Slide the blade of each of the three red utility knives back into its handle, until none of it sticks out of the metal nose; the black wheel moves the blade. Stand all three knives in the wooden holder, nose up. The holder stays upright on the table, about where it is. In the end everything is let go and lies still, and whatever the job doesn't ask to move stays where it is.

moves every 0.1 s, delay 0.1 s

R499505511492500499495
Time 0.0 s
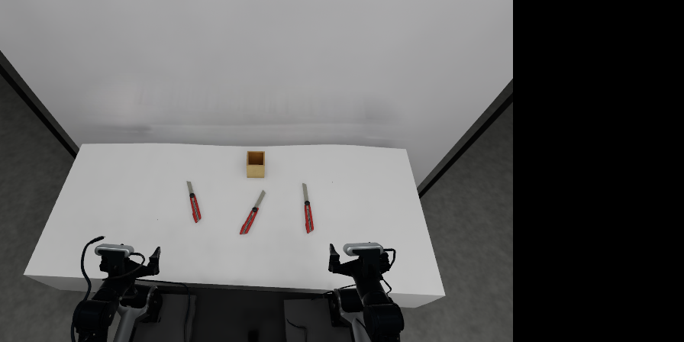C558 R562709322495553584400498495100 L414716322506554584400500507100

R498511521483500499495
R497517529478500498492
R497516533478500498495
R497517536479500498491
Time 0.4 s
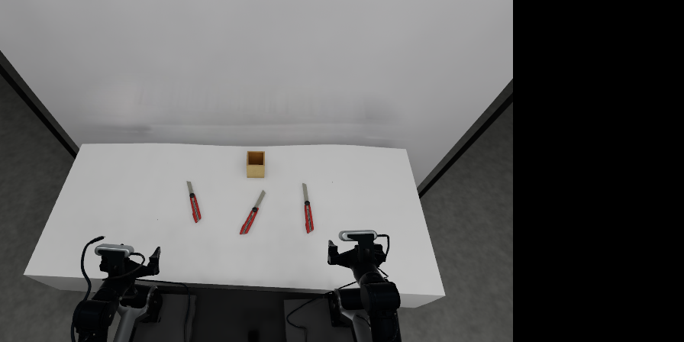C558 R562716329496573569400498496091 L414716322506554584400500507100

R496518538480500499493
R497513530486500499500
R498511532490500499486
R497511537492500499486
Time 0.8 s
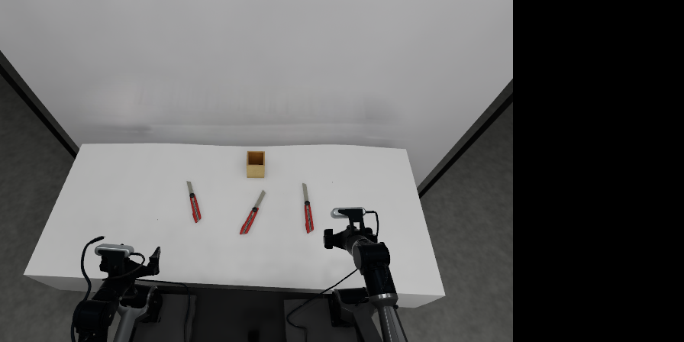C558 R561722337496585552400498496081 L414716322506554584400500507100

R496512543492500499493
R497508536495500499500
R496511535496500499488
R495516536496500499488
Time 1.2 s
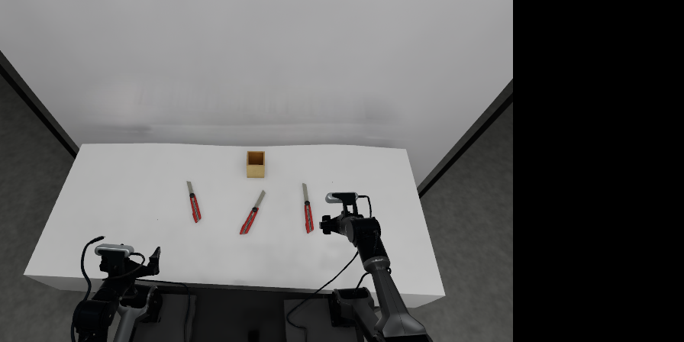C558 R560726347497590543400498496068 L414716322506554584400500507100

R495520540495500499494
R496514533497500499500
R496518531497500499489
R495521532497500499489
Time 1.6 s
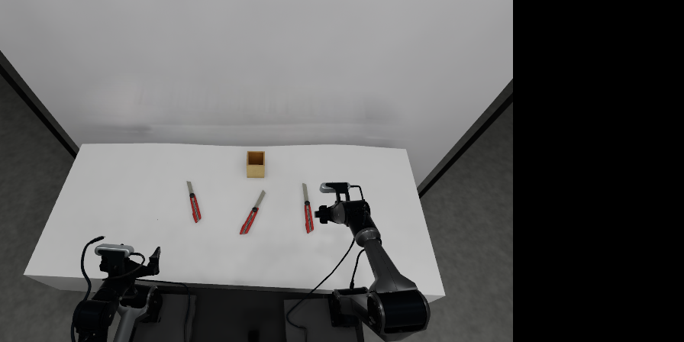C558 R558734358497594535400498497054 L414716322506554584400500507100

R494527535496500499494
R495520529
R495520530497499499489
R495521533497499499489
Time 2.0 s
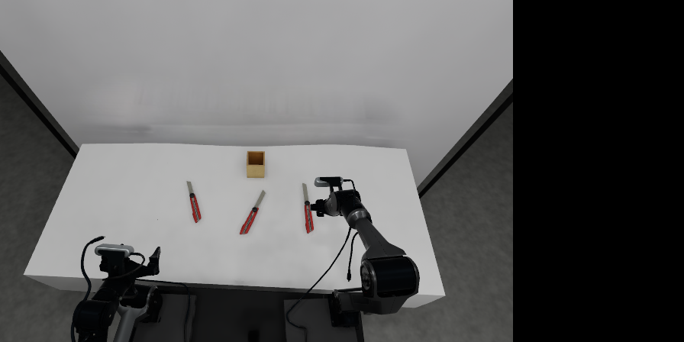C558 R557743366498596529400498497043 L414716322506554584400500507100

R494525538496499499494
R495519530497499499500
R495518531497500499490
R495520534496500499490
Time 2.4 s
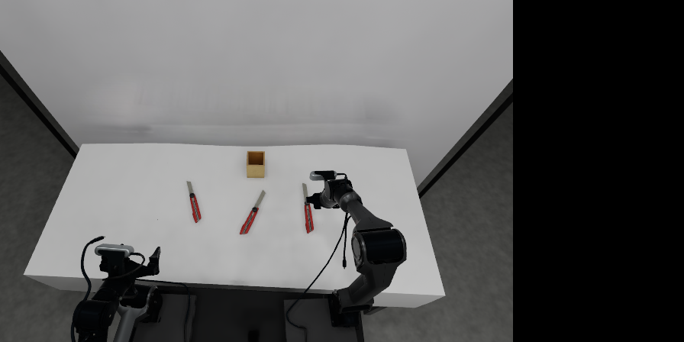C558 R556750375498597524400499497035 L414716322506554584400500507100

R494523538496500499495
R496518529496499499500
R496521526495499499490
R496526526494500499490
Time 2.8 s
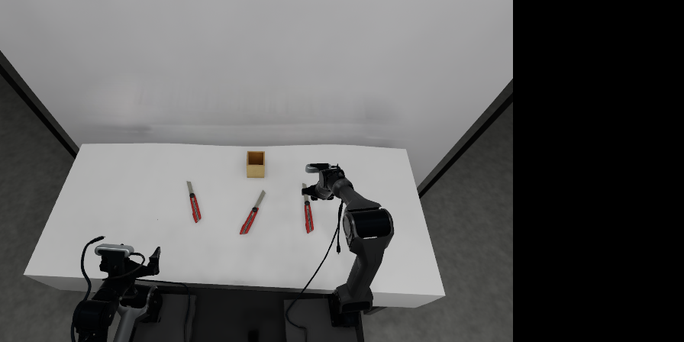C558 R554757385498598520400499497026 L414716322506554584400500507100

R496531529494500499495
R496524522495500499500
R496526520495499499491
R496530520495499499491
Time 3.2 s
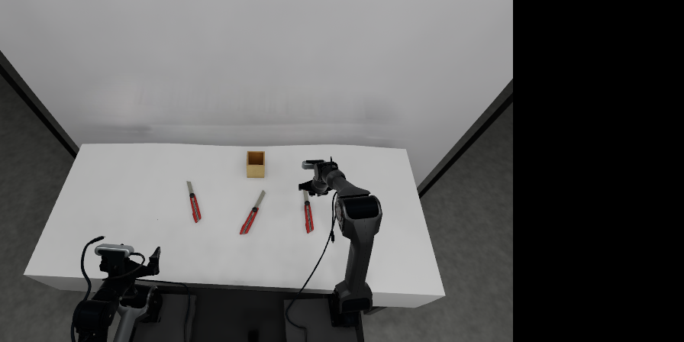C558 R553766395499599514400500497014 L414716322506554584400500507100

R496534521494500499495
R497529516495500499500
R497526512496500499491
R498522510496500499491
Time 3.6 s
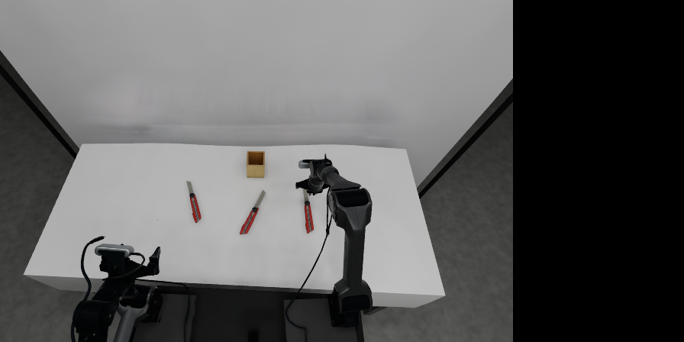C558 R552777400500600509400500497000 L414716322506554584400500507100

R498520509497500499500
R499518507497500500500
R499515505
R499512504498499500500
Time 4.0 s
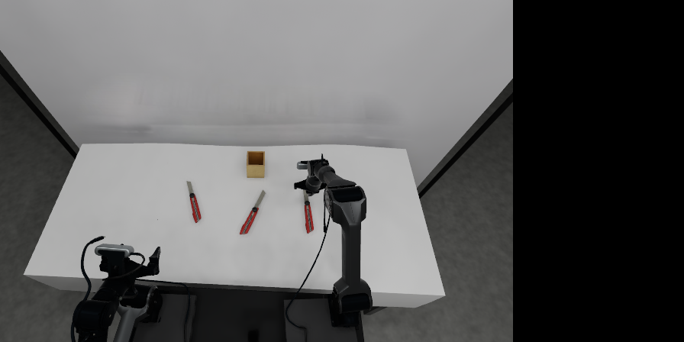C558 R552783402500600506400500497000 L414716322506554584400500507100

R499510504498500499500
R499509505
R499509504498500500500
R499509503
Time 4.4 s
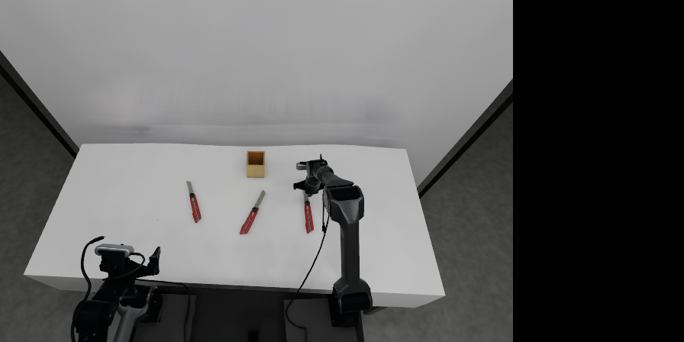C558 R551786404500600505400500497000 L414716322506554584400500507100

R499507502
R499504501
R499502501
hold
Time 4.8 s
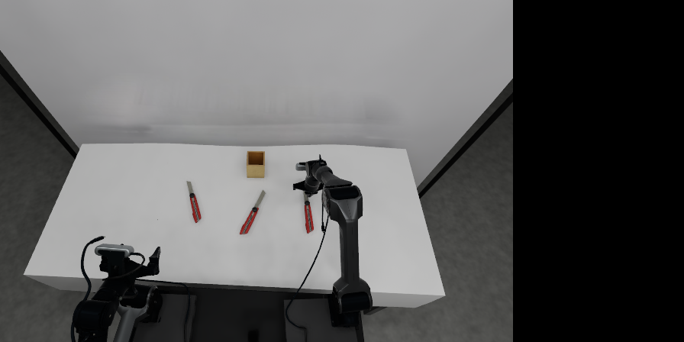C558 R551788404500600504400500497000 L414716322506554584400500507100

hold
hold
hold
hold
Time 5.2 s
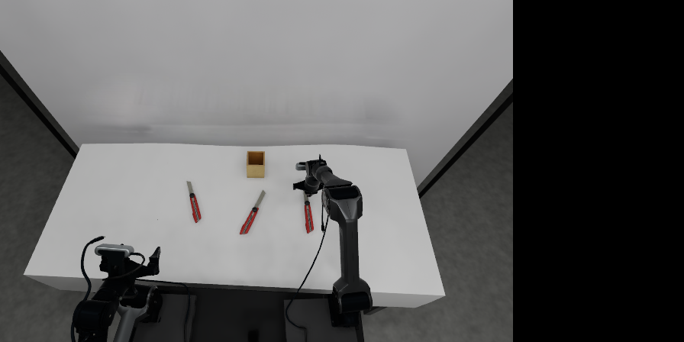C558 R551788404500600504400500497000 L414716322506554584400500507100

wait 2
R500505495
R500511490
R500513490
R500513493
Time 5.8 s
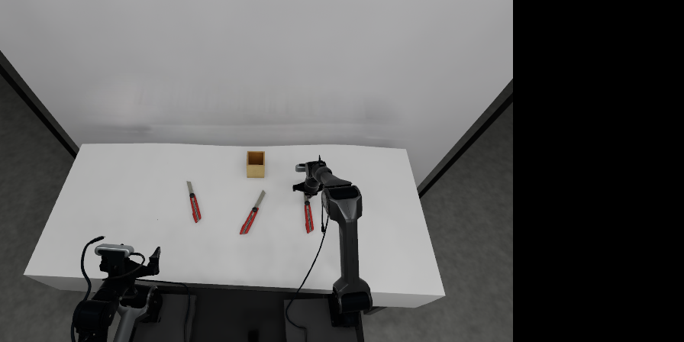C558 R551790402500600502400501496000 L414716322506554584400500507100

R500512498
R500514499
R501516495
R501516490
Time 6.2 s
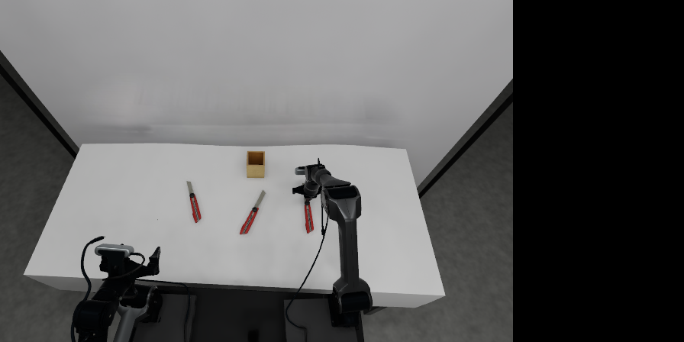C558 R551794402500600503400500496000 L414716322506554584400500507100

R502517486
R502518484
R503520478498500500500
R504523472496500499500
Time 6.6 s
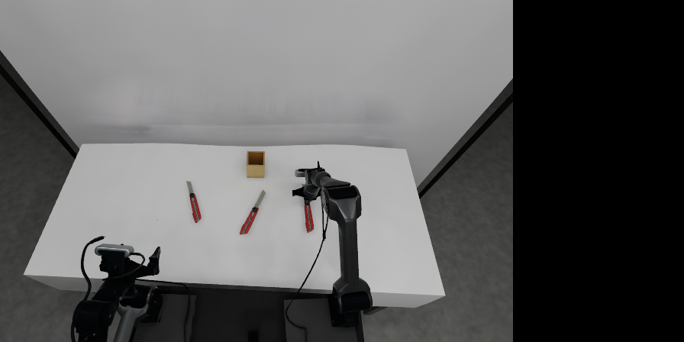C558 R551795401500600507400500496000 L414716322506554584400500507100

R504521465495500499500
R504520460494500499500
R505519451492500499500
R505518443490500499500
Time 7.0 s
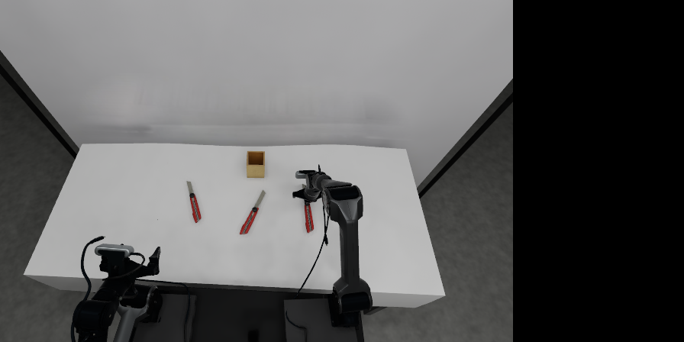C558 R551795399499599512400499496000 L414716322506554584400500507100

R505518439489500498500
R505517439490500498500
R505516440490501499500
R506516440490501499500
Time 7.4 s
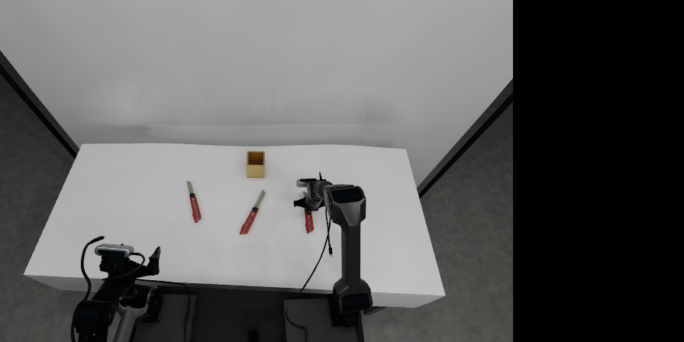C558 R551795387499599510400499496000 L414716322506554584400500507100

R505515440490500499500
R505515439491500498500
R505510452491500498500
R503505466491501499500
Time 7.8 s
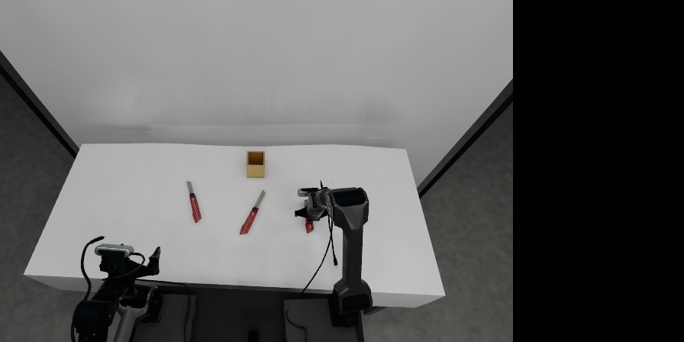C558 R552795377499600509400499496000 L414716322506554584400500507100

R502497477492500499500
R502489481492500499500
R501486498494500499514
R499484520497500499512
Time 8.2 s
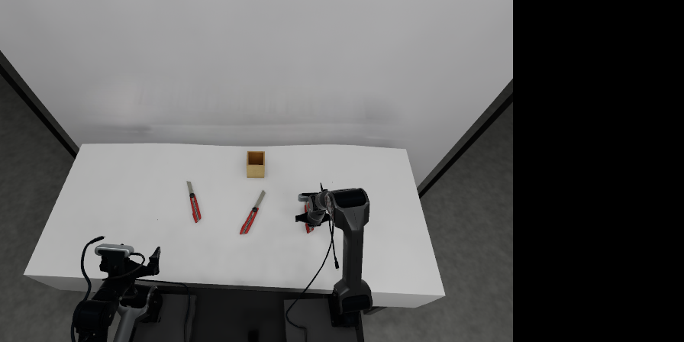C558 R552794372500600501400500496002 L414716322506554584400500507100

R498486526500500500508
R498494531501500500518
R499504528499500500518
R499508528499500500509
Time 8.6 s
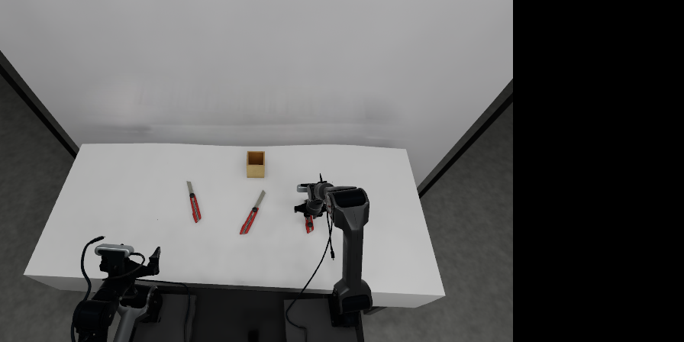C558 R551790381501600501400501496025 L414716322506554584400500507100

R501506519
R502505516499500500519
R502505515499501500519
R502505515499501500509
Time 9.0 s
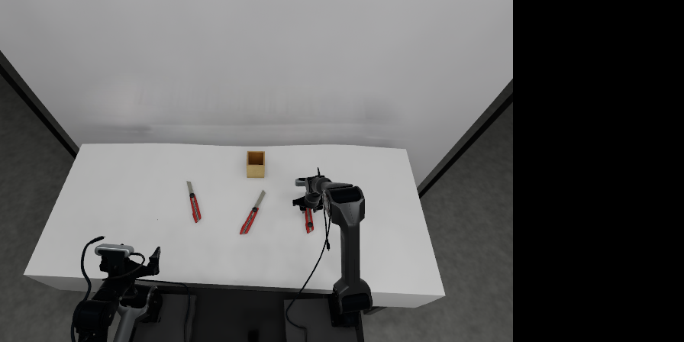C558 R550793389501600500400501495047 L414716322506554584400500507100

R502504513
R502503510
R502502508
R503502508
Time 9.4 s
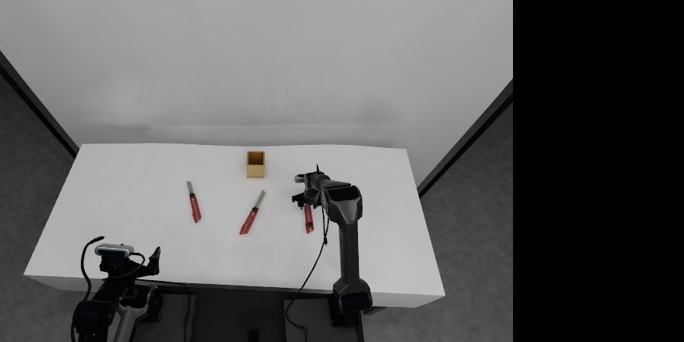C558 R550794394501600500400501496048 L414716322506554584400500507100

R503502508
R503502508
R502502505
R502501502
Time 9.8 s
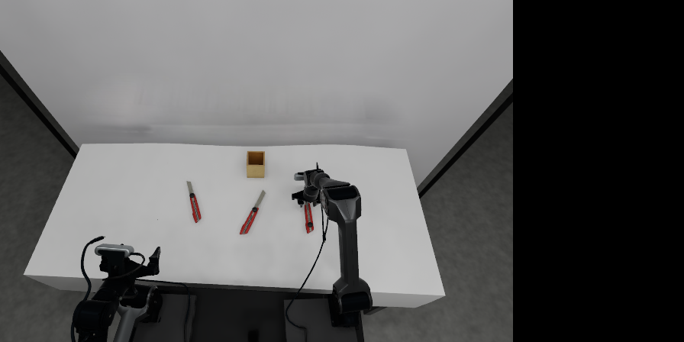C558 R550794396501600500400501496048 L414716322506554584400500507100

R503501500
R503501500
R503500500
R503500500
hold
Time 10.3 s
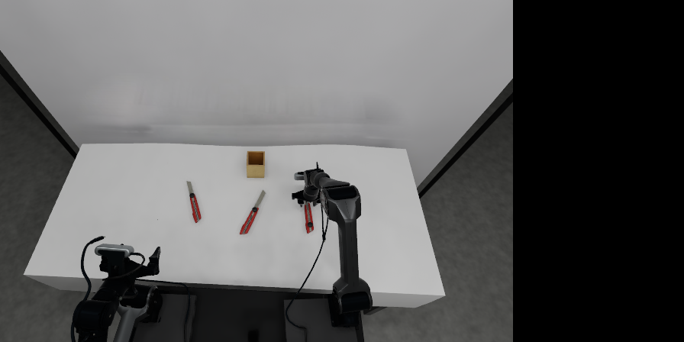C558 R551795396501600500400501496048 L414716322506554584400500507100

hold
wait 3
R500505500
R500510500
R500512500
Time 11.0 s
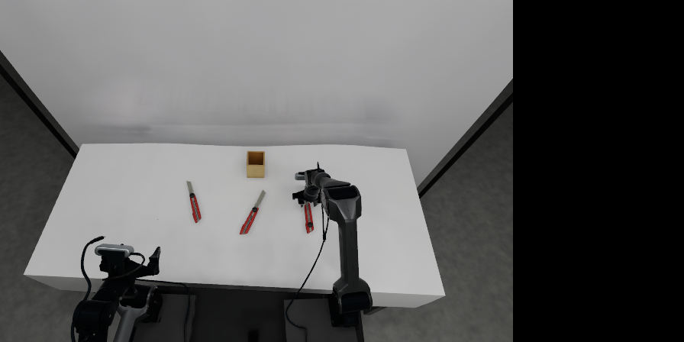C558 R551795396501600499400501496048 L414716322506554584400500507100

R500509501
R500508503502499500493
R499507505503499500493
R499509505
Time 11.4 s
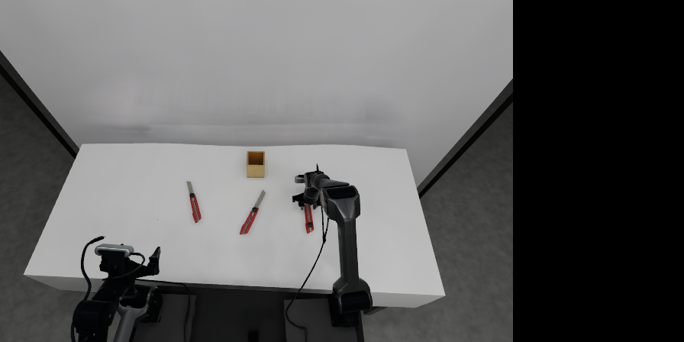C558 R551798395501600497400501496043 L414716322506554584400500507100

R500510504
R500508504
R500505504501500500460
R500505503501500500460
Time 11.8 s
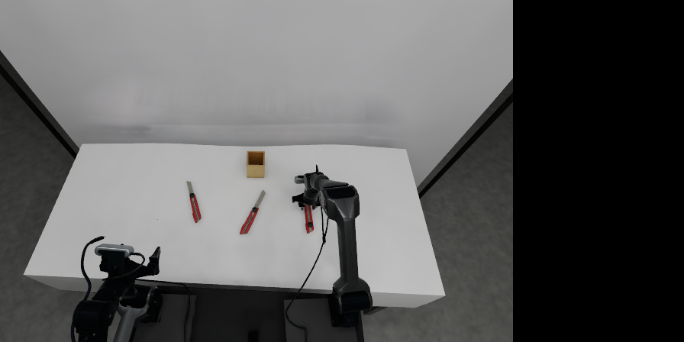C558 R551800396501600499400501496026 L414716322506554584400500507100

R500505501501500500474
R500505501501500500475
R500505501501500500475
R500505501501500500475
R500504501
R500504501
R500504501
R500504501
R500504501
R500504501
R500504501
R500504501
R501485500506500500490
R503467500512500500490
R507454503518501498490
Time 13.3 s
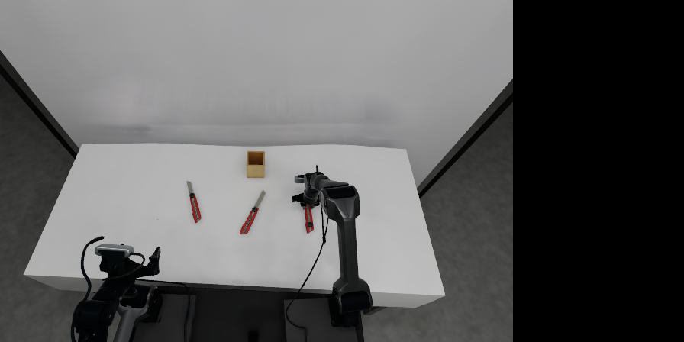C558 R551798395501600502400501496026 L414716322506554584400500507100

R511443508522502495490
R510440513525502496490
R507441512526501497490
R497443508526499501490
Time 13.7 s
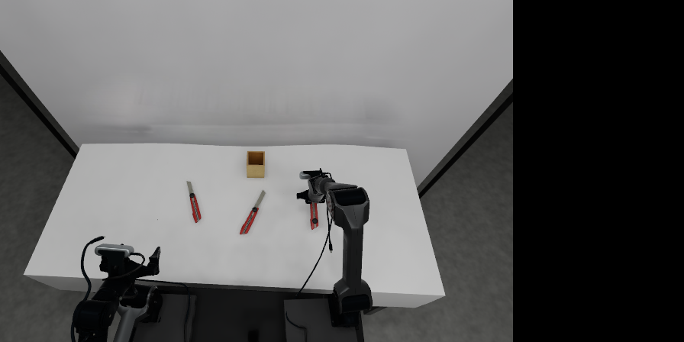C558 R556782397506596526400507500026 L414716322506554584400500507100

R488443505525497505490
R472449507523493509490
R459455511520490512490
R454465517517489512490
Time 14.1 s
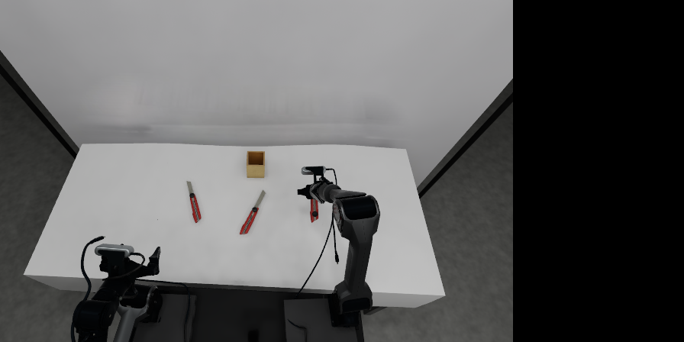C558 R550768400498587549400501496026 L414716322506554584400500507100

R455473520514490510490
R457477523513491509490
R470480518510494506490
R470481520510495506490
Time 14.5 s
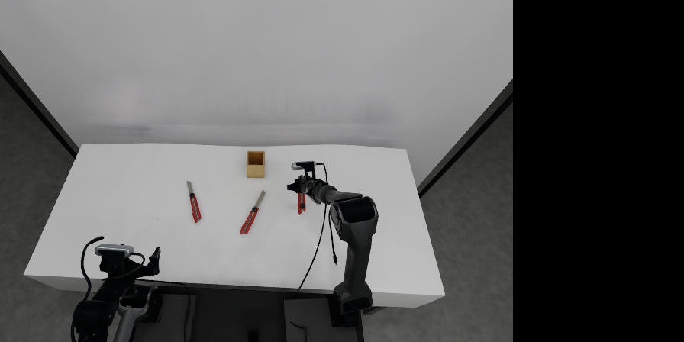C558 R538763406485580558401492485026 L414716322506554584400500507100

R467480522511495506490
R462478526513494506490
R470480520511495505490
R470478520512496505490
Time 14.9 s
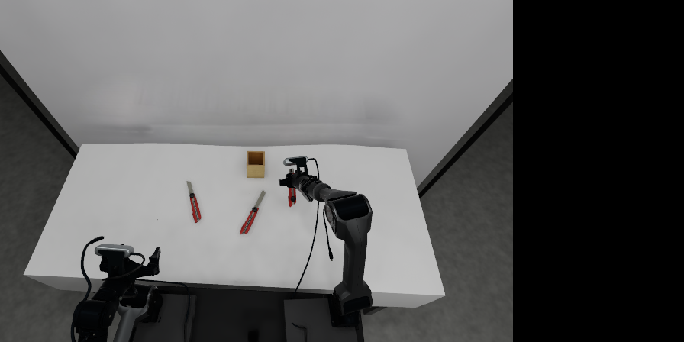C558 R528761412477573564403488479026 L414716322506554584400500507100

R468475522514496505490
R464472526516495505490
R472475520513497504490
R472473520514498504490
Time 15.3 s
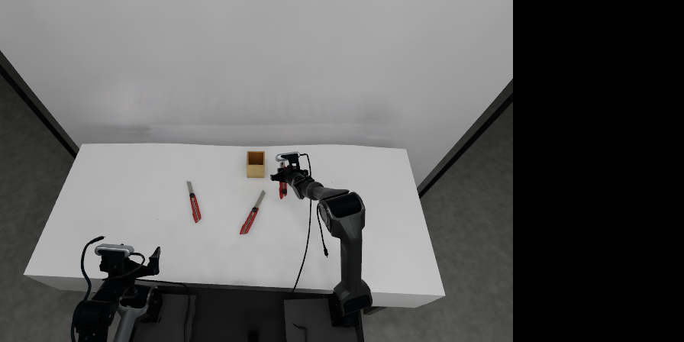C558 R520757418472564571404487474026 L414716322506554584400500507100

R470470522516498504490
R469468525517499505490
R465462528521500504490
R464458530524502503490
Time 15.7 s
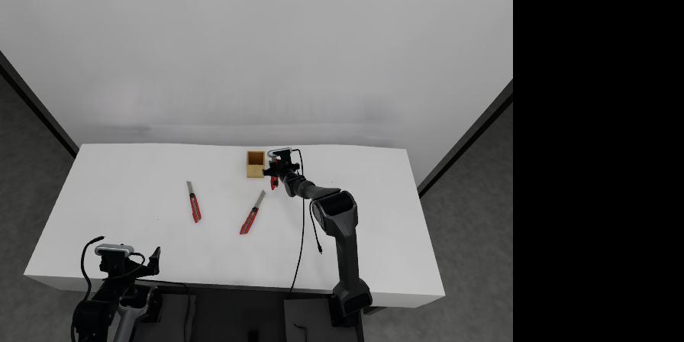C558 R511752425469552580405488471026 L414716322506554584400500507100

R467457529526506501490
R471457527526509500490
R479464526524510500490
R485471525521509501490
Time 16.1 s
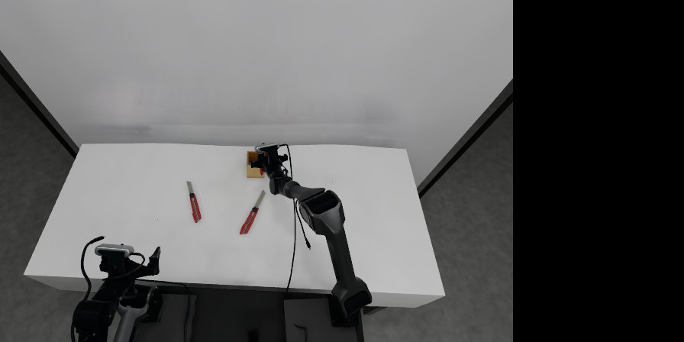C558 R501745435475531592403496475026 L414716322506554584400500507100

R489477521518507501490
R494481518515504502490
R495483514513502502490
R494483512512501503490
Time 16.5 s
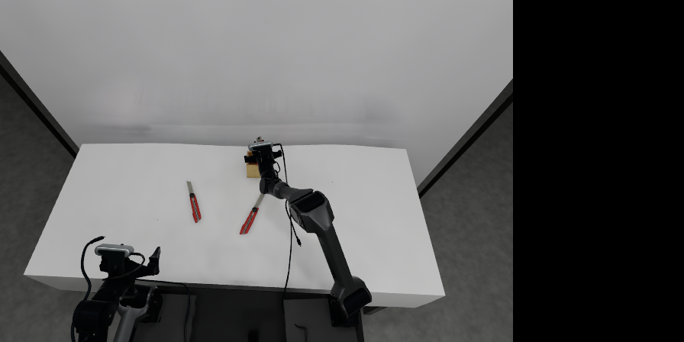C558 R499744441481517597402500481026 L414716322506554584400500507100

R494483511511500503490
R494482510511499503490
R494482509510499503490
R495482509510499503490
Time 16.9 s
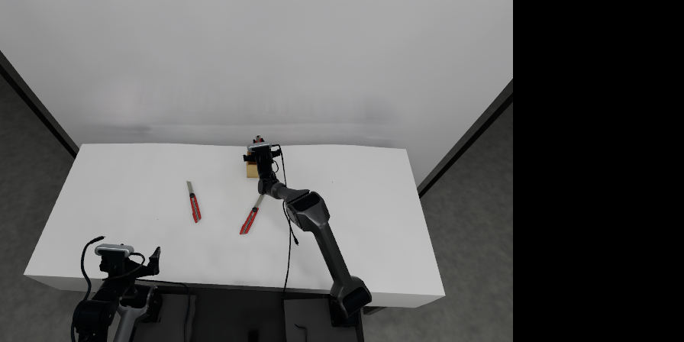C558 R498745444481510598402501481026 L414716322506554584400500507100

R496481508509500503490
R497481505507500502490
R498480503505499502490
R498480502504499502490
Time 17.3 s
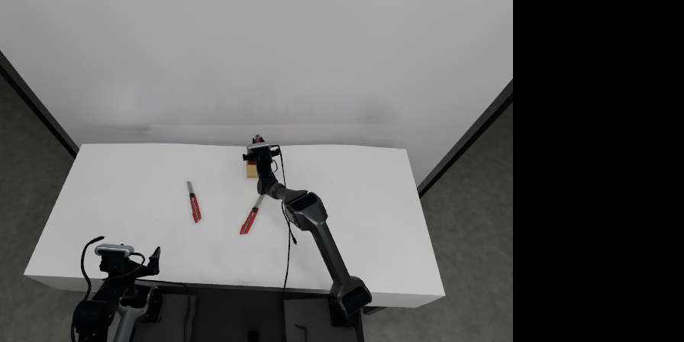C558 R497746446481506598402501481026 L414716322506554584400500507100

R498480501504499502490
R498480501504499502490
R498481501504500502490
R498483501503500501490
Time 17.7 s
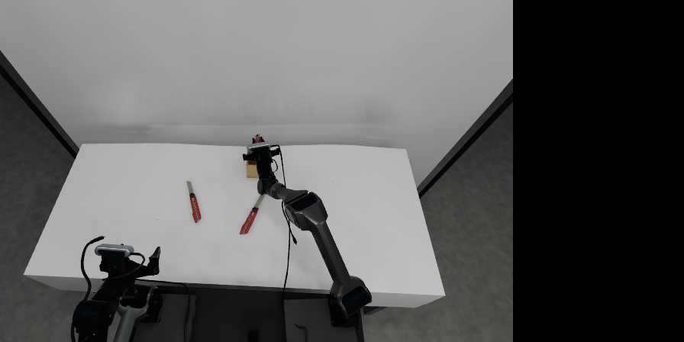C558 R497745446481505598402500480026 L414716322506554584400500507100

R499487501
R499493500
hold
hold
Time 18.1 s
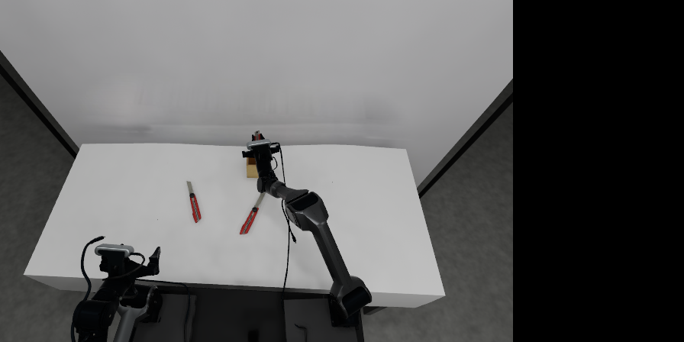C558 R497741447480502598402500480026 L414716322506554584400500507100

hold
R501504503500501500490
R503506506
R503515505
R504527503
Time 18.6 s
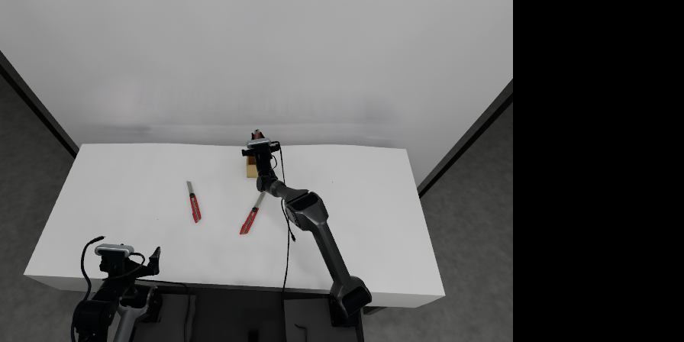C558 R496739448481500598402499481026 L414716322506554584400500507100

R503539502
R502544502
R504545504
R506542505
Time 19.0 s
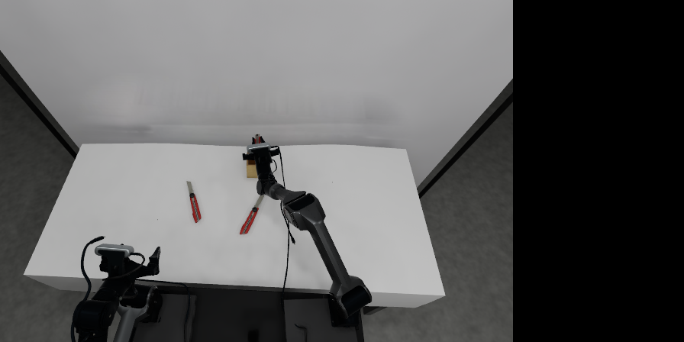C558 R497750448481501598402500481026 L414716322506554584400500507100

R507531505
R506527504
R504525503
R503524502
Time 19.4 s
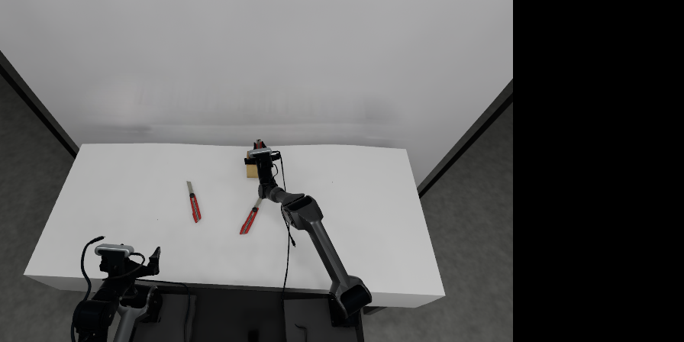C558 R498758450482501598402500482026 L414716322506554584400500507100

R503522501
R503521501
R503518501
R502517500
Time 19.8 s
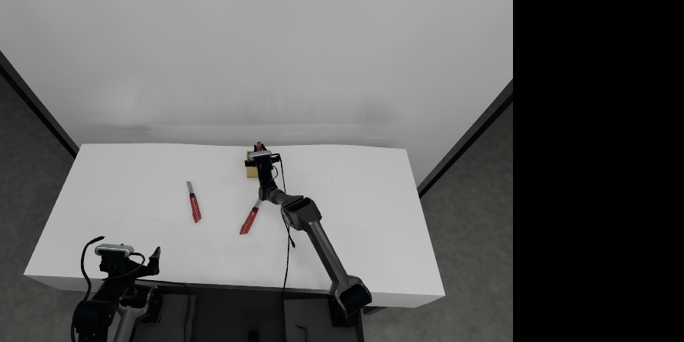C558 R499762450481501598402500481026 L414716322506554584400500507100

R503517500
R503518500
R502518500
R503515500
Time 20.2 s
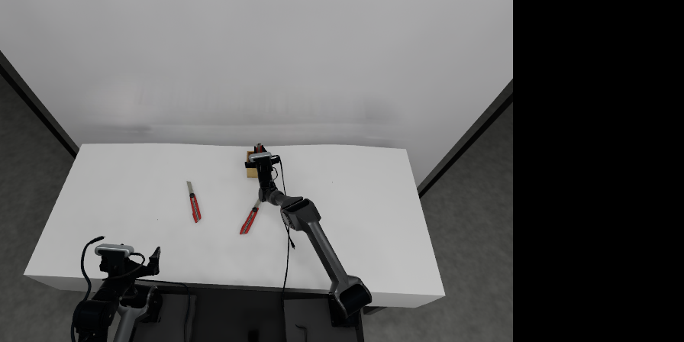C558 R498765450481501598402500481026 L414716322506554584400500507100

R503512499
R503509499
R503508499
R503509499
R503509499
R502509499
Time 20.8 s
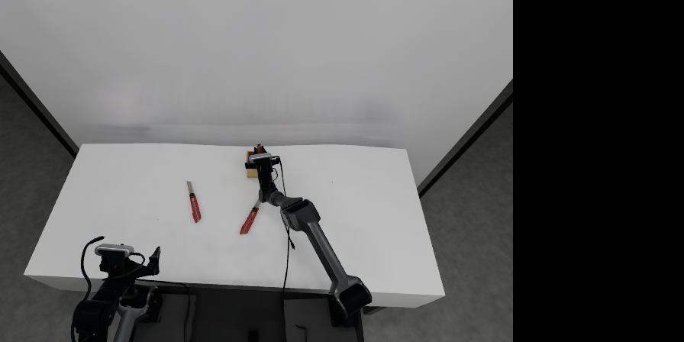C558 R499766450481501598402500481026 L414716322506554584400500507100

R502507499
R501504500
hold
hold
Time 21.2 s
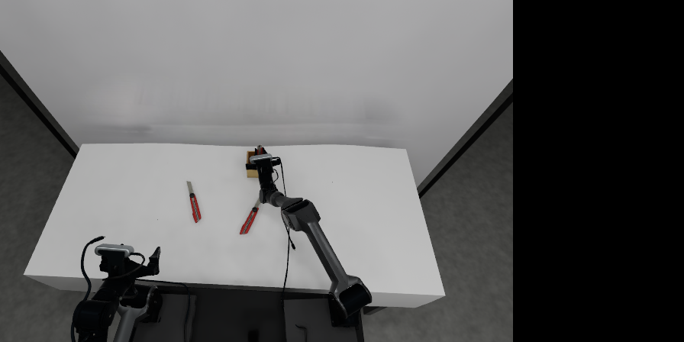C558 R499768450482502598402500482026 L414716322506554584400500507100

R500501500500500500519
R500501500500500500519
R499501500500500500514
hold
hold
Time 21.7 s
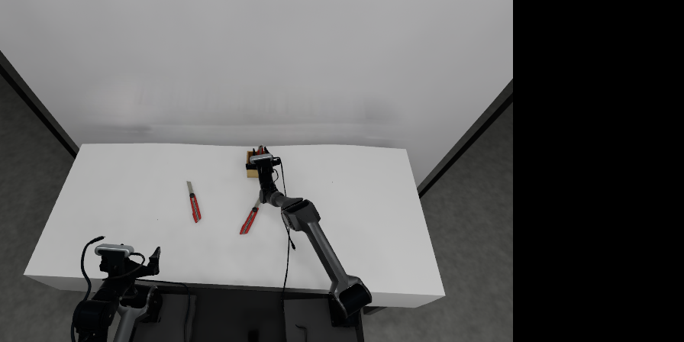C558 R499768450482501598402500482043 L414716322506554584400500507100

hold
hold
R502498494
R504494488
R506488477
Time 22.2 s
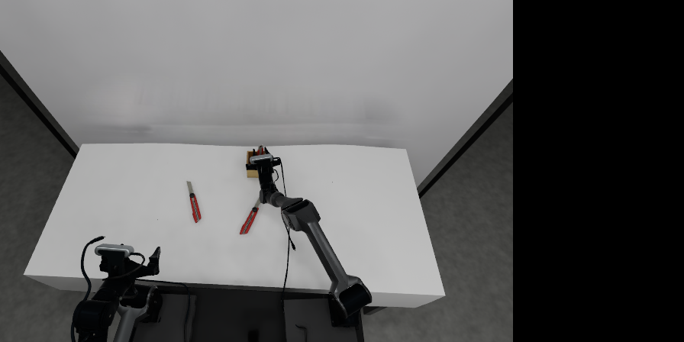C558 R500768449482502598402500482043 L414716322506554584400500507100

R505481472
R503480477
R502474470496496499500
R504469460489493496500
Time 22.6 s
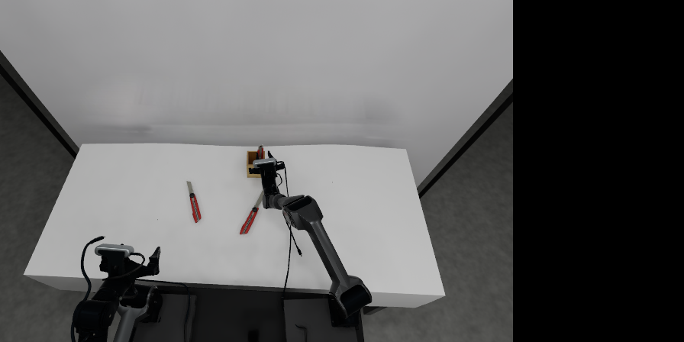C558 R503765442483504598402500483043 L414716322506554584400500507100

R502474468491494497500
R499485483495496499500
R497496493
R498503495
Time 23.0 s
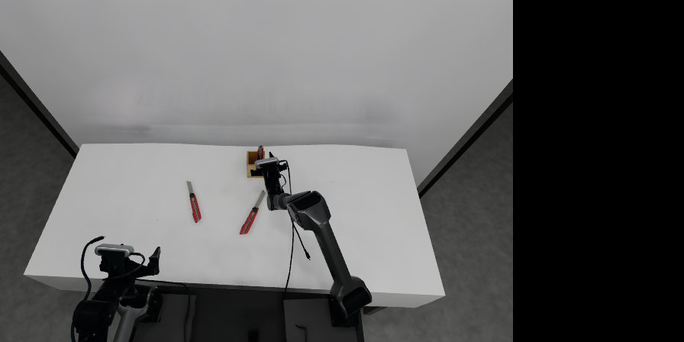C558 R504756434478510597403501478043 L414716322506554584400500507100

R498502496
R498501496
R498500497
R498499498
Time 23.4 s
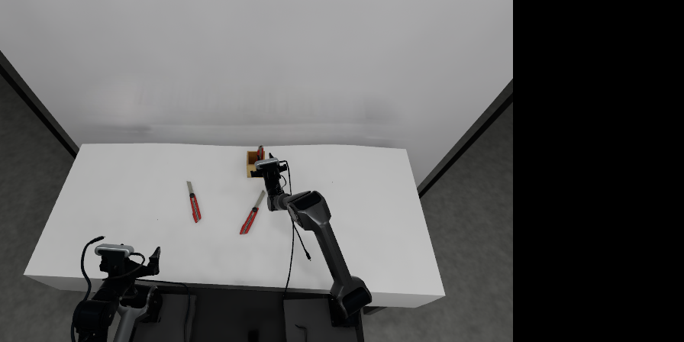C558 R504757433477512597403501477043 L414716322506554584400500507100

hold
hold
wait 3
R491507500494498503500
R481514500488495506500
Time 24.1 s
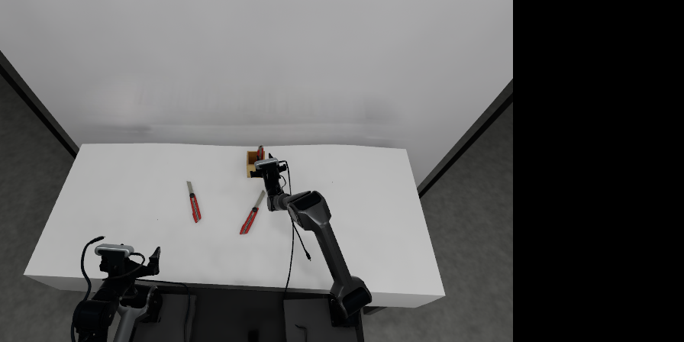C558 R503758433477514596403500477043 L414716322506554584400500507100

R474518499483493509495
R471517499481492510495
R472515497480493509494
R473515496480494508500
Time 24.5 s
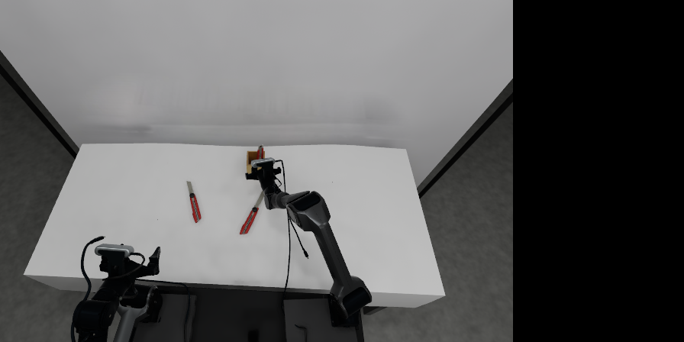C558 R496765431469529590405486472038 L414716322506554584400500507100

R475515493480495507495
R477515492479496507500
R480514490478498505494
R483513489478499504500
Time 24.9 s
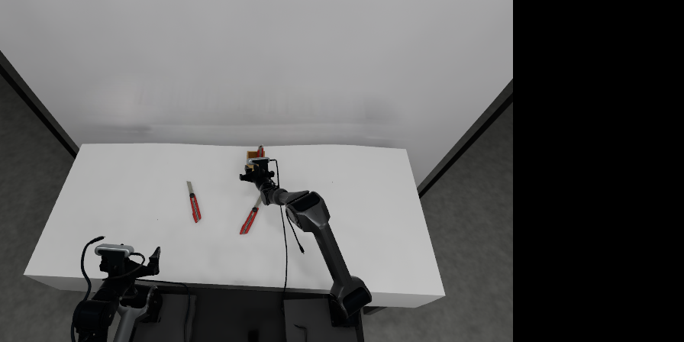C558 R488772427461550577408470474030 L414716322506554584400500507100

R486512487478501502494
R489512486478502502500
R493512484478503500495
R497512484478505499500
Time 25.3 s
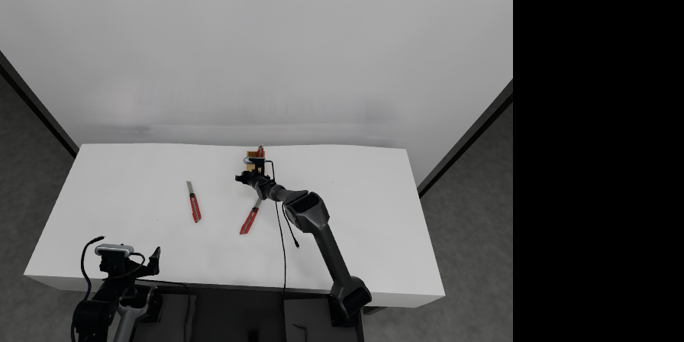C558 R485777423461566564409463483024 L414716322506554584400500507100

R500513483479506497494
R502515482479507496500
R504516481480508495494
R506518480480508494500
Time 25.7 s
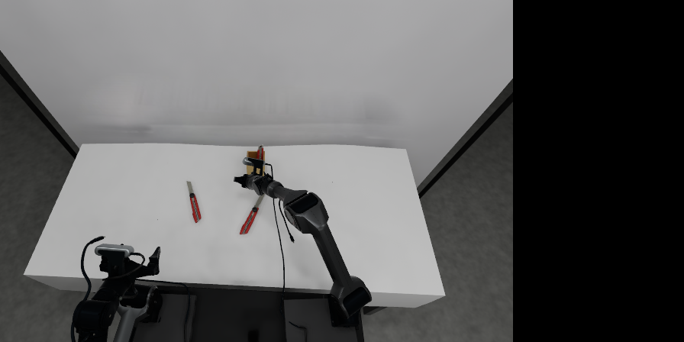C558 R485781415468582547407464501016 L414716322506554584400500507100

R509520477480509493495
R511522475479510492500
R513520474479511491500
R514517474480511490500
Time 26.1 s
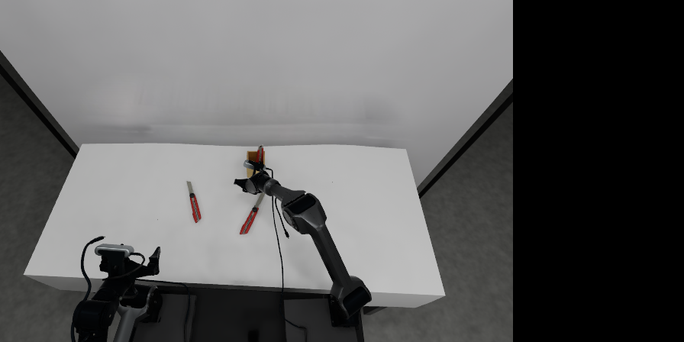C558 R488785409478592532405472516011 L414716322506554584400500507100

R515513475482511490500
R514511477485510491500
R512509481487508492500
R508507488492505495500
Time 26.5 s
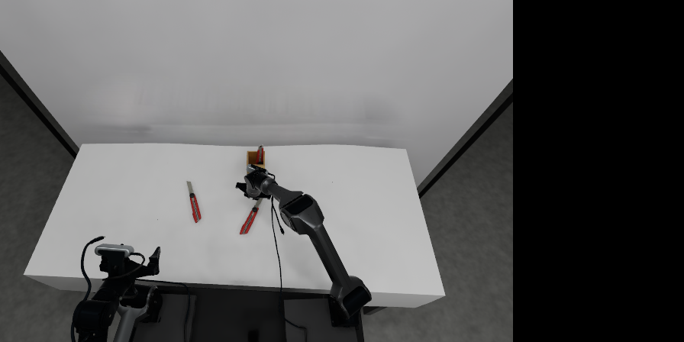C558 R492788401490598516406485531011 L414716322506554584400500507100

R507506490493504495489
R506505491494504495489
R506505491494504495500
R506505491494504495500
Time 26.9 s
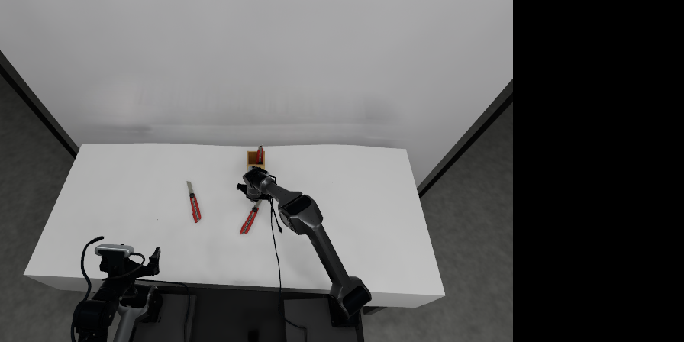C558 R494788398496599510407493537000 L414716322506554584400500507100

R506505491494504496500
R506505491494504496500
R505505493495503496500
R504505495497502497500
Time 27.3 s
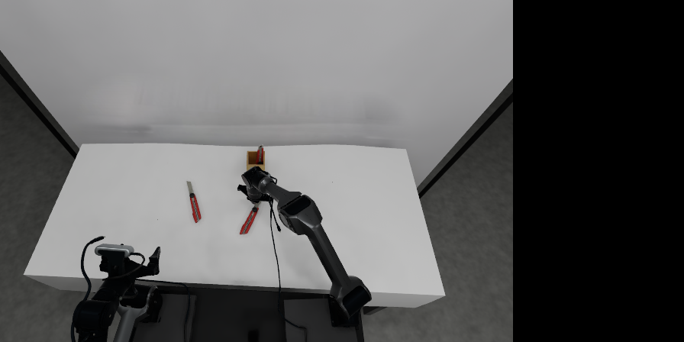C558 R495788396499600505409497540000 L414716322506554584400500507100

R502505497
R501505498
R501505498
R501505498
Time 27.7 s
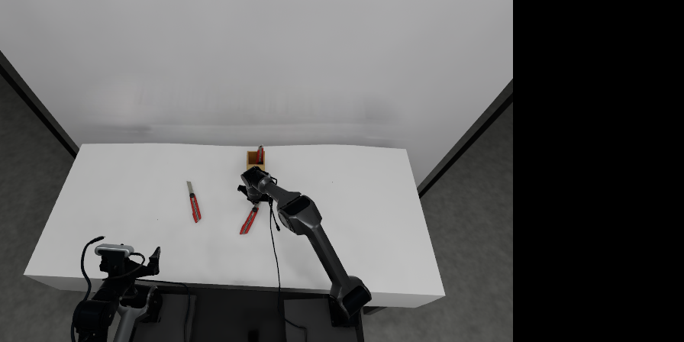C558 R496788395501600504409499542000 L414716322506554584400500507100

R501505499
R501503500
hold
hold
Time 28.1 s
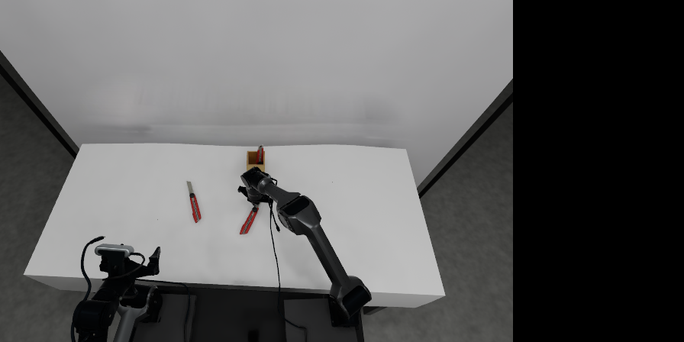C558 R496789394502600503409500542000 L414716322506554584400500507100

hold
R500506500
R500513498500499501500
R499516499
R500516499
R500516496
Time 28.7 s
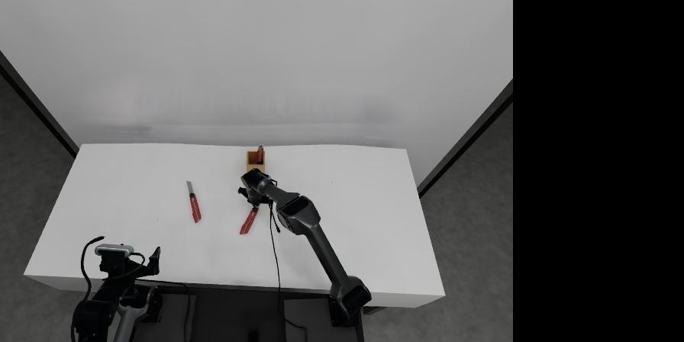C558 R496792394502600502409501542000 L414716322506554584400500507100

R501516493
R502518490
R503519489
R503521484
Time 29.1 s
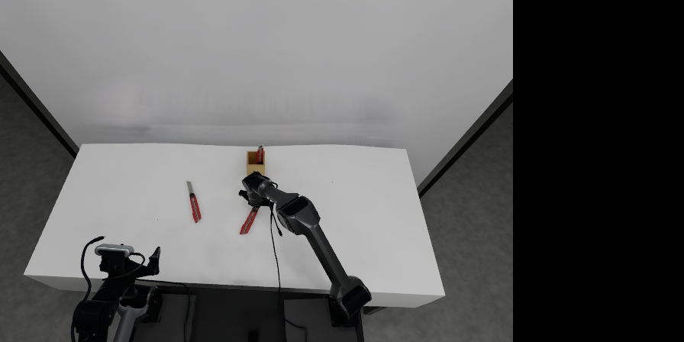C558 R497795393501600504409499541000 L414716322506554584400500507100

R502525478
R499524472
R497523466495499499500
R494522459494499498500
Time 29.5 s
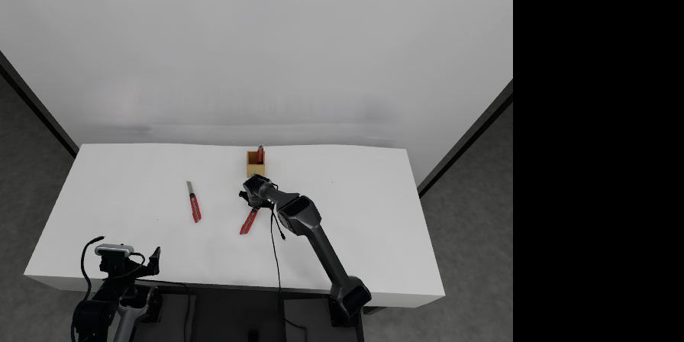C558 R496794392499600508409496541000 L414716322506554584400500507100

R492522455493499498500
R491521453493500499500
R491521452493500499500
R492521453494501499500
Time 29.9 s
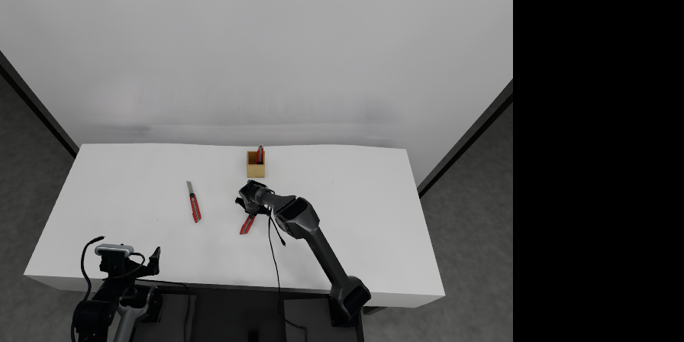C558 R492794383500600506408497540000 L414716322506554584400500507100

R491520453494501499500
R492520453494501499500
R492520453494501499500
R495513465495501499500
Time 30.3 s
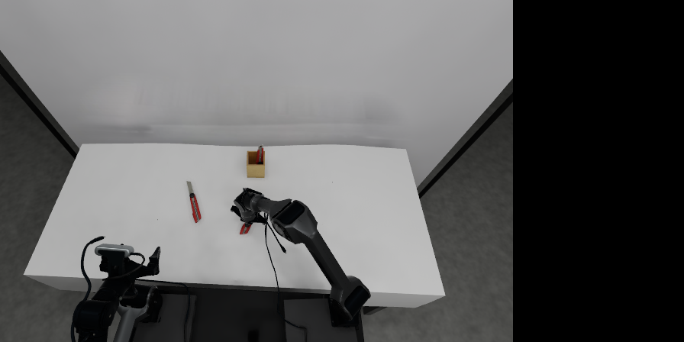C558 R488795374500600505408498539000 L414716322506554584400500507100

R498506476495501499500
R501498483495501499500
R501489487495501499500
R503486502496501499514
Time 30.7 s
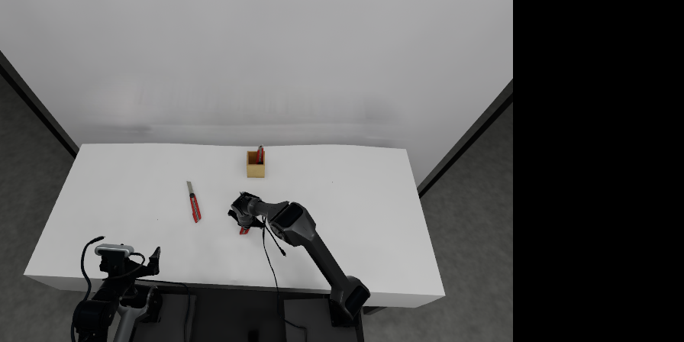C558 R487794370500600503408499540000 L414716322506554584400500507100

R504482519498501499512
R507488534500500501526
R512497538500500501518
R516507532499500500509
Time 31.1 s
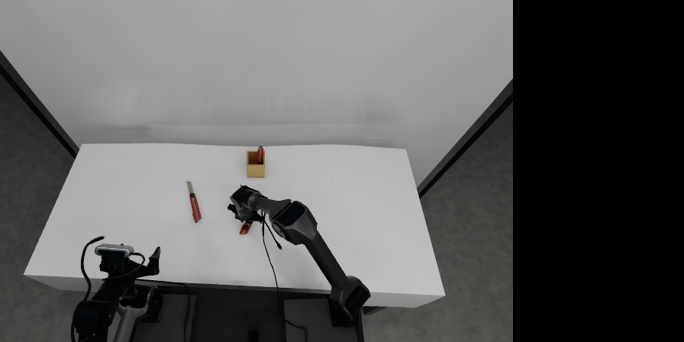C558 R487790377500600502409499540025 L414716322506554584400500507100

R512508518
R509506514498500500519
R507504514499500500518
R506504515499500501509
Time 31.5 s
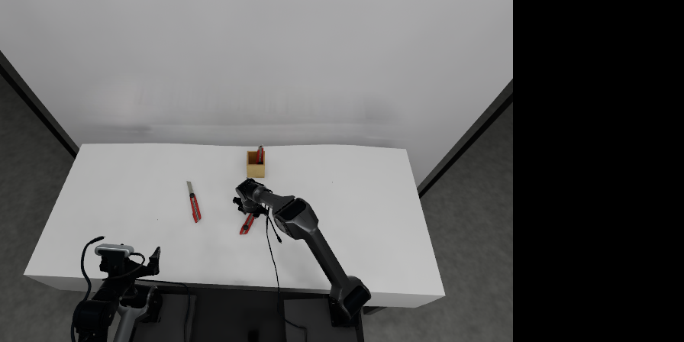C558 R491792385501600502409500541047 L414716322506554584400500507100

R506504513
R506503510
R505503508
R504502507
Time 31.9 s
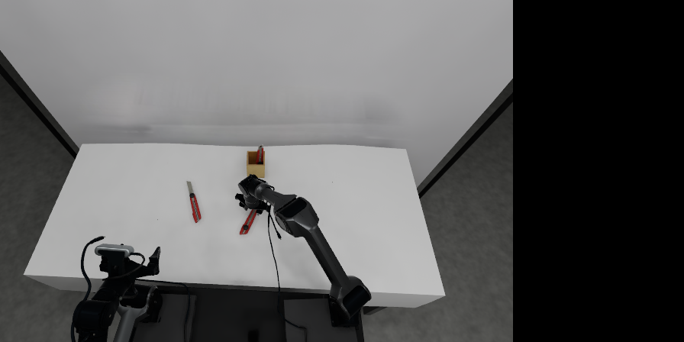C558 R493793389501600502409500541048 L414716322506554584400500507100

R503502507
R503502508
R503502506
R502502503
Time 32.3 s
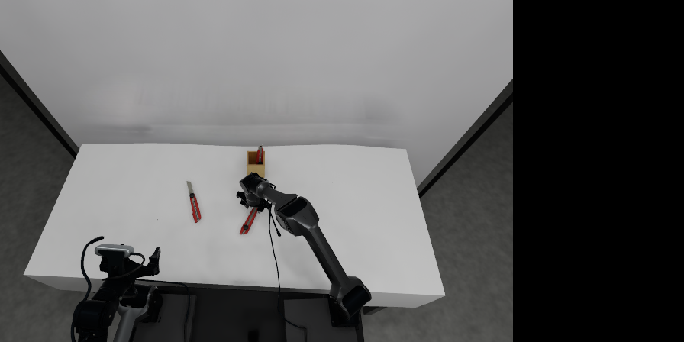C558 R494794391501600502409500541048 L414716322506554584400500507100

hold
hold
hold
hold
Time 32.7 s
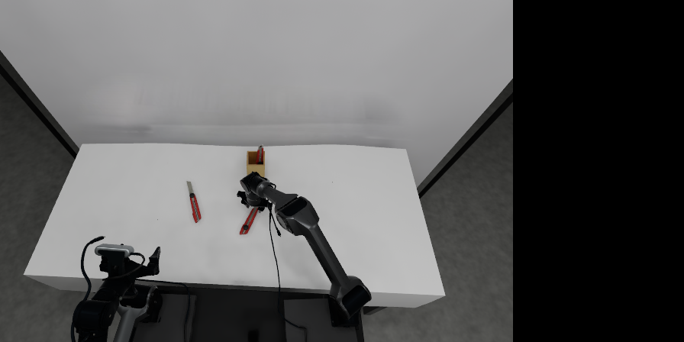C558 R495794392501600501409500541048 L414716322506554584400500507100

R500505499
R500509499
R499512499
R499510500
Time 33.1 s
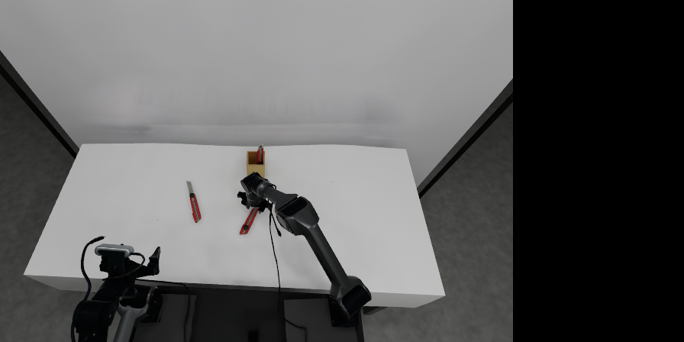C558 R495797391501600499409501541048 L414716322506554584400500507100

R498508501501499500493
R497507502501499501493
R497508503
R496509503
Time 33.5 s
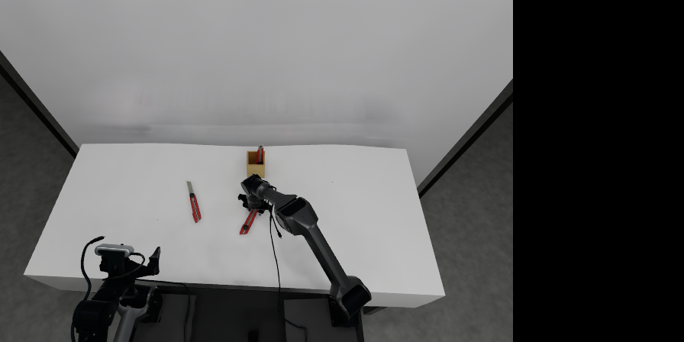C558 R496799390502600498409502540042 L414716322506554584400500507100

R497507503
R497504503502500501460
R498504502501500501460
R498504501501500501474
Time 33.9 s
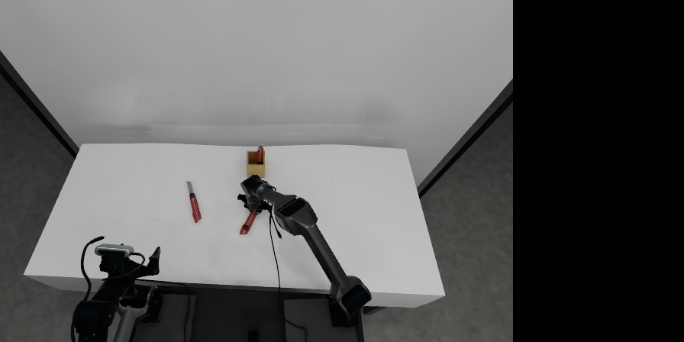C558 R495800391501600499408501540026 L414716322506554584400500507100

R499504500501500501475
R499504500501500500475
R499504500501500500475
R499504500
R499504500
R499503500
R499503500
R499503500
R499504500
R499503500
R499503500
R501484499506500498490
R502465498511500495490
R504451498516501491490
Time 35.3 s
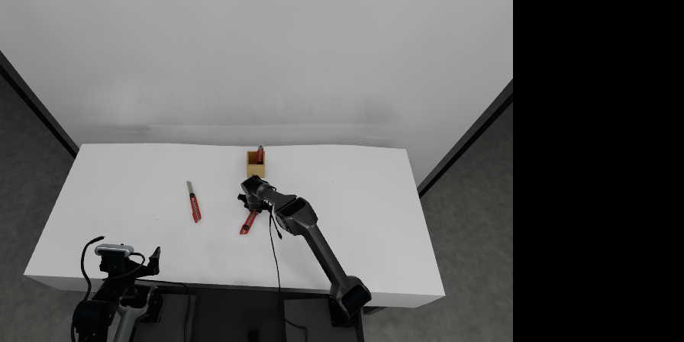C558 R495799391502600502409501541026 L414716322506554584400500507100

R504439500520500489490
R501434504523500489490
R501434506524501490490
R499437507524500493490
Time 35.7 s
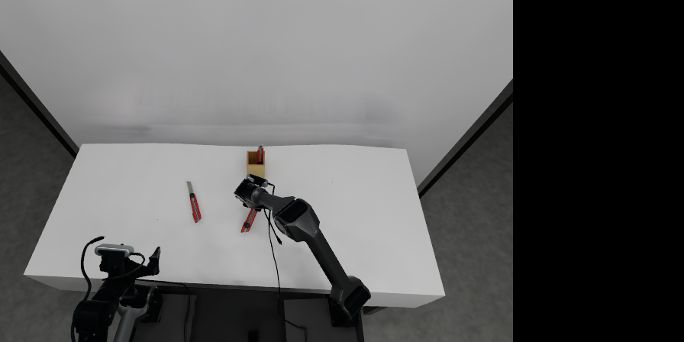C558 R496782390515596525408504540026 L414716322506554584400500507100

R498438508524498495490
R492456512517491501490
R487473515510485506490
R483487518505481509490
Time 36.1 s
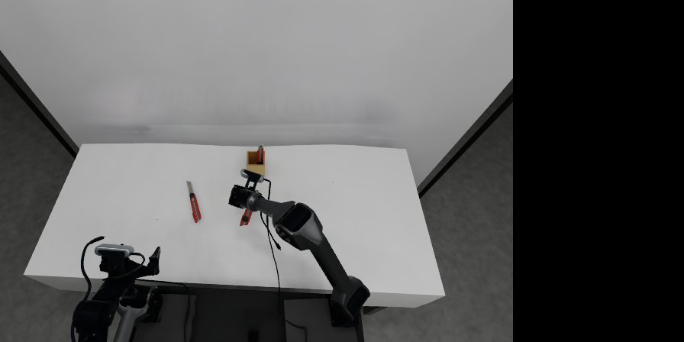C558 R493770392514589543406499535026 L414716322506554584400500507100

R485493520503479510490
R486492522505479511490
R485489522506480512490
R486483524509481512490
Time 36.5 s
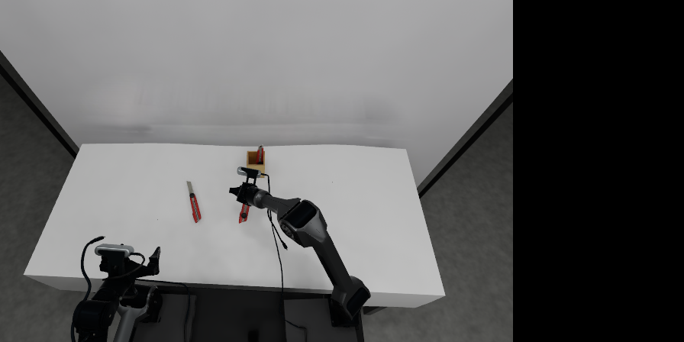C558 R487772398491588546402485509026 L414716322506554584400500507100

R486478526512481512490
R489474529515482511490
R492470531517484511490
R497465532520486510490
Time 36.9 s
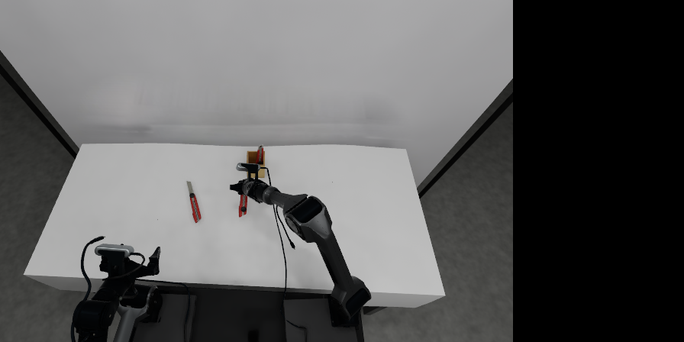C558 R484770405472581551404474489026 L414716322506554584400500507100

R500462533522488509490
R505460533523490507490
R508456534525492505490
R513454533526495504490
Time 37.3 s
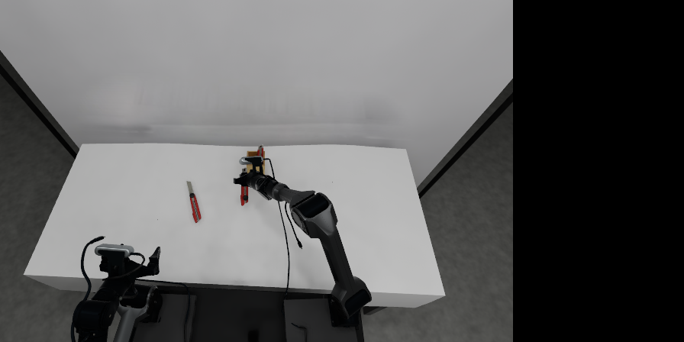C558 R485763416456565562410470468026 L414716322506554584400500507100

R516453532527496504490
R521451531528498502490
R524450530528500501490
R527450528528502500490
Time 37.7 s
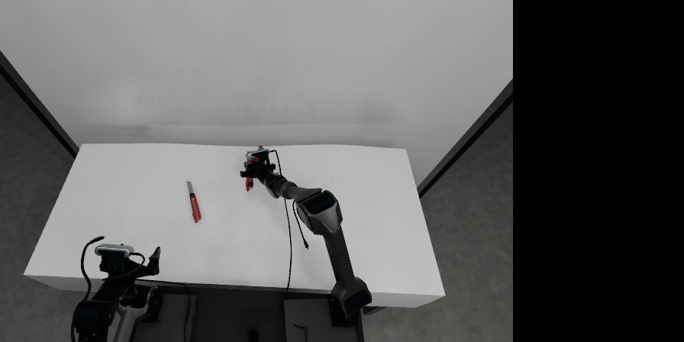C558 R490754426452545575412479457026 L414716322506554584400500507100

R529450526527504499490
R524457526526505500490
R517465525523505501490
R511472522519504502490
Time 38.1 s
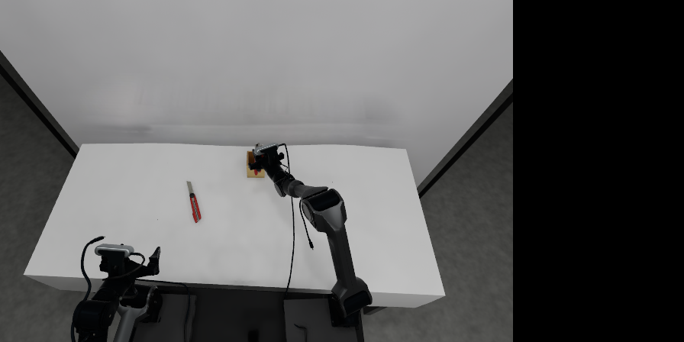C558 R497744433455526585411490456025 L414716322506554584400500507100

R505479515513502501490
R501481514511502502490
R498483514510501503490
R497484515510501504490
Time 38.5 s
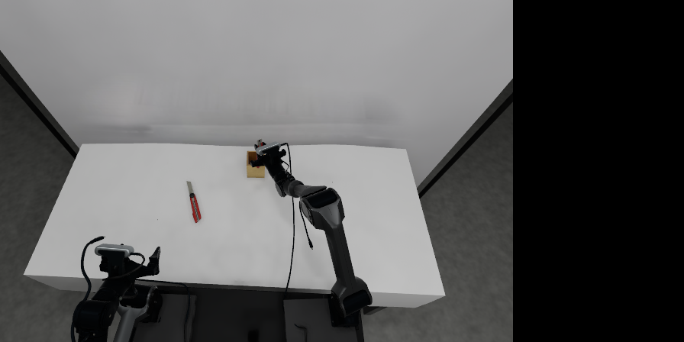C558 R499743437456516589410494457025 L414716322506554584400500507100

R497485513510501504490
R498484512510501504490
R498484512509501504490
R497483512509501504490
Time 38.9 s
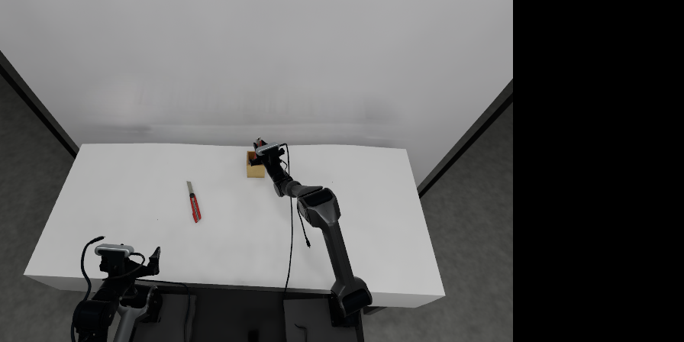C558 R498744440456508590410495457025 L414716322506554584400500507100

R498483510508501503490
R499482507506501502490
R500482505505501501490
R500482504504501501490
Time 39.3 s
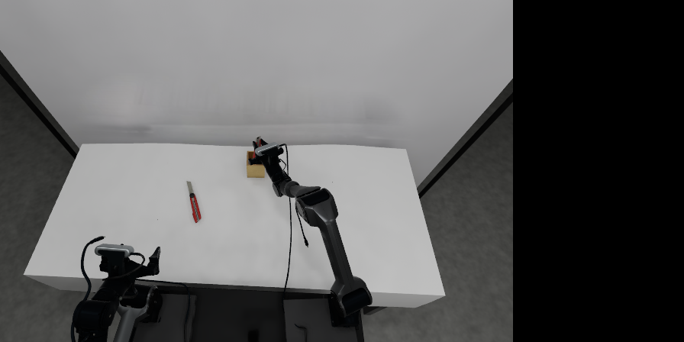C558 R497745442457504590410495457025 L414716322506554584400500507100

R500482503504501501490
R500482503504500502490
R499484503503500501490
R499487502
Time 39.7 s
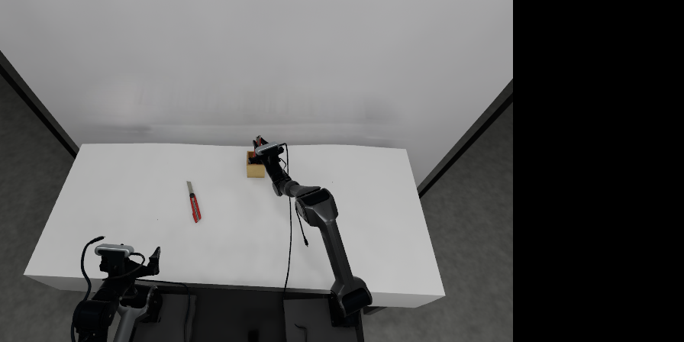C558 R497743443457502590410495457025 L414716322506554584400500507100

R500490501
R500494500
R500497500
hold
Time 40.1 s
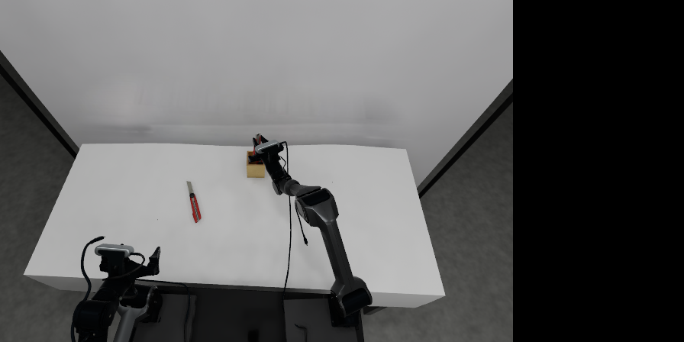C558 R497741443457500590410495457025 L414716322506554584400500507100

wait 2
R501512500
R502523501
R502533501
R502541501
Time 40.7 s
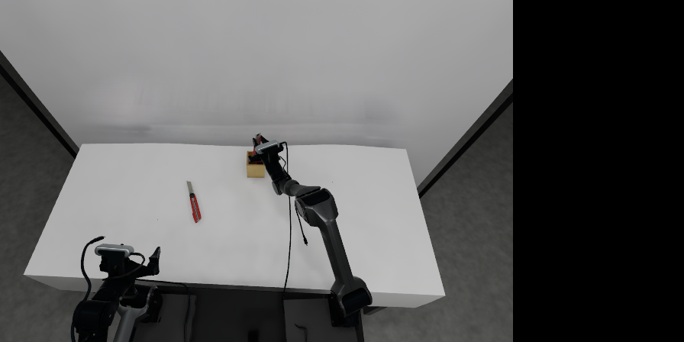C558 R497742443457500590410495457025 L414716322506554584400500507100

R503545499
R505542497
R505529497
R504525497
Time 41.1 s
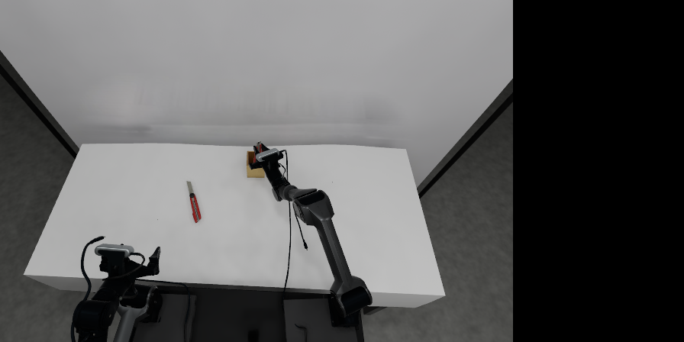C558 R498756443457501590410495458025 L414716322506554584400500507100

R503523498
R502523498
R502521498
R501519498
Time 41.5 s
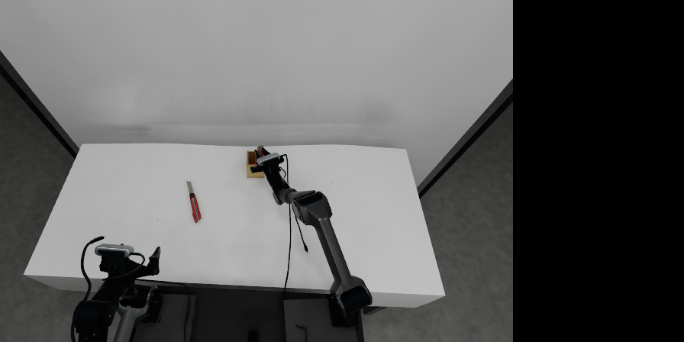C558 R499760442458500591410495458025 L414716322506554584400500507100

R501516499
R501515499
R501515499
R501516499
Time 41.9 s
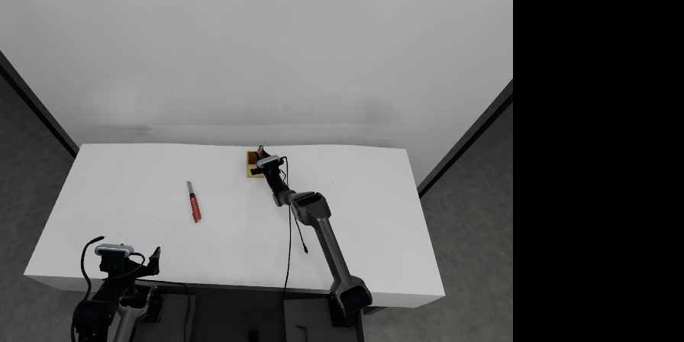C558 R499763442458500591410495458025 L414716322506554584400500507100

R501516498
R501514498
R501511498
R501508498
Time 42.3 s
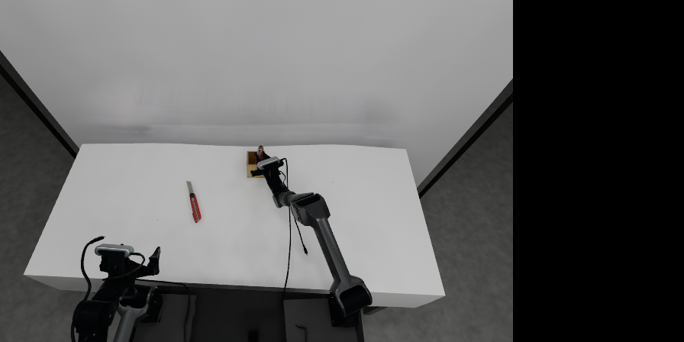C558 R499766442458500591410495458025 L414716322506554584400500507100

R501507499
R501507499
R501506499
R500504499
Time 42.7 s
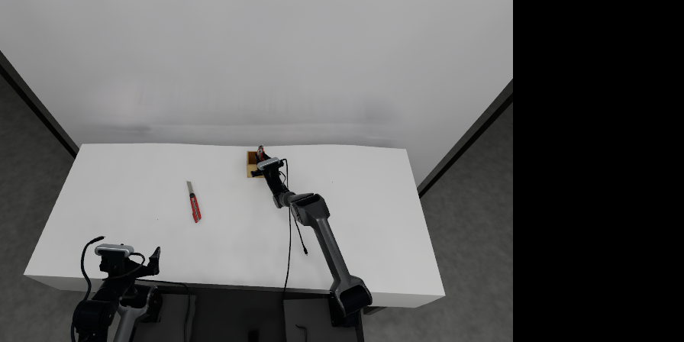C558 R499767442458500591410495458025 L414716322506554584400500507100

hold
hold
R500500499501499499519
R500500500500499499519
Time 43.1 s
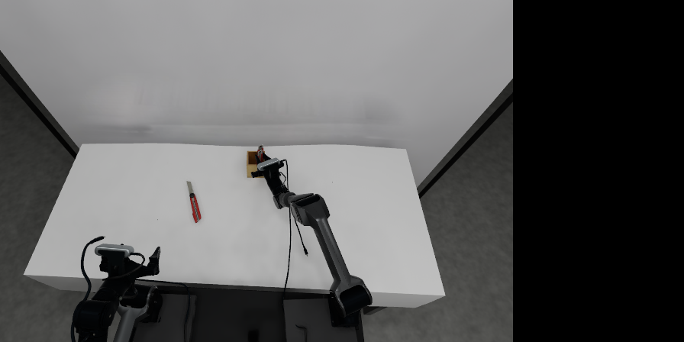C558 R499768442457500590410496457028 L414716322506554584400500507100

R500500500500500500514
hold
hold
hold
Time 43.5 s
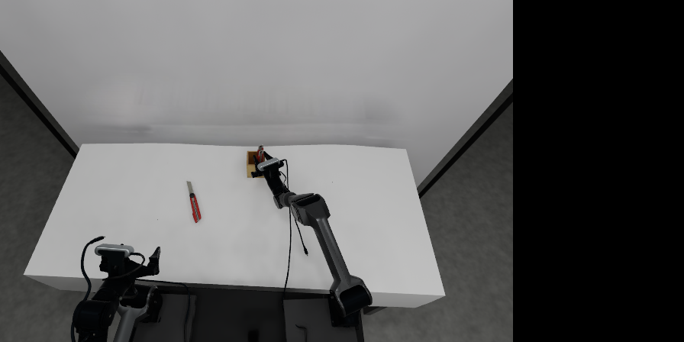C558 R499767442457499590410496457043 L414716322506554584400500507100

R504499495
R508496490
R512490480498500499500
R515483475
R512483480
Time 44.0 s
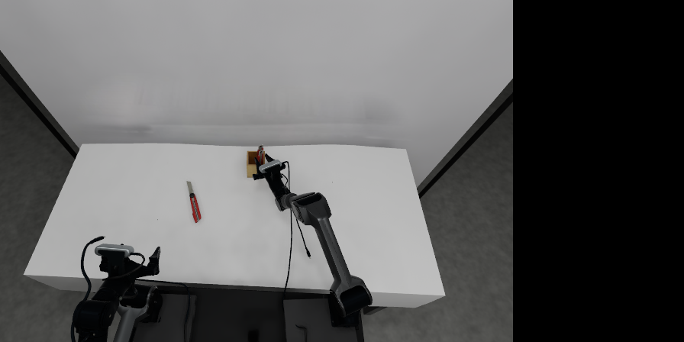C558 R502766437457502590410496457043 L414716322506554584400500507100

R515477473495501497500
R518473464490501494500
R515479472491501495500
R509490486495501497500
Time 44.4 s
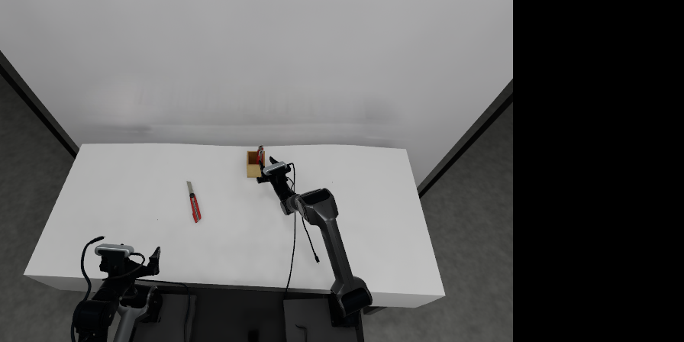C558 R506756428457508590410496457043 L414716322506554584400500507100

R504500495497501498500
R503505497497500498500
R503504497497500499500
R503503498
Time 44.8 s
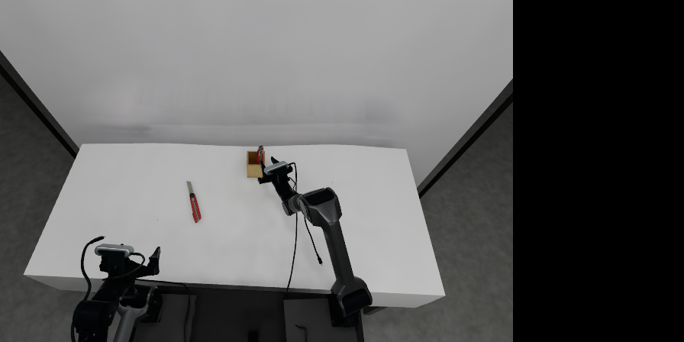C558 R506756427457510590410497458043 L414716322506554584400500507100

R503502498
R501502499
hold
hold
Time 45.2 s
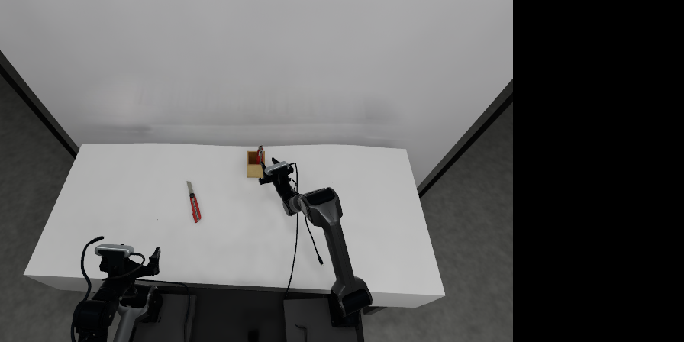C558 R507757426458512590409497458043 L414716322506554584400500507100

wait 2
R509497500500502499500 L501503509492500501500
R518495501500504499500 L502507517484500502500
R524493502499506499500 L503510525479501502491
R526493502499506499500 L504511528478501502491
R526493502500506499500 L504515530478501502490
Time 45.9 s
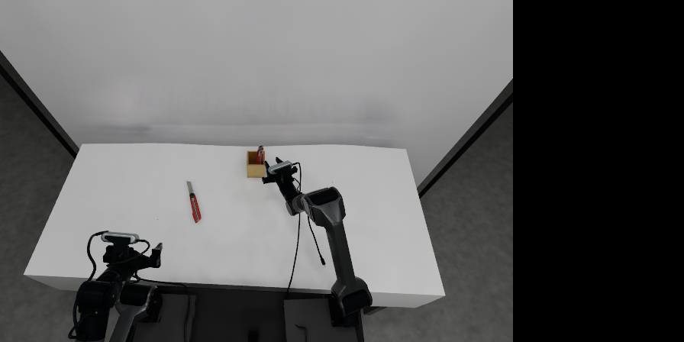C558 R513755426462513591408496462043 L415720328505571570400499509092

R526494501500506499500 L503518532478500502494
R523494501500506498500 L504517536482498501487
R520494500500505498500 L505515540485497499489
R516495500500504499500 L505512541488496499494
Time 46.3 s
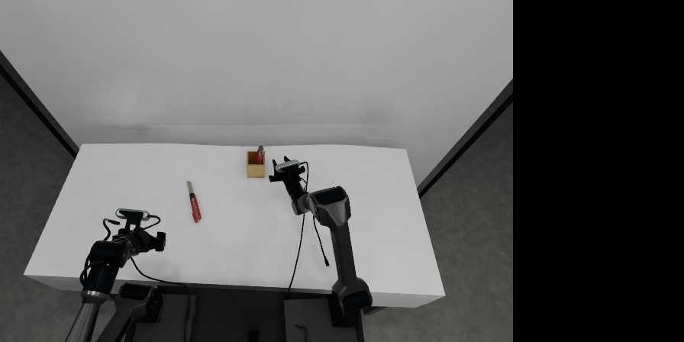C558 R520753426467514593406497467043 L416726339503586551400498508077

R515497500500504499500 L504513541491495499487
R515497500500504499500 L504514542492494498488
R515497500500504499500 L504516542493493498494
R511497500500503499500 L503511530496495499500
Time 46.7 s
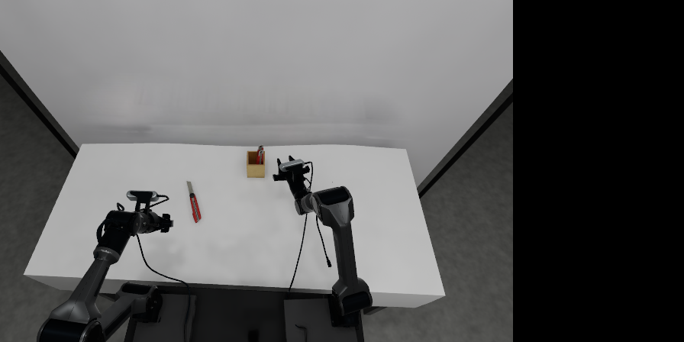C558 R524752426470515594405497470043 L418730350501591541400500503066

R511497500500503499500 L503514529497495499489
R511498500500503498500 L503518531496495499489
R512498500500503498500 L505523536495495499494
R510498500 L504517526497496499500
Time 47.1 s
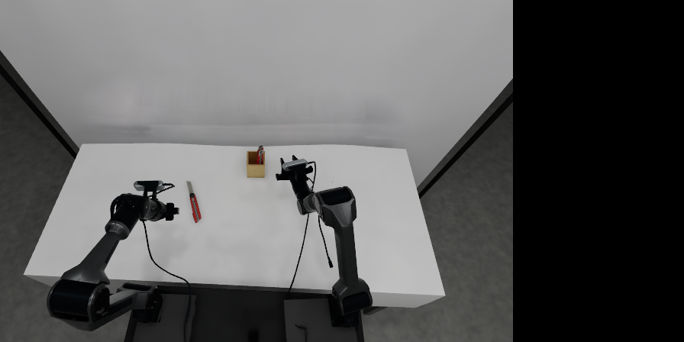C558 R527751426472515595404497472043 L419737360500594535400501497056

R510498500500503499500 L504518525497496499489
R510498499500503499500 L504522528496496499489
R511498499500503499500 L505528532495495499494
R509499499 L504521524497496500500
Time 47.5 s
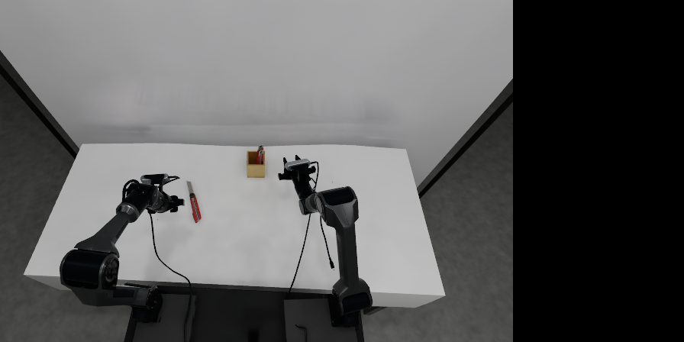C558 R530750426475515595403498475043 L420744369500596530400502492045

R509499499 L504518526497496500490
R509498499500503499500 L504518531496496499490
R510497499500503499500 L505521537495495499495
R507497500 L504516525496496499500
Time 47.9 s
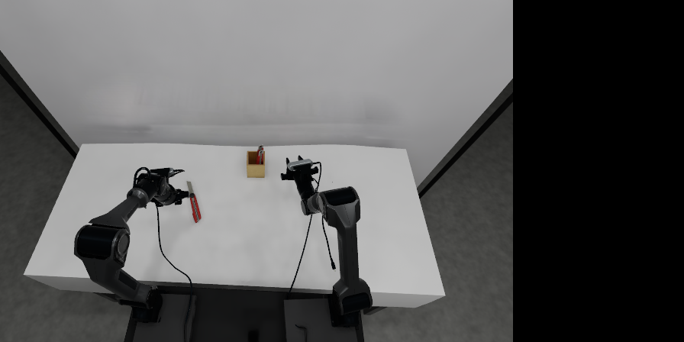C558 R533749425477516596403498477043 L422752380498597525401502488036

R508498500 L503517524496496499490
R508499500500502499500 L504519527495495499490
R509499499 L504523533494494498495
R506499499500502499500 L503517522494495498500
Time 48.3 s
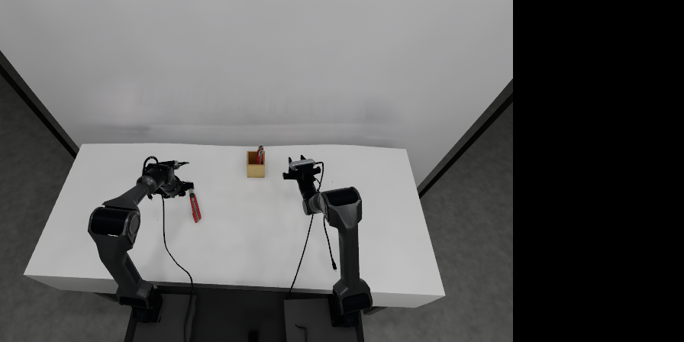C558 R535749425478516596402498478043 L423757389498598522401502484027

R506499499 L503520519494495498491
R506499499500502498500 L503524521494495499491
R507499499 L503530526493494499495
R506500500 L502522518494495499500
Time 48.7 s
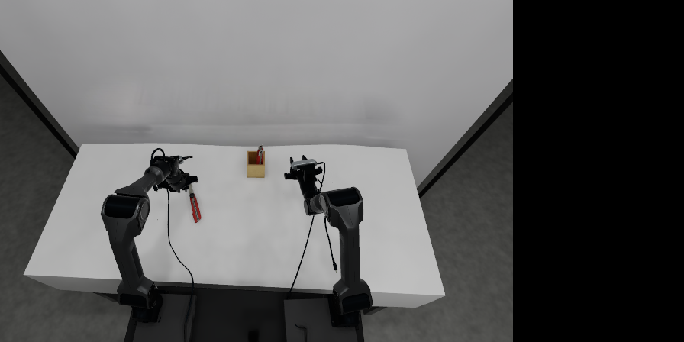C558 R537748424479516596402498479043 L425764397498599517402502480019

R505500500 L502524515494495499491
R505499500 L502528516494495498491
R505499500500502499500 L503533518493494498495
R504500500 L502526512494495498500
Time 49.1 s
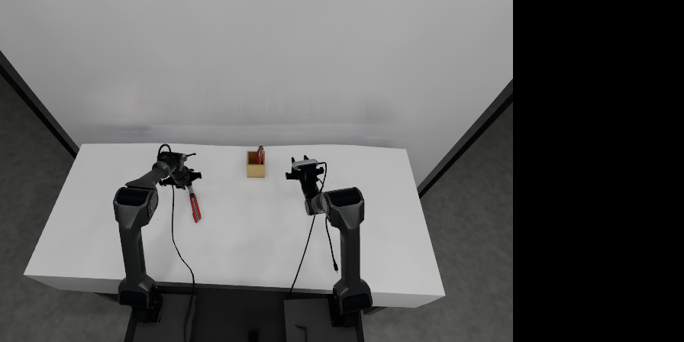C558 R538748424481516597402498481043 L426774406499599512403502475009

R503500500 L502523508495496499491
R503500499 L501520506495496499492
R502500500 L501519506496496499500
R503500500 L501517503496497499500
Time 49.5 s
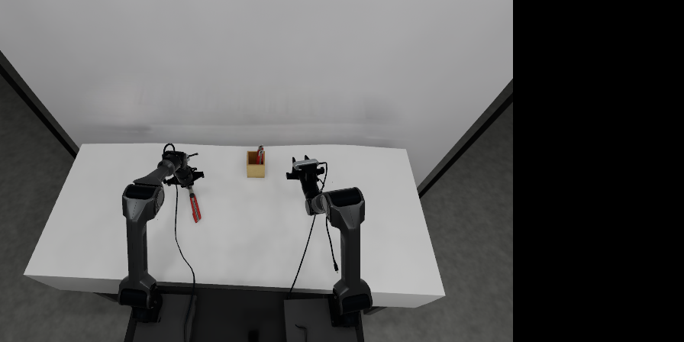C558 R539748424481517597402498481043 L426782410499600508404501472000

R502500500 L501514502496497499500
R502500500 L501511501497497499500
L500510501497497499500
L500509500497498499500
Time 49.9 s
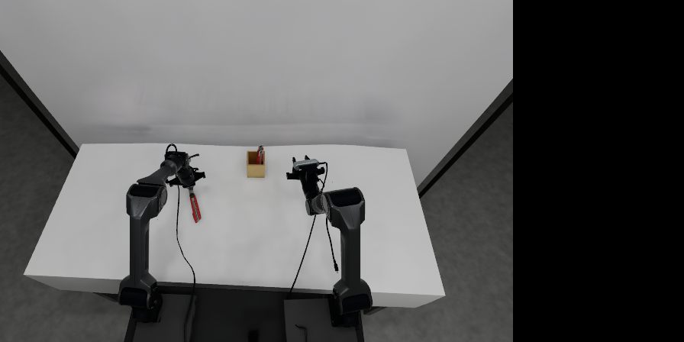C558 R539748424481517597402499481043 L427785411499600506404501471000

L500509500497498500500
R501500500 L501509500497498500500
L501506499497498500500
L500504498
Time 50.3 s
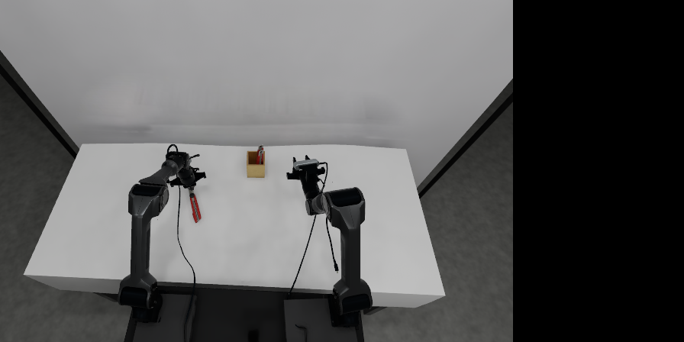C558 R539748424482517597402499482043 L427789412499600505405501469000

L500501497
L500501497
L500501497
L500501497
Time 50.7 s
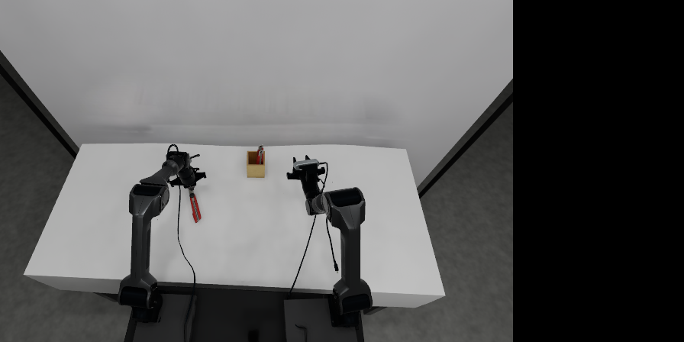C558 R539748424482517597402499482043 L427789412499600504405501469000

L500501497
L500500498
hold
hold
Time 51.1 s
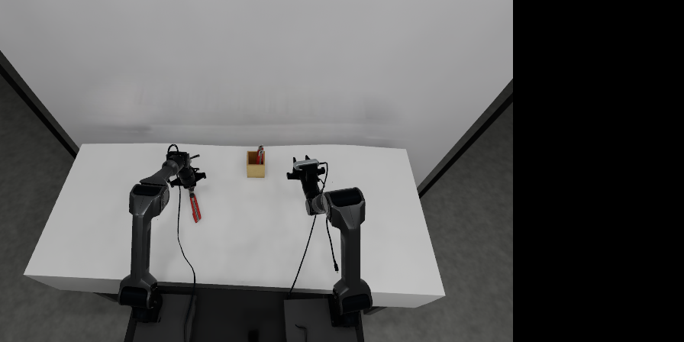C558 R539748424482517597402499482043 L427789411499600503405500469000

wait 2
L498507498
L495515495500499500500
L495518495
L497518497
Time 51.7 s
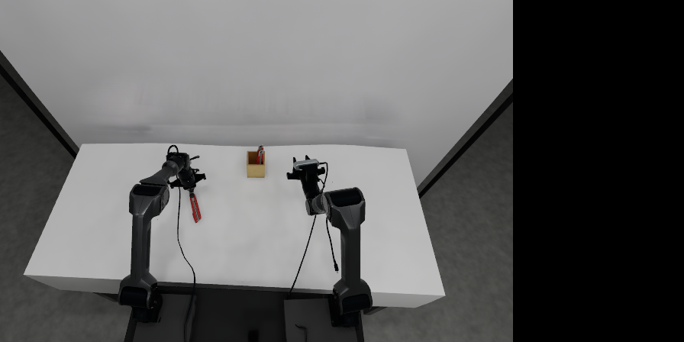C558 R539748424482517597402499482043 L426792410499600502405500468000

L498516496
L499515494
L500516490
L500518487
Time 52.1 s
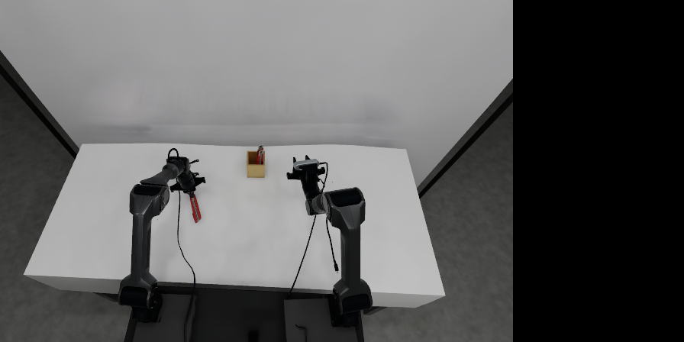C558 R539748424482517597402499482043 L425794409499600503405500468000

L500522482
L501526476
L504525469496500500500
L507523464495500500500
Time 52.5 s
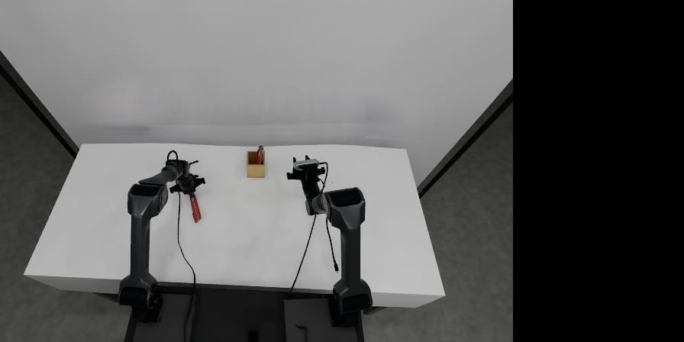C558 R539748424482517597402499482043 L425794409500600510406503467000

L510522455492500500500
L512522449490501500500
L513521446490501500500
L514520445490501500500
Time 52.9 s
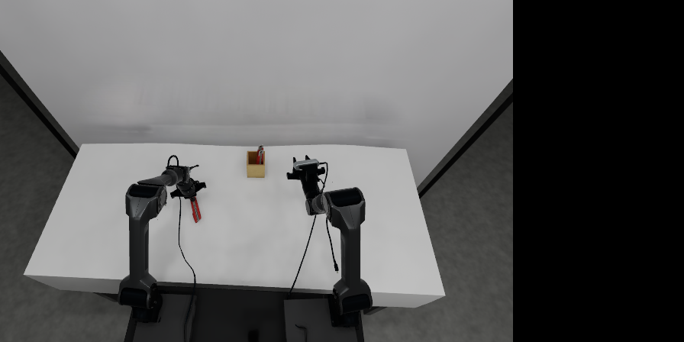C558 R539748424482517597402499482043 L427794403500599511406504467000

L514519445490501500500
L514519446490501500500
L513519446491501500500
L513518446491501500500
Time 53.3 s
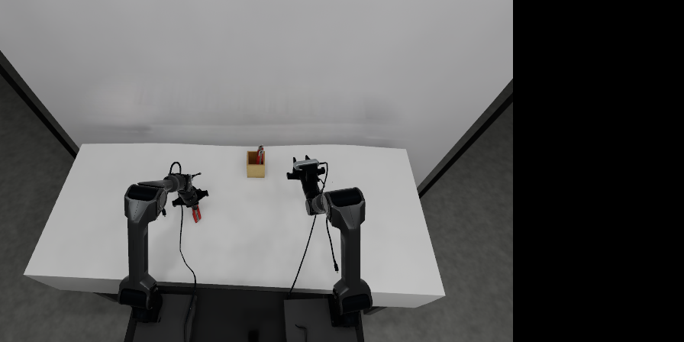C558 R539748424482517597402499482043 L431795393501600509406504467000

L510513458492501501500
L507507470492501501500
L504498480493500501500
L503490484493501501500
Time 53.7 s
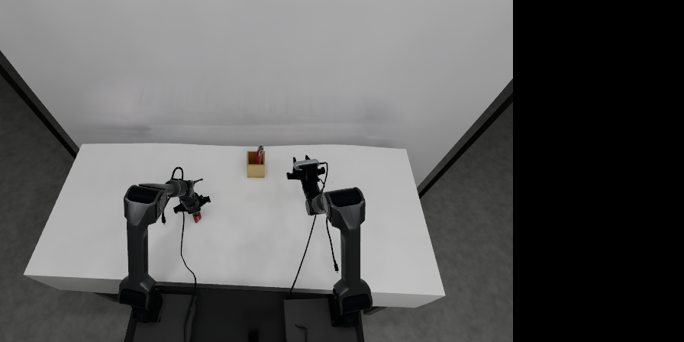C558 R539748424482517597402499482043 L433794386501600506406503466000

L500488498493501501514
L496484520497501500512
L497486524501501500508
L492497526500501500519
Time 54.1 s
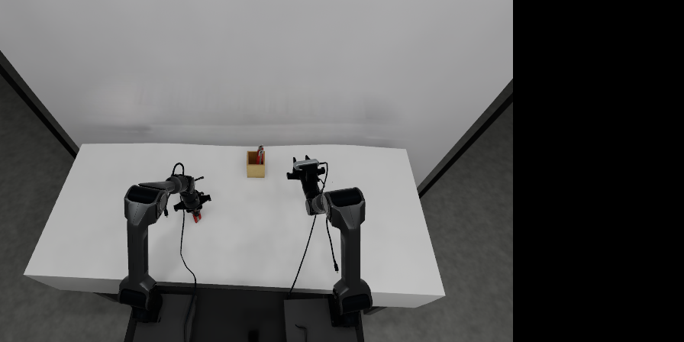C558 R539748424482517597402499482043 L434791387501600501406501466011

L488506525499501500519
L487509527499502501510
L491506518
L492505515499501500519
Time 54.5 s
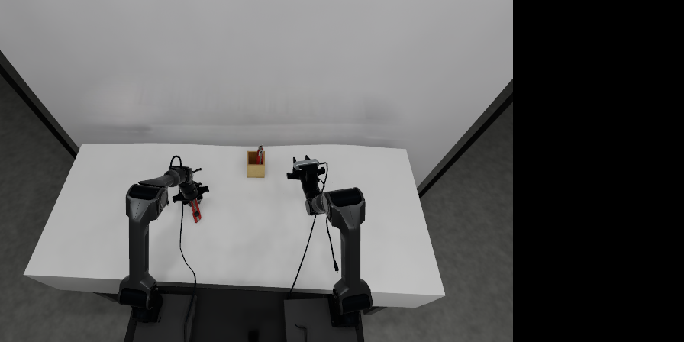C558 R539748424482517597402499482043 L430792398501600501406501465030

L493504514499502500519
L493504514499502501510
L494504512
L494503510
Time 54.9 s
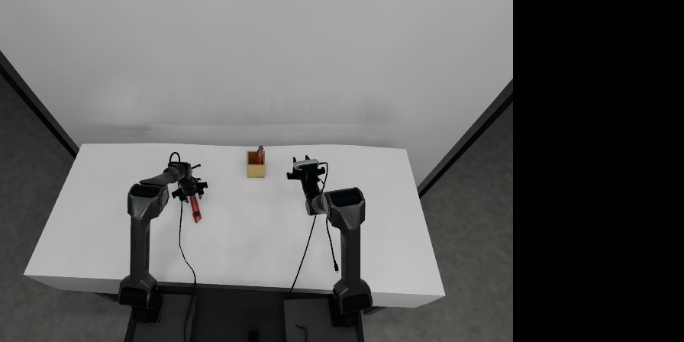C558 R539748424482517597402499482043 L429793402501600500406501466048

L495503508
L495502507
L495502507
L495502507
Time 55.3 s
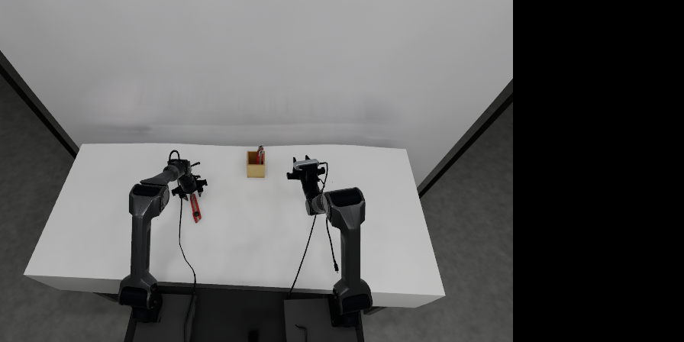C558 R539748424482517597402499482043 L428794405501600500406501465048

L496502505
L497502502
L497501500
L498501500
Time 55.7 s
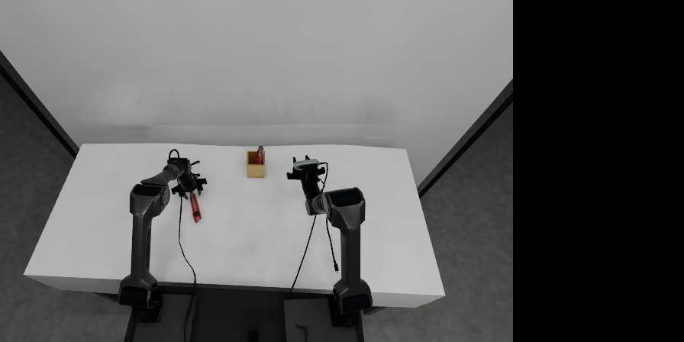C558 R539748424482517597402499482043 L428795407501600500406501465048

L498500500
L498500500
hold
hold
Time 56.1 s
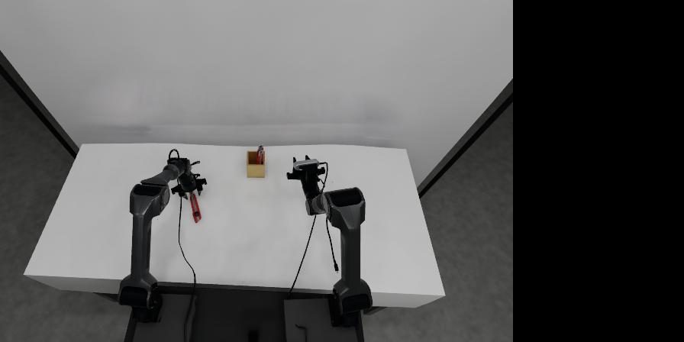C558 R539748424482517597402499482043 L427795407501600500406501466048

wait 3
L500506500
L500510500
L499512501
L500509502
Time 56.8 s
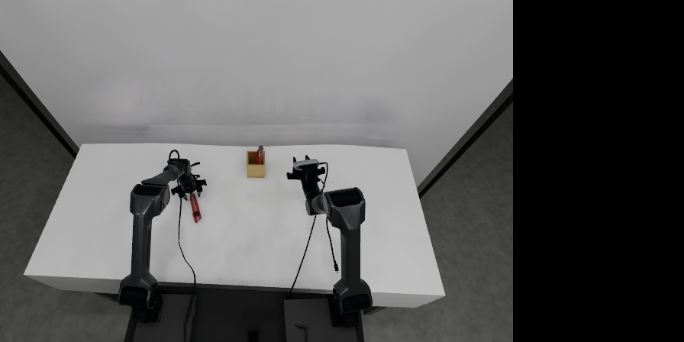C558 R539748424482517597402499482043 L427797406500600498406500467048

L500507503502500499493
L500507504503500499493
L500508504
L501510502
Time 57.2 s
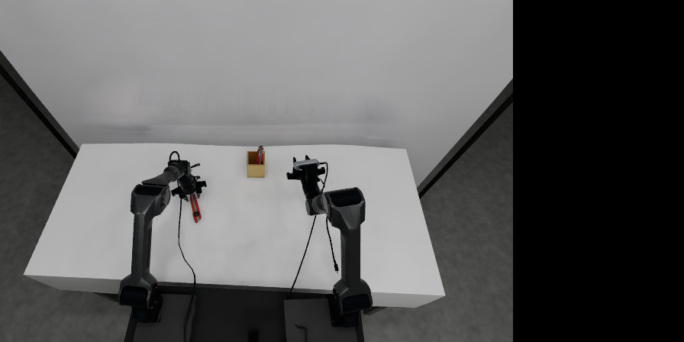C558 R539748424482517597402499482043 L426799406500600499405500467042

L501510500
L501506500500499500460
L501506500500499500460
L501506499500499500473
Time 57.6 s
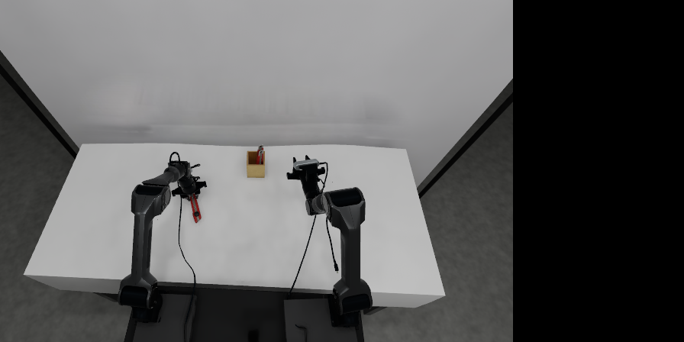C558 R539748424482517597402499482043 L426800407500600499405500467026

L501505499500499500476
L501506499500499500476
L501506499500499500476
L501505499
L501505499
L501505499
L501505499
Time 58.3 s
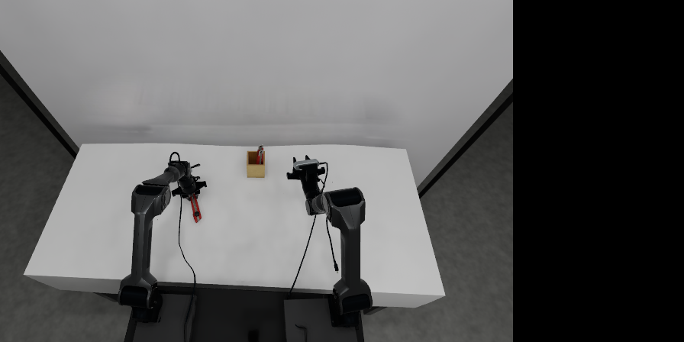C558 R539748424482517597402499482043 L426800407500600499406500467025

L501505499
L501505499
L501505499
L501505499
L500486499505500502490
L498467498511499505490
L496453499516499509490
L494440506520499511490
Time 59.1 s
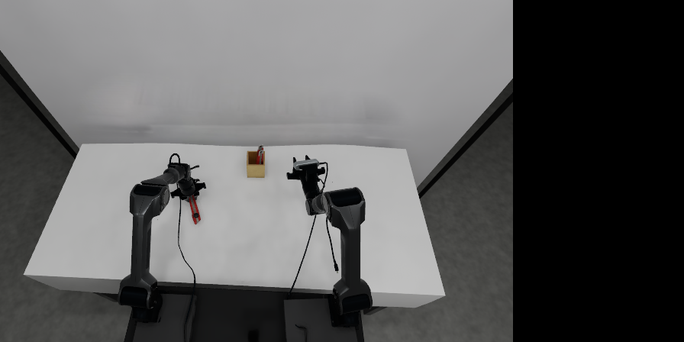C558 R539748424482517597402499482043 L425797404497600503406498466025

L495437512524499511490
L496438512525499510490
L502440511526501507490
L508441510526503505490
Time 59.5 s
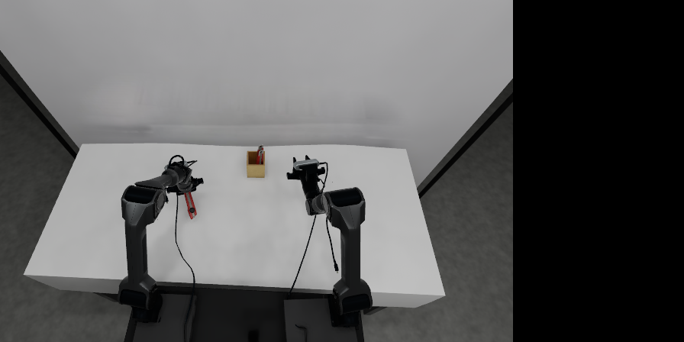C558 R539748424482517597402499482043 L423779406483594529407494464025

L517446519526506500490
L523451529525509497490
L526460537522511495490
L527467539519511495490
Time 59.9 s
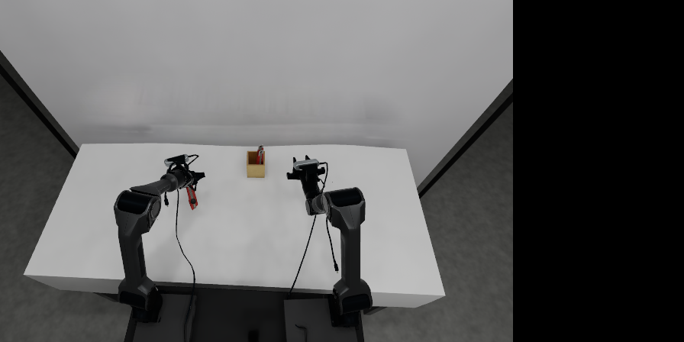C558 R539748424482517597402499482043 L427767412486585550405502470025

L524472536516510495490
L526474537515511495490
L527475537515512495490
L524476533514511495490
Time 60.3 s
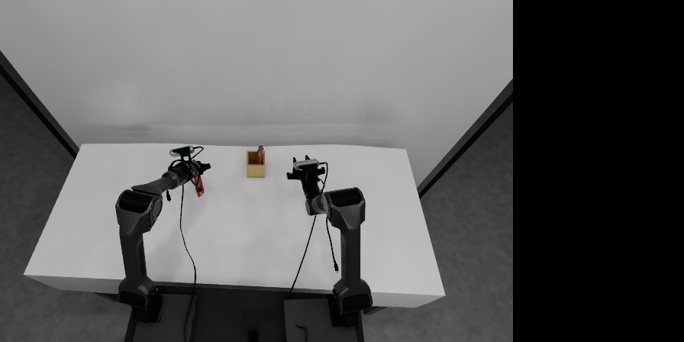C558 R539748424482517597402499482043 L435762423497577564402511482025

L526474532514512495490
L527472533515513495490
L523474528513511496490
L525472527514513496490
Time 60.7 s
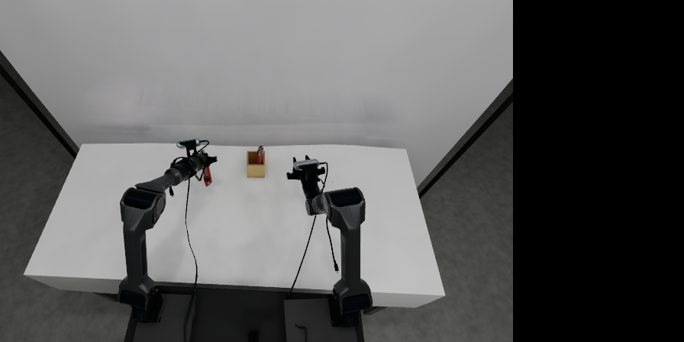C558 R539748424482517597402499482043 L443758433510568573402519496025

L527471528515514496490
L523473523513512496490
L526471522513514496490
L530468522514516495490
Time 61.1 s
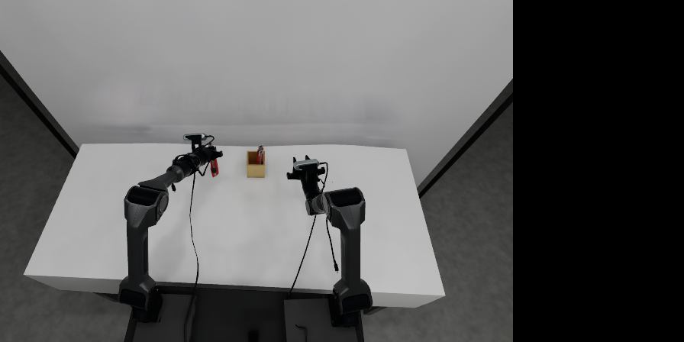C558 R539748424482517597402499482043 L452753441524557578404522514025

L523472517512512496490
L526471514512513495490
L529470513513515495490
L534468512515519495490
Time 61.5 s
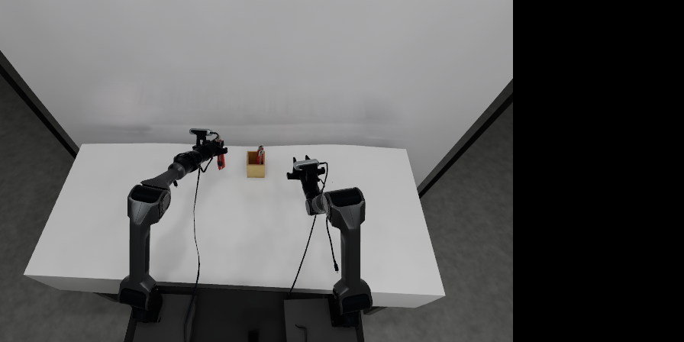C558 R539748424482517597402499482043 L460749445537548579407525529025

L536467509515521495490
L536469505515521495490
L535470501514521495490
L534472496513522496490
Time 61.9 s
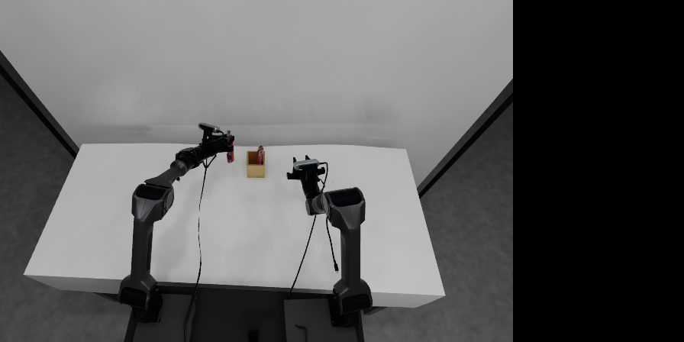C558 R539748424482517597402499482043 L473744448559534573420524554025

L532474493512523496490
L531478494513520494490
L529481497512516493490
L525483500511511493490
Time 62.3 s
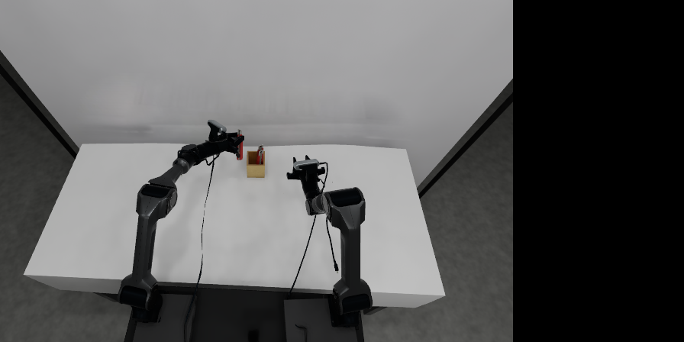C558 R539748424482517597402499482043 L483742446576523560436521574025

L520484504511506492490
L517483505510502492490
L515482506509500492490
L512482506508500492490
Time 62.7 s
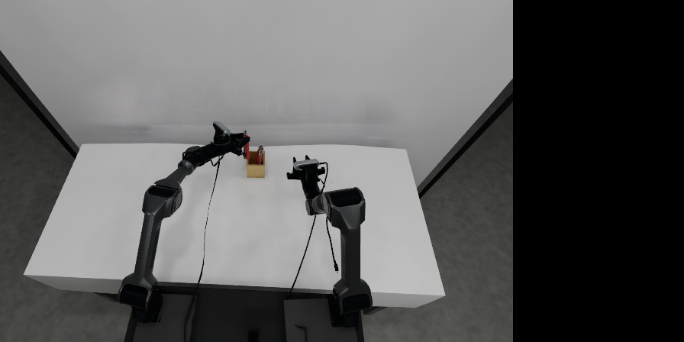C558 R539748424482517597402499482043 L488743447580515558440520578025

L511481506508500493490
L510481506507500493490
L510481505507500493490
L509481504506500494490
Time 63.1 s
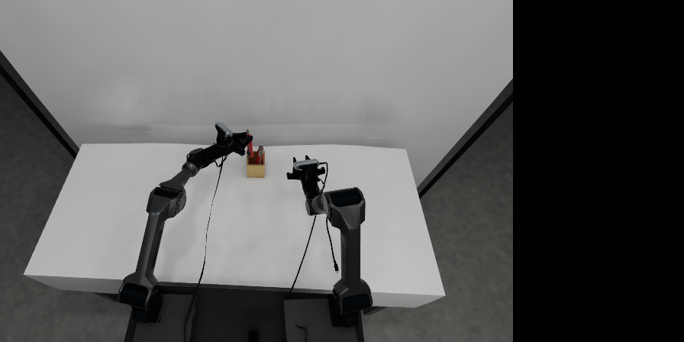C558 R539748424482517597402499482043 L491744450580508559440519578025

L507480502506500495490
L505479501505500497490
L504478500504500497490
L503478500504500497490
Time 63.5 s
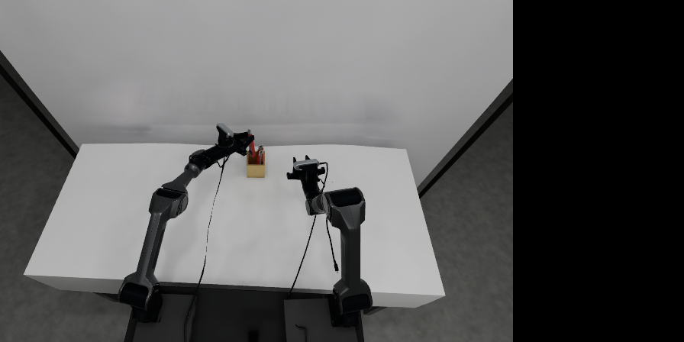C558 R539748424482517597402499482043 L492744450580506560440519578025

L503479500504500497490
L503479500504500498490
L503481500503501498490
L502484500503501498490
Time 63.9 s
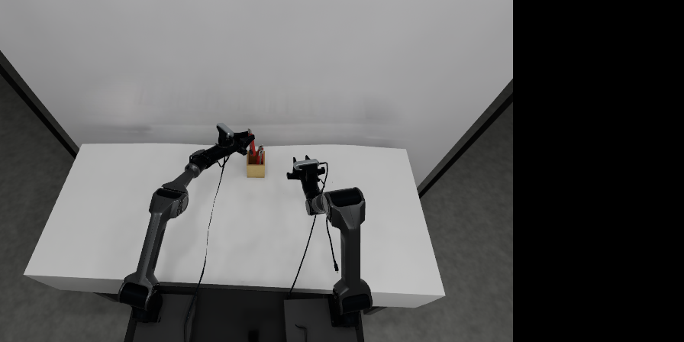C558 R539748424482517597402499482043 L492743450580504560440519578025

L501488500
L501493500
L500498500
hold
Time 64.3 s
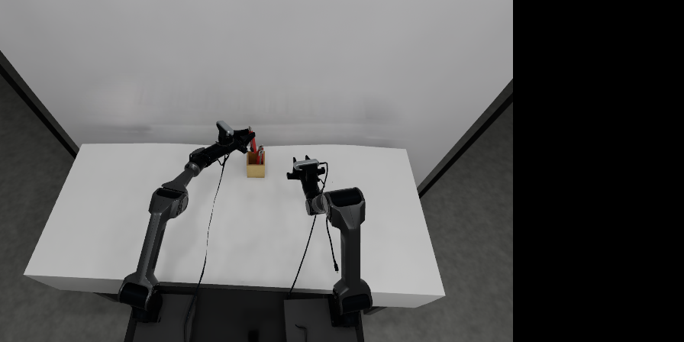C558 R539748424482517597402499482043 L493739450580501560441518579025

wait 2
L500504499499500500490
L501508498498500499490
L501516498
L501524499
L501535499
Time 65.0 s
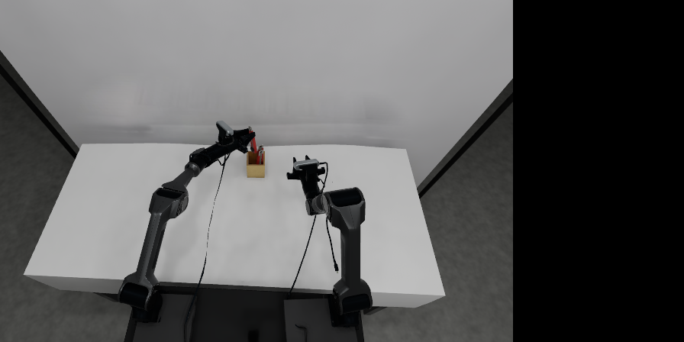C558 R539748424482517597402499482043 L493740450580500560441519579025

L501545500
L500547500
L499544499
L499532499
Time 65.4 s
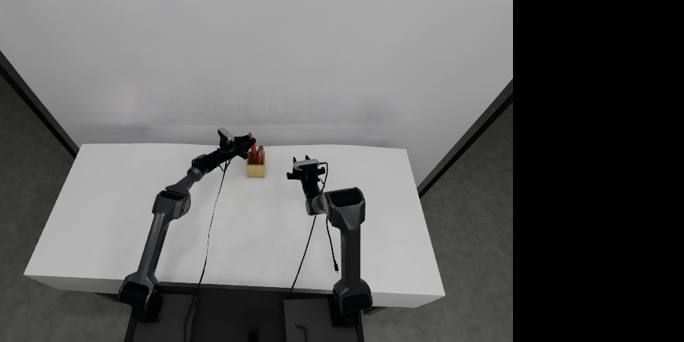C558 R539748424482517597402499482043 L493752450580501560441520579025

L498528499
L498525500
L498525500
L497523500
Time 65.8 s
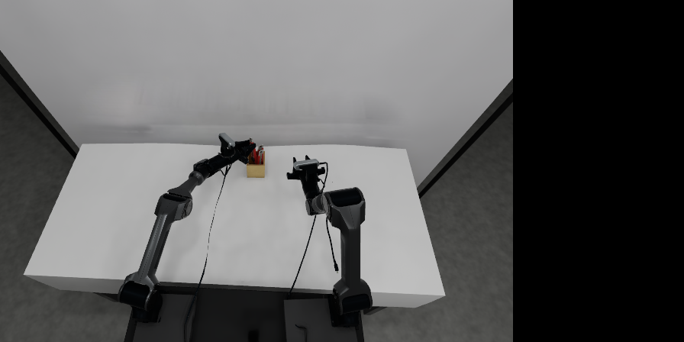C558 R539748424482517597402499482043 L493758450581501559442520579025

L497521500
L497519500
L497518500
L497518500
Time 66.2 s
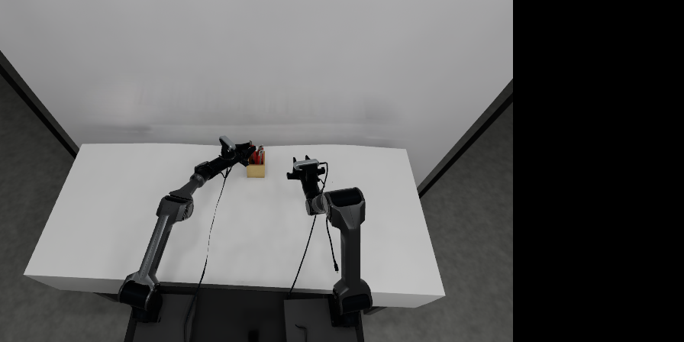C558 R539748424482517597402499482043 L493762449581501559442520579025

L497518500
L497518500
L497516500
L497513500
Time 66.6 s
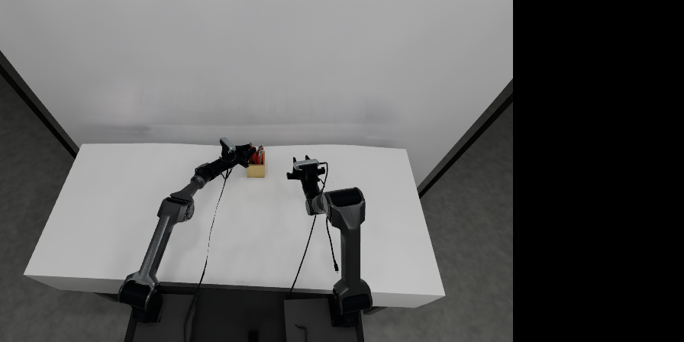C558 R539748424482517597402499482043 L493764450581501559442520579025

L497511500
L496510500
L496510500
L497510500
L497509500
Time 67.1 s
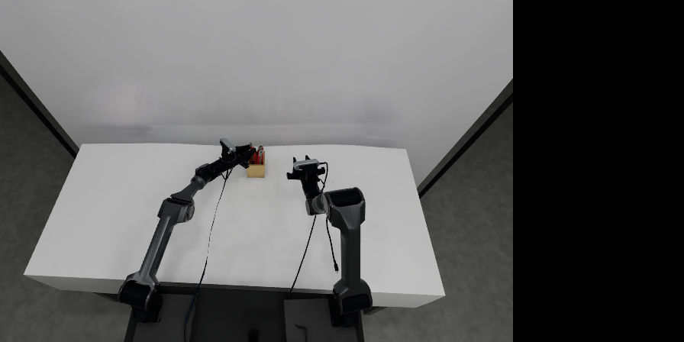C558 R539748424482517597402499482043 L493765450581500559442520579025

L497507500
L498504500
L499502500
hold
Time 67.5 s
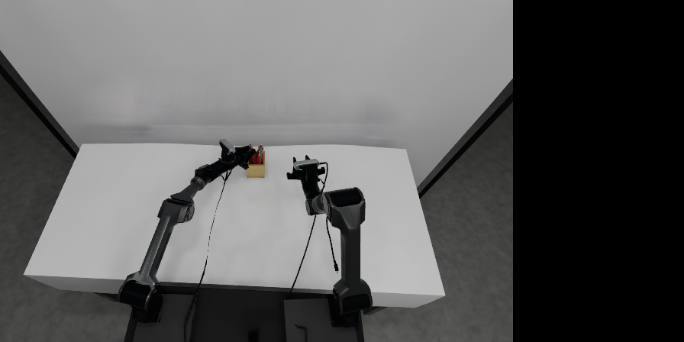C558 R539748424482517597402499482043 L493767450580501560441520579025

hold
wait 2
L501500499500500501514
L501500499500500501513
L501500499500500500511
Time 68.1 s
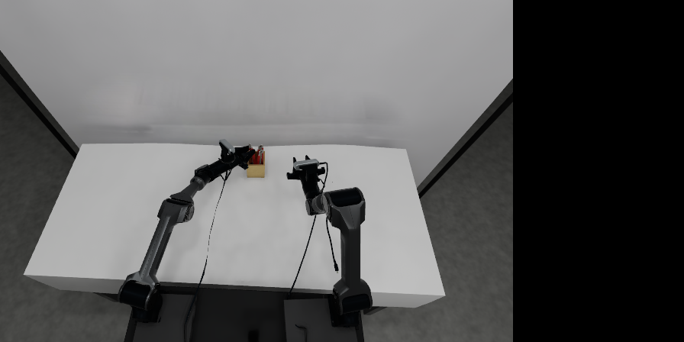C558 R539748424482517597402499482043 L492767450580502560441520578031

hold
L501498500
L501498500
L501498500
L496495497
L491492493
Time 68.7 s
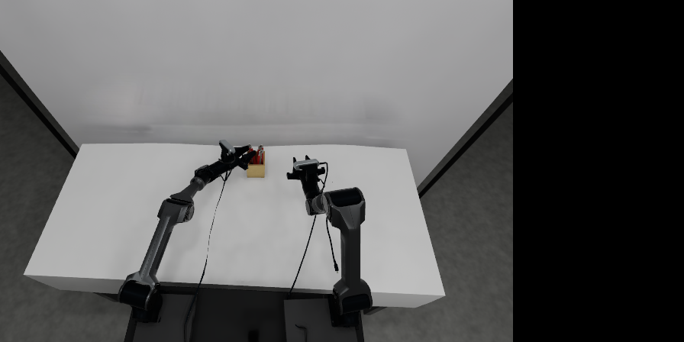C558 R539748424482517597402499482043 L492768449580502559441520578037

L482485487
L473480483
L464473478499494504500
L458469475496489508500
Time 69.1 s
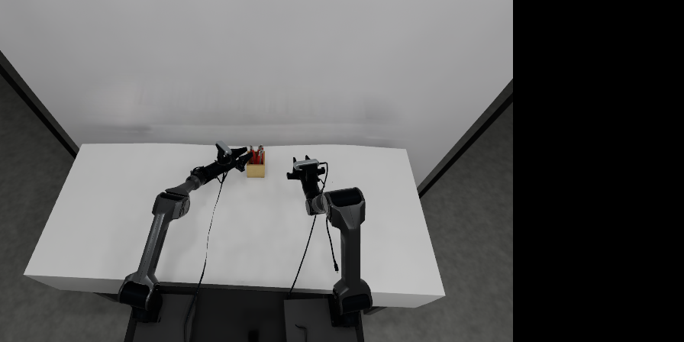C558 R539748424482517597402499482043 L486763443580505560441521578037

L461467481499483507500
L468467487503479503500
L468477490504476503500
L467484487503474505500
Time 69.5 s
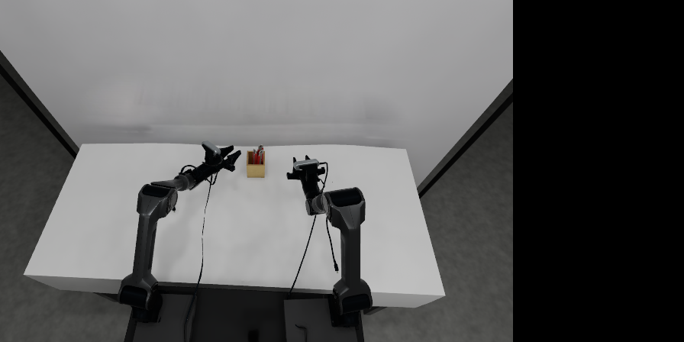C558 R539748424482517597402499482043 L474751437566508575425516564037

L466490484501476507500
L468494484500479508500
L473497486500484507500
L478500488499488506500
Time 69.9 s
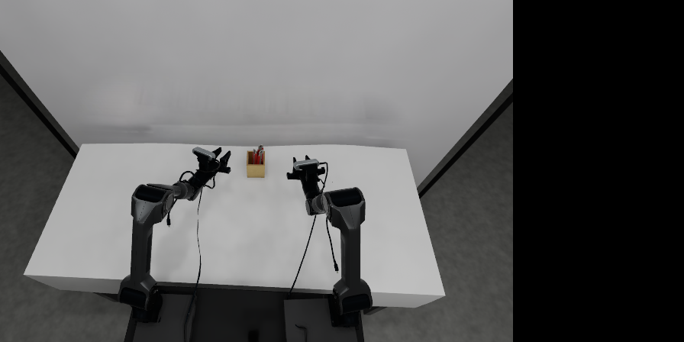C558 R539748424482517597402499482043 L463747432545511589411508544037

L482502489499491505500
L486502490499493504500
L489501492499494503500
L492500494500495502500
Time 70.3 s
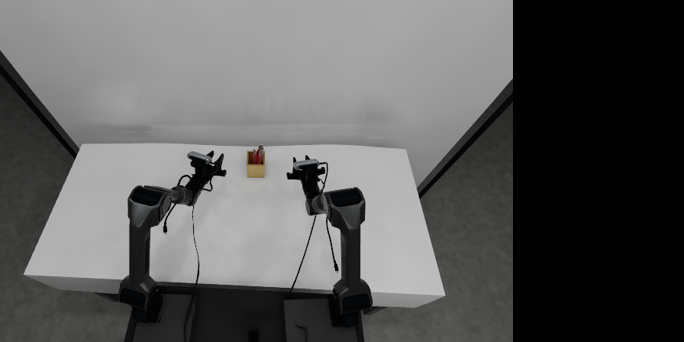C558 R539748424482517597402499482043 L457748428535515592407504535037

L493500494500496502500
L493500494500497502500
L494500495500497502500
L494500495500497502500
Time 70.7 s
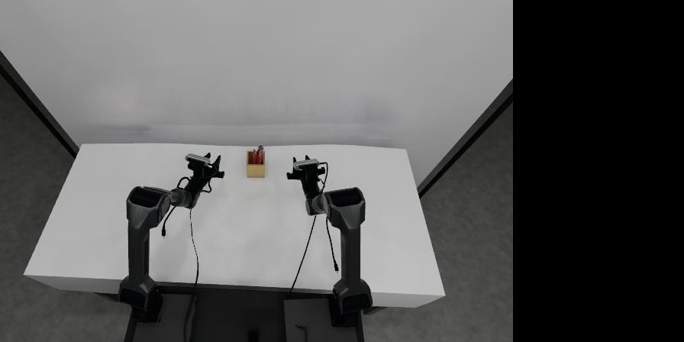C558 R539748424482517597402499482043 L455748426531516594405502531037

L497500497
hold
hold
hold
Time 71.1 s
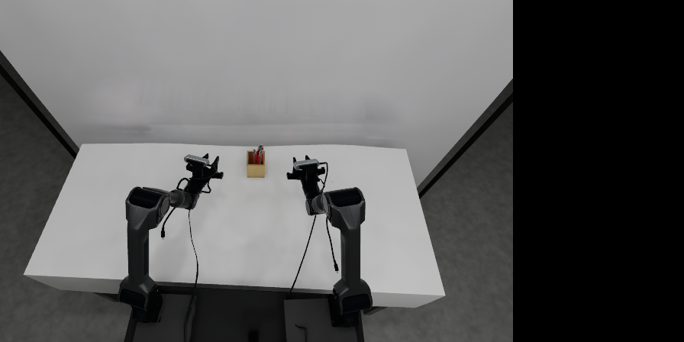C558 R539748424482517597402499482043 L454748426529517594404500529037

hold
hold
hold
hold
hold
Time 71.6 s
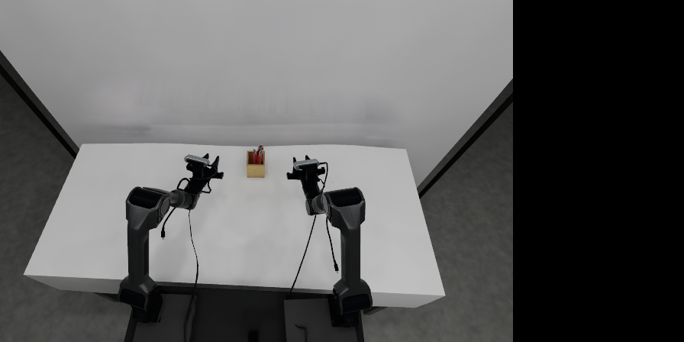C558 R539748424482517597402499482043 L454748426529516594404500529037

hold
hold
hold
hold
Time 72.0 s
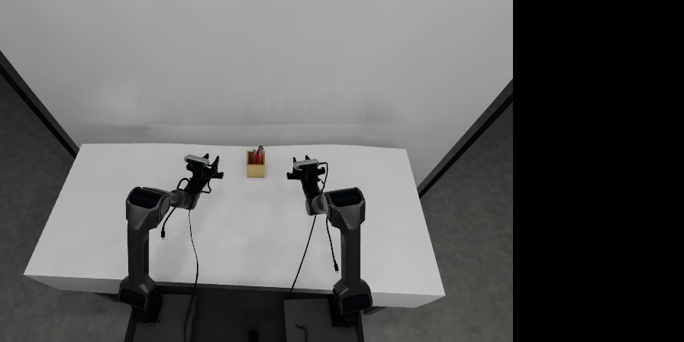C558 R539748424482517597402499482043 L454747426529516594404500529037

hold
hold
hold
hold
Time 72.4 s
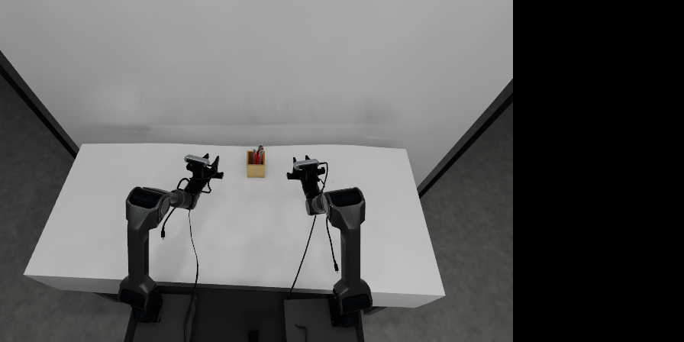C558 R539748424482517597402499482043 L454747426529516594404500529037

done
